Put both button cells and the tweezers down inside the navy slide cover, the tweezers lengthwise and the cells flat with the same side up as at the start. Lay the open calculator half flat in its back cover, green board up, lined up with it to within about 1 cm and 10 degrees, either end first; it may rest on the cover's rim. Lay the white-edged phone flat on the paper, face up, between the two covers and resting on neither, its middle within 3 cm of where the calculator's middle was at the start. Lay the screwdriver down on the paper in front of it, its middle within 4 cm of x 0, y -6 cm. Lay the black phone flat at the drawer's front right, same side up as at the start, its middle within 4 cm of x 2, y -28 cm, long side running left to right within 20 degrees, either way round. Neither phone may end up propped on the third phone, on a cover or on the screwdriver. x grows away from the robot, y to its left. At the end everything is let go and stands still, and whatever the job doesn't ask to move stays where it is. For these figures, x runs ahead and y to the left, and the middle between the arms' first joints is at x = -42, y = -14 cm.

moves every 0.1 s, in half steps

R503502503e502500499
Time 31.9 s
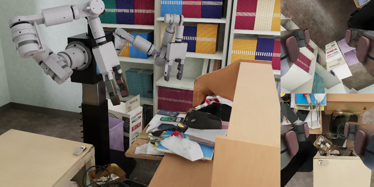C520 R473632591530595489464500407101e376538554 L560666788492600503412494453102e543624823

R503510509501498502500e506500500
R511514519503494501500e511500500
R519520529504490500500e515500499
R525526540506486500500e522498501
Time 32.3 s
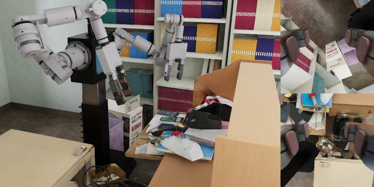C520 R479633597532594493470503405101e379538554 L560666788492600503412494453102e543624823

R531530550506484500500e530498502
R537532559506484500500e539496503
R543536569509480501500e544498503
R546540577511478500500e548500502
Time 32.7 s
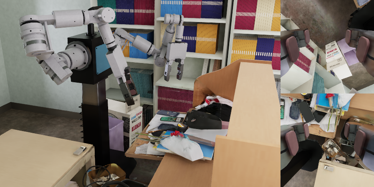C520 R489639611534594504485510402101e387537555 L560666788492600503412494453102e543624823

R546544585512478498500e549502501
R546546596513476495500e552506502
R548546602515476494500e559508504
R548546606515476494500e564510506
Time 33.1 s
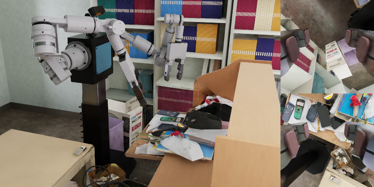C520 R503646633538590521504520402101e399538556 L560666788492600503412494453102e543624823

R547546610517478494500e569512509
R547546617519478493500e572518510
R546544617518478491500e576522510
R543542616517480489500e576528510
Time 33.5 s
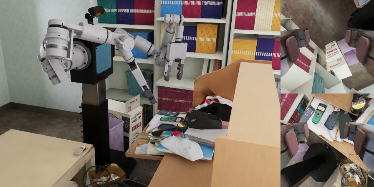C520 R515653659540582540524532408101e414542558 L560666788492600503412494453102e543624823

R541540617517482487500e577532512
R540538615519484487500e576538515
R538536609519486487500e575542517
R537536601518488485500e575548519
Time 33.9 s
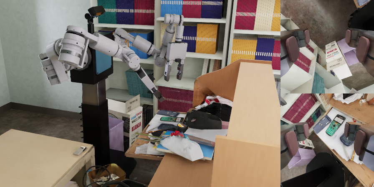C520 R526658684545570556540540417101e431550562 L560666788492600503412494453102e543624823

R538536597517492483500e573554520
R536538587515496484500e573558524
R534534581513496483500e569560526
R531534572511500483500e564562530
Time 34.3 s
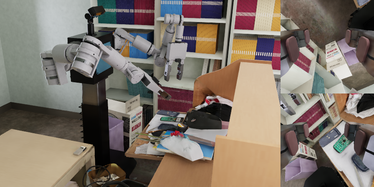C520 R538662702554555564549541423101e446562567 L560666788492600503412494453102e543624823

R529534562509502484500e560568529
R528540547507506485500e555572529
R526538542506506483500e552574532
R520542531505508483500e547574534
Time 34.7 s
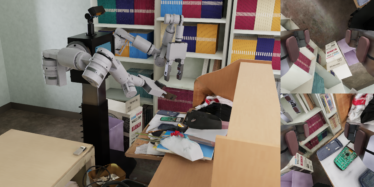C520 R546666711563544564551539423101e456575572 L560666788492600503412494453102e543624823

R517542523501510485500e541576536
R510544515497512486500e537576536
R505542509497512486500e531574538
R500544504496512489500e527572537
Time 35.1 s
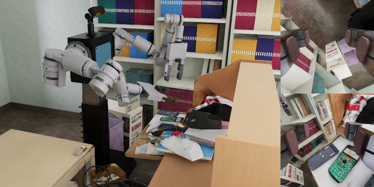C520 R552673713576534556548529417101e465592581 L560666788492600503412494453102e543624823

R499542496491512488500e521570539
R491542493492512490500e516568539
R488540490492514490500e515568539
R484538487490514491500e511564541
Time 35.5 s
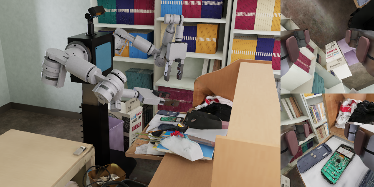C520 R552679710585529545541519411101e468606590 L560666788492600503412494453102e543624823

R480536486489512493500e507558536
R477532485487510494500e504554533
R477530485488510496500e501550532
R477528483490510495500e500546530
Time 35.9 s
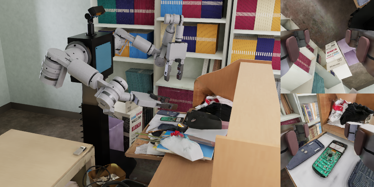C520 R550684705590527533533507406101e469617597 L560666788492600503412494453102e543624823

R475522486490508497500e498540529
R476520487490508497500e498534524
R478516487492506496500e498532522
R478518491494504500500e497524516
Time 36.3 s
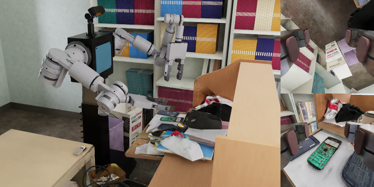C520 R546687701593526526527500404101e469624602 L560666788492600503412494453102e543624823

R482514492494504500500e497520514
R486510497e498516511
R489508500e498508507
R494508500e500506504
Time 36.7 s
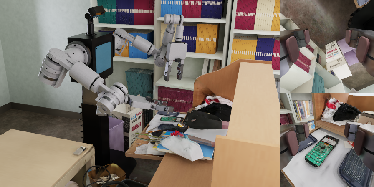C520 R545688700594526524525497403101e469626603 L560666788492600503412494453102e543624823

R494508502
R494506500
R494506500
R494506502
R494506502
R494506502
R494506502
R494506502
R496504501
R498504501
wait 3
R498506511500498500460
R498510522499494498460
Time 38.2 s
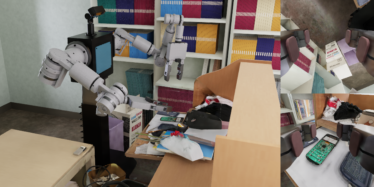C520 R544689702593526525526497404060e469627604 L560666788492600503412494453102e543624823

R499510526499490498466
R500508517500492500471
R500508517500490500505
R499510522499484498500
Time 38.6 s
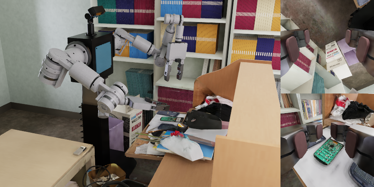C520 R543691709591526533535498406031e469625603 L560666788492600503412494453102e543624823

R501510521499480496500
R503508514499486498500
R502508512499486498500
R501508521499482498500
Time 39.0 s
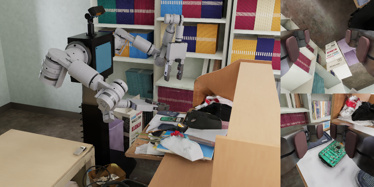C520 R543693714586524545547497412029e469620598 L560666788492600503412494453102e543624823

R502510518499482498500
R503508514499486498500
R505508513499486498500
R501508521501482497500
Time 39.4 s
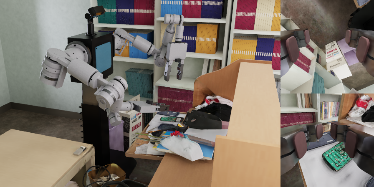C520 R543695718579523556558497419030e469615596 L560666788492600503412494453102e543624823

R502510518499480496500
R503508514499486498500
R505506513499488498500
R501510519499484498500
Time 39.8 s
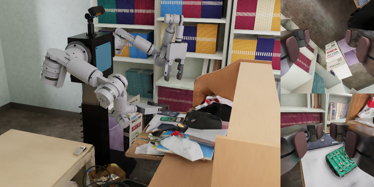C520 R542697723572522566568496427029e469612594 L560666788492600503412494453102e543624823

R504510518499482496500
R504508516499484496500
R503504509499492498500
R505506507500492500500
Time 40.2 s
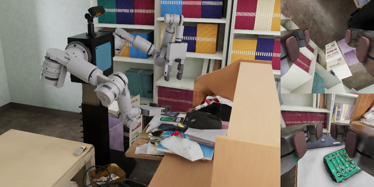C520 R543699725566521572575495434030e470610595 L560666788492600503412494453102e543624823

R502510510502490499500
R503508509500490496500
R503510509499490498500
R503508509500492500500
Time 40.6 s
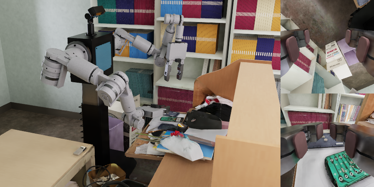C520 R544701727560520577579495439029e471610597 L560666788492600503412494453102e543624823

R503506508499492498500
R502508506499492498500
R502506506
R501504504
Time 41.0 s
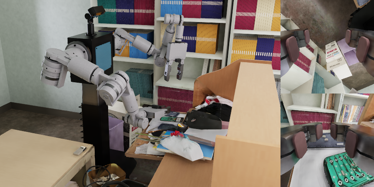C520 R544702728557520579582494443030e471610599 L560666788492600503412494453102e543624823

R501506504500498500500
R501506504
R501506504
R501504504500498500500
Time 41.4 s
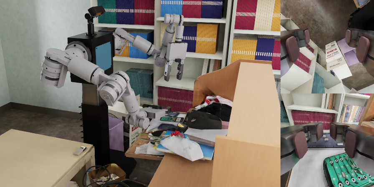C520 R545703729556520580582494444028e472610600 L560666788492600503412494453102e543624823

R501504502
R503504501
R503504501500498500500
R501504502
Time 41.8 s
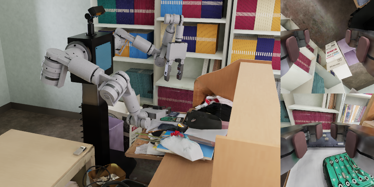C520 R545704729555520581583494445031e472610601 L560666788492600503412494453102e543624823

R501504502
R500504504
R501504504500498500500
R501504502
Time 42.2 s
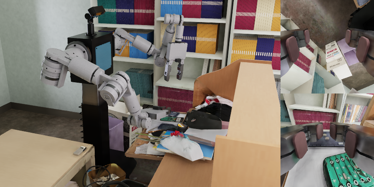C520 R545705730555520581584494445028e472611602 L560666788492600503412494453102e543624823

R501504502
R501504502
R501504502
hold
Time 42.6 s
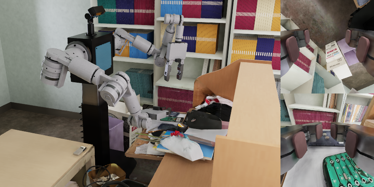C520 R545705730555520581584493446031e472612602 L560666788492600503412494453102e543624823

hold
hold
hold
hold
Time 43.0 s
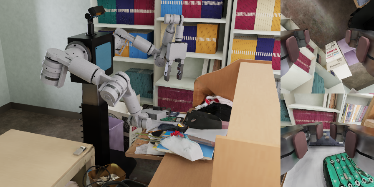C520 R545705730555520581584493446028e472612602 L560666788492600503412494453102e543624823

hold
hold
hold
hold
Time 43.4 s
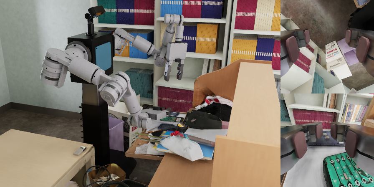C520 R545705730555520581584493446031e472612602 L560666788492600503412494453102e543624823

hold
R502498499
R504498500
R504500500
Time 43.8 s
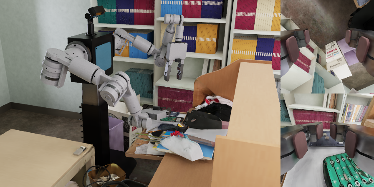C520 R546705730555520581584494446028e472612602 L560666788492600503412494453102e543624823

R503502501
R500504500
R500504500
R500504500
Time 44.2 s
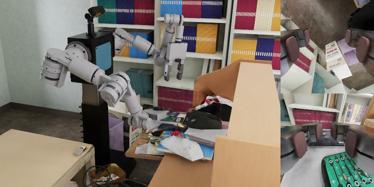C520 R546706730555520581584493446031e472612603 L560666788492600503412494453102e543624823

hold
R500502500
R500504500
hold
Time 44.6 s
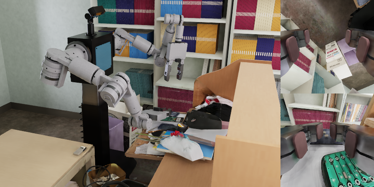C520 R546707730555520581584493446027e472613603 L560666788492600503412494453102e543624823

R501502502
R500502500
R500504500
R500506500
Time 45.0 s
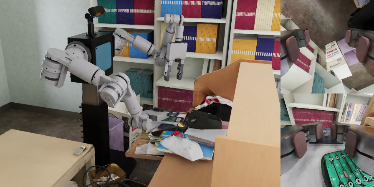C520 R546708730555520581584493445031e472613603 L560666788492600503412494453102e543624823

hold
R500502500
R500502500
R501504502
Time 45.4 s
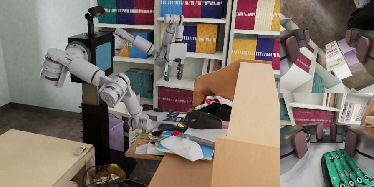C520 R546709730555520581584493445028e472614603 L560666788492600503412494453102e543624823

R501506502
hold
R498502501
R500504500
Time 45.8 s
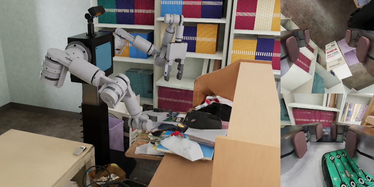C520 R546709730555520581584494445030e472615604 L560666788492600503412494453102e543624823

R500504500
R500504500
hold
R500500500
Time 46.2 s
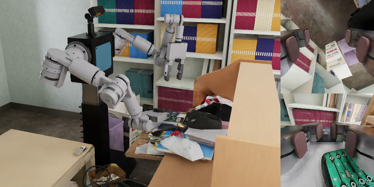C520 R546709730555519581584494445029e472615604 L560666788492600503412494453102e543624823

hold
R500498500
hold
R500496500
R500496500
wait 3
R500498500
R500496500
R500494500
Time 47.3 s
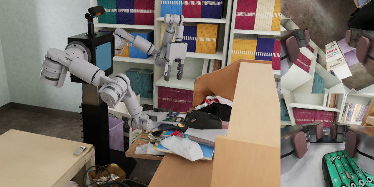C520 R546708731554520582584493446030e472615604 L560666788492600503412494453102e543624823

R501496502
R501496504
R501496504
hold
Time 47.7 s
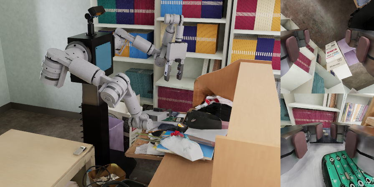C520 R546708731554520581584493446030e472614604 L560666788492600503412494453102e543624823

R501500504
R502500506
R501500504
R501500504
R501498504
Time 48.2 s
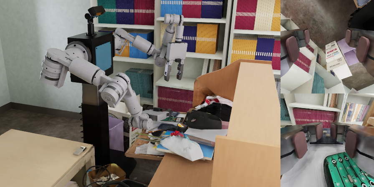C520 R546708732554520582584493446030e472614605 L560666788492600503412494453102e543624823

R501502502
R500504500
R500504500
R500504500
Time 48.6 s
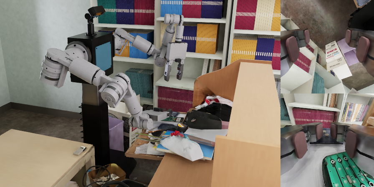C520 R547709732554520581584493446030e472614605 L560666788492600503412494453102e543624823

R500504500
R498504501
R498504501
R500504500
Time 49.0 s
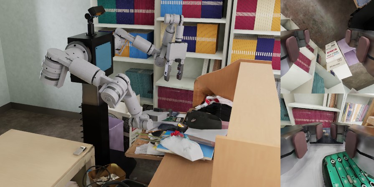C520 R547709732554520581584494446030e472615605 L560666788492600503412494453102e543624823

R501504502
R501504502
hold
R500500500
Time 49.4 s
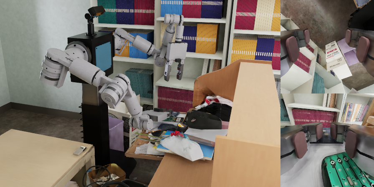C520 R547709732555520581584494445030e472615605 L560666788492600503412494453102e543624823

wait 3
R500502500500500500495
R500502500500500500495
R500500500500500500495
R500500500500500500495
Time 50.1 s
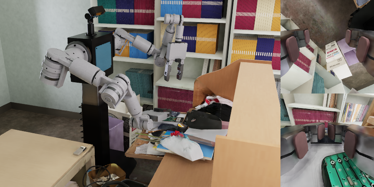C520 R547709732554520582584494446019e472615605 L560666788492600503412494453102e543624823

R498502501
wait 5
R500500500
R502498499
R502494499
R500490500
R500488500
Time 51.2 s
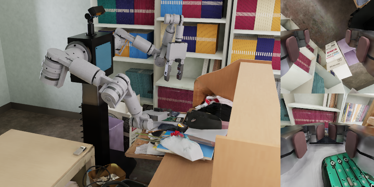C520 R547708732554520582584493446018e472615605 L560666788492600503412494453102e543624823

R500484500
R500480500
R502478499
R502486499
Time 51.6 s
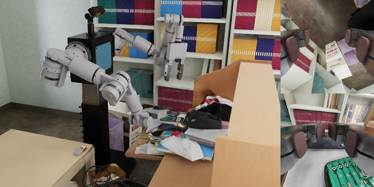C520 R546705733554520582584493446018e473612605 L560666788492600503412494453102e543624823

R500496500
hold
hold
R500496487
R499494475
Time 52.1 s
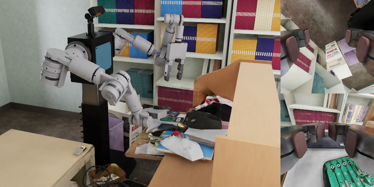C520 R546704731554520582584493446018e472611604 L560666788492600503412494453102e543624823

R498494473
R498494473498502501500
R499496481
R499496481
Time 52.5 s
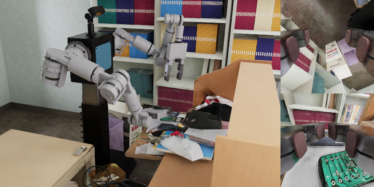C520 R546703727555521581584493445018e472608600 L560666788492600503412494453102e543624823

R497496474499502503500
R498496471497502503500
R497496474
R498496473496502501500
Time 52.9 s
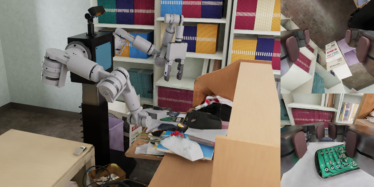C520 R545702721555523580583493445018e471604597 L560666788492600503412494453102e543624823

R498498471
R498494473498502501500
R498498471497504503500
R496498472
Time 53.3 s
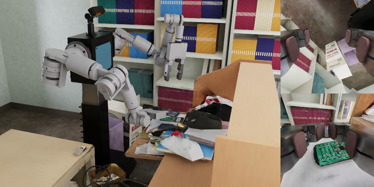C520 R545702715556525579582494443018e470600593 L560666788492600503412494453102e543624823

R498498471498502501500
R498500473496502501500
R497500474
R498498473498502501500
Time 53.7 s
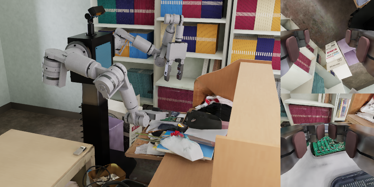C520 R544702709557528577582493443018e469597591 L560666788492600503412494453102e543624823

R498500471497502503500
R499498475
R500496477498502501500
R497498474496502501500
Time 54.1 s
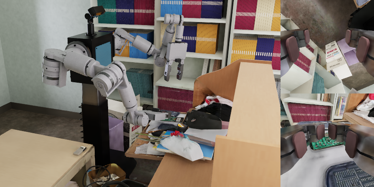C520 R543702704557530576581493442018e468594588 L560666788492600503412494453102e543624823

R496498472496502501500
R498498471
R498500471499502503500
R498500473497504503500
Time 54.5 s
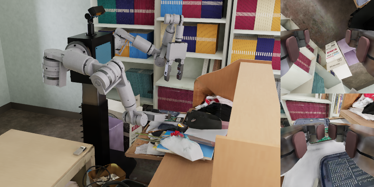C520 R543702698558532575580493441018e466591585 L560666788492600503412494453102e543624823

R498498473
R497498475498502501500
R498500477
R498500477496500501500
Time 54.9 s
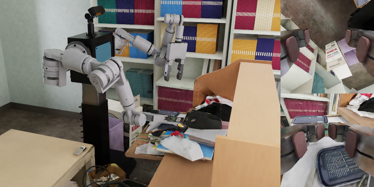C520 R542702692559534573579493440018e465588583 L560666788492600503412494453102e543624823

R498502477
R499498481498502501500
R499500481
R498500484
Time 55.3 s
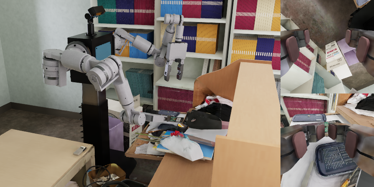C520 R541702689559536572579493439018e464586582 L560666788492600503412494453102e543624823

R499502485499502503500
R500502487
R498498490
R498500490
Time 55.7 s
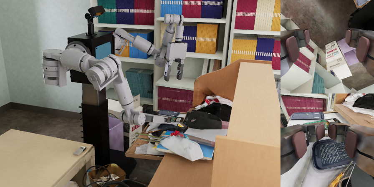C520 R541703685559537572579493439018e463585581 L560666788492600503412494453102e543624823

R500500494
R500502496
R500504496498500501500
R498506494
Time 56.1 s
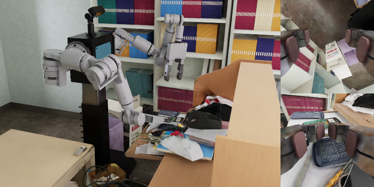C520 R541703685559537571579493439018e463585580 L560666788492600503412494453102e543624823

R499504496
R499506498
R501504497
R501504497
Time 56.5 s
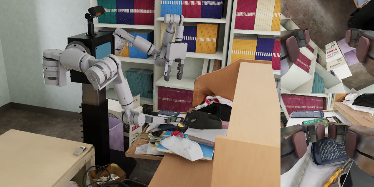C520 R541704684559538571579493439018e463585580 L560666788492600503412494453102e543624823

R499504498
R499504498
R499504498
R499504498
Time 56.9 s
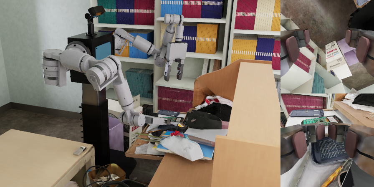C520 R541705683559538571579493439018e463586580 L560666788492600503412494453102e543624823

R499502498
R499504496
R499504496
R499504498
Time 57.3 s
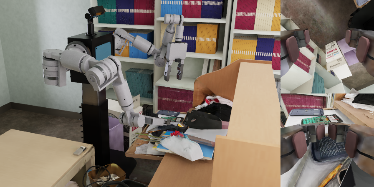C520 R541706683559538571579493439018e463587580 L560666788492600503412494453102e543624823

R502502499
hold
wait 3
R497502499
R497502497
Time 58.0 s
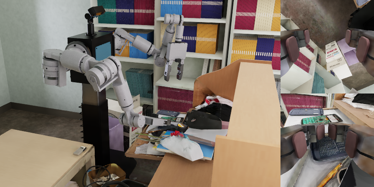C520 R541706683559538571579493439018e463587580 L560666788492600503412494453102e543624823

R497502497
R499502496
hold
R500502500
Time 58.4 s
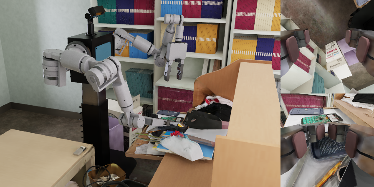C520 R540707682559538571579493439018e463587580 L560666788492600503412494453102e543624823

R500504500
R500504500
R500504500
hold
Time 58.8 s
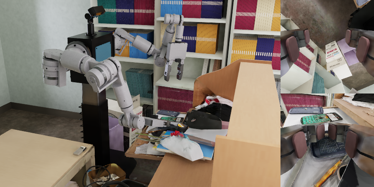C520 R540707682559538571579493439018e463588580 L560666788492600503412494453102e543624823

R500504500
R500504500
R500504500
R500504500
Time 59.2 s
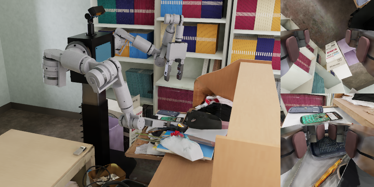C520 R540708681559538571578493438018e463589580 L560666788492600503412494453102e543624823

hold
R500502500
R500504500
R498504501
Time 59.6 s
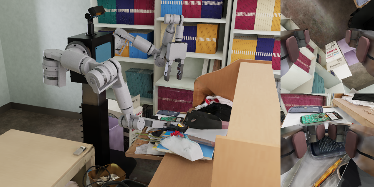C520 R541708681559537571578493438018e463589580 L560666788492600503412494453102e543624823

hold
hold
hold
R500500500500502500511
R500500500500502500511
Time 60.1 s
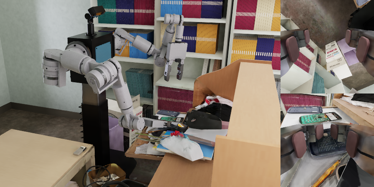C520 R541708681560537571578492438026e463590580 L560666788492600503412494453102e543624823

R502498499
R500498500
R500496500
R500496500
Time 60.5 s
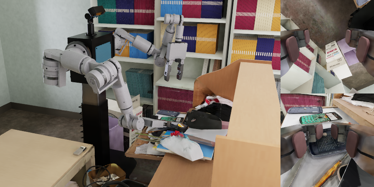C520 R541708682560537571578493438028e463589580 L560666788492600503412494453102e543624823

R500490500
R500482500
R502476499
R501472497
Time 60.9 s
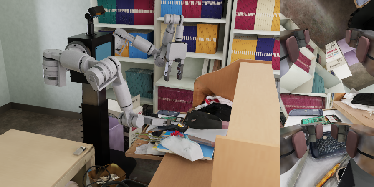C520 R541704682560537571578493438028e462586579 L560666788492600503412494453102e543624823

R502482499
R502494499
hold
hold
R502496512
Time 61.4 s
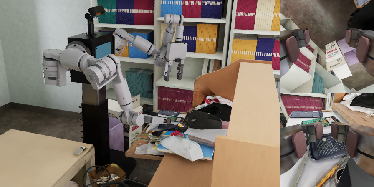C520 R541703682560538571578493438028e462584579 L560666788492600503412494453102e543624823

R504494522
R503492526
R502492529
R502494527502498499500
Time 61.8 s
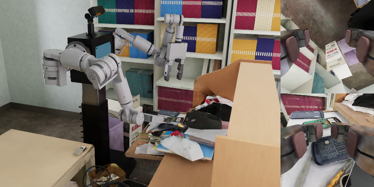C520 R541703686560538571578493438028e463584581 L560666788492600503412494453102e543624823

R502496527504496499500
R504498528
R504498528501498497500
R502496529
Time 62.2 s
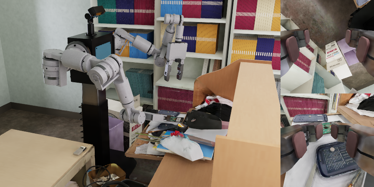C520 R541702691559536572579493439028e464586583 L560666788492600503412494453102e543624823

R502498527504498499500
R501496521
R501500521
R503498526501498497500
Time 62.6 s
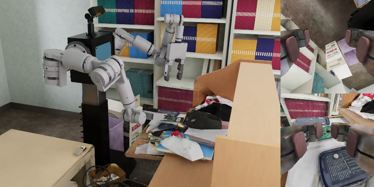C520 R542702697558534574580493440028e466588586 L560666788492600503412494453102e543624823

R502498529
R503500526504498499500
R502500529
R502502529502498499500
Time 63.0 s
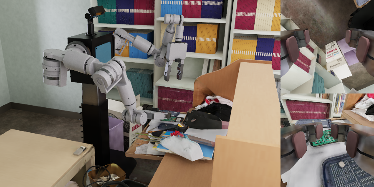C520 R542702702558533575580493441028e467590588 L560666788492600503412494453102e543624823

R502500529503498497500
R502500518
R501500519
R503498525502498499500
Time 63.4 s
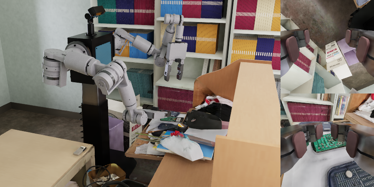C520 R543701707558531576581493442028e469593590 L560666788492600503412494453102e543624823

R502498529
R504500528504498499500
R502500529
R502502527501498497500
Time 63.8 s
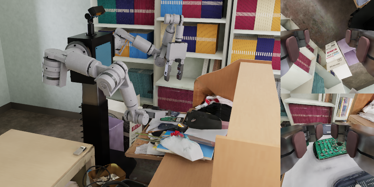C520 R543702713557529577582493443028e470596594 L560666788492600503412494453102e543624823

R502498529
R502500518502498499500
R501500519
R503500525504498499500
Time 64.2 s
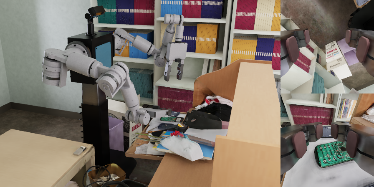C520 R544702718556527578582493444028e471598596 L560666788492600503412494453102e543624823

R502500529
R502502527501498497500
R502498529
R502498529504498499500
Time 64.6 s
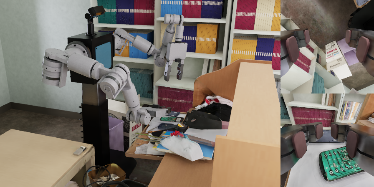C520 R544701724555525580583493445028e472601600 L560666788492600503412494453102e543624823

R503498526
R502502516
R502502516502498499500
R502506518
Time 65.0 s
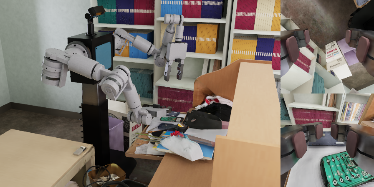C520 R545702728554524580584493445028e473604602 L560666788492600503412494453102e543624823

R502508518
R504506518501500497500
R504504516
R501506515502498499500
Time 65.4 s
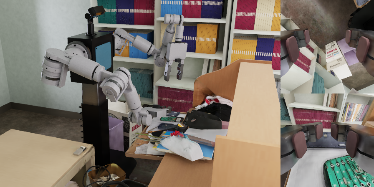C520 R546704731554522581584493446028e473607605 L560666788492600503412494453102e543624823

R502504512
R502504510
R502502510
R502502510502500499500
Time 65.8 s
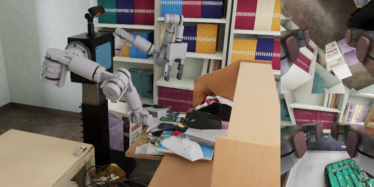C520 R546704734554521581584493446028e473608606 L560666788492600503412494453102e543624823

R503504508
R501506504
R501504504
R501504504
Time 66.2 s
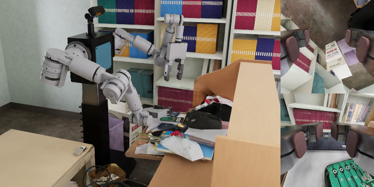C520 R547706734554521581584493446028e473610607 L560666788492600503412494453102e543624823

R501504504
R501504504
R501504504
R501504504
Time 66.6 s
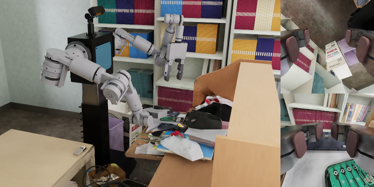C520 R547706735554521581584493446028e473611608 L560666788492600503412494453102e543624823

R501502504
R501502504
R501504504
R501504502
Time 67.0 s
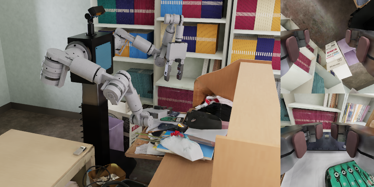C520 R547707736554521581584493446028e473612609 L560666788492600503412494453102e543624823

R501504502
R501504504
R501502504
hold
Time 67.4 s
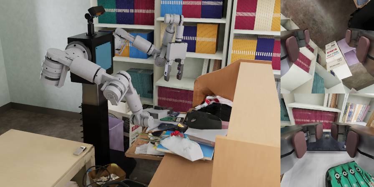C520 R548707736554521582584493446028e473613609 L560666788492600503412494453102e543624823

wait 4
R501502502
R503504503
hold
hold
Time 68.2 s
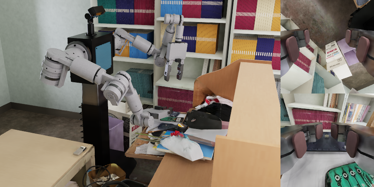C520 R548708737554520582584493446028e473613610 L560666788492600503412494453102e543624823

R503502501
hold
R500502500
R500504500
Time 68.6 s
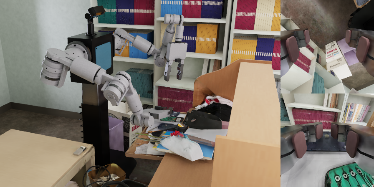C520 R548708737554520582584493446028e473614610 L560666788492600503412494453102e543624823

R500504500
R500504500
R500504500
R500504500
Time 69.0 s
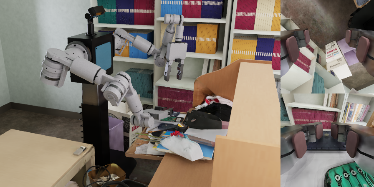C520 R549709737554520581584493446028e473614610 L560666788492600503412494453102e543624823

R500504500
R500504500e497510491
R500504500e497510491
R500504500
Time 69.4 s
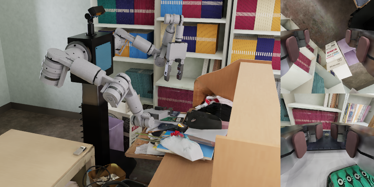C520 R548709738554520582584493446028e473616610 L560666788492600503412494453102e543624823

R500504500
hold
hold
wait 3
R500502500500500500495
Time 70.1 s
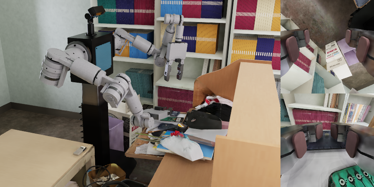C520 R548709739554520582584494446026e473616610 L560666788492600503412494453102e543624823

R500500500500500500495
R500500500500500500495
R500500500500500500495
hold
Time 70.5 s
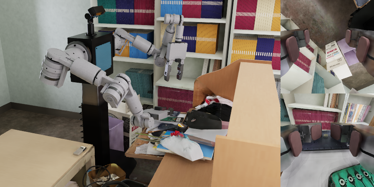C520 R548709739554520582584494446017e473616610 L560666788492600503412494453102e543624823

hold
hold
hold
hold
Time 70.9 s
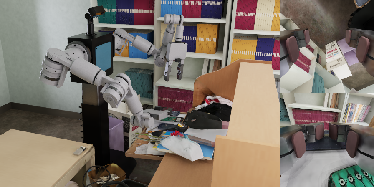C520 R548709739554520582584494446017e473616610 L560666788492600503412494453102e543624823

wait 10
R499500498
R498500494
R496498495
R496498495
R499494496
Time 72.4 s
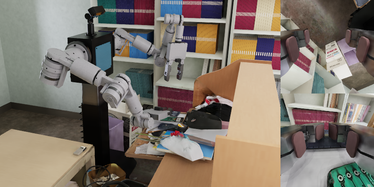C520 R548709738554520582584493446017e473616609 L560666788492600503412494453102e543624823

R499490496
R499486496
R499482498
R501478497
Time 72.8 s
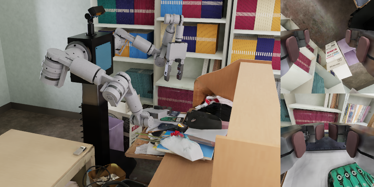C520 R547706737554520582584493447017e473613608 L560666788492600503412494453102e543624823

R501476497
R499486498
hold
hold
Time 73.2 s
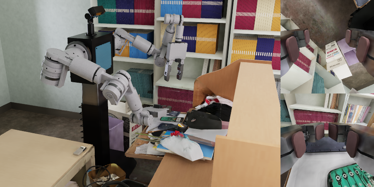C520 R546704736554520582584493447017e473611607 L560666788492600503412494453102e543624823

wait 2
R500498487
R497496475
R496496472
R495496474
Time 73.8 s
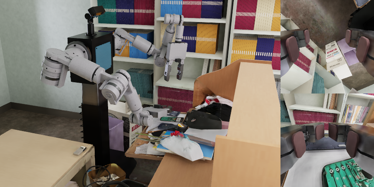C520 R547703732554520582584493446017e473609604 L560666788492600503412494453102e543624823

R497496474
R498498471498502501500
R496498472496502501500
R494496472
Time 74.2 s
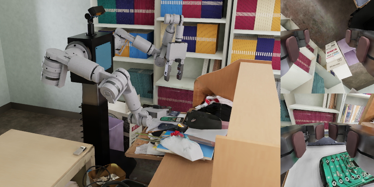C520 R545702727554521581584493446017e472606600 L560666788492600503412494453102e543624823

R496496472499502503500
R496498472
R499498479498502501500
R498500477
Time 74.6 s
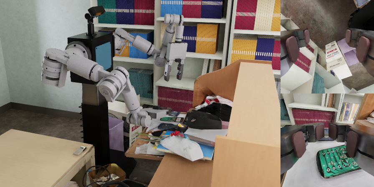C520 R545702721555523580583493445017e471604597 L560666788492600503412494453102e543624823

R495498474498502501500
R496500472
R494500472499502503500
R496502472
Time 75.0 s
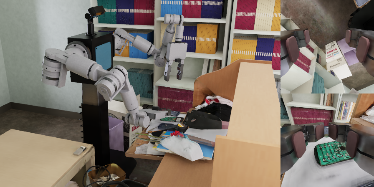C520 R544702715556524579582493444017e470601593 L560666788492600503412494453102e543624823

R496500472496502501500
R496500472
R498498482
R497500480
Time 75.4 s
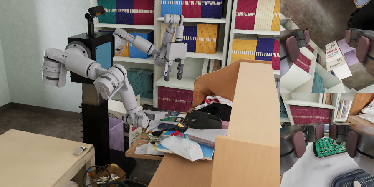C520 R543702710557526578582493443017e469599590 L560666788492600503412494453102e543624823

R495500474499502503500
R496500472
R496498472498502501500
R496500472496502501500
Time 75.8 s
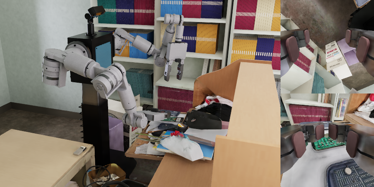C520 R542701705557528577581493442017e467596587 L560666788492600503412494453102e543624823

R496500472
R496500472498502501500
R498502482
R498500482
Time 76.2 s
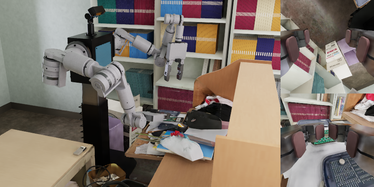C520 R541702700558529576581493441017e466594585 L560666788492600503412494453102e543624823

R495500474498502501500
R496500472
R496498472499502503500
R496500472
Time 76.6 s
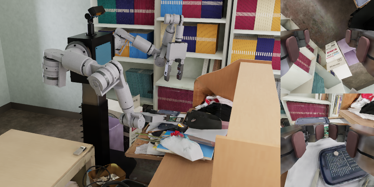C520 R540702694559531575580493440017e465592582 L560666788492600503412494453102e543624823

R496500472498502501500
R496502472496504501500
R498500482e497486499
R498500484
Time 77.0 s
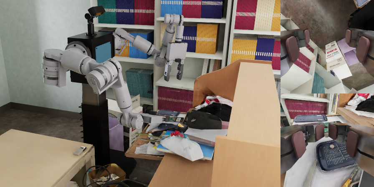C520 R539702689560532573579493439017e463589580 L560666788492600503412494453102e543624823

R495502481
R497502480498502501500
R498502482
R496502484
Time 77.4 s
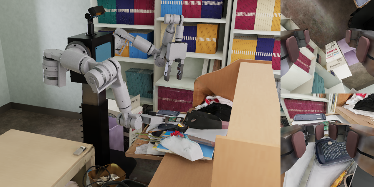C520 R538702685560533573579492439017e462588579 L560666788492600503412494453102e543624823

R499502485499500503500
R500502487
R500500487
R498502488
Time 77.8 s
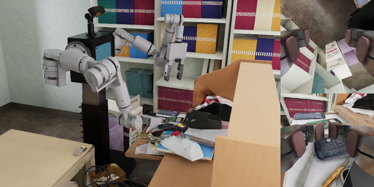C520 R538702683560534573579493439017e462587578 L560666788492600503412494453102e543624823

R498502490
R500500494498502501500
R499502496
R499504496
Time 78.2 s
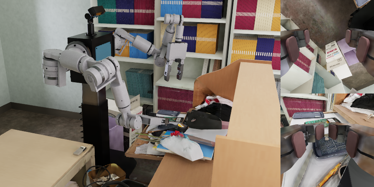C520 R538702681560534572578493438017e461587577 L560666788492600503412494453102e543624823

R499506496
R499506496
R499506498
R499506498
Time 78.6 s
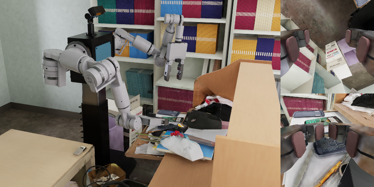C520 R537704681560535572578493438017e461587577 L560666788492600503412494453102e543624823

R499506496
R499504498
R499504498
R499504498
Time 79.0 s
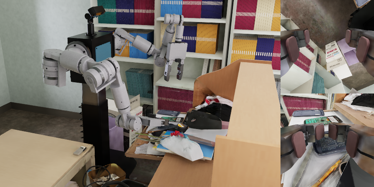C520 R537704681560535572578493438017e461588577 L560666788492600503412494453102e543624823

R499506498
R499506496
R499504496
R499504498
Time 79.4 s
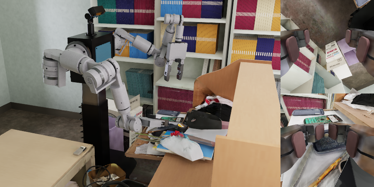C520 R537705680560535572578493438017e461589577 L560666788492600503412494453102e543624823

R499504498
hold
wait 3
R500502500
R500504500
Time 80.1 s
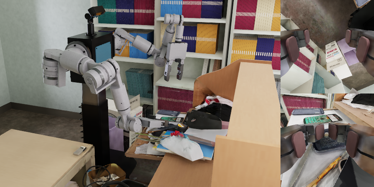C520 R537706680560535572578493438017e461589577 L560666788492600503412494453102e543624823

R500504500
R498504501
R498504501
hold
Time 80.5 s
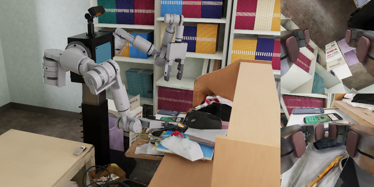C520 R537707680560535572578493438017e461590577 L560666788492600503412494453102e543624823

R500502500
R500502500
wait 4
R501500502500500500510
R501500502500500500510
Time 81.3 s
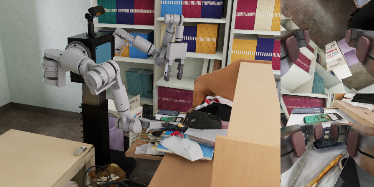C520 R537707680560535572578493438024e461590577 L560666788492600503412494453102e543624823

hold
hold
hold
hold
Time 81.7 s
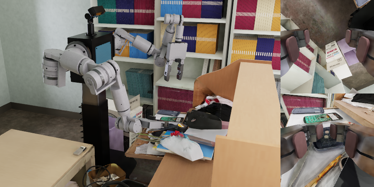C520 R537707679560535572578493438026e461591577 L560666788492600503412494453102e543624823

hold
hold
hold
hold
R499498498
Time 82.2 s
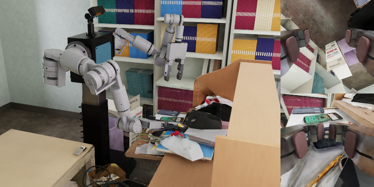C520 R537707679560535572578493438024e461590577 L560666788492600503412494453102e543624823

R500494500
R500486500
R500482500
R502474499
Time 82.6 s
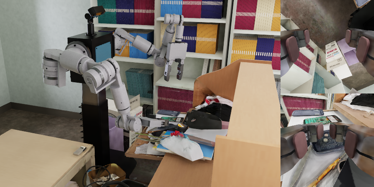C520 R538704680560534572578493438026e461588577 L560666788492600503412494453102e543624823

R502468499
R501480497
R501496497
hold
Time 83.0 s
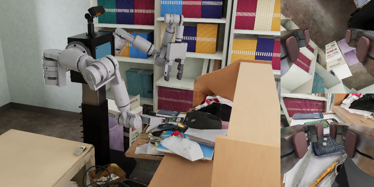C520 R538700679560534572578492438026e460585576 L560666788492600503412494453102e543624823

hold
hold
hold
hold
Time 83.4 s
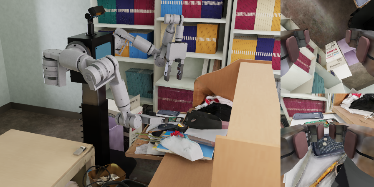C520 R538700679560534572578492438024e460585576 L560666788492600503412494453102e543624823

hold
R504496511500504500540
R510492522500508500540
R511490524499508503540
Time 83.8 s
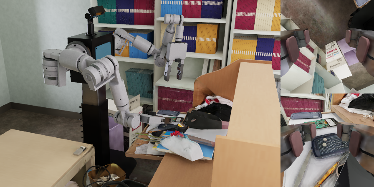C520 R539701680563536569576492435074e460584577 L560666788492600503412494453102e543624823

R507492519499506503531
R508492521492498507511
R511494524485494512500
R515488522485494510500
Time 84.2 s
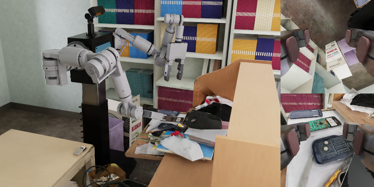C520 R541701684560545566576493436095e461574583 L560666788492600503412494453102e543624823

R513490523481496513500
R513492523475498518500
R513490525475504518500
R514490527477508517500
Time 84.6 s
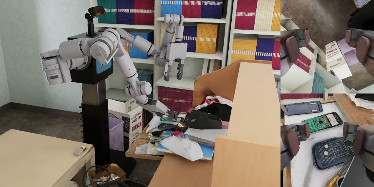C520 R543700688553564555576494435096e461557598 L560666788492600503412494453102e543624823

R512492527481516518500
R514490527483522513500e492448593
R509496524491526510500
R508500527496530506500
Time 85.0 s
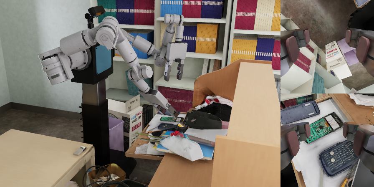C520 R546698695555573540563495422096e459545621 L560666788492600503412494453102e543624823

R508502523499530503500e470468667
R507504519498530501500
R504502511497516499500
R505502513499514498500e487502552
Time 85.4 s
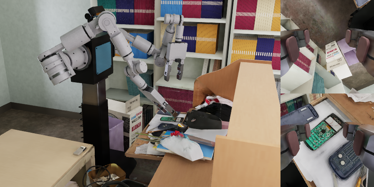C520 R548699699561574529547495412096e453541648 L560666788492600503412494453102e543624823

R509502514502524499500e500508523
R502504516500518500500
R499508513503520501500
R505506513504522500500
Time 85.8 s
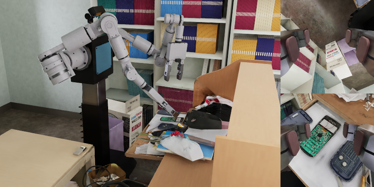C520 R551699699566573518532495405096e455544649 L560666788492600503412494453102e543624823

R499508515503520503500
R499506513503512501500
R499506513502512499500
R503506508502514499500
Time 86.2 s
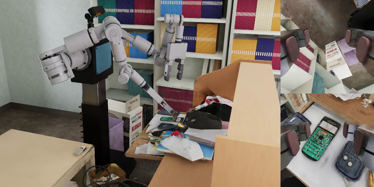C520 R552699701568572511521496402096e460549647 L560666788492600503412494453102e543624823

R499508513504512500500
R503506509501512497500e530542478
R502506510502510499500e530546478
R495508510503508501500
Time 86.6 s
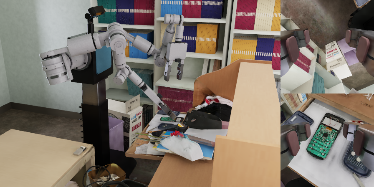C520 R551702703568573507513497401096e465557644 L560666788492600503412494453102e543624823

R500506504
R503506503e521534471
R503504503502502499500e528542460
R499508503
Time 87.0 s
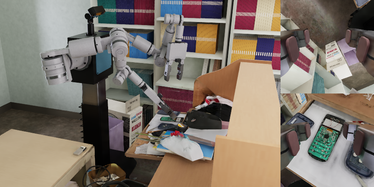C520 R551702704569572506511498401096e468563640 L560666788492600503412494453102e543624823

R501506502
R503504501e517536477
R503504501500502500500e522546468
R499508503
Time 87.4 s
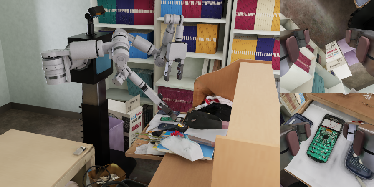C520 R552703704569572506510498401096e471569636 L560666788492600503412494453102e543624823

R500506504
R503504503499502498500e513538484
R503504501e517548477
R497510503
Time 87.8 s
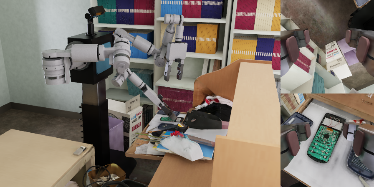C520 R552704705570572505509498400096e473575634 L560666788492600503412494453102e543624823

R501506502500502500500
Re508532486
Re508528482
R498504501
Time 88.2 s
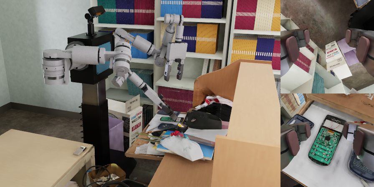C520 R553704705570571504509498400096e474579632 L560666788492600503412494453102e543624823

hold
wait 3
R501502497
R501502497e506528481
R500504496e508536476
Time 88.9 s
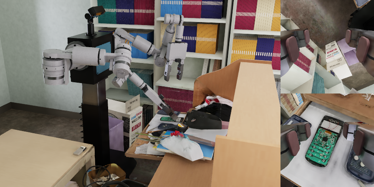C520 R554704704571571504508497400096e475581630 L560666788492600503412494453102e543624823

R499508498
R501504497
hold
R501502497e504530482
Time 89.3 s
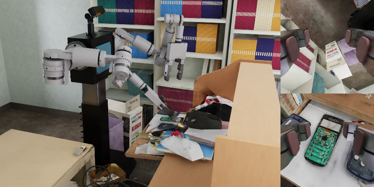C520 R554705703571571504508497400096e476584628 L560666788492600503412494453102e543624823

R500504500e505538479
R496510501
R498506501
hold
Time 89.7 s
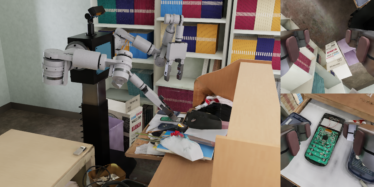C520 R554706704570571504508498400096e476589626 L560666788492600503412494453102e543624823

R500502500e501526487
R500504500e503532484
R498508501
R500504500
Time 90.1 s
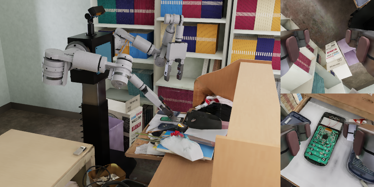C520 R554707704570571504508498400096e476593624 L560666788492600503412494453102e543624823

R500504500
R500504500e500524489
R499504498e501530487
R498508501
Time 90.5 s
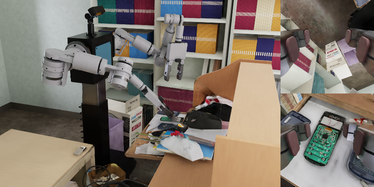C520 R554708704570571504508498400096e477597623 L560666788492600503412494453102e543624823

R498506501
R498504501
R500504500e499520492
Re498526490
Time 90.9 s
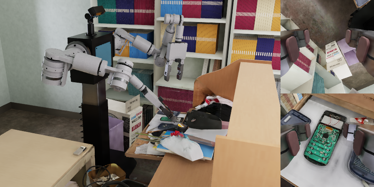C520 R553708704570571504509497400096e477599622 L560666788492600503412494453102e543624823

R500500500
R500500500
hold
hold
R500502500500500500495
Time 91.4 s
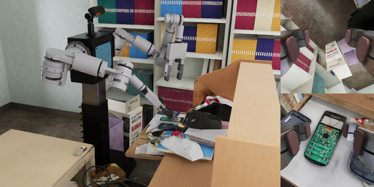C520 R554708704570571504509498400092e477600621 L560666788492600503412494453102e543624823

R502502499500500500495
R504502500500500500495
R503502501500500500495
R503502501500500500495e498522494
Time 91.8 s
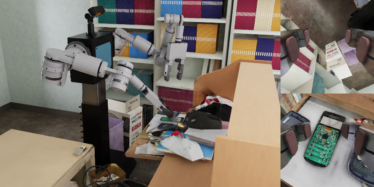C520 R554708704570571504509497400081e477601621 L560666788492600503412494453102e543624823

R503504501500500500495e497526492
R500506500
R502504499500500500495
R502502499500500500495
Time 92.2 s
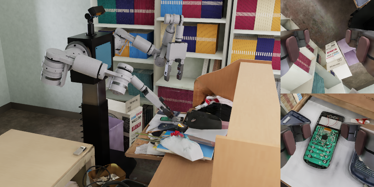C520 R555709704571571504509497400072e476604621 L560666788492600503412494453102e543624823

R502500499500500500505
hold
hold
R500500500500500500506
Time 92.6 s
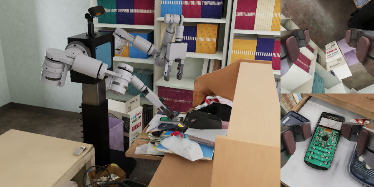C520 R555709704571571504509497400071e476604621 L560666788492600503412494453102e543624823

hold
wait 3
R500496500
R500492500
R500488500
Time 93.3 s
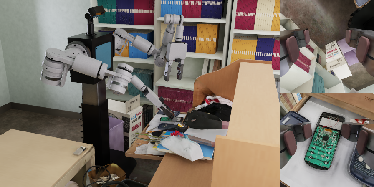C520 R555708704570571504508497400071e476604621 L560666788492600503412494453102e543624823

R500486500
R500484500
R500482500
R501478502
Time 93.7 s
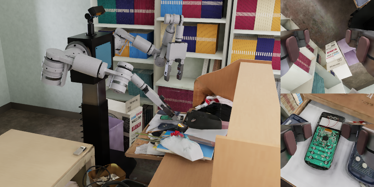C520 R555705704570571504508498400071e476602620 L560666788492600503412494453102e543624823

R503476501
R502486499
R500496500
hold
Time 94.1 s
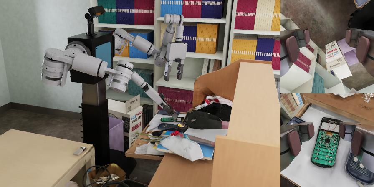C520 R555703704570571504508498400071e477600620 L560666788492600503412494453102e543624823

hold
hold
hold
hold
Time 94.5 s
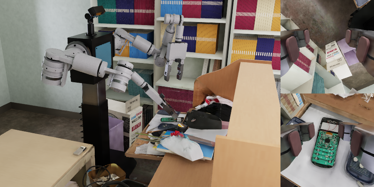C520 R555703704570571504508498400070e477600620 L560666788492600503412494453102e543624823

hold
hold
R500502500500500500523
R501504497500500500523
R499504498501500502506
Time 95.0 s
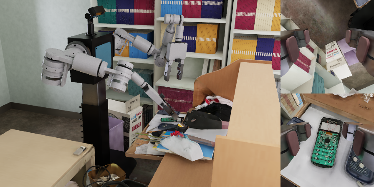C520 R555703703570571504508498400092e477600620 L560666788492600503412494453102e543624823

R499504496
R500504496
R501504497
R499504498
R499504498
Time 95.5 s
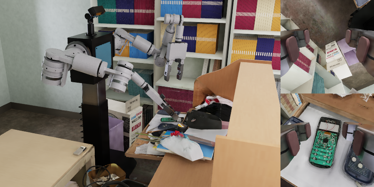C520 R556703702570571504508498400092e476600619 L560666788492600503412494453102e543624823

R500504496
R500504496501500502500
hold
hold
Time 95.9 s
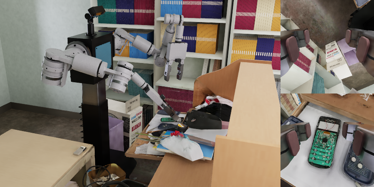C520 R556704702570572504508498400092e476600618 L560666788492600503412494453102e543624823

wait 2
R500502500
R500504500
R501506502
R499504503
R498502501
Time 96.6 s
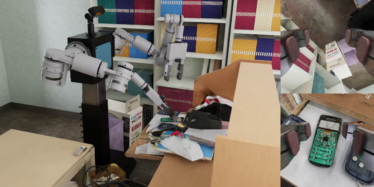C520 R555705702569572504508498400092e476601618 L560666788492600503412494453102e543624823

R500504500
R500504500
R500504500
R500504500
R500504500
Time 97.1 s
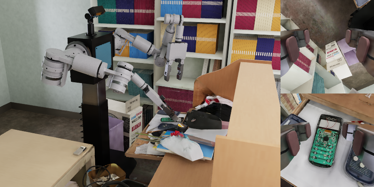C520 R555705702569572505508498400092e476601618 L560666788492600503412494453102e543624823

R500504500
R500504500
R498504501
R498504501
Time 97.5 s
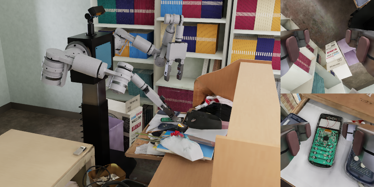C520 R555706702569572505508498400092e476602618 L560666788492600503412494453102e543624823

R500504500
hold
R500504500
R500504500
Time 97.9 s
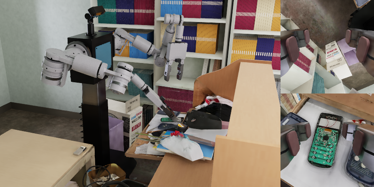C520 R555707702569572504508498400092e476602618 L560666788492600503412494453102e543624823

R500504500
R501504502
R501504502
R500504500
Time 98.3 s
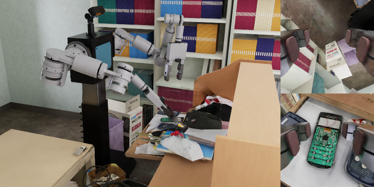C520 R555708702569572504508498400092e476603618 L560666788492600503412494453102e543624823

R498504501
R498504501
R500504500
R500504500
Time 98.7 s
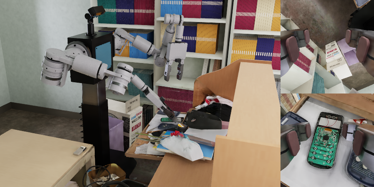C520 R556708702570572505508498400092e476603619 L560666788492600503412494453102e543624823

R500504500
R500500500
R500500500
hold
R498500501
R497498499
hold
R502500499500500500495
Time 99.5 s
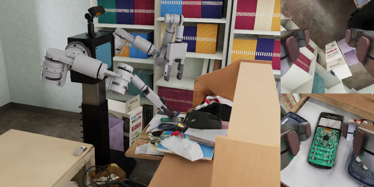C520 R556708702570572505508498400088e476603619 L560666788492600503412494453102e543624823

R503502501500500500495
R503502501500500500495
R501504502500500500495
R503504501500500500495
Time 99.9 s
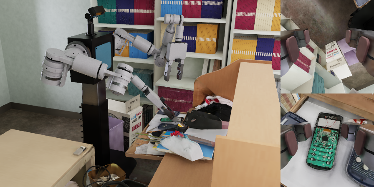C520 R556708702570572505508498400076e476604619 L560666788492600503412494453102e543624823

R503502501500500500495
R504504499
R502504499500500500496
R500500500
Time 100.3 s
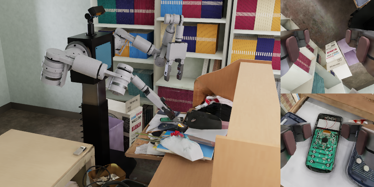C520 R556709702570572504508498400066e476604619 L560666788492600503412494453102e543624823

R500500500500500500511
R501498502500500500510
hold
R492504495
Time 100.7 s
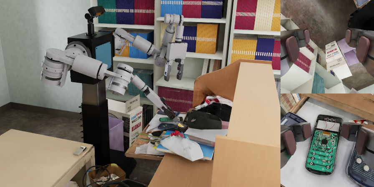C520 R556709702570572504508498400072e476604619 L560666788492600503412494453102e543624823

R492506495501502502506
hold
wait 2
R500498500
R500496500
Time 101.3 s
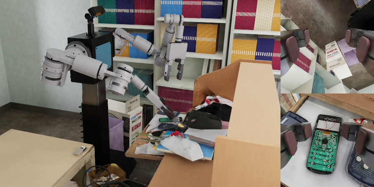C520 R555709702569572504508498400073e476604619 L560666788492600503412494453102e543624823

R500492500
R500492500
R502490499
R500488500
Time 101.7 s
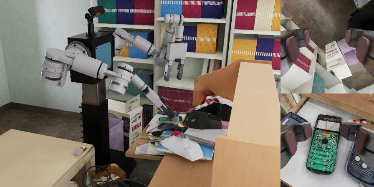C520 R555707702569572504508498400073e476603619 L560666788492600503412494453102e543624823

R500488500
R501488502
R502492499
hold
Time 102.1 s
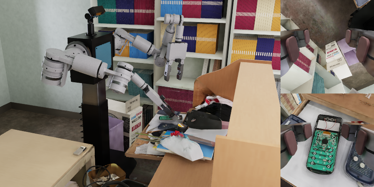C520 R555705702569572504508498400073e476602618 L560666788492600503412494453102e543624823

hold
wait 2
R499492513504502499500
R498482524508506499500
R497484527510508498500
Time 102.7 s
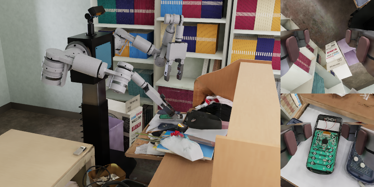C520 R556703704570571504504502400073e476602619 L560666788492600503412494453102e543624823

R498488529512508498500
R496492525510508498500
R496494525510510498500
R496498529512510498500
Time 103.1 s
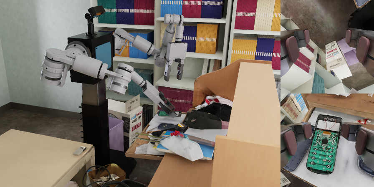C520 R555701710572570506498510401073e476604623 L560666788492600503412494453102e543624823

R496498529512508498500
R497500527512508498500e499506520
R497502527513510500500e499508522
R497502527510508498500
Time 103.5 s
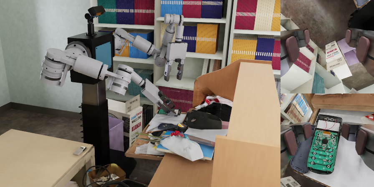C520 R554700716573568507491520402073e476607627 L560666788492600503412494453102e543624823

R497502527510508498500
R498502522508508499500
R497502520508506499500
R497502520508506499500
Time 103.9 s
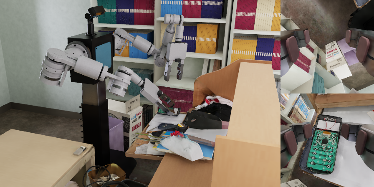C520 R554701720574567507485527405073e476611631 L560666788492600503412494453102e543624823

R497504516508506499500
R497504516506504500500
R499504513506504500500
R499502513506504498500
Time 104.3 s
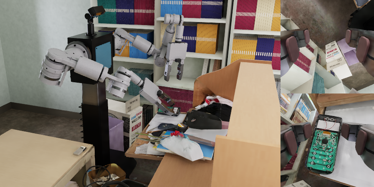C520 R554701723575566508482532407073e475613633 L560666788492600503412494453102e543624823

R498502511504504499500
R497502510504504500500
R497502510
R500502504
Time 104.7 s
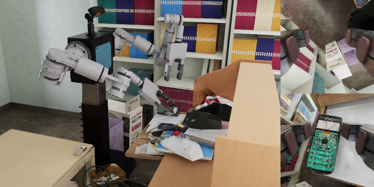C520 R554702725575565508480534408073e475615635 L560666788492600503412494453102e543624823

R500502504502502499500
R498502505
R498502507
R500504506e497514503
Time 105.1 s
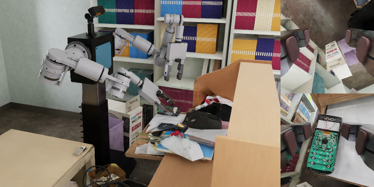C520 R553702726576565508480534408073e474615636 L560666788492600503412494453102e543624823

R498504507e496516501
R498504505
R500502504
R500502504
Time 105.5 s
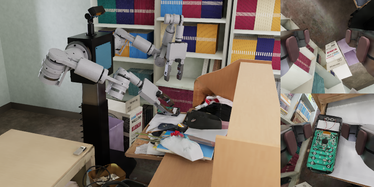C520 R553703727575565507480534408073e474617637 L560666788492600503412494453102e543624823

R500502504502500499500
R498502505
R498502505
R500502504
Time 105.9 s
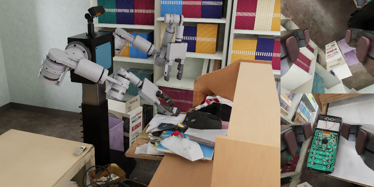C520 R553703728576565508480535409073e474618637 L560666788492600503412494453102e543624823

R500502504502502499500
R500502504
hold
hold
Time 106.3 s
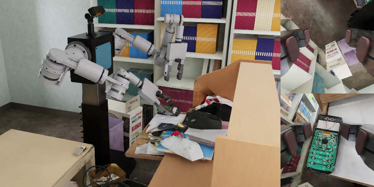C520 R553703729576565508479536409073e474619638 L560666788492600503412494453102e543624823

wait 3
R501502502
R501504502
R503502503
hold
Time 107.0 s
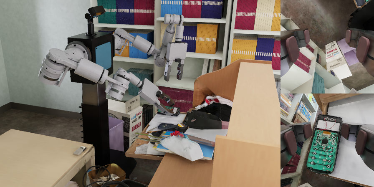C520 R554703728576564508479536409073e473619639 L560666788492600503412494453102e543624823

R501502502
R501504502
R501504502
R501504502
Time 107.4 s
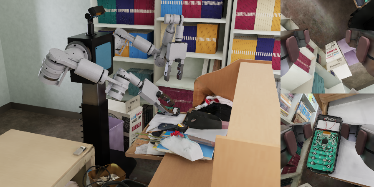C520 R554704729576564508478536409073e473619639 L560666788492600503412494453102e543624823

R500504500
R500504500e497514499
R500504500e496516500
R498506501
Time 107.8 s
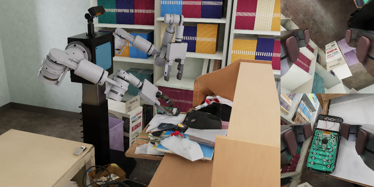C520 R553705730576564508480536409073e473621639 L560666788492600503412494453102e543624823

R500500500
R500500500
hold
hold
R497496499500500500522
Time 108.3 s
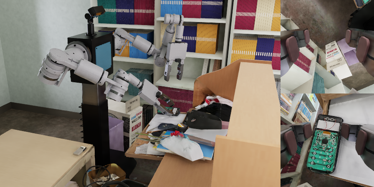C520 R554705730576564508480536409078e473621639 L560666788492600503412494453102e543624823

R496494500500500500522
R496494501500500500506
R497494503
R498492505
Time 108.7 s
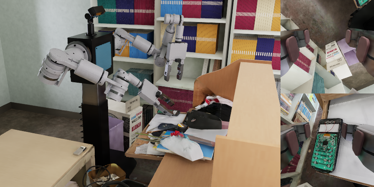C520 R553704729576564507479536409091e473621639 L560666788492600503412494453102e543624823

R499492503
R494488500
R493478498
R491474493
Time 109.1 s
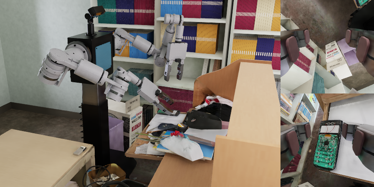C520 R552701730576564508479536409091e473621639 L560666788492600503412494453102e543624823

R491468486
R495480493
R501496497
hold
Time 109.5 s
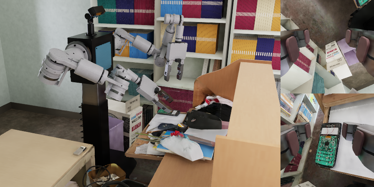C520 R551697729576564508479536409091e474619637 L560666788492600503412494453102e543624823

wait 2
R498500488500500500505
R497500475498500501505
R498500471
R498500473
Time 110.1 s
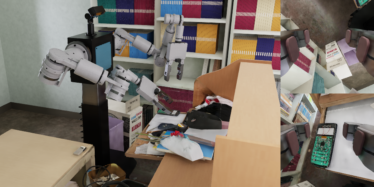C520 R550698724576565508479535409095e474619634 L560666788492600503412494453102e543624823

R498502473496498501500
R498502471494498502500e506472483
R500498470494500502500e507470485
R502496471494500502500
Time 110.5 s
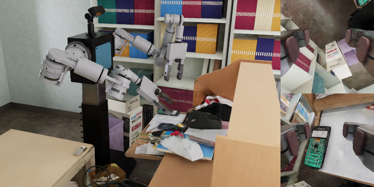C520 R550697718575566506479532407095e475615630 L560666788492600503412494453102e543624823

R498500473495498504500
R498500473494498502500
R501498478
R499500481496500501500e505474490
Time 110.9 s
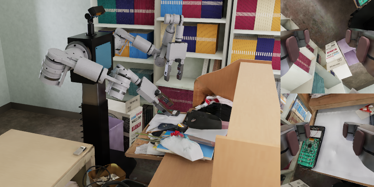C520 R549698713574568504479528406095e476613626 L560666788492600503412494453102e543624823

R499500475495500504500e504468488
R500494472494498502500
R500498470
R500500470494500502500
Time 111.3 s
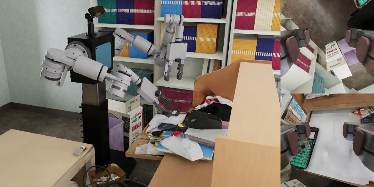C520 R549698707572569502480524405095e476608623 L560666788492600503412494453102e543624823

R498502471492500503500e502474489
R499500475496498501500e501470487
R500498483
R501498478496500501500
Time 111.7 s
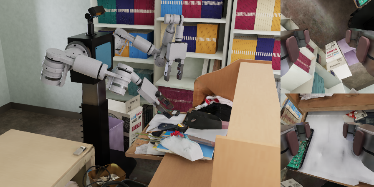C520 R549697702571570501480521404095e476604621 L560666788492600503412494453102e543624823

R498500473495500504500
R498498473494500502500
R498500471494498502500e500472489
R498500473495498504500e499468485
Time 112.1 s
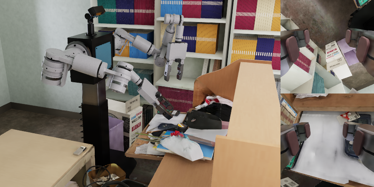C520 R548698697570572498481517403095e476601618 L560666788492600503412494453102e543624823

R502498470494500502500
R498498473494500502500
R498500484
R501500485498498501500
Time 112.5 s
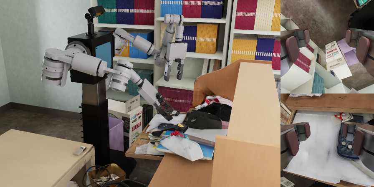C520 R548698692568573496481513403095e476598616 L560666788492600503412494453102e543624823

R499502481496498501500e499474492
R501502478e499472496
R499500481496500501500
R498502484
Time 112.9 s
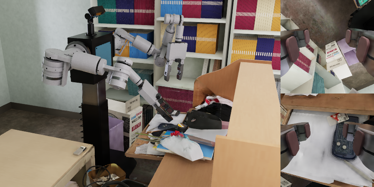C520 R547698688567574495481511402095e476594614 L560666788492600503412494453102e543624823

R499502485498500501500
R499502485496498501500
R500500487
R500500489e498482501
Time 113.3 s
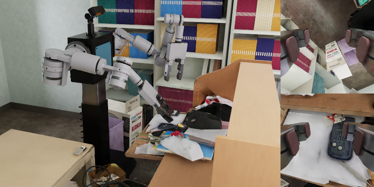C520 R547698685567574494482509402095e476593613 L560666788492600503412494453102e543624823

R501502491498500501500e500480504
R501502491
R500502494
R500504494
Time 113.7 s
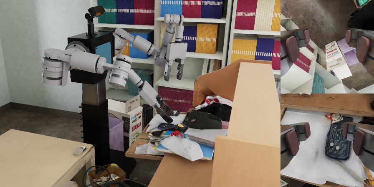C520 R547699683567574494482508402095e475591612 L560666788492600503412494453102e543624823

R498504494
R498504494
R500502494
R500502496
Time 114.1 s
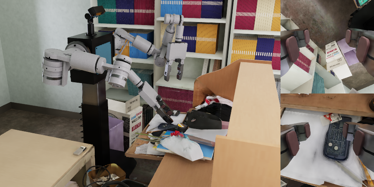C520 R547700682567574493482507402095e475591611 L560666788492600503412494453102e543624823

R500502496
R499504496e499490503
R499502496e500490504
R500500496
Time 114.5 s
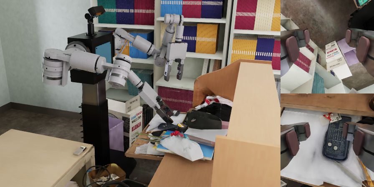C520 R547700682567574494482508402095e475590611 L560666788492600503412494453102e543624823

R500502496
R500502496
R500502496
R499504496
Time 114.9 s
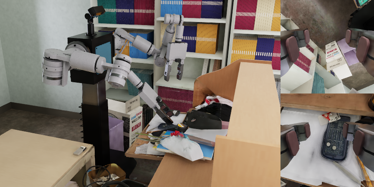C520 R547701681567574494482507402095e475590611 L560666788492600503412494453102e543624823

R499502496
hold
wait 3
R500502500
R501504497
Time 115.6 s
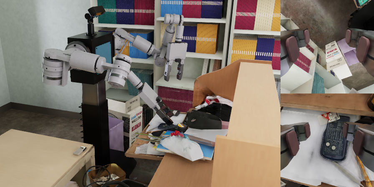C520 R547701680567574494482507402095e475590610 L560666788492600503412494453102e543624823

R501504497
R499504496
R499504496
R501504497
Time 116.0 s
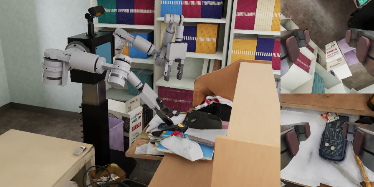C520 R547701680567574493482507402095e475590610 L560666788492600503412494453102e543624823

R500504500
R500506500
R500506500
R500504500
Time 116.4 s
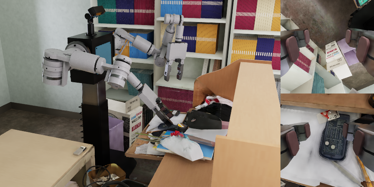C520 R546703680567574494483508402095e475591610 L560666788492600503412494453102e543624823

R500504500
R499504498
R501504497
R501502497
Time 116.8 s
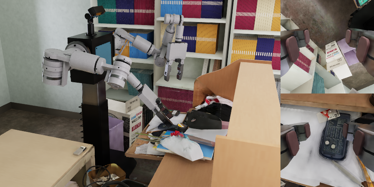C520 R546703680567574494483508402095e475591610 L560666788492600503412494453102e543624823

hold
R501502497
R502502495
R500500494
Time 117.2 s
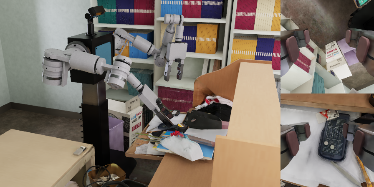C520 R547704679567574494482508402095e475591609 L560666788492600503412494453102e543624823

R500500494
R502500495
R502500495
R500500496
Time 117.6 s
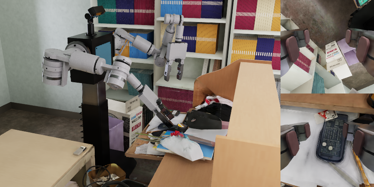C520 R547704678567574494482508402095e475591608 L560666788492600503412494453102e543624823

R500500496
R500500496
R502500495
R502500495
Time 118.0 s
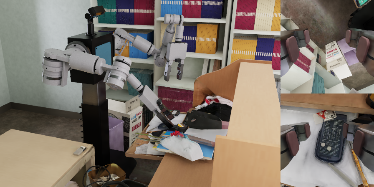C520 R547704677567574494482508402095e475592607 L560666788492600503412494453102e543624823

R500500496
R500500496
R502500495
R502500495
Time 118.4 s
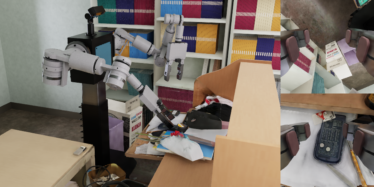C520 R548704676567574494482508402095e474591606 L560666788492600503412494453102e543624823

hold
R499500498
R500500496
R502500495
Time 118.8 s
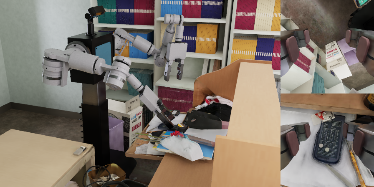C520 R548704675567574494482508402095e474591606 L560666788492600503412494453102e543624823

R502500495e499488503
R500498496e500486504
R502496495
R502500495
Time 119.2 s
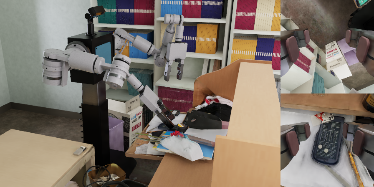C520 R548704674567574494482508402095e474589605 L560666788492600503412494453102e543624823

R502500495
R500500496
R500500496
R500500496
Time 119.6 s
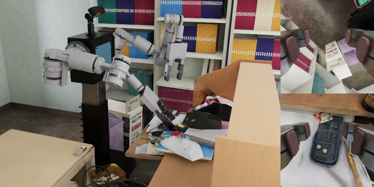C520 R548704673567574494482508402095e474589605 L560666788492600503412494453102e543624823

R502500495
R502500495e500488504
R500500496e500486504
R502498495
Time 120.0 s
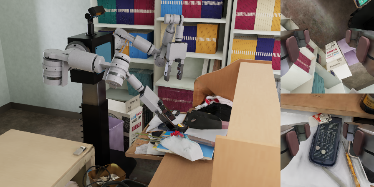C520 R549704673567574494482508402095e473587604 L560666788492600503412494453102e543624823

R502500495
R502500495
hold
R501500497
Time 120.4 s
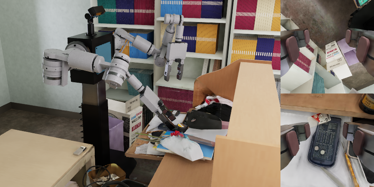C520 R549704672567574494482508402095e473587604 L560666788492600503412494453102e543624823

R500500496
R500500496e500486504
R500500496e500484506
R502496495
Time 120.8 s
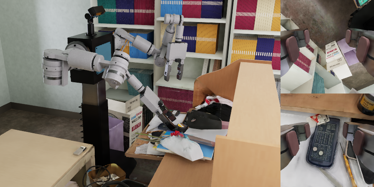C520 R549704671567574494482508402095e473585603 L560666788492600503412494453102e543624823

R502498495
R502500495
R500500496
hold
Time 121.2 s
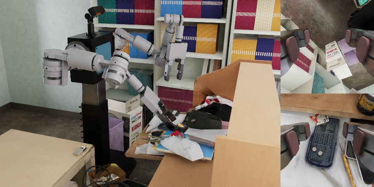C520 R549704670567574494482508402095e473585603 L560666788492600503412494453102e543624823

R501500497
R502500495e500486504
R502500495e498484505
R502498495
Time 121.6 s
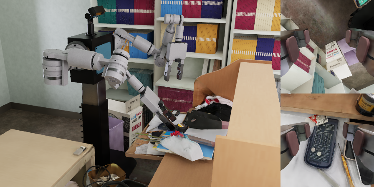C520 R550704669567574494483508402095e473583603 L560666788492600503412494453102e543624823

R502498495
R502498495
R502500495
R500500496
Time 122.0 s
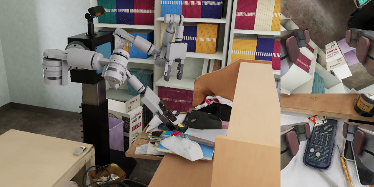C520 R550704668567574494482508402095e472582603 L560666788492600503412494453102e543624823

hold
R501500497e498486507
R502500495e498484507
R502498495
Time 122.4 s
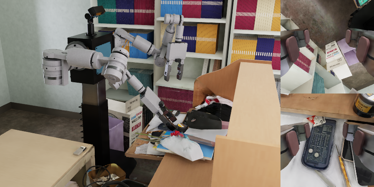C520 R550704667567574494482508402095e472580602 L560666788492600503412494453102e543624823

R502500495
R502500495
R500498496
R500498496
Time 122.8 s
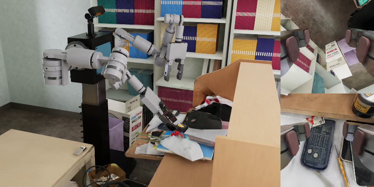C520 R550704667567574494482508402095e472580602 L560666788492600503412494453102e543624823

R502500495e498488507
Re499486509
R500498500
R500498504
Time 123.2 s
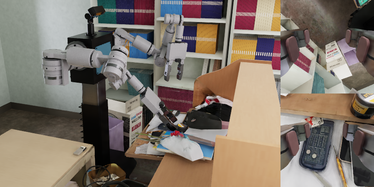C520 R551704666567574494482508402095e471578602 L560666788492600503412494453102e543624823

R500498504
R500498504
R500498504
R500498504
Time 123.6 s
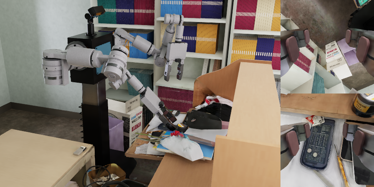C520 R550704667567574494482508402095e471578603 L560666788492600503412494453102e543624823

R499496503e500484513
R497496503e499482513
R499494503
R499496503
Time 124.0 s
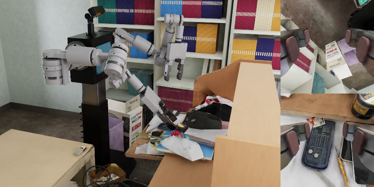C520 R550702667567574493482508402095e471575605 L560666788492600503412494453102e543624823

R499496503
R499496503
R499496503
R498496501
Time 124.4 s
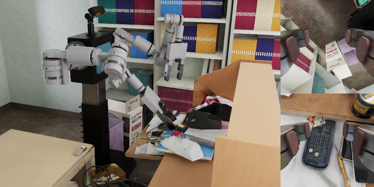C520 R550702667567574494482507402095e471575605 L560666788492600503412494453102e543624823

R499496503e498486511
Re498486511
hold
hold
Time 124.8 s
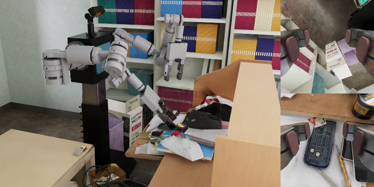C520 R550701668567574494482508402095e471573606 L560666788492600503412494453102e543624823

hold
R488500496498502501500
R476500494
R475498494
R478498493499502503500
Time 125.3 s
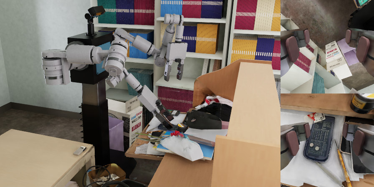C520 R544702667566575493481507402095e471572607 L560666788492600503412494453102e543624823

R479500491
R479500489498502501500
R477500483e496486506
R477500485498502501500
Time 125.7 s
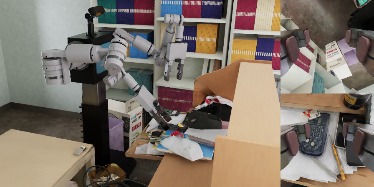C520 R540701664565575490479506402095e470568609 L560666788492600503412494453102e543624823

R480498482
R481498490
R489494481496502500500e461396597
R494492472494502500500e452410605
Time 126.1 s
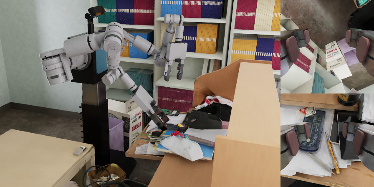C520 R536702661564576489477505403095e463552625 L560666788492600503412494453102e543624823

R490496474
R495492470
R493492469495500498500
R492494473494502500500
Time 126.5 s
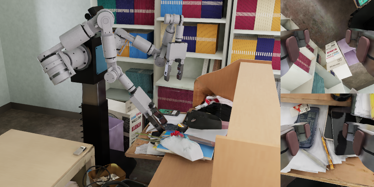C520 R533702657564576487476504403095e450539649 L560666788492600503412494453102e543624823

R496496478e481490528
R494500483
R493500481
R496500482499502503500
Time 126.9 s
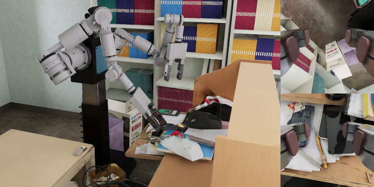C520 R531702653562577486475503403095e447537653 L560666788492600503412494453102e543624823

R498500490
hold
hold
hold
R500500494
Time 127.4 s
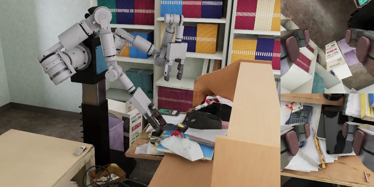C520 R531702652562578486475502403095e447537652 L560666788492600503412494453102e543624823

R500502487501502502500
R500500483500502504500e509498471
R499500485e512498464
R497502491503502501500
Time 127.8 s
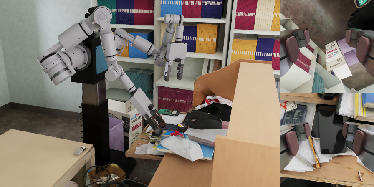C520 R531703648560579485474501403095e448536649 L560666788492600503412494453102e543624823

R498502490501502502500
R500500489e508500476
R499500492501502502500e512500468
R500500494e512500468
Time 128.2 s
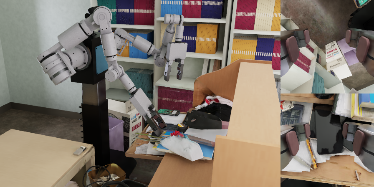C520 R530703645558580484472500404095e449536646 L560666788492600503412494453102e543624823

R500502496
R500502496499500503500
R500502494e511504472
R500502496e516506462
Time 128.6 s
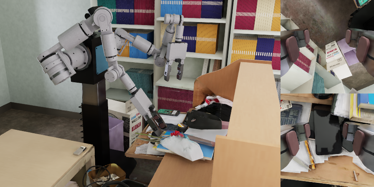C520 R531703644557580483473499404095e450536643 L560666788492600503412494453102e543624823

R497504497
R500502496501502502500
R502500495e508504476
R500500496e513506465
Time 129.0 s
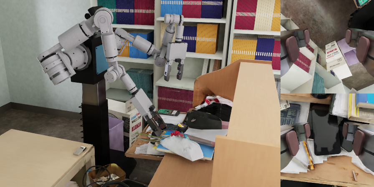C520 R531704643557581483472499404095e451536640 L560666788492600503412494453102e543624823

R497504497
R499502496
R500502496501502502500
R500502496e507504474
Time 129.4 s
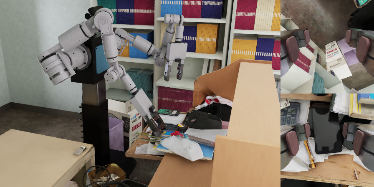C520 R530704643556581483471500404095e452537638 L560666788492600503412494453102e543624823

R500500496e513508465
R499502496
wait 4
R501500502
R501502504
R501502504
R500502504e508506482
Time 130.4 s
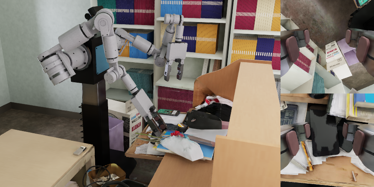C520 R531704642556581483471500404095e453537635 L560666788492600503412494453102e543624823

R501500504e509508478
R500502506
R503500503
hold
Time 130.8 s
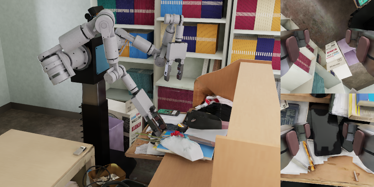C520 R531705643556581483471500404095e454538633 L560666788492600503412494453102e543624823

Re505504490
Re504504488
hold
hold
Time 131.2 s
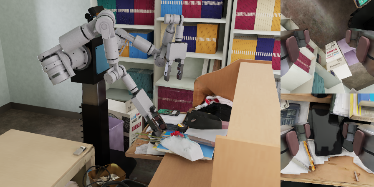C520 R531705643556581483471500404095e455539632 L560666788492600503412494453102e543624823

hold
R502502499
R502504499
R503502497
R503502497e509508478
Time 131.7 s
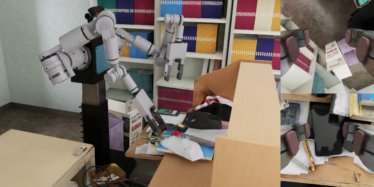C520 R531705643556581483471500404095e455539631 L560666788492600503412494453102e543624823

R503502497e510510475
R500504500
R501504502
R500506500
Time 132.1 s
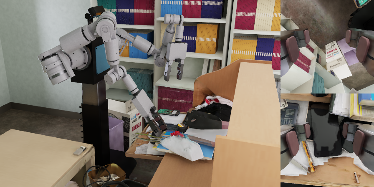C520 R532706643555582483471500404095e457541628 L560666788492600503412494453102e543624823

R500506500e508512482
R498504501e509512479
R496504501
R498504501
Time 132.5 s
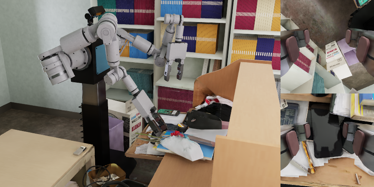C520 R532706643556581483471500404095e458543626 L560666788492600503412494453102e543624823

R500500500
R500500500
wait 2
R500500500500500500495
R500500500500500500495
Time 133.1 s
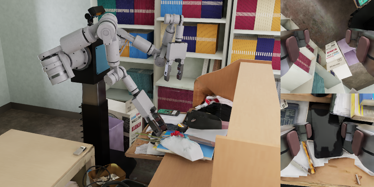C520 R532706643556581483471500404089e458543626 L560666788492600503412494453102e543624823

R500500500500500500495
R500500500500500500495
R500500500500500500495
R500500500500500500495
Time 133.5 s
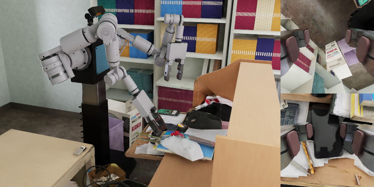C520 R532706643556581483471500404077e458543626 L560666788492600503412494453102e543624823

hold
hold
hold
hold
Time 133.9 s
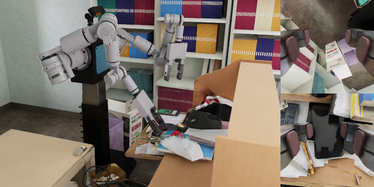C520 R532706643556581483471500404076e458543626 L560666788492600503412494453102e543624823

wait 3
R502500499
R504502499
R502502499e506510483
R502504499e508512480
R500504500
R500504500
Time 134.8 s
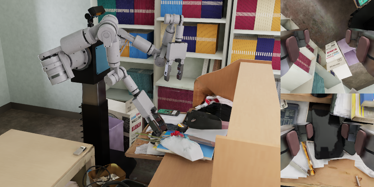C520 R533706643556581483471499404076e459544623 L560666788492600503412494453102e543624823

hold
R500500500
hold
hold
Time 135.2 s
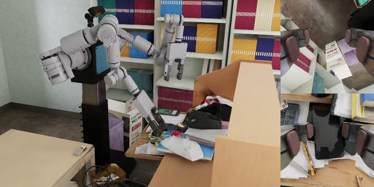C520 R533707643556581483471500404076e459545623 L560666788492600503412494453102e543624823

hold
R500502500500500500495
R500502500500500500495
hold
hold
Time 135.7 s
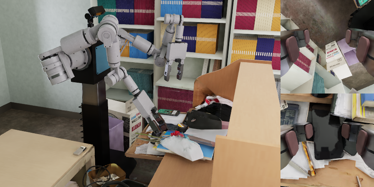C520 R533707643556581483471500404072e459545623 L560666788492600503412494453102e543624823

hold
hold
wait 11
R500498500500500500496
R500496500
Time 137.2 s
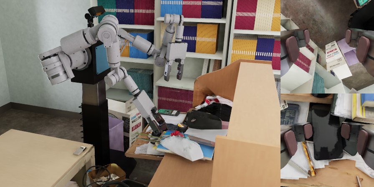C520 R533707643556581483471500404065e459545623 L560666788492600503412494453102e543624823

R500494500500500500509
R500494500
R499494503
R497492503e501500491
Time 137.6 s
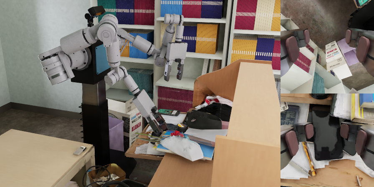C520 R533706643556581483471500404066e459544623 L560666788492600503412494453102e543624823

R497494503e502504489
R500496504
R500498504
R499498503
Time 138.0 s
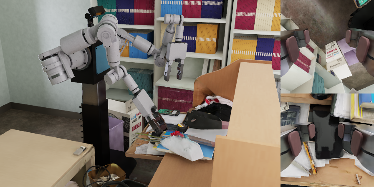C520 R533705643556581483470500405066e459544622 L560666788492600503412494453102e543624823

R499498503
hold
hold
hold
hold
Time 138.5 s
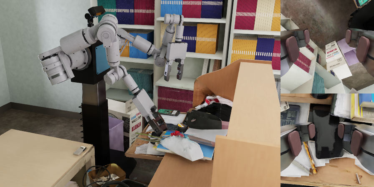C520 R533705644556581483470500405066e458544625 L560666788492600503412494453102e543624823

R499498498497506492535
R499496496494512485535
R497496497492510484509e468492667
R499494496491510482500e485516621
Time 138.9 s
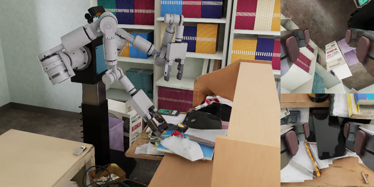C520 R533704644562574475462501408100e456544644 L560666788492600503412494453102e543624823

R500494496491510482500
R492502503494512483500
R491506503497506492500
R489510506
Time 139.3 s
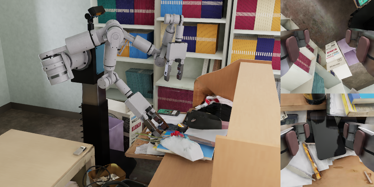C520 R531704643567568468456501410099e461553647 L560666788492600503412494453102e543624823

hold
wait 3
R502502499
R504502499
R503502497e521520458
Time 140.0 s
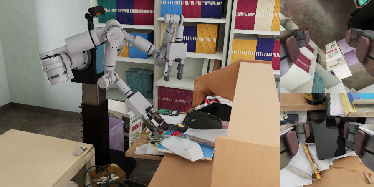C520 R531704643567568468456501410099e461553647 L560666788492600503412494453102e543624823

R503504497e527528445
R497510497
R499506498
Re520526456
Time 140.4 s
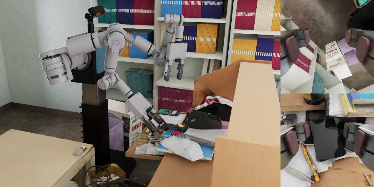C520 R532704642567567468456500410099e465557639 L560666788492600503412494453102e543624823

R502502499e523536442
R497510499
R501506497
R503504497e512528464
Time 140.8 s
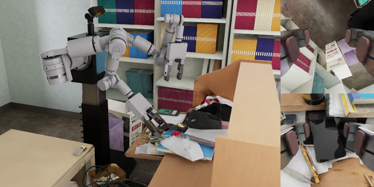C520 R533705642567567468456501410099e468562632 L560666788492600503412494453102e543624823

Re516534456
R497508499
R500506500
R500504500e508524476
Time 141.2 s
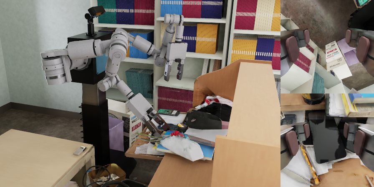C520 R533705642567567468456501410099e471566627 L560666788492600503412494453102e543624823

R500504500e510530469
R497510499
R498506501
R500500500
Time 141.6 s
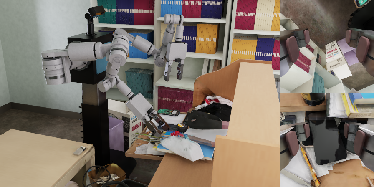C520 R534706642567567468456501410099e472570624 L560666788492600503412494453102e543624823

hold
R497500499
R497498499
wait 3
R500500500500500500495
R500500500500500500495
R500500500500500500495
R500500500500500500495
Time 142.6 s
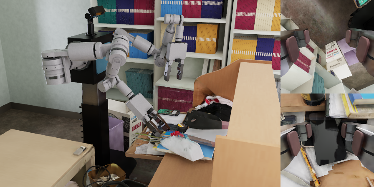C520 R534706641567567468456501410088e472570624 L560666788492600503412494453102e543624823

R500500500500500500495
R500500500500500500495
hold
R500500500500500500496
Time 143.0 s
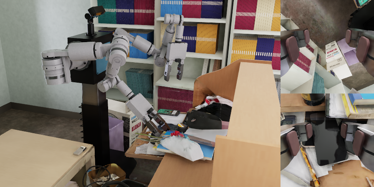C520 R534705641567567468456501410080e472570624 L560666788492600503412494453102e543624823

hold
hold
hold
hold
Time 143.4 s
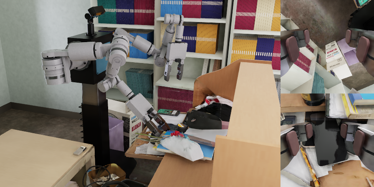C520 R534705641567567468456501410077e472570623 L560666788492600503412494453102e543624823

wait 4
R500502500
hold
Re507524478
R500500500500506500500e509534479
R495506498503514501500
R497502499502516499500
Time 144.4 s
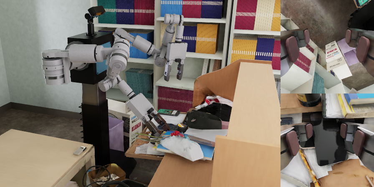C520 R533705640565567464450501413077e473575621 L560666788492600503412494453102e543624823

R498500501502518499500
R499502503502520499500e510538505
R498500501502520499500e511546500
R494506502503518501500
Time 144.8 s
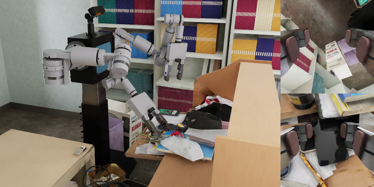C520 R533705639559567455438502422077e475581624 L560666788492600503412494453102e543624823

R499502503503514501500
R499500503502506499500e503520497
Re504516492
hold
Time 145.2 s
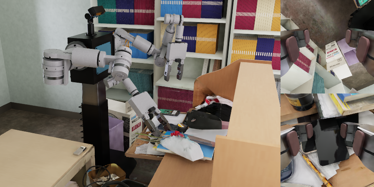C520 R533705640557567453435503424077e475584625 L560666788492600503412494453102e543624823

hold
hold
R500500500500500500519
R501496502500500500519
R498496501496494495505
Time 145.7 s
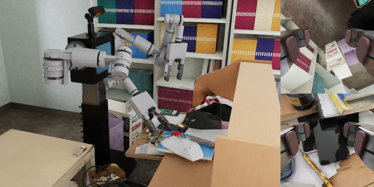C520 R533705640558567454435504424094e476584625 L560666788492600503412494453102e543624823

R497496499492486490500e504534494
R495496498490482491500e505544490
R492502501491484493500
R493500498490484491500
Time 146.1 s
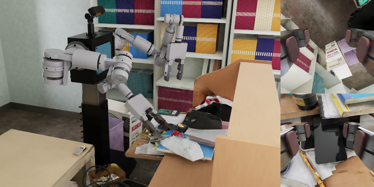C520 R532704640568559457444503417095e476590624 L560666788492600503412494453102e543624823

R494498500490484489500e502544499
R496500500493490494500e502538493
R495506498
hold
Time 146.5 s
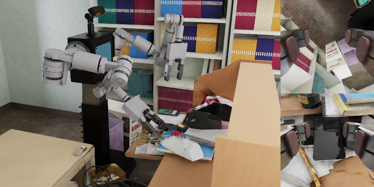C520 R531705641573555459450502414095e476595624 L560666788492600503412494453102e543624823

hold
hold
R501500497
R503500497
R503500497
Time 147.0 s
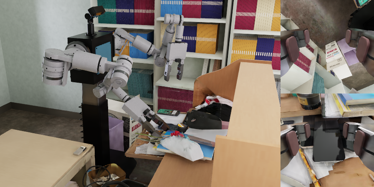C520 R532704640573555459450503414095e476596623 L560666788492600503412494453102e543624823

R503502497e499530475
R503502497e500538470
R498506494
R499502496
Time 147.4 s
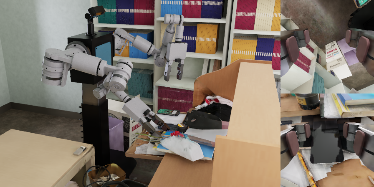C520 R532705639573555459450502413095e476600620 L560666788492600503412494453102e543624823

R500502500
R500504500e499526485
Re498530482
R497506499
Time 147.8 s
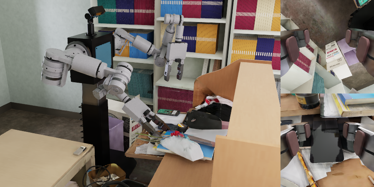C520 R532705639573555459450502413095e476603617 L560666788492600503412494453102e543624823

R500504500
R500504500
R500504500e498524488
R500504500e497528486
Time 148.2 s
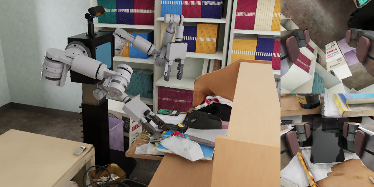C520 R532706639573555460450502413095e475606616 L560666788492600503412494453102e543624823

R497508499
R498504501
R498504501
Re497520491
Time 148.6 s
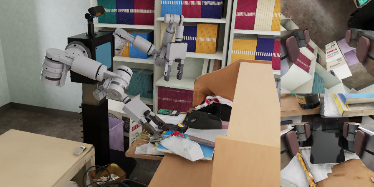C520 R532706639573554459450502413094e475607615 L560666788492600503412494453102e543624823

R500500500
R500500500
hold
hold
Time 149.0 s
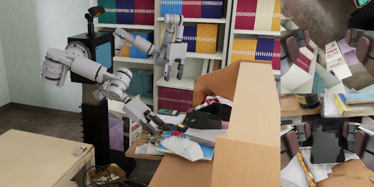C520 R532706639573555459450502413094e475609614 L560666788492600503412494453102e543624823

hold
R500500500500500500495
R500500500500500500495
R500500500500500500495
R500500500500500500495
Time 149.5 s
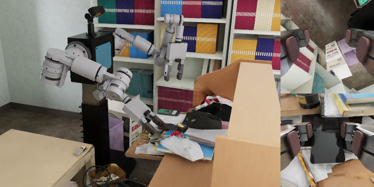C520 R532706639573555459450502413083e475609614 L560666788492600503412494453102e543624823

R500500500500500500495
R500500500500500500495
hold
R500500500499500498495
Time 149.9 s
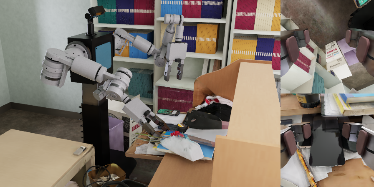C520 R532706640573555459450502413077e475609614 L560666788492600503412494453102e543624823

R500500500499500498495
hold
hold
hold
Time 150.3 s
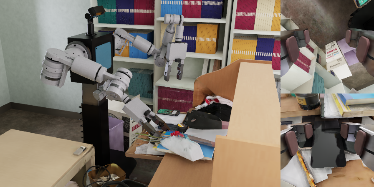C520 R533705639573554459450502413072e475610614 L560666788492600503412494453102e543624823

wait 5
R502500499
hold
R501502497e495516487
Re494518485
R499504498
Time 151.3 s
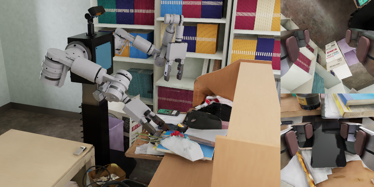C520 R533705639574554459451502413071e474612613 L560666788492600503412494453102e543624823

R502504499
hold
R500502500
Re497510491
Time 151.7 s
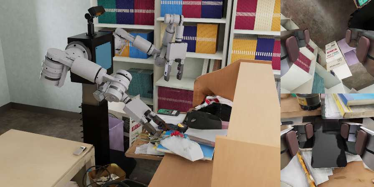C520 R534705639574554459451502413071e474612613 L560666788492600503412494453102e543624823

Re497510491
R497504499
hold
hold
R500502500501500502495
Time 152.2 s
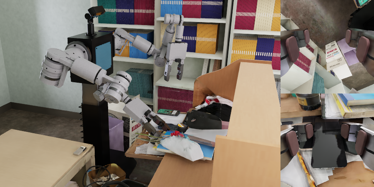C520 R534705639574554459450502413070e474613612 L560666788492600503412494453102e543624823

R500502500499500503495
R500502500498500501506
hold
R502502499498500501500
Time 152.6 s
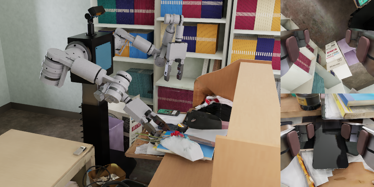C520 R534705639573554459450501413064e474613612 L560666788492600503412494453102e543624823

Re497516497
Re496516495
R498504501
hold
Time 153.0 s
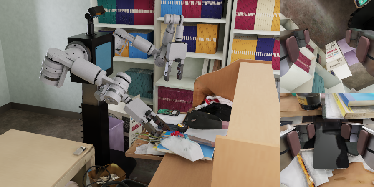C520 R534706639573554458451500413064e474615612 L560666788492600503412494453102e543624823

hold
R496498501501500502533
R492496503501500502533
R495492504500500500510
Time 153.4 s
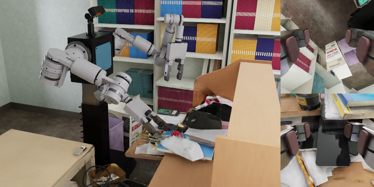C520 R534705639573554458450500413095e474615612 L560666788492600503412494453102e543624823

R495492504
R494494502502500499500e496516495
R496496500e494518489
R494500496502502499500
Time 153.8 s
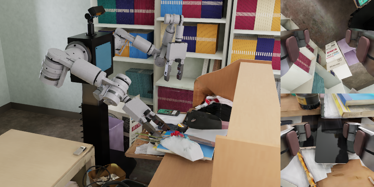C520 R532705639573555458450501413094e473617611 L560666788492600503412494453102e543624823

R497498497503502497500
R495496498505500496500
R492496496506500498500
R492496495506502498500
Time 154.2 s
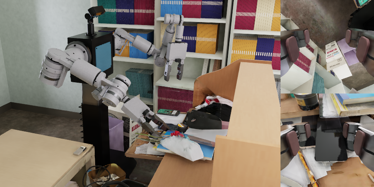C520 R531704639574555460449506414094e473617609 L560666788492600503412494453102e543624823

R493496494506502498500
R497498497
Re497510497
Re497512499
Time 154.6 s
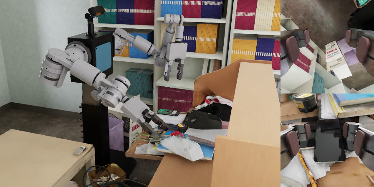C520 R530704638574555461449508414094e472618607 L560666788492600503412494453102e543624823

hold
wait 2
R499502498
R501502497498500501500
R501502497
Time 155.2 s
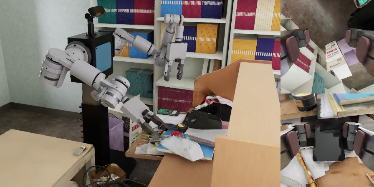C520 R530704638574555461449507414094e472619607 L560666788492600503412494453102e543624823

R501502497496500501500
R500504496
R501504497
R500504500
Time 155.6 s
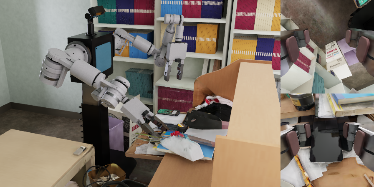C520 R530705636573555459448505415094e472619607 L560666788492600503412494453102e543624823

R500504500
R500504500
R500504500e496514495
R500504500e496514495
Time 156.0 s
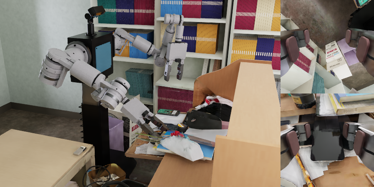C520 R530706638573555460449505414094e472620607 L560666788492600503412494453102e543624823

R498508501
R500504500
R500504500
hold
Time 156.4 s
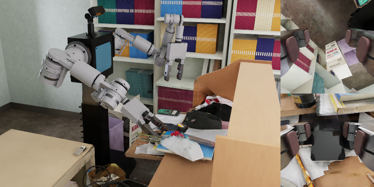C520 R530706637573555460449506414094e471621607 L560666788492600503412494453102e543624823

R500504500
hold
R500504500
R500504500
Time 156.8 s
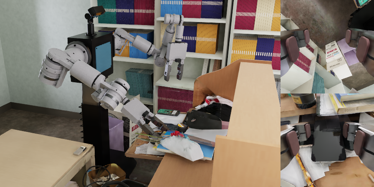C520 R531706638574554460449506415094e471622607 L560666788492600503412494453102e543624823

R500504500
R500500500
R500500500
hold
R498500501
hold
R500500500500500500495
R500500500500500500495
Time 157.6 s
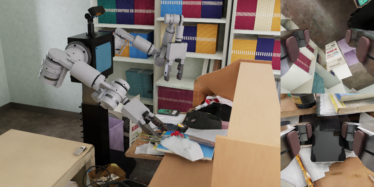C520 R531706638574554460448506415087e471622607 L560666788492600503412494453102e543624823

R500500500500500500495
R500500500500500500495
R500500500500500500495
R500500500500500500495
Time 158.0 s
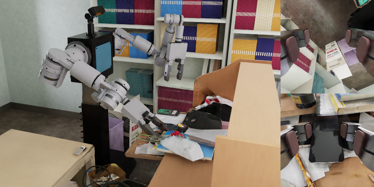C520 R531707638573555460448506415075e471622607 L560666788492600503412494453102e543624823

hold
R500500500500500500495
R500500500500500500495
hold
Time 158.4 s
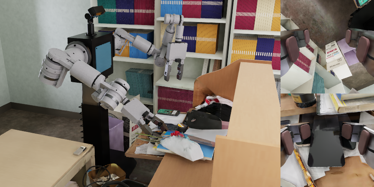C520 R530707638573555460448506415069e471622607 L560666788492600503412494453102e543624823

hold
hold
hold
hold
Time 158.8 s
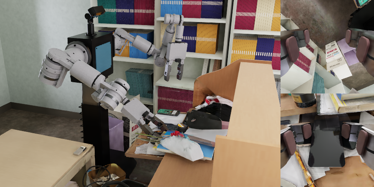C520 R530707638573555460449506414072e471622607 L560666788492600503412494453102e543624823

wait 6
R502500499
hold
R501502497
hold
R502502499
hold
R502500499
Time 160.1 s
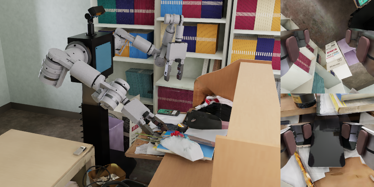C520 R531707638574555460449506414072e471622607 L560666788492600503412494453102e543624823

R502502499
hold
hold
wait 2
R498498501500500500496
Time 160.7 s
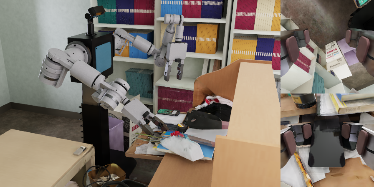C520 R531707637574554460449506414070e471622607 L560666788492600503412494453102e543624823

R496496501
R496496501500500500508
R498494501500500500506
R499494503
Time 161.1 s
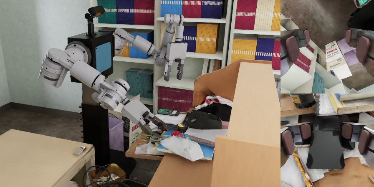C520 R531707637573554459448506415067e471622607 L560666788492600503412494453102e543624823

R498494505500500500507
R498492507
R498492507500500500506
R500496504
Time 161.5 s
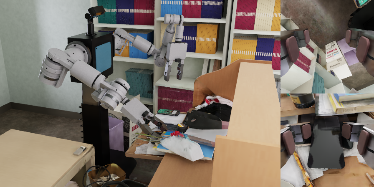C520 R530706637573555459448505415068e471621607 L560666788492600503412494453102e543624823

hold
R500500500500500500507
hold
hold
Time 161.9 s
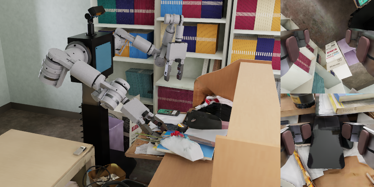C520 R530706637573555459448505415067e472621608 L560666788492600503412494453102e543624823

R500498500500500500505
R500498500500500500505
R500500500500500500506
R500500500500500500505
R506500511
R510500522
R512498527500500500505
R507498519501500502505
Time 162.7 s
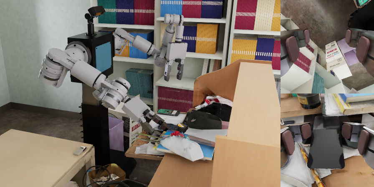C520 R532705642573555459448505415067e472622611 L560666788492600503412494453102e543624823

R509498518
R511498524502498499500e498512507
R512498527e496516508
R511502524
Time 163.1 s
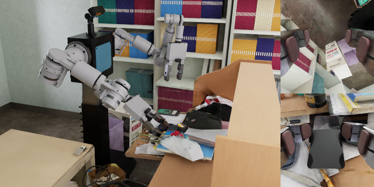C520 R534705646573555460449506414067e472623613 L560666788492600503412494453102e543624823

R512498526501498502500
R508498521
R510498520
R511498524500498500500e497514510
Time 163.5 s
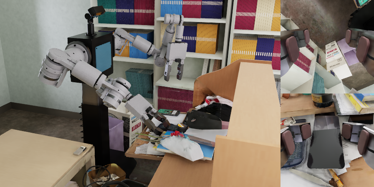C520 R536705651573556461450505414067e473623616 L560666788492600503412494453102e543624823

R512498526500496500500e496516506
R512500526501496502500
R512498526
R510498520
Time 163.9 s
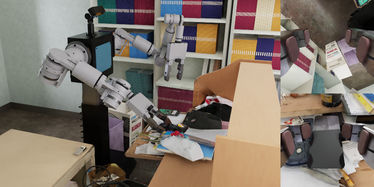C520 R538705656573557463452505412067e472625618 L560666788492600503412494453102e543624823

R510498522500496500500
R512498526501494502500e496512501
R512498526501494502500e496516501
R509500524500496500500
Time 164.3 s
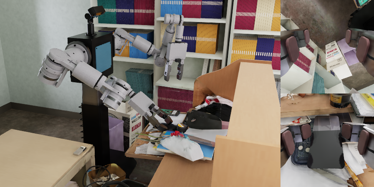C520 R541704661574557466455505411067e472626620 L560666788492600503412494453102e543624823

R509498524500496500500
R508498523501496502500
R510498522500494500500
R509500524500494500500e495514504
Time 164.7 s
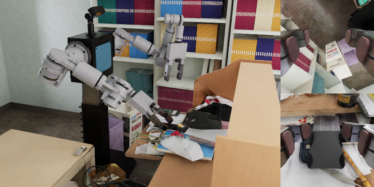C520 R543704666575558468459504409067e472626621 L560666788492600503412494453102e543624823

R509500524500494500500e495518504
R507502525500494500500
R510500526500494500500
R508500523
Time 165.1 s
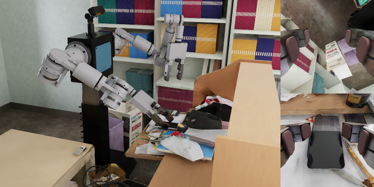C520 R544704672577558472463504407067e472627623 L560666788492600503412494453102e543624823

R508500521500496500500
R509500524500494500500e497510503
R510498526500494500500e496514501
R508500527500494500500
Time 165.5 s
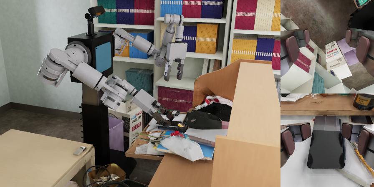C520 R547703677578557475466504406067e472628624 L560666788492600503412494453102e543624823

R510500526500492500500
R508500521500494500500
R507500519500496500500
R509500524499494498500
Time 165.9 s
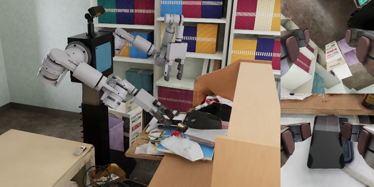C520 R548704682579558478470504405067e472628625 L560666788492600503412494453102e543624823

R510500526499494498500e496512506
R510500526499494498500e495514504
R508502527500494500500
R506502521500494500500
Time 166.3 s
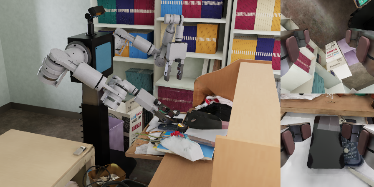C520 R550704688580557482475504403067e471629627 L560666788492600503412494453102e543624823

R508500521499494498500
R508502521
R507502519500496500500
R505502519499496498500e494516502
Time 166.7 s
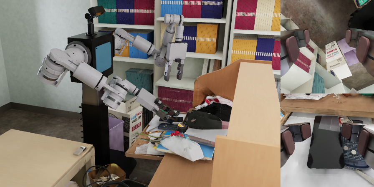C520 R552704692582556485479504402067e471629628 L560666788492600503412494453102e543624823

R506500515499496498500e493520505
R503504514
R504502511
R504502511499498498500
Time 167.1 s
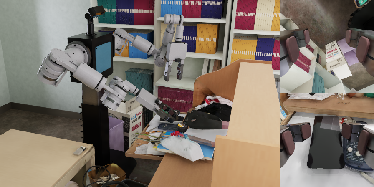C520 R553704694582555485480503402067e470631629 L560666788492600503412494453102e543624823

R502500512
R502500506
R503502508500498500500e495514498
R501504508e493516498
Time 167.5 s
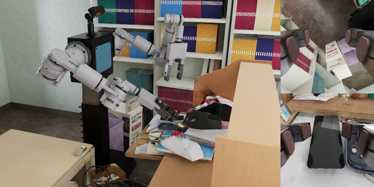C520 R554704697583555487483503402067e470632630 L560666788492600503412494453102e543624823

R500506506
R502502506
R502502506499498498500
R500502506
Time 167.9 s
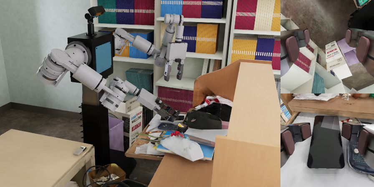C520 R554705698583554487483504402067e469634631 L560666788492600503412494453102e543624823

R501502504
R502502506
R501502504e494516500
R500502504e493516498
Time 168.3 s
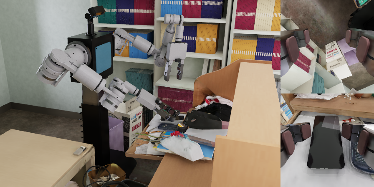C520 R554706700583554488484503401067e469635631 L560666788492600503412494453102e543624823

R500504504
R502502506
R501502504
R501502504500498500500
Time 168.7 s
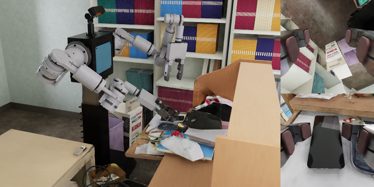C520 R555706700583554488483503401067e468636632 L560666788492600503412494453102e543624823

R500502504
R501502504
Re494512502
Re496512500
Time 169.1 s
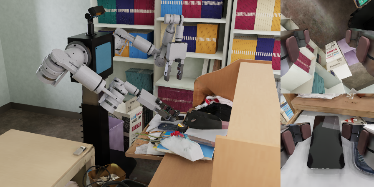C520 R555706701583554488484503401067e468637632 L560666788492600503412494453102e543624823

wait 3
R499502498
R497504499
R497504499
R497504499
hold
R500502500
R500504500
R497504499
R497504499e495512498
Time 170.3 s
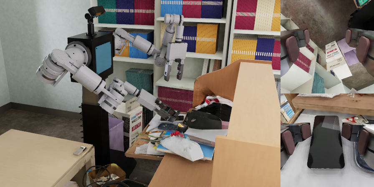C520 R554707702584554489485504401067e467638632 L560666788492600503412494453102e543624823

R500504500e493514498
R500506500
hold
R499502498
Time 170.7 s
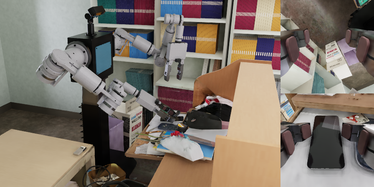C520 R554708702584554489485504401067e467640632 L560666788492600503412494453102e543624823

R499504498
hold
R500502500
R500504500
R500506500
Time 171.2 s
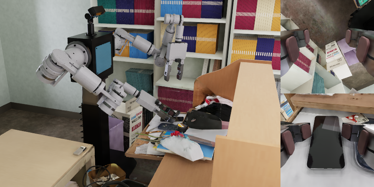C520 R554708701584554489484504401067e466640632 L560666788492600503412494453102e543624823

R500500500
R500500500
hold
hold
R496496501500500500528
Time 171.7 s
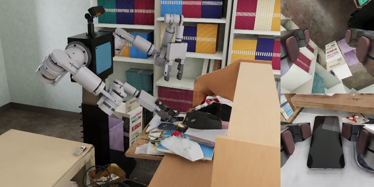C520 R554708701584554489484504401075e466640632 L560666788492600503412494453102e543624823

R494494500500500500528
R492494501500500500507
R492494501
R496492501
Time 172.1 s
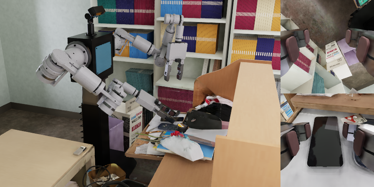C520 R553707701584554488484504401091e466640632 L560666788492600503412494453102e543624823

R498492501
R498484501
R498476501
R498468501
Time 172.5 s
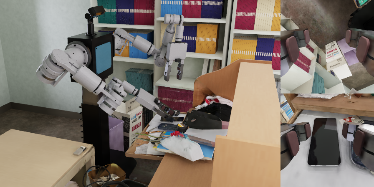C520 R552704700583554488484503401091e467639631 L560666788492600503412494453102e543624823

R500462500
R501478502
R501494502
hold
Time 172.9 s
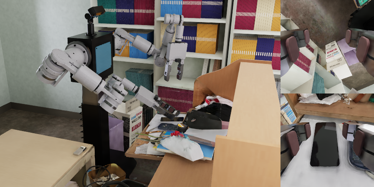C520 R552700700583554488484503401091e468637630 L560666788492600503412494453102e543624823

hold
R498496488497494499460
R494492479497486497460
R496492472494484496476
R496494472494486496480
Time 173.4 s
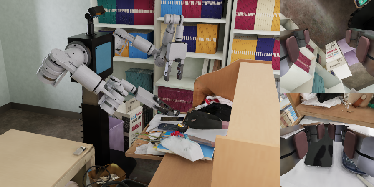C520 R551698697585552495493501400027e469635622 L560666788492600503412494453102e543624823

R494496472496490495506
R491498471498492494500
R490500472498492494500
R491500469497492492500
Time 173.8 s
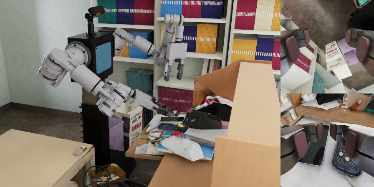C520 R550697692588547500500500400027e468634612 L560666788492600503412494453102e543624823

R491500469497490492500
R492502473498492494500
R490500474500496494500
R487502475499496492500
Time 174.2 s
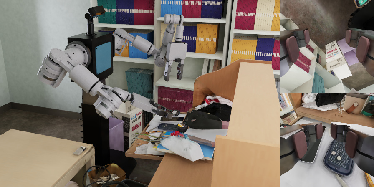C520 R548697687591542505506499400031e466633603 L560666788492600503412494453102e543624823

R486504473498496490500
R486504473500496489500
R484504474500494489500
R487504477499496492500
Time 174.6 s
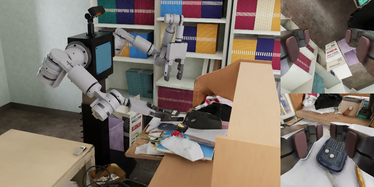C520 R545696682594534508510498400028e464634597 L560666788492600503412494453102e543624823

R487506477500498494500
R483504478500498494500
R483504477499500492500
R483504477501500491500
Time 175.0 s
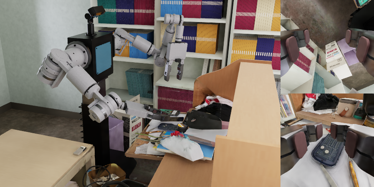C520 R541696678595529510511499401031e462637594 L560666788492600503412494453102e543624823

R481506477502498493500
R481506477500500494500
R483504478499500492500
R483504483502500493500
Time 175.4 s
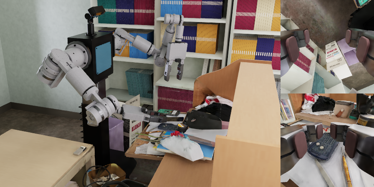C520 R538697674597524510511498401029e459639592 L560666788492600503412494453102e543624823

R479506482500502496500
R477506483500502496500
R477508483502502495500
R479508482502502495500
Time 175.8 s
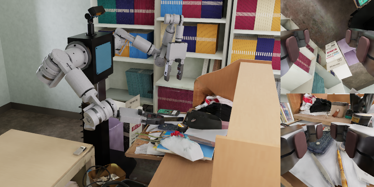C520 R533698670598519509509499400030e456644591 L560666788492600503412494453102e543624823

R479508482500502496500
R479506484500504496500
R486504490
R489508493
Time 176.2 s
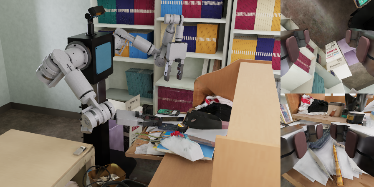C520 R529699667598516507507500400029e454648592 L560666788492600503412494453102e543624823

R488510490
R487510488499500498500
R488508490
R488510492
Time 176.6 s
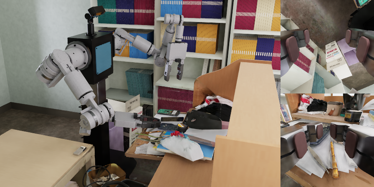C520 R527701665599515507507499400029e452649591 L560666788492600503412494453102e543624823

R491508493502502499500
R491506493
R492506495
R493506494
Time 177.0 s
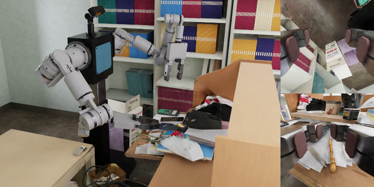C520 R525702663599515506506500400030e451650591 L560666788492600503412494453102e543624823

R493504494
R496506495
R499508498
R499506498
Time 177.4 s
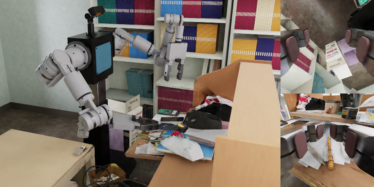C520 R525703662599515506506500400029e450651590 L560666788492600503412494453102e543624823

R497506499
R497506499
R499506498
R499504498
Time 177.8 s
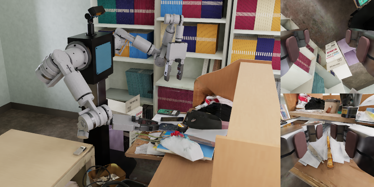C520 R524704662599515506506500400030e450651590 L560666788492600503412494453102e543624823

R497504499
R497504499
R499504498
R499506498
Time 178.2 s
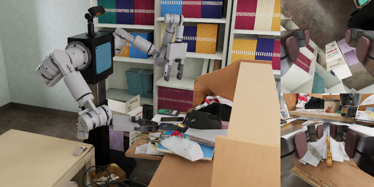C520 R524705661599515506506500400028e449652590 L560666788492600503412494453102e543624823

R500506500
R498504501
R497504499
R499504498
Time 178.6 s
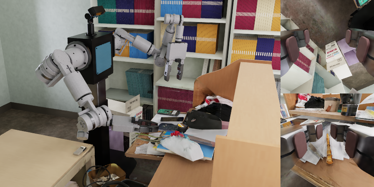C520 R524706661599515506506500400030e449652590 L560666788492600503412494453102e543624823

hold
hold
hold
hold
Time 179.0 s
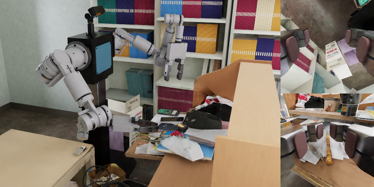C520 R524706661599515506506500400027e449652590 L560666788492600503412494453102e543624823

hold
hold
hold
hold
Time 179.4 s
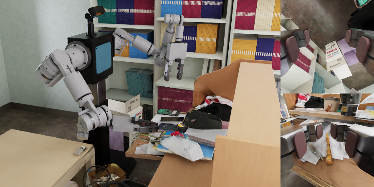C520 R524706661599515506506500400030e449652590 L560666788492600503412494453102e543624823

hold
R499502498
R499504496
R499502496
R499502496
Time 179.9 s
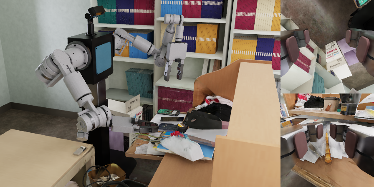C520 R524706661599515506506500400027e449652590 L560666788492600503412494453102e543624823

R500502496
R499504498
R500504500
R500504500
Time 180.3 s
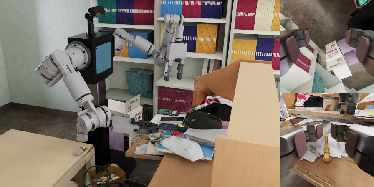C520 R524707660599515506506500400031e449652590 L560666788492600503412494453102e543624823

R500504500
R500504500
R500504500
hold
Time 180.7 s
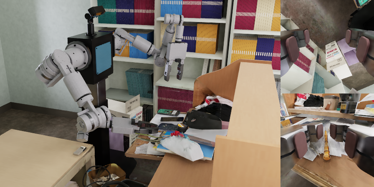C520 R524708660599515506506500400027e448653590 L560666788492600503412494453102e543624823

R501504502
R500506500
hold
hold
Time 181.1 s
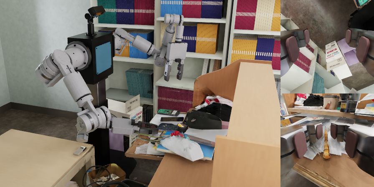C520 R524709660599515506506500400031e448653590 L560666788492600503412494453102e543624823

R501502502
R501504502
R498504501
R500504500
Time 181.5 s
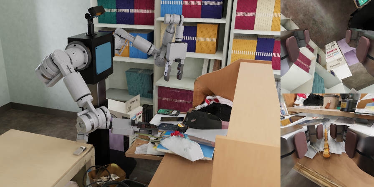C520 R524709660599514506506500400029e448654590 L560666788492600503412494453102e543624823

hold
R500502500
R500504500
R500504500
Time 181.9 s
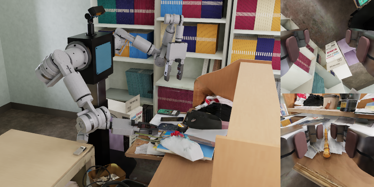C520 R524709660599514506506501400029e448654590 L560666788492600503412494453102e543624823

R498506501
R500500500
R500500500
R499504496
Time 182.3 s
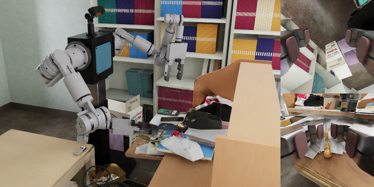C520 R524709660599514506506501400029e448654590 L560666788492600503412494453102e543624823

R497498499
hold
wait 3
R500500500502500499495
R499500498506500500495
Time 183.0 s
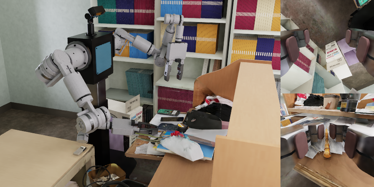C520 R524709660599514506506501400024e448654590 L560666788492600503412494453102e543624823

R499500498506500500495
R499502498503500501495
hold
hold
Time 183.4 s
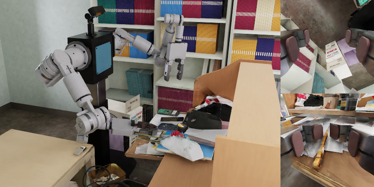C520 R523710660599514507506504400018e447654589 L560666788492600503412494453102e543624823

hold
hold
hold
hold
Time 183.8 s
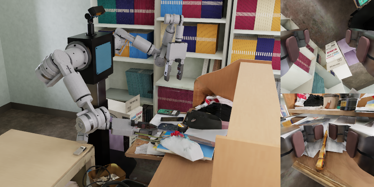C520 R523710660599514507506504400017e447654589 L560666788492600503412494453102e543624823

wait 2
R500498500
R500496500
R500494500
R500494500
R500494500
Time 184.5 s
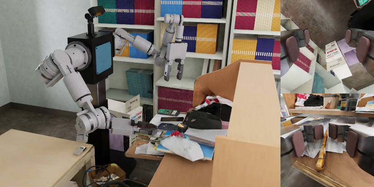C520 R523709660599515507506504400017e447653589 L560666788492600503412494453102e543624823

R500492500
R502492499
R502492499
R500494500
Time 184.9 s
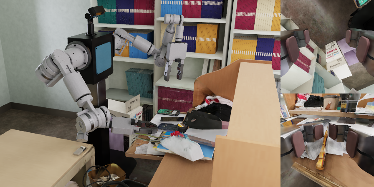C520 R523708660599515507507504400017e448652589 L560666788492600503412494453102e543624823

hold
hold
hold
R502482506500494500500
R504464511498488501500
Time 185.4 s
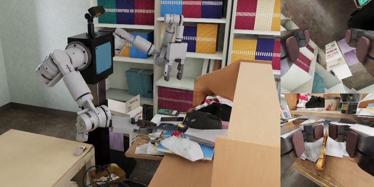C520 R523705661598515510509503400017e449650587 L560666788492600503412494453102e543624823

R506474517496484501500
R504490522497480503500
R504492522497478503500
R505494513496486501500
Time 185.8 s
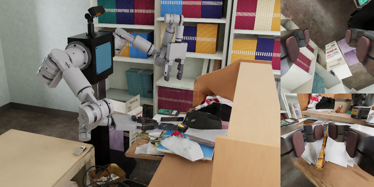C520 R524702666596517523524501403017e453638581 L560666788492600503412494453102e543624823

R503496514496488501500
R498498524498484501500
R500496523498482501500
R501496521496484501500
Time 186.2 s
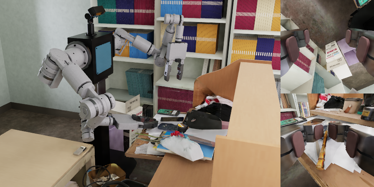C520 R524702672592519535535500406017e456630578 L560666788492600503412494453102e543624823

R501496521496484501500
R499498526498484501500
R502496523498484501500
R500498523499482503500
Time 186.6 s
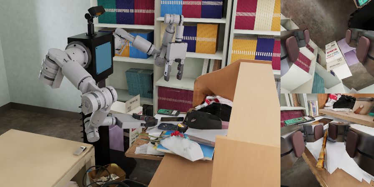C520 R523702678586521546547500412017e458621577 L560666788492600503412494453102e543624823

R502496523496482501500
R503496525496484501500
R503496525496484501500
R503498525496484501500
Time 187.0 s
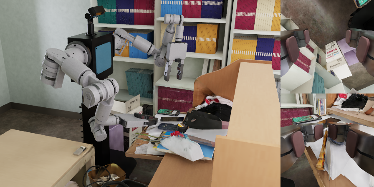C520 R523702682579524556558498418017e460610577 L560666788492600503412494453102e543624823

R505498524496484501500
R503498526496482501500
R503496526496482501500
R503496526496484501500
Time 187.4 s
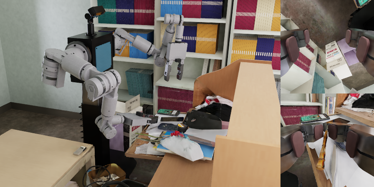C520 R523702688571527565568498427017e463601579 L560666788492600503412494453102e543624823

R504496516498492501500
R504498516498490501500
R500500523496484501500
R503498526496484500500
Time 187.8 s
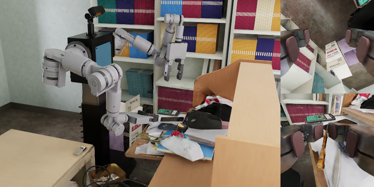C520 R523702693564529571575497434017e464595582 L560666788492600503412494453102e543624823

R503496526496486501500
R502498518496490501500
R504498516497490499500
R502500518498488501500
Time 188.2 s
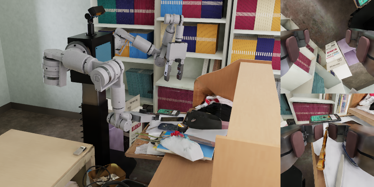C520 R523702697557531576580497441017e466590586 L560666788492600503412494453102e543624823

R504500518498490501500
R504498518500492500500
R502500516500492500500
R503500514497492499500
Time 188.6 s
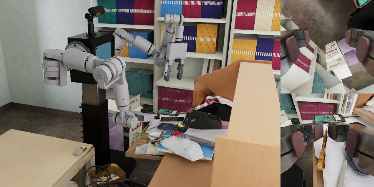C520 R524702701552532579584497446017e468588589 L560666788492600503412494453102e543624823

R502500512498492501500
R502500510500494500500
R501500508
R500502506500496500500
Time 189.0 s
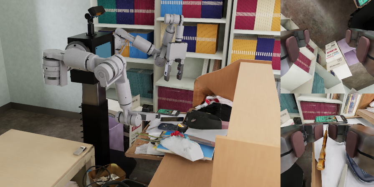C520 R524702703549533581586496450017e468587592 L560666788492600503412494453102e543624823

R500504506
R502504506
R502504506500498500500
R500506506
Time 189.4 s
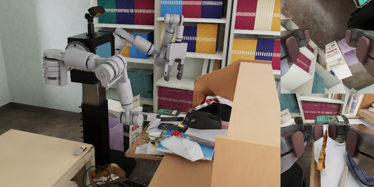C520 R524703704547533582587496451017e469587593 L560666788492600503412494453102e543624823

R500504504498498501500
R500504504
R501502504500498500500
R501502504
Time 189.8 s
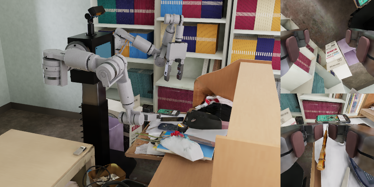C520 R524704705546533582588496452017e469588594 L560666788492600503412494453102e543624823

R501504504500498500500
R500504504
R500504504500498500500
R501504502
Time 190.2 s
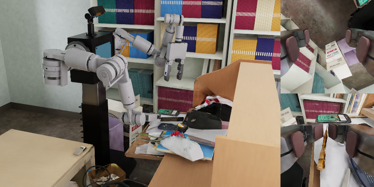C520 R525705705545534583588496453017e470588595 L560666788492600503412494453102e543624823

R501502502500498500500
R500504504
R501504504
hold
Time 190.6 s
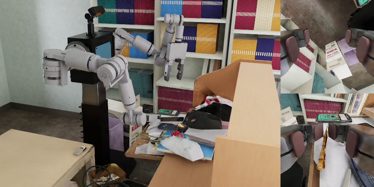C520 R525706706544534583589496454017e470589596 L560666788492600503412494453102e543624823

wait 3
R498502501
R500504500
R500504500
R500504500
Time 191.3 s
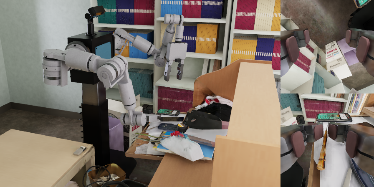C520 R525706706544534583589496454017e470589596 L560666788492600503412494453102e543624823

hold
R501504502
R498506501
R498504501
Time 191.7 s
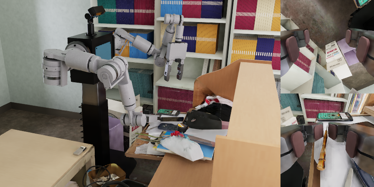C520 R524707706544534583589496454017e470590596 L560666788492600503412494453102e543624823

hold
R500504500
R500506500
hold
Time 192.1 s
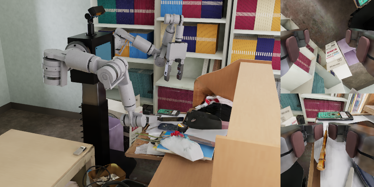C520 R524708706544534583589496454017e470591596 L560666788492600503412494453102e543624823

R500504500
R500504500
R500504500
R500504500
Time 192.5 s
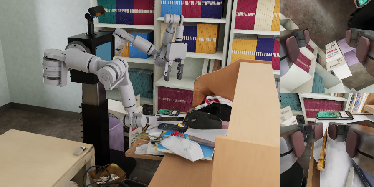C520 R525709706544534583589496454017e470592596 L560666788492600503412494453102e543624823

R500504500
R500504500
R500504500
R500504500
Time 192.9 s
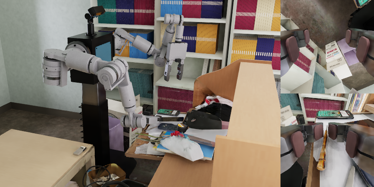C520 R525710706544534583589496454017e471593596 L560666788492600503412494453102e543624823

hold
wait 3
R501500497
R503500497
hold
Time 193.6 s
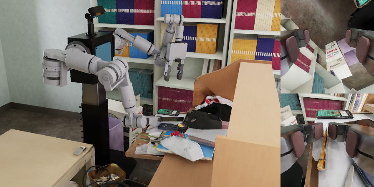C520 R525710706544534583589496454017e471593596 L560666788492600503412494453102e543624823

R500502500
R500504500
R499504498
R500504500
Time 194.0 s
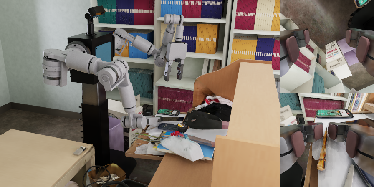C520 R525710705544534583589496454017e471593596 L560666788492600503412494453102e543624823

R500504500
hold
hold
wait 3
R502500499500498500510
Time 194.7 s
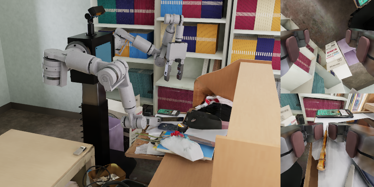C520 R525711706544533583589496454021e471594596 L560666788492600503412494453102e543624823

R500500500500498500510
hold
R500498500
R500494500
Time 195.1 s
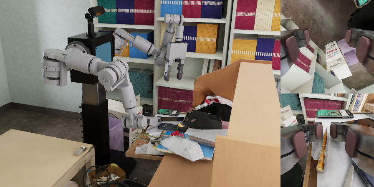C520 R525710706544533584589496455027e471593596 L560666788492600503412494453102e543624823

R500492500
R502486499
R502478499
R502470499
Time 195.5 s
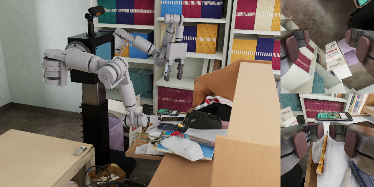C520 R525707706544533584589496455024e470591596 L560666788492600503412494453102e543624823

R500466500
R500480500
R502494499
hold
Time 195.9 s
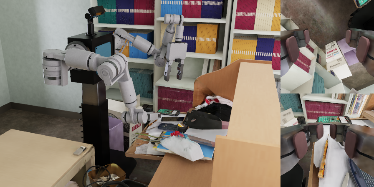C520 R525703706543533584589495456027e470587596 L560666788492600503412494453102e543624823

hold
hold
hold
R497498491502508499500
R492496479502516499500
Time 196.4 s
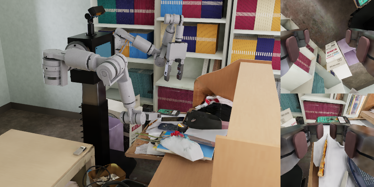C520 R525703705547533582588495452026e469587595 L560666788492600503412494453102e543624823

R488496474502520499500
R492496479502516499500
R490500478503512501500
R491500476502510499500
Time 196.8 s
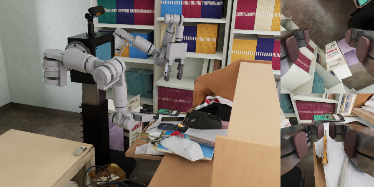C520 R523703699556532577582495443024e467591588 L560666788492600503412494453102e543624823

R490500474504510499500
R490500474504512499500
R490502472502512499500
R490500480502508499500
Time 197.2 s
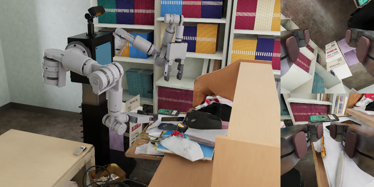C520 R521702694562529573577495436027e465595583 L560666788492600503412494453102e543624823

R492500479504506499500
R493502475503506497500
R492504473503506497500
R492502473505506496500
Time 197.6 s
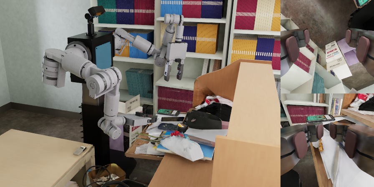C520 R520702689566525570573495432026e463600579 L560666788492600503412494453102e543624823

R491504471505506496500
R491506471503506497500
R492504473503506497500
R496502484
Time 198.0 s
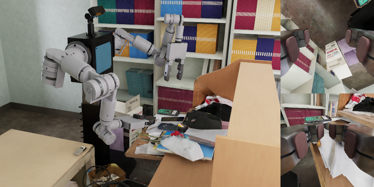C520 R518702684570521568571496429024e460606576 L560666788492600503412494453102e543624823

R494504485504502499500
R494502483505502496500
R493506481504502494500
R494506483
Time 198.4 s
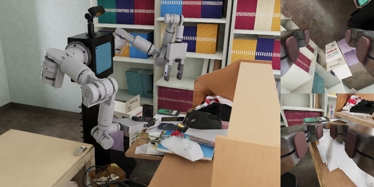C520 R517703680571517568570495428028e459610575 L560666788492600503412494453102e543624823

R494506485503500497500
R497502486505500496500
R495504487
R496504489503502497500
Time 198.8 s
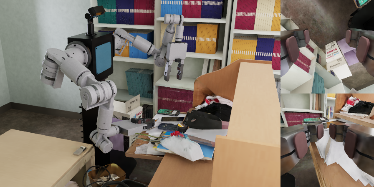C520 R516703677572514568569496428025e457614574 L560666788492600503412494453102e543624823

R497502491
R495504493
R497502492501500497500
R498504494503500497500
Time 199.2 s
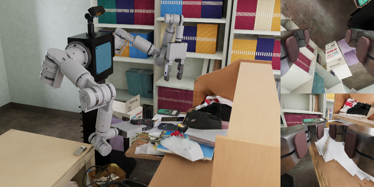C520 R516704675572511568569495428025e456617573 L560666788492600503412494453102e543624823

R498508494
R496506495501500497500
R497504497
R497506499502500499500
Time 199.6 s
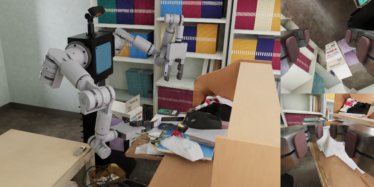C520 R514706675572510568569495428027e456620573 L560666788492600503412494453102e543624823

R499504496504500499500
R499504496
R499504498501500497500
R499502496
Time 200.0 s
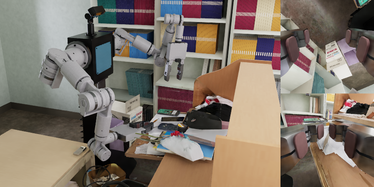C520 R514706674572508569569495428024e455623573 L560666788492600503412494453102e543624823

R497504497
R497504499502500499500
R499504496
R499504496501500497500
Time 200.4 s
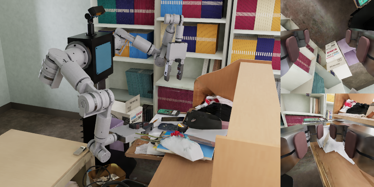C520 R514707673572506569569495428027e454624574 L560666788492600503412494453102e543624823

R499502498
R497504499
hold
hold
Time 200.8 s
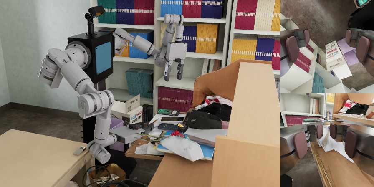C520 R514707673573506569569495428027e454625574 L560666788492600503412494453102e543624823

hold
hold
hold
hold
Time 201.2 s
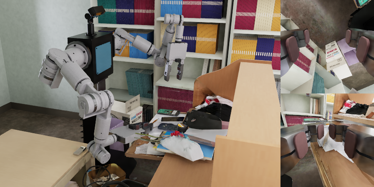C520 R514707673573506569569495428024e454625574 L560666788492600503412494453102e543624823

hold
R500502500
R500504500
R500504500
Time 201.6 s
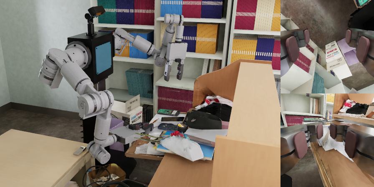C520 R514708673573506569569495428027e454626574 L560666788492600503412494453102e543624823

R500504500
hold
R501502502
R501504502
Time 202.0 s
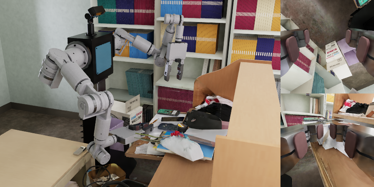C520 R513709673573506569569495428026e454626574 L560666788492600503412494453102e543624823

R500504500
R500504500
hold
R500504500
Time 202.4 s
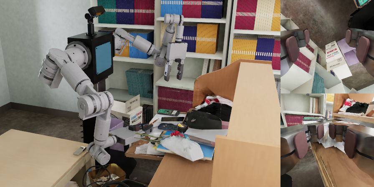C520 R513710672573506569569495428024e454627574 L560666788492600503412494453102e543624823

R500504500
R498504501
hold
R500504500
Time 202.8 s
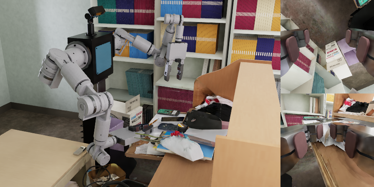C520 R513710672573506568569495428027e453628574 L560666788492600503412494453102e543624823

R500504500
hold
R501502502
R501504502
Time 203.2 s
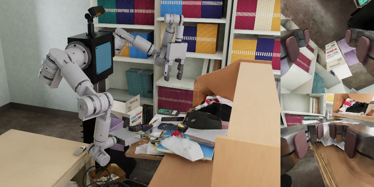C520 R513710672573505568569495427026e453628574 L560666788492600503412494453102e543624823

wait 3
R497498499
R497498499
hold
R500500500500500500496
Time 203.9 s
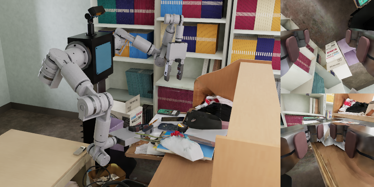C520 R513710672573505568569495427024e453629574 L560666788492600503412494453102e543624823

hold
hold
hold
R500502500
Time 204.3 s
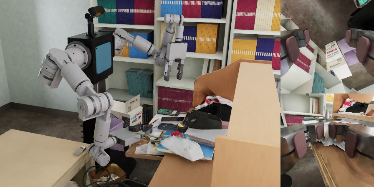C520 R513710672573505568569495427021e453629574 L560666788492600503412494453102e543624823

hold
R500502500
hold
R500502500
R500504500
hold
R500500500
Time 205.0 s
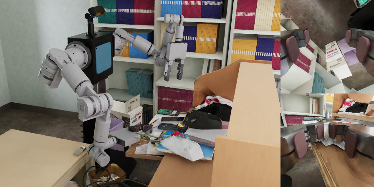C520 R513710672573505568569496427021e453629574 L560666788492600503412494453102e543624823

hold
R499500498
R497498499
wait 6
R500502500
hold
hold
hold
hold
R500500500500500500495
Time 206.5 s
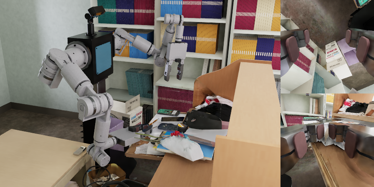C520 R513710672573505568569495427018e453629574 L560666788492600503412494453102e543624823

R500500500500500500495
hold
hold
hold
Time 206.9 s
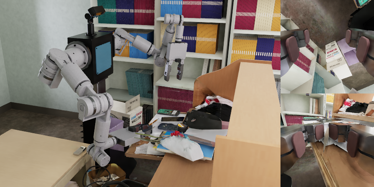C520 R513711672573505568569495427016e453629574 L560666788492600503412494453102e543624823

hold
hold
hold
hold
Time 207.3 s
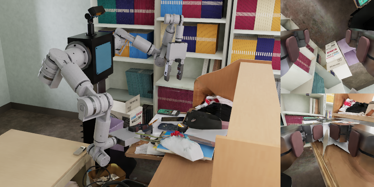C520 R513711672573505568569495427016e453629574 L560666788492600503412494453102e543624823

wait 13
R500498500
R500496500
R502496499
R503494501
R503492503
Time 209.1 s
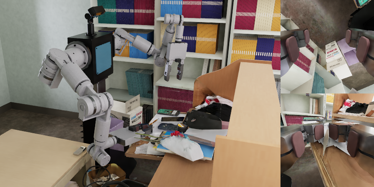C520 R514710672573505568569495427016e453628574 L560666788492600503412494453102e543624823

R503492503
R503492503
R504492505
R503496503
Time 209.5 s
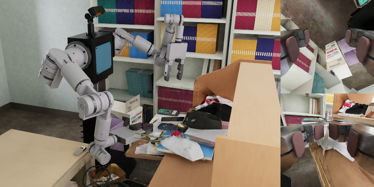C520 R514708673573505568568495427016e454626574 L560666788492600503412494453102e543624823

hold
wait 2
R506486498499502503500
R510472498497504503500
R525464499497514503500
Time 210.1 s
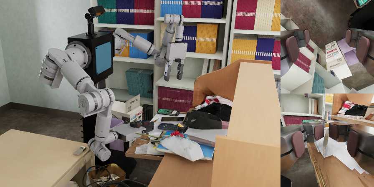C520 R516704673575507566566495425016e455623574 L560666788492600503412494453102e543624823

R538464499497522503500
R532478499499522503500
R527488498501520502500
R523494500501518502500
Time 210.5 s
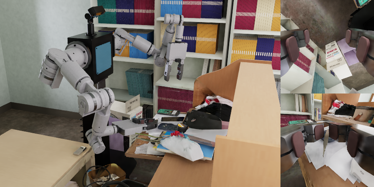C520 R523701672584510553553494416016e455623573 L560666788492600503412494453102e543624823

R522492501501516502500
R522496501501518502500
R526498501501520502500
R525498504501520502500
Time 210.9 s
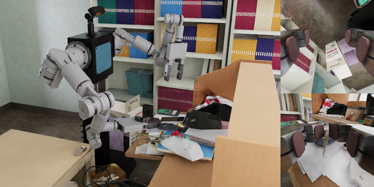C520 R529700671591511540540494409016e455629576 L560666788492600503412494453102e543624823

R516498503501516502500
R517500505501516502500
R524498502501520502500
R523498504501522502500
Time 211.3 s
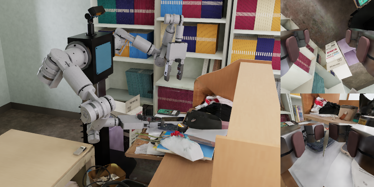C520 R534700670596512526527494404016e455636582 L560666788492600503412494453102e543624823

R512500504501514502500
R513500506503514501500
R523500500501520502500
R521500505503520501500
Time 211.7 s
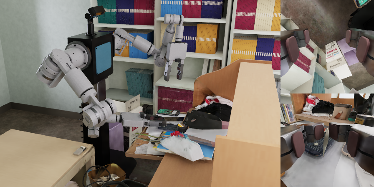C520 R538700671598513513514495401016e456643590 L560666788492600503412494453102e543624823

R512500504502514499500
R510504505500512500500
R515504501500516500500
R514502503503518501500
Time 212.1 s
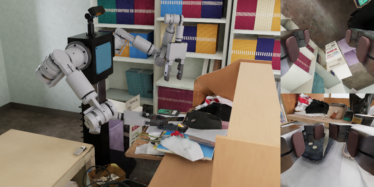C520 R541700670599513501502496400016e455650599 L560666788492600503412494453102e543624823

R512504504501516502500
R508502505500508500500
R508504504502506499500
R508506499500508500500
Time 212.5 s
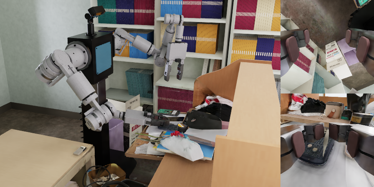C520 R544701671599513494494496400016e455654605 L560666788492600503412494453102e543624823

R507506502500508500500
R507506502502506499500
R505506502500506500500
R504506500
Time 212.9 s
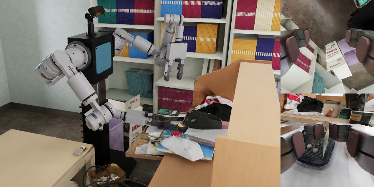C520 R545702671599513489489496401016e454656609 L560666788492600503412494453102e543624823

R505504502502504499500
R504504500
R503504501500504500500
R504502499
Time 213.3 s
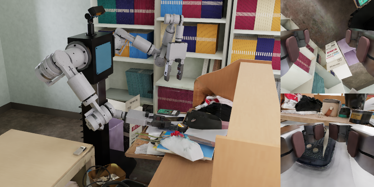C520 R546703670598513486486496401016e453657612 L560666788492600503412494453102e543624823

R503502501
R502504499
R501504502500502500500
R500504500
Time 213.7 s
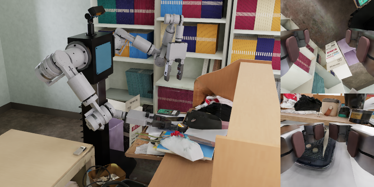C520 R546704670598513485485496401016e453658613 L560666788492600503412494453102e543624823

R501504502
R502504499
R502504499
R502506499500502500500
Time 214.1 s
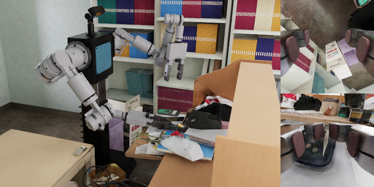C520 R547704670598512484485496401016e453658613 L560666788492600503412494453102e543624823

R502506499
hold
hold
hold
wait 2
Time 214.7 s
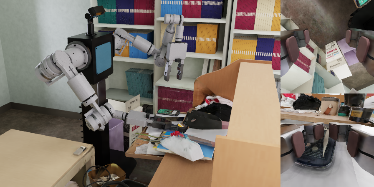C520 R547705670598512484484496401016e453659614 L560666788492600503412494453102e543624823

R500502500500500500516
R500502500502500499516
hold
hold
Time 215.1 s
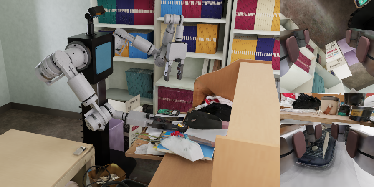C520 R547705670598513484484497401031e453659614 L560666788492600503412494453102e543624823

R500498500
R500494500
R500488500
R500486500
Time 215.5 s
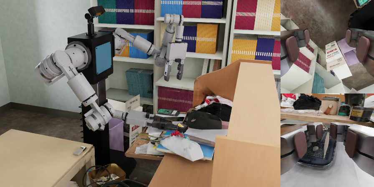C520 R547705670598513484484497401029e453658614 L560666788492600503412494453102e543624823

R500480500
R500476500
R500486500
R502496499
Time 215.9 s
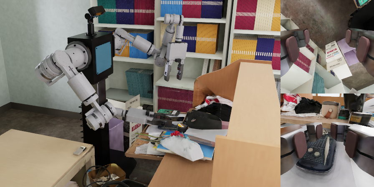C520 R547701671598513484484497401031e454657614 L560666788492600503412494453102e543624823

hold
hold
hold
hold
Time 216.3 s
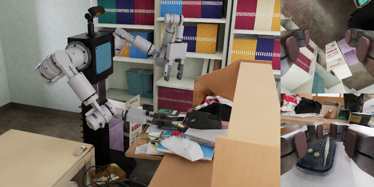C520 R547701671598512484484497401029e454657614 L560666788492600503412494453102e543624823

hold
hold
hold
hold
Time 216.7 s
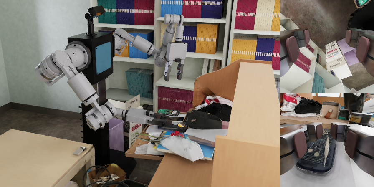C520 R547701671598512484484497401031e454656613 L560666788492600503412494453102e543624823

R503490484500504513505
R507480467502508527506
R502478471505510524500
R497482474502512518500
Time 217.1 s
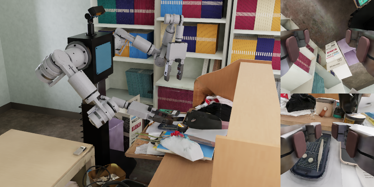C520 R547698665593528478478495402036e458651610 L560666788492600503412494453102e543624823

R494488477502512518500
R497492486502506512500
R496492489502510510500
R490492480501516515500
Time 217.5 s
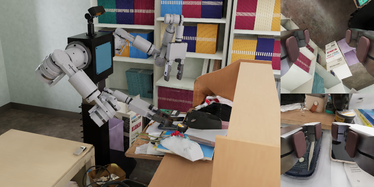C520 R546696659587538470471492405035e460649611 L560666788492600503412494453102e543624823

R487492483501516515500
R492496490501510508500
R492498490501510508500
R489498481501514515500
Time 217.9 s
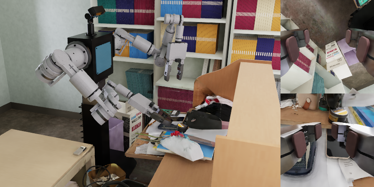C520 R543696656580546462462489408035e461649616 L560666788492600503412494453102e543624823

R487496481502516516500
R492496490501510508500e517476517
R491498493502510506500e518472515
R486496484500512511500
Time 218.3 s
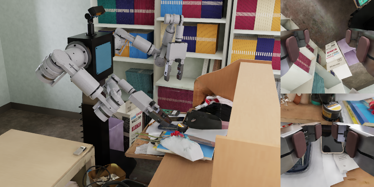C520 R540696653572553455455486412035e464645621 L560666788492600503412494453102e543624823

R482498485501514515500
R488498490500510511500
R484498491500508511500e519466512
R478500487500512513500e524458513
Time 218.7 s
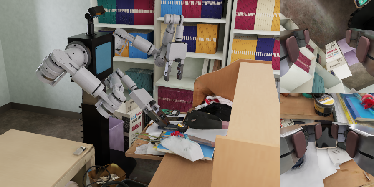C520 R536696650562560449449481416035e466641624 L560666788492600503412494453102e543624823

R483494487500512511500
R481496490500512513500
R481500488501510515500e516464509
R480500486501510515500e522452502
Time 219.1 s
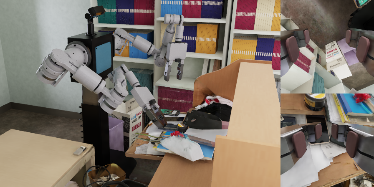C520 R531696646551566444444475421035e469635627 L560666788492600503412494453102e543624823

R483494483500510513500
R483498487500510513500
R482502485503510514500e523432494
R485500482503510514500e528408483
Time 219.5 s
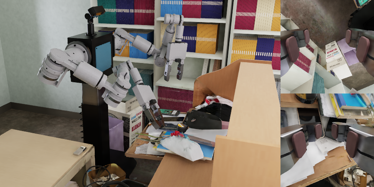C520 R526697644538572442441471424035e473624627 L560666788492600503412494453102e543624823

R488494474501510515500
R490494480502508512500
R491500482502506512500e510436488
R489504481503508514500
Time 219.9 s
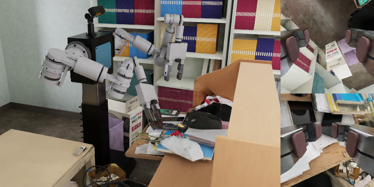C520 R523697640527577442441466427035e476610625 L560666788492600503412494453102e543624823

R492500477502510512500
R490504478502508512500e504450492
R495500487503504508500e502452495
R501498487500504504500
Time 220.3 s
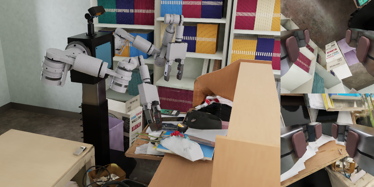C520 R521698637518580443440463429035e477601623 L560666788492600503412494453102e543624823

R499506485500504506500
R497508486502504506500e500464500
R498508488502504506500e500452504
R503500484500504504500
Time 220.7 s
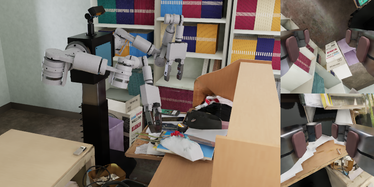C520 R521700635512581443440460430035e477595623 L560666788492600503412494453102e543624823

R501504487
R500506489499502503500e499468509
R498504490500504504500e499456513
R502498489
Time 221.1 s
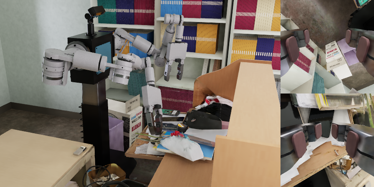C520 R521701631509581442439459432035e477590624 L560666788492600503412494453102e543624823

R502500495
R500504496501500502500e496468512
R502504495e495462515
R507496491498502501500
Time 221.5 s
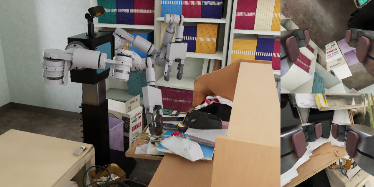C520 R521702631508582443439458432036e476585625 L560666788492600503412494453102e543624823

R504500494
R503504497
R502504495e497478510
R500502496e496474512
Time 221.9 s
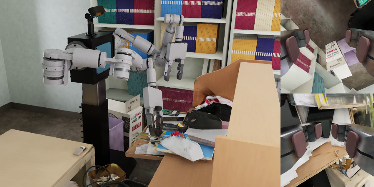C520 R521703630506582443439458433036e476584627 L560666788492600503412494453102e543624823

R504498494
R502502495501502502500
R501502497
R501502497e499490509
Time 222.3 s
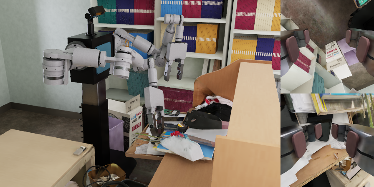C520 R522703629506582443439458433036e476583627 L560666788492600503412494453102e543624823

R502504495e497488510
R504500494
R502502495
hold
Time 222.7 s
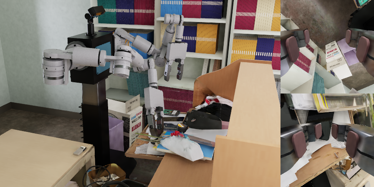C520 R522704629505582443439457433036e475581628 L560666788492600503412494453102e543624823

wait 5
R501502497
R500502496
R500502496
R500500496
R500500496
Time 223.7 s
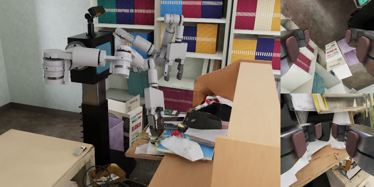C520 R522704628506582443439458433036e475581628 L560666788492600503412494453102e543624823

R500500496
R500502496
R500502496e498494507
R500502496e498494507
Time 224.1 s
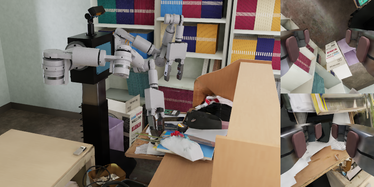C520 R522705627506582443439458433036e475581627 L560666788492600503412494453102e543624823

R504498494
R502500495
R500502496
hold
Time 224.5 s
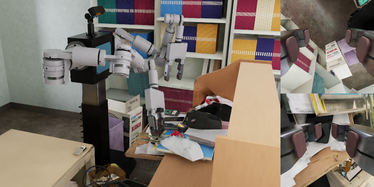C520 R523705626506582443439458433036e475581627 L560666788492600503412494453102e543624823

R500502500
R500504500
hold
R500504500
R500504500
hold
R500502500
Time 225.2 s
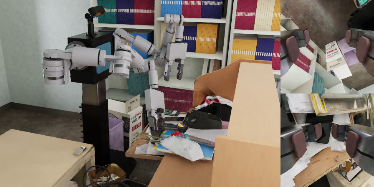C520 R523705626506582443439457433036e475581627 L560666788492600503412494453102e543624823

R500504500
hold
R500504500
R500504500
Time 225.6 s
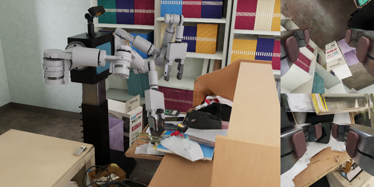C520 R523706626506582443440457433035e475581627 L560666788492600503412494453102e543624823

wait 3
R500498500
R499496503
hold
R500504500
R500508500
R500506500
R498508501
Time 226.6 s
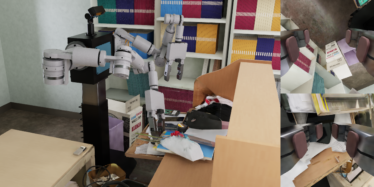C520 R523707626506582443439458433034e475582627 L560666788492600503412494453102e543624823

R492506501
R486504503
R490502502
R490502502
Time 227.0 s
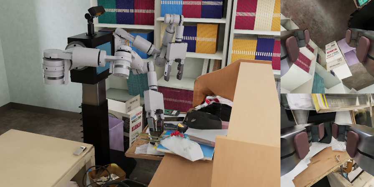C520 R522707627507582443439458433033e475582627 L560666788492600503412494453102e543624823

R491502503
R491500503
R490500502
R492502501
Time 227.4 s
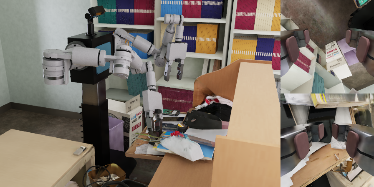C520 R520707627507582443439458433034e475581627 L560666788492600503412494453102e543624823

R494502502
R496502501
R494502502
R494500502
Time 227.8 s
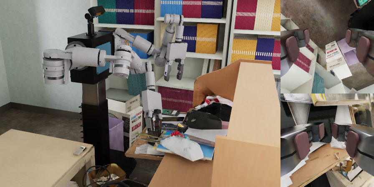C520 R519707627507582443439458433034e475581627 L560666788492600503412494453102e543624823

R494500502e501510497
R494502502e501510497
R494504502
R494502502
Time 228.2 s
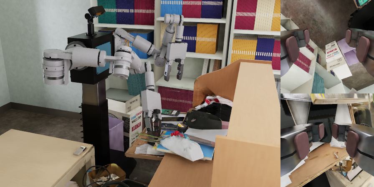C520 R518707627507581442439458433034e475582626 L560666788492600503412494453102e543624823

R494502502
R494502502
R494500502
R494500502
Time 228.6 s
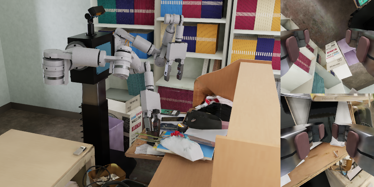C520 R517707628507582443439458433034e475582626 L560666788492600503412494453102e543624823

R494502502
R494502502
hold
hold
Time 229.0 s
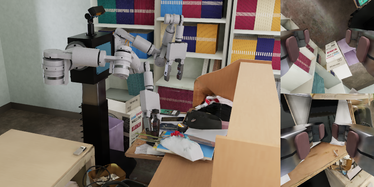C520 R516708628507582443439458433034e475582626 L560666788492600503412494453102e543624823

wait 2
R496500506
R492502514
R488502519
R485502523
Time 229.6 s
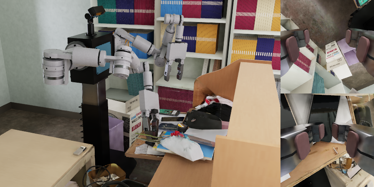C520 R514708630506582442438458434034e475582627 L560666788492600503412494453102e543624823

R488502519
R488502519
R485504523
R483504523
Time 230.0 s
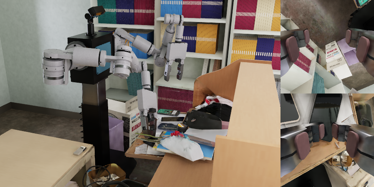C520 R511708634506582442438458434034e475582630 L560666788492600503412494453102e543624823

R490502514
R491502516e503516508
R487502522e502518510
R483504523
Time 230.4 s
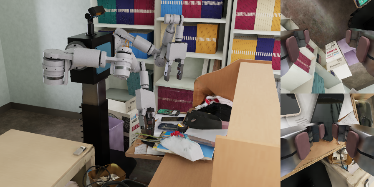C520 R509709637506581442438457434034e476584632 L560666788492600503412494453102e543624823

R489502517
R491502516
R488502519
R487504522
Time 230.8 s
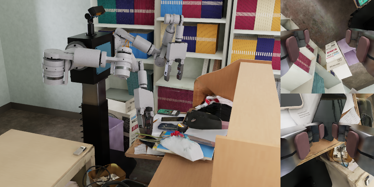C520 R507709641506581442439457434034e475585635 L560666788492600503412494453102e543624823

R492502514
R492500512
R490502514
R491502516e501514508
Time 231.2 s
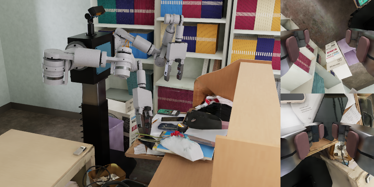C520 R505709643506581442439457434035e475586637 L560666788492600503412494453102e543624823

R492502514e500514506
R490504514
R495496508
R499492503
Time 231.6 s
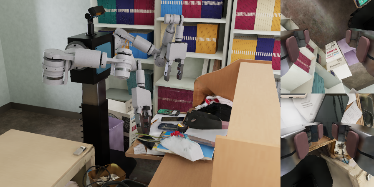C520 R503709646506581442439457434036e475587638 L560666788492600503412494453102e543624823

R500486500
R500482500
R502476499
R500470500
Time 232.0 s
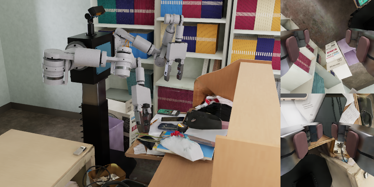C520 R503705647506582443439458433036e475585638 L560666788492600503412494453102e543624823

R500482500
R503496501
hold
hold
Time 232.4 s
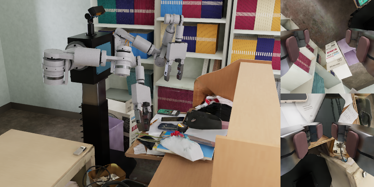C520 R503704647506582443439458433035e475583637 L560666788492600503412494453102e543624823

R502494495505510490540
R503488490509518478540
R505488485507518474531
R505494483505516473519
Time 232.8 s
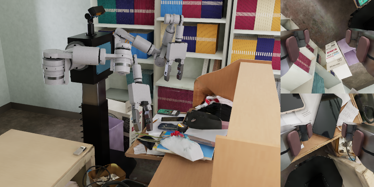C520 R503702646512583446425472440091e475579632 L560666788492600503412494453102e543624823

R503498484502516471506
R503500486502516471500
R503502486500516472500
R503502484499516475500
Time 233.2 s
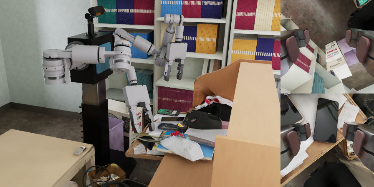C520 R504702642523580445413491451095e474576631 L560666788492600503412494453102e543624823

R501502491499508485500
R502504493498504490500
R503504490498506488500e506528498
R500504489498506488500e509536495
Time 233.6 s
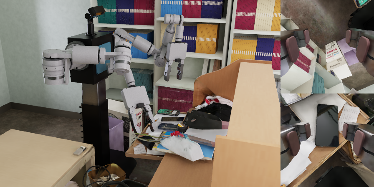C520 R505702640529577443411500455095e474578632 L560666788492600503412494453102e543624823

R498508494499506492500
R500506494499504492500
R502504493500504494500
R502504495499502496500e505534492
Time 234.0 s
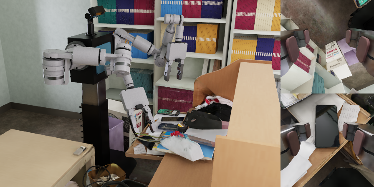C520 R506703639531574441409504458095e475581632 L560666788492600503412494453102e543624823

R500504496499502496500e507542489
R495508498
R499506496499502498500
R500504496
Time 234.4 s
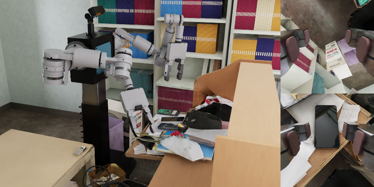C520 R505704639532574440409506459095e476587632 L560666788492600503412494453102e543624823

R501502497499502496500e504532492
R501502497e505538492
R497508497
R499506496499502498500
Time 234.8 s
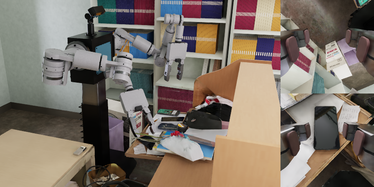C520 R505705637532573439409507460095e476592630 L560666788492600503412494453102e543624823

R500504496
R501504497499502498500e502528495
R501502497e502534493
R497508497499502498500
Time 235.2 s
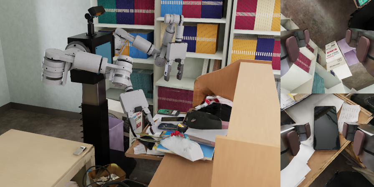C520 R506706637533572439408508461095e477596630 L560666788492600503412494453102e543624823

R499504496
hold
Re500518496
Re500518496
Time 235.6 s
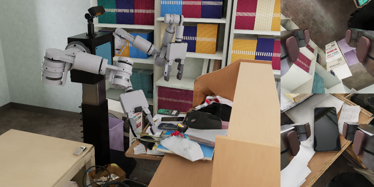C520 R506706636534571438408509461095e477598629 L560666788492600503412494453102e543624823

R498504501
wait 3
R500502500
R500504500
R500504500
R503504501e499522496
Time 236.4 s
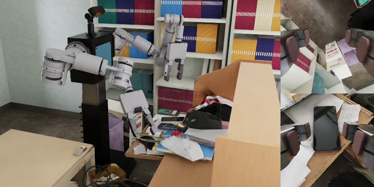C520 R506707637534571438408509461095e477599629 L560666788492600503412494453102e543624823

R503504501e500526496
R498506501
R498504501
R500504500
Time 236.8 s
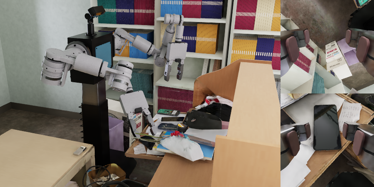C520 R506708637533571438408509461095e477602628 L560666788492600503412494453102e543624823

R500504500
R500504500e499520496
Re499522496
R496506501
R500506500
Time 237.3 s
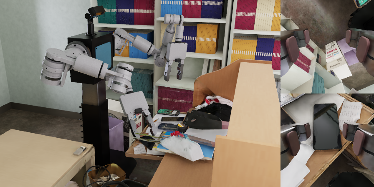C520 R506709637533571438408509461095e476605628 L560666788492600503412494453102e543624823

R500504500
R499504498
R500506500
R500504500e499520496
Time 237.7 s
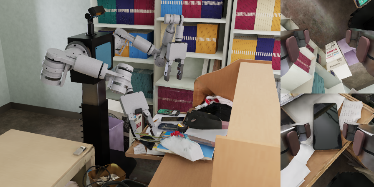C520 R506709637533571438408509461095e476606628 L560666788492600503412494453102e543624823

R500504500e499522496
R497508499
R498504501
R499504498
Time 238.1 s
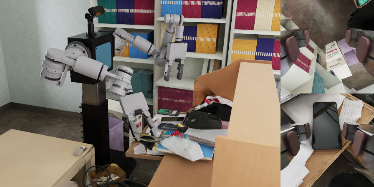C520 R506710637533571438408509461095e476609627 L560666788492600503412494453102e543624823

R500504500
R500504500
R500504500
R500504500e497518497
R500504500e497520497
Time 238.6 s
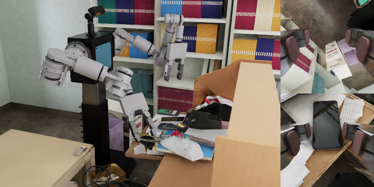C520 R506711637534571438408509461094e476610627 L560666788492600503412494453102e543624823

R500500500
R500500500
hold
R498500501
R498498501
hold
R500500500501500497500
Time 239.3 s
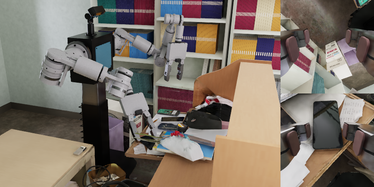C520 R506711637534571438408510461095e476611627 L560666788492600503412494453102e543624823

R500502500502500495500
hold
R499504498
R499504498
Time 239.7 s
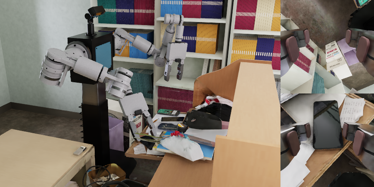C520 R506711637535571439409511461095e476612626 L560666788492600503412494453102e543624823

R500500500
R500500500
R500500500
R498498501
R498496501
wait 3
R500502500498500501495
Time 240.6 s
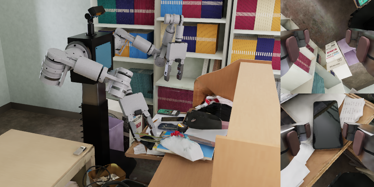C520 R506711637535571439409512461092e476612626 L560666788492600503412494453102e543624823

R499504498499500503495
R500504500499500503495
R501502497500500500495
R501502497500500500495
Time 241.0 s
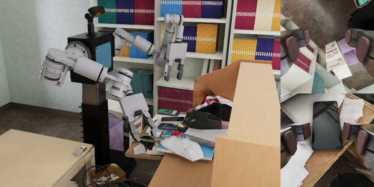C520 R506711636534571438408510461080e476612626 L560666788492600503412494453102e543624823

R501502497500500500495
hold
R499502498e497514497
R501502497500500500496e497516497
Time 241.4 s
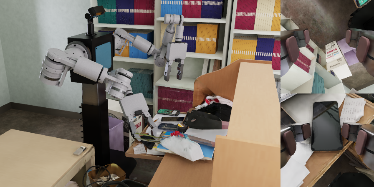C520 R507712637535571439409511461076e476613626 L560666788492600503412494453102e543624823

hold
R499502498500500500508
hold
hold
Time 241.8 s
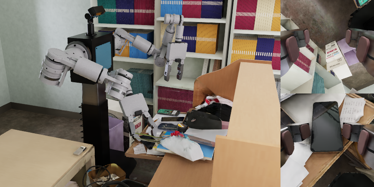C520 R507712637535571439409511461073e475614626 L560666788492600503412494453102e543624823

R500500500500500500505
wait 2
R501498502
R500496500
R500494500
R501494502
R503492501
R503490501
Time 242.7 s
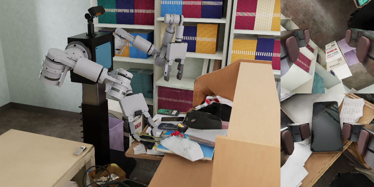C520 R506711636534571438408511461073e475613625 L560666788492600503412494453102e543624823

R503486501
R504486500
R503492501
hold
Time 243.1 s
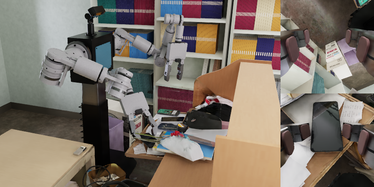C520 R507709636534571438408511462073e476612626 L560666788492600503412494453102e543624823

hold
hold
R507494508501508502500
R515490518503518503500
R512490515504514500500
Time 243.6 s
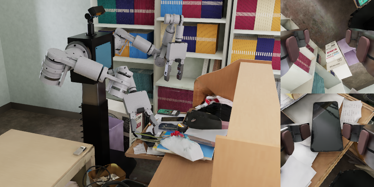C520 R508708638528572437406510469073e476611628 L560666788492600503412494453102e543624823

R508492516506514500500
R512492521507518502500
R513494519505516502500e504464522
R510496520509516501500e504454518
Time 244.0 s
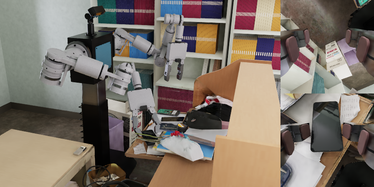C520 R510707642519576438402509481073e476607631 L560666788492600503412494453102e543624823

R515490524511518500500
R512494515506514500500
R509496518508512499500e502462510
R508494521511512500500e501448508
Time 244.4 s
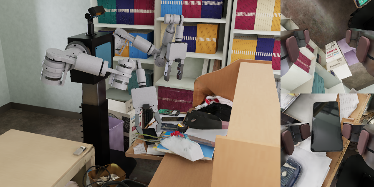C520 R511706646512580442401509492073e477601634 L560666788492600503412494453102e543624823

R513488517509512501500
R506494511506508500500
R503496514506506500500e497462510
R504496516506508500500e497450514
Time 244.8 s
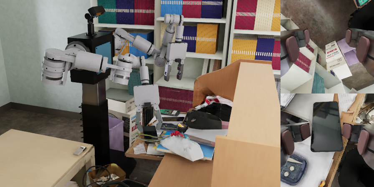C520 R512705650508584446400509499073e476594635 L560666788492600503412494453102e543624823

R510492509506508498500
R504496511506508500500
R502496512504506500500e498482507
R503496509504504500500e498482507
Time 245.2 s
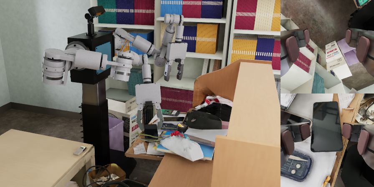C520 R513704653505586449401509505073e476590636 L560666788492600503412494453102e543624823

R503496508504506499500
R498498507504510499500
R498500507504510500500
R498500507504508500500
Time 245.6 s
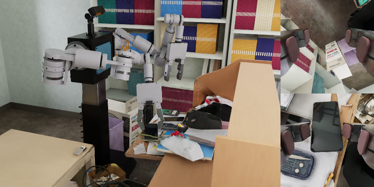C520 R513704653503587451401509511073e476589636 L560666788492600503412494453102e543624823

R498500507502506499500
R498500505502506499500
R496502506e499484503
R497500503502504499500e497478503
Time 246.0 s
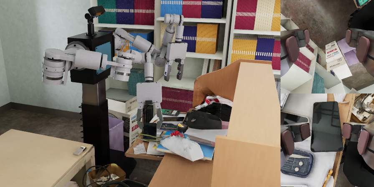C520 R512704655500588453402509516073e476590636 L560666788492600503412494453102e543624823

hold
R498498501500504500500
R497500503
R495502504502504499500e498488501
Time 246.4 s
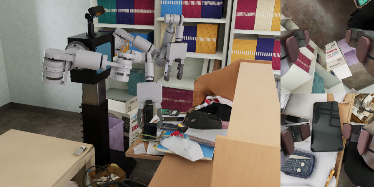C520 R512704655499589453402509518073e476591636 L560666788492600503412494453102e543624823

R495502504e497474503
R502496499500504500500
R497500503502506499500
R493502505e499482503
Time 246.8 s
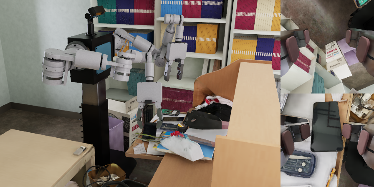C520 R511704656498589455403510522073e476590636 L560666788492600503412494453102e543624823

R496500501500504500500e498476505
R502496499
Re499488503
R497504503e497476503
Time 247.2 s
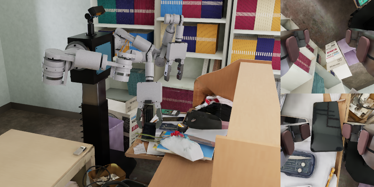C520 R511704656498589455403510524073e476590635 L560666788492600503412494453102e543624823

Re498470505
Re497478503
Re497482503
Re499482503
R501500502502500499500
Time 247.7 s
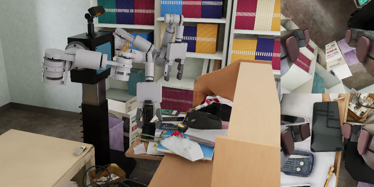C520 R510704657498589455403509524073e476589636 L560666788492600503412494453102e543624823

R501502502
R501504502e495470508
R499504503e494464513
R503500501502502499500
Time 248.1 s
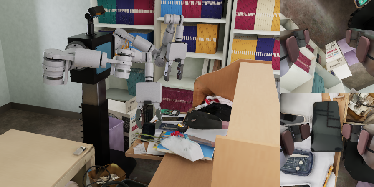C520 R510705658498590456403509524073e476586636 L560666788492600503412494453102e543624823

R501502504e497478503
Re496478508
R504500499
R501504502
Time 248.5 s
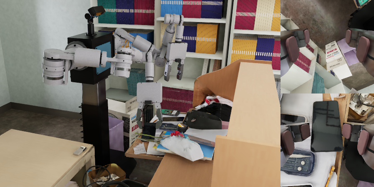C520 R511705657498590456403510524073e475585636 L560666788492600503412494453102e543624823

R499506503e500504500
R499506503e500502500
R501504502
R499506503
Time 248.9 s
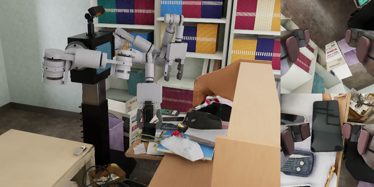C520 R511706657498590456403510524073e476588636 L560666788492600503412494453102e543624823

R499504503e500500500
R499504503
R499506503
R499506503e500498500
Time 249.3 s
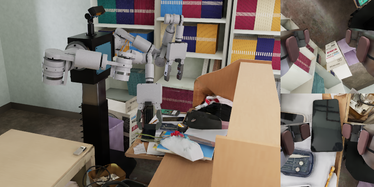C520 R511707658498590456403510524073e476590636 L560666788492600503412494453102e543624823

R499504503e499494503
R498504501e500498500
R500506500
R500506500
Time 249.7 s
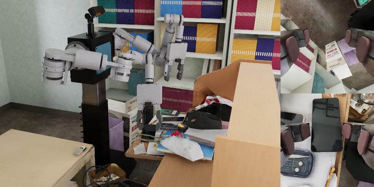C520 R511708658498590456403510524073e476591636 L560666788492600503412494453102e543624823

R499504503
R499504503
R499504503e499494503
R499506503e499492503
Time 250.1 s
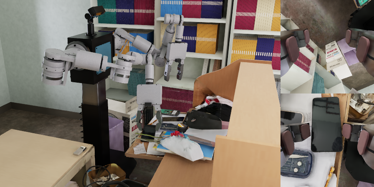C520 R511709658498590456403509524073e476593635 L560666788492600503412494453102e543624823

R500504500
R498504501
R499506503e501496502
R499506503e501496502
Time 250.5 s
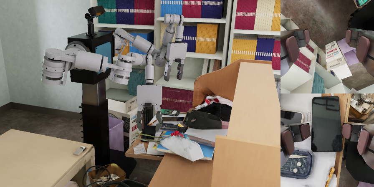C520 R511709658498590456403510524073e476594635 L560666788492600503412494453102e543624823

hold
R500504500
R499506503e501494502
R499506503e499492503
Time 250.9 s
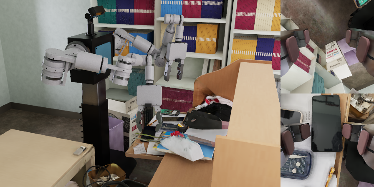C520 R511710659498590457404509524073e476596635 L560666788492600503412494453102e543624823

R502504499
R500504500
R498506501e501494502
R499506503e499490503
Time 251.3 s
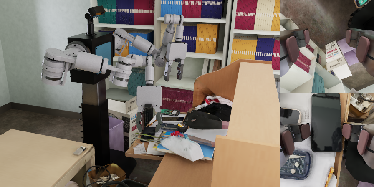C520 R511711659498590457404509525073e477597635 L560666788492600503412494453102e543624823

R500504500
R498504501
R499506503e501494502
R499504503e501490502
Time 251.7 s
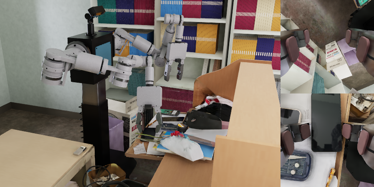C520 R511712659498590457404510525073e477598635 L560666788492600503412494453102e543624823

R500502500
R500504500
R500500500
R500500500
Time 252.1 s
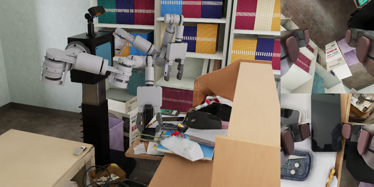C520 R511712659498590456404510525073e477599635 L560666788492600503412494453102e543624823

hold
R498500501
R498498501
hold
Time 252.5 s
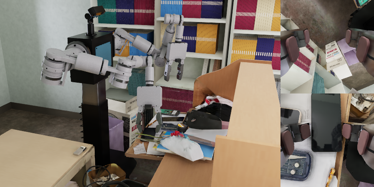C520 R511712658498590456404510525073e477600635 L560666788492600503412494453102e543624823

R499498503500500500521
R499496503500500500521
R500496504500500500507e500486500
R500494504e500488500
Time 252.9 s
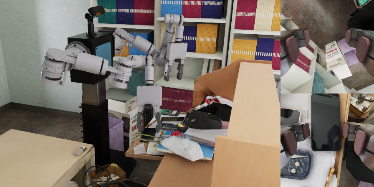C520 R511711659498590457404510525090e477599635 L560666788492600503412494453102e543624823

R501492502
R501492504
R501488502
R501484502
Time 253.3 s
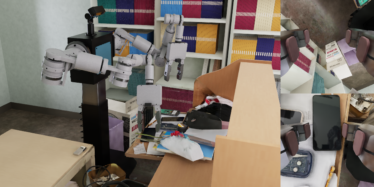C520 R511709659498590456404510525090e476597635 L560666788492600503412494453102e543624823

R500466500
R499448496500498500500
R487430483504490499500
R477418472509482497500e484378423
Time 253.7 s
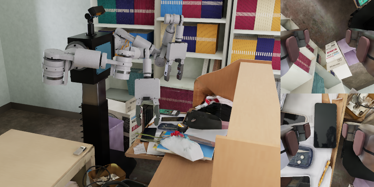C520 R508697659501592460402509519090e475584630 L560666788492600503412494453102e543624823

R474414458511480496500e470368409
R471416451509480497500
R475432460508484497500
R481448471508486497500e457418448
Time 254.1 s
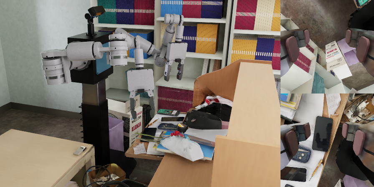C520 R501682651507594467401510506090e469562613 L560666788492600503412494453102e543624823

R490472485504492499500e474450476
R502490493
hold
hold
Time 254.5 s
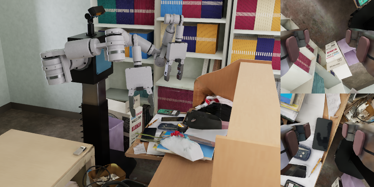C520 R501679649508594468401510504090e466557610 L560666788492600503412494453102e543624823

hold
R499510492496500506460
R496518484493498511460
R496522484493496511473e498488530
R498518488495496508477e492472535
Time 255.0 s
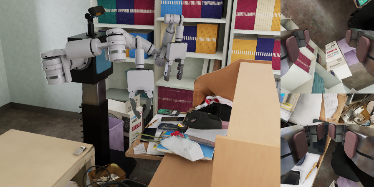C520 R499684647502593464400503501023e467557614 L560666788492600503412494453102e543624823

R501514480494496507500
R498518482493496509500
R496520482493496509500e500494534
R496522484495496508500e496488536
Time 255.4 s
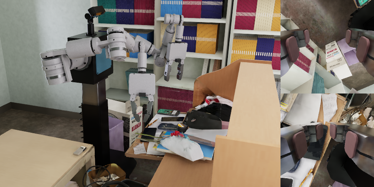C520 R499687643497592460400496498027e467557619 L560666788492600503412494453102e543624823

R500518477493496509500
R500510487496498506500
R497512491498498505500
R496516482494496507500e501502521
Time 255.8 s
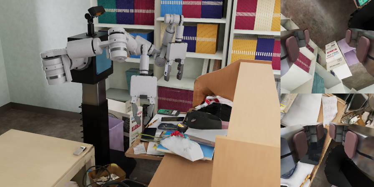C520 R499690640494590457400491496024e468558623 L560666788492600503412494453102e543624823

R495520481495496508500e503504525
R497518480495494508500
R497518480494494507500
R496518484496496506500
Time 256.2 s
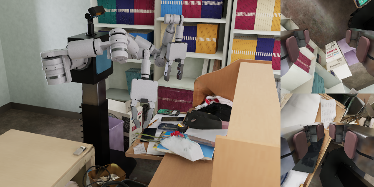C520 R498694636491588453401485492024e469561626 L560666788492600503412494453102e543624823

R496516482496496508500
R495516481496496508500
R494518479496496506500
R496518478496494506500
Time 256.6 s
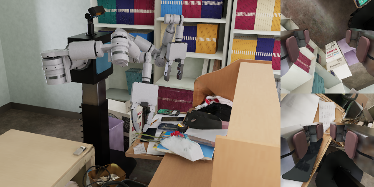C520 R497698631488586450403480489027e471565626 L560666788492600503412494453102e543624823

R497516480496494506500
R496514482496496506500
R497510486496498506500
R498510488497498503500e508524493
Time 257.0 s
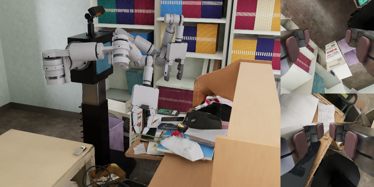C520 R497700627486583447404476487024e472569627 L560666788492600503412494453102e543624823

R498512488499498503500e508522486
R496514489499498503500
R497510491499498503500
R497508491499498503500
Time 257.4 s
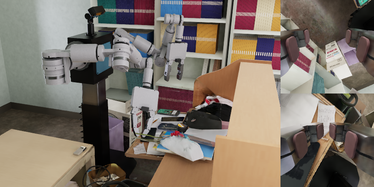C520 R496703626486583446404474486025e473572626 L560666788492600503412494453102e543624823

R498508490499498503500
R498508490
R497508492498500501500e506520493
R500506494499498503500e506522493
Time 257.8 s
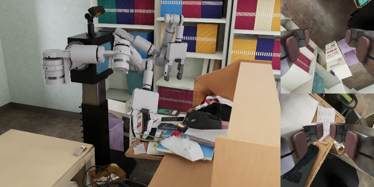C520 R496704623485581444405472485026e474574625 L560666788492600503412494453102e543624823

R496508495
R499504498
R500502496
R499504496498500501500
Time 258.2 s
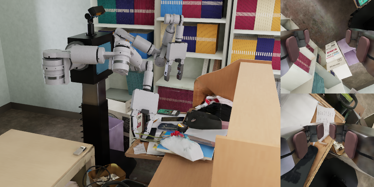C520 R496705622485581444405472484024e474576624 L560666788492600503412494453102e543624823

R499504496
R497504499
R499504496
R499504496e502514495
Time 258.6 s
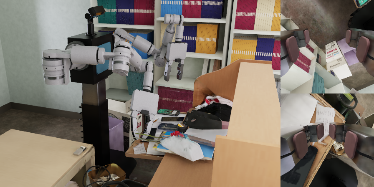C520 R496706622485581444405471484025e474576624 L560666788492600503412494453102e543624823

R500502496498500501500e502514495
R499504496
R499504498
R499504496501498502500
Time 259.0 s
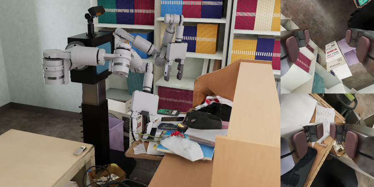C520 R495707621484581443406471484027e475578623 L560666788492600503412494453102e543624823

R499504498
R499504498
R499504496
hold
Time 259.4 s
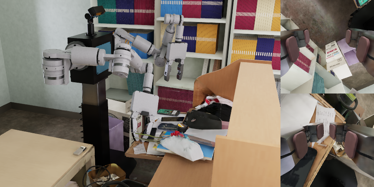C520 R496707621484581443406470484024e475579623 L560666788492600503412494453102e543624823

hold
hold
hold
hold
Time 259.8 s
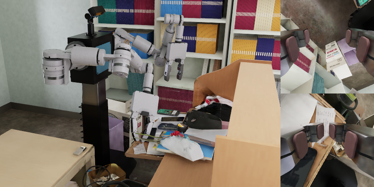C520 R496707621484581443406470484024e475579623 L560666788492600503412494453102e543624823

R500502500
R500504500
R500504500
R500504500
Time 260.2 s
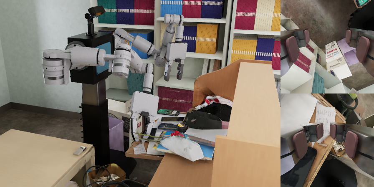C520 R495708621484581443406470484027e475579623 L560666788492600503412494453102e543624823

R500504500
R500504500
R500506500
Re502514499
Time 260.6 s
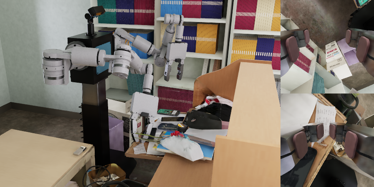C520 R495709621484581443406470483024e475580623 L560666788492600503412494453102e543624823

R500502500e502514499
R497504499
R498504501
R500504500
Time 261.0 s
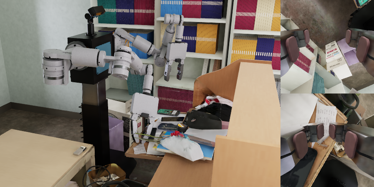C520 R495710620484581443406470483024e475581622 L560666788492600503412494453102e543624823

R500504500
R500504500
R500504500
hold
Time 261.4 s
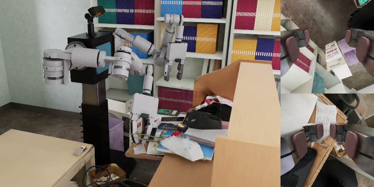C520 R495710621484581443406470483027e475582622 L560666788492600503412494453102e543624823

R500504500
R500504500
R500504500
R500504500e503514501
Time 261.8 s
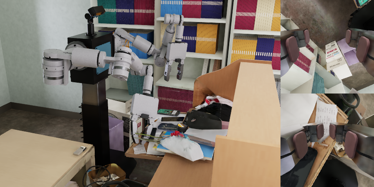C520 R496711621484581443406470483024e475583622 L560666788492600503412494453102e543624823

R500506500e502514499
R500500500
R500500500
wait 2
R504500499
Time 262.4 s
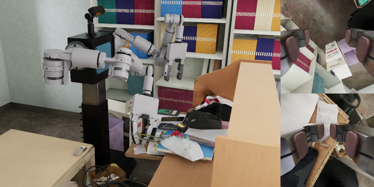C520 R496712621484581443406470483025e476584622 L560666788492600503412494453102e543624823

R510498498
R512498498
R514500497
R510500498
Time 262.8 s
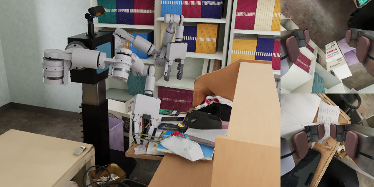C520 R498711619484581443406470484025e476584622 L560666788492600503412494453102e543624823

R508500499
R509500497
R509498497
R504500500
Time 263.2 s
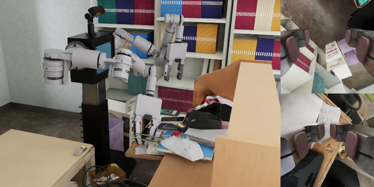C520 R500711619484581443406470484025e476585622 L560666788492600503412494453102e543624823

R504500500
R506500500
R508500499
R504500499
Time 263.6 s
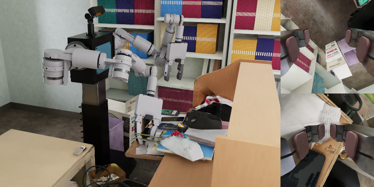C520 R501711618484580443406470484025e476585623 L560666788492600503412494453102e543624823

R500494500
R500490500
R503486501
R501482504
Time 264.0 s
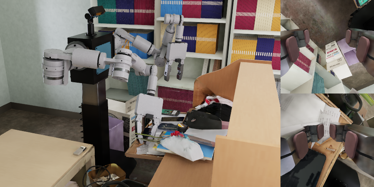C520 R502710618484581443406470484025e476584623 L560666788492600503412494453102e543624823

R501488504
hold
hold
hold
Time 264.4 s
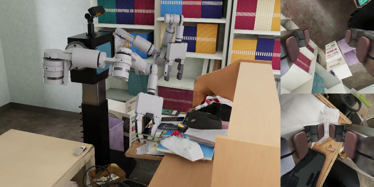C520 R502709619484581443406470484024e476583623 L560666788492600503412494453102e543624823

R500486513
R502470527
R501456542503500497500
R500448551507502491500
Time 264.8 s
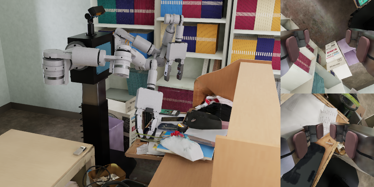C520 R502702625485582444405472484027e475578625 L560666788492600503412494453102e543624823

R496438559513504484500
R494432564516506481500e470400481
R492434558516504481500e464398490
R495438549513504483500
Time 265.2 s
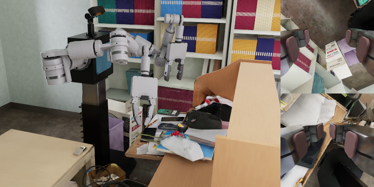C520 R500688639495589455402487485025e469561623 L560666788492600503412494453102e543624823

R495452538510504486500
R495464532509502490500e467438502
R499480515504500494500e477456506
R504490500
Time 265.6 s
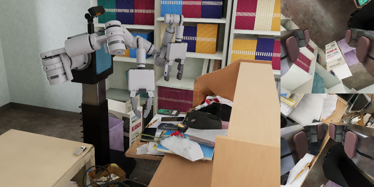C520 R499682646500592460401494486024e464550623 L560666788492600503412494453102e543624823

hold
hold
hold
hold
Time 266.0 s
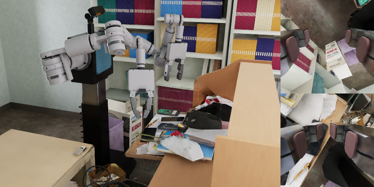C520 R499682646500592460401494486026e463549621 L560666788492600503412494453102e543624823

hold
R493484486508500497500
R483466472515500494500
R478450451520502490500e416414395
R474440446525502487500e385404378
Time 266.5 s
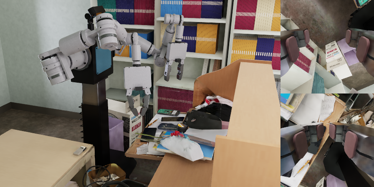C520 R495674639505596472401501485024e453539606 L560666788492600503412494453102e543624823

R480442446521502488500
R481454454518502491500
R490476478511500494500e440470460
R500492494e476478505
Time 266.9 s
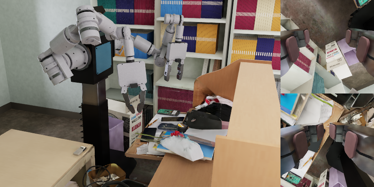C520 R492667632511598482401508486025e436530589 L560666788492600503412494453102e543624823

R503498497
hold
hold
hold
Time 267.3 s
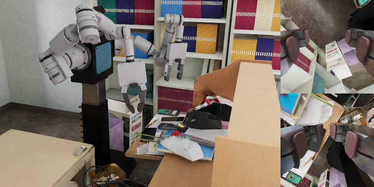C520 R492667632511598482401508486026e436529589 L560666788492600503412494453102e543624823

R500500500498500501540
R498500501498500501540
R498500501500500500540
R500500500500500500535
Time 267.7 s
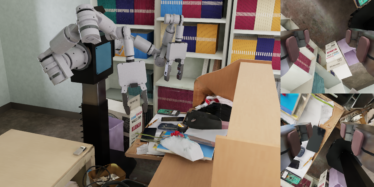C520 R492667632511598481401508486092e436529590 L560666788492600503412494453102e543624823

R500500500500500500515
hold
hold
hold
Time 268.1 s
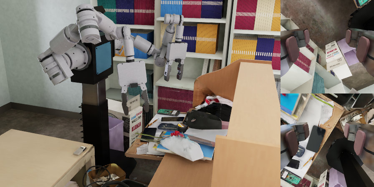C520 R492667632511598481401508486101e436529590 L560666788492600503412494453102e543624823

hold
hold
hold
hold
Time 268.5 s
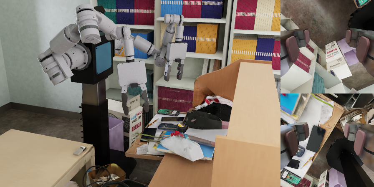C520 R492667632511598481401508486101e436529590 L560666788492600503412494453102e543624823

hold
hold
hold
hold
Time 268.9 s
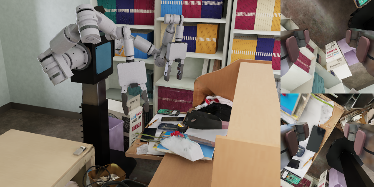C520 R492667632511598481401508486101e436529590 L560666788492600503412494453102e543624823

hold
hold
hold
hold
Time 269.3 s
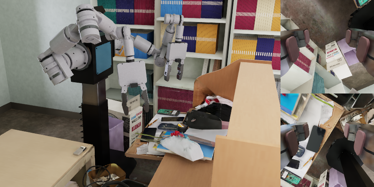C520 R492667632511598481401508486101e436529590 L560666788492600503412494453102e543624823

done
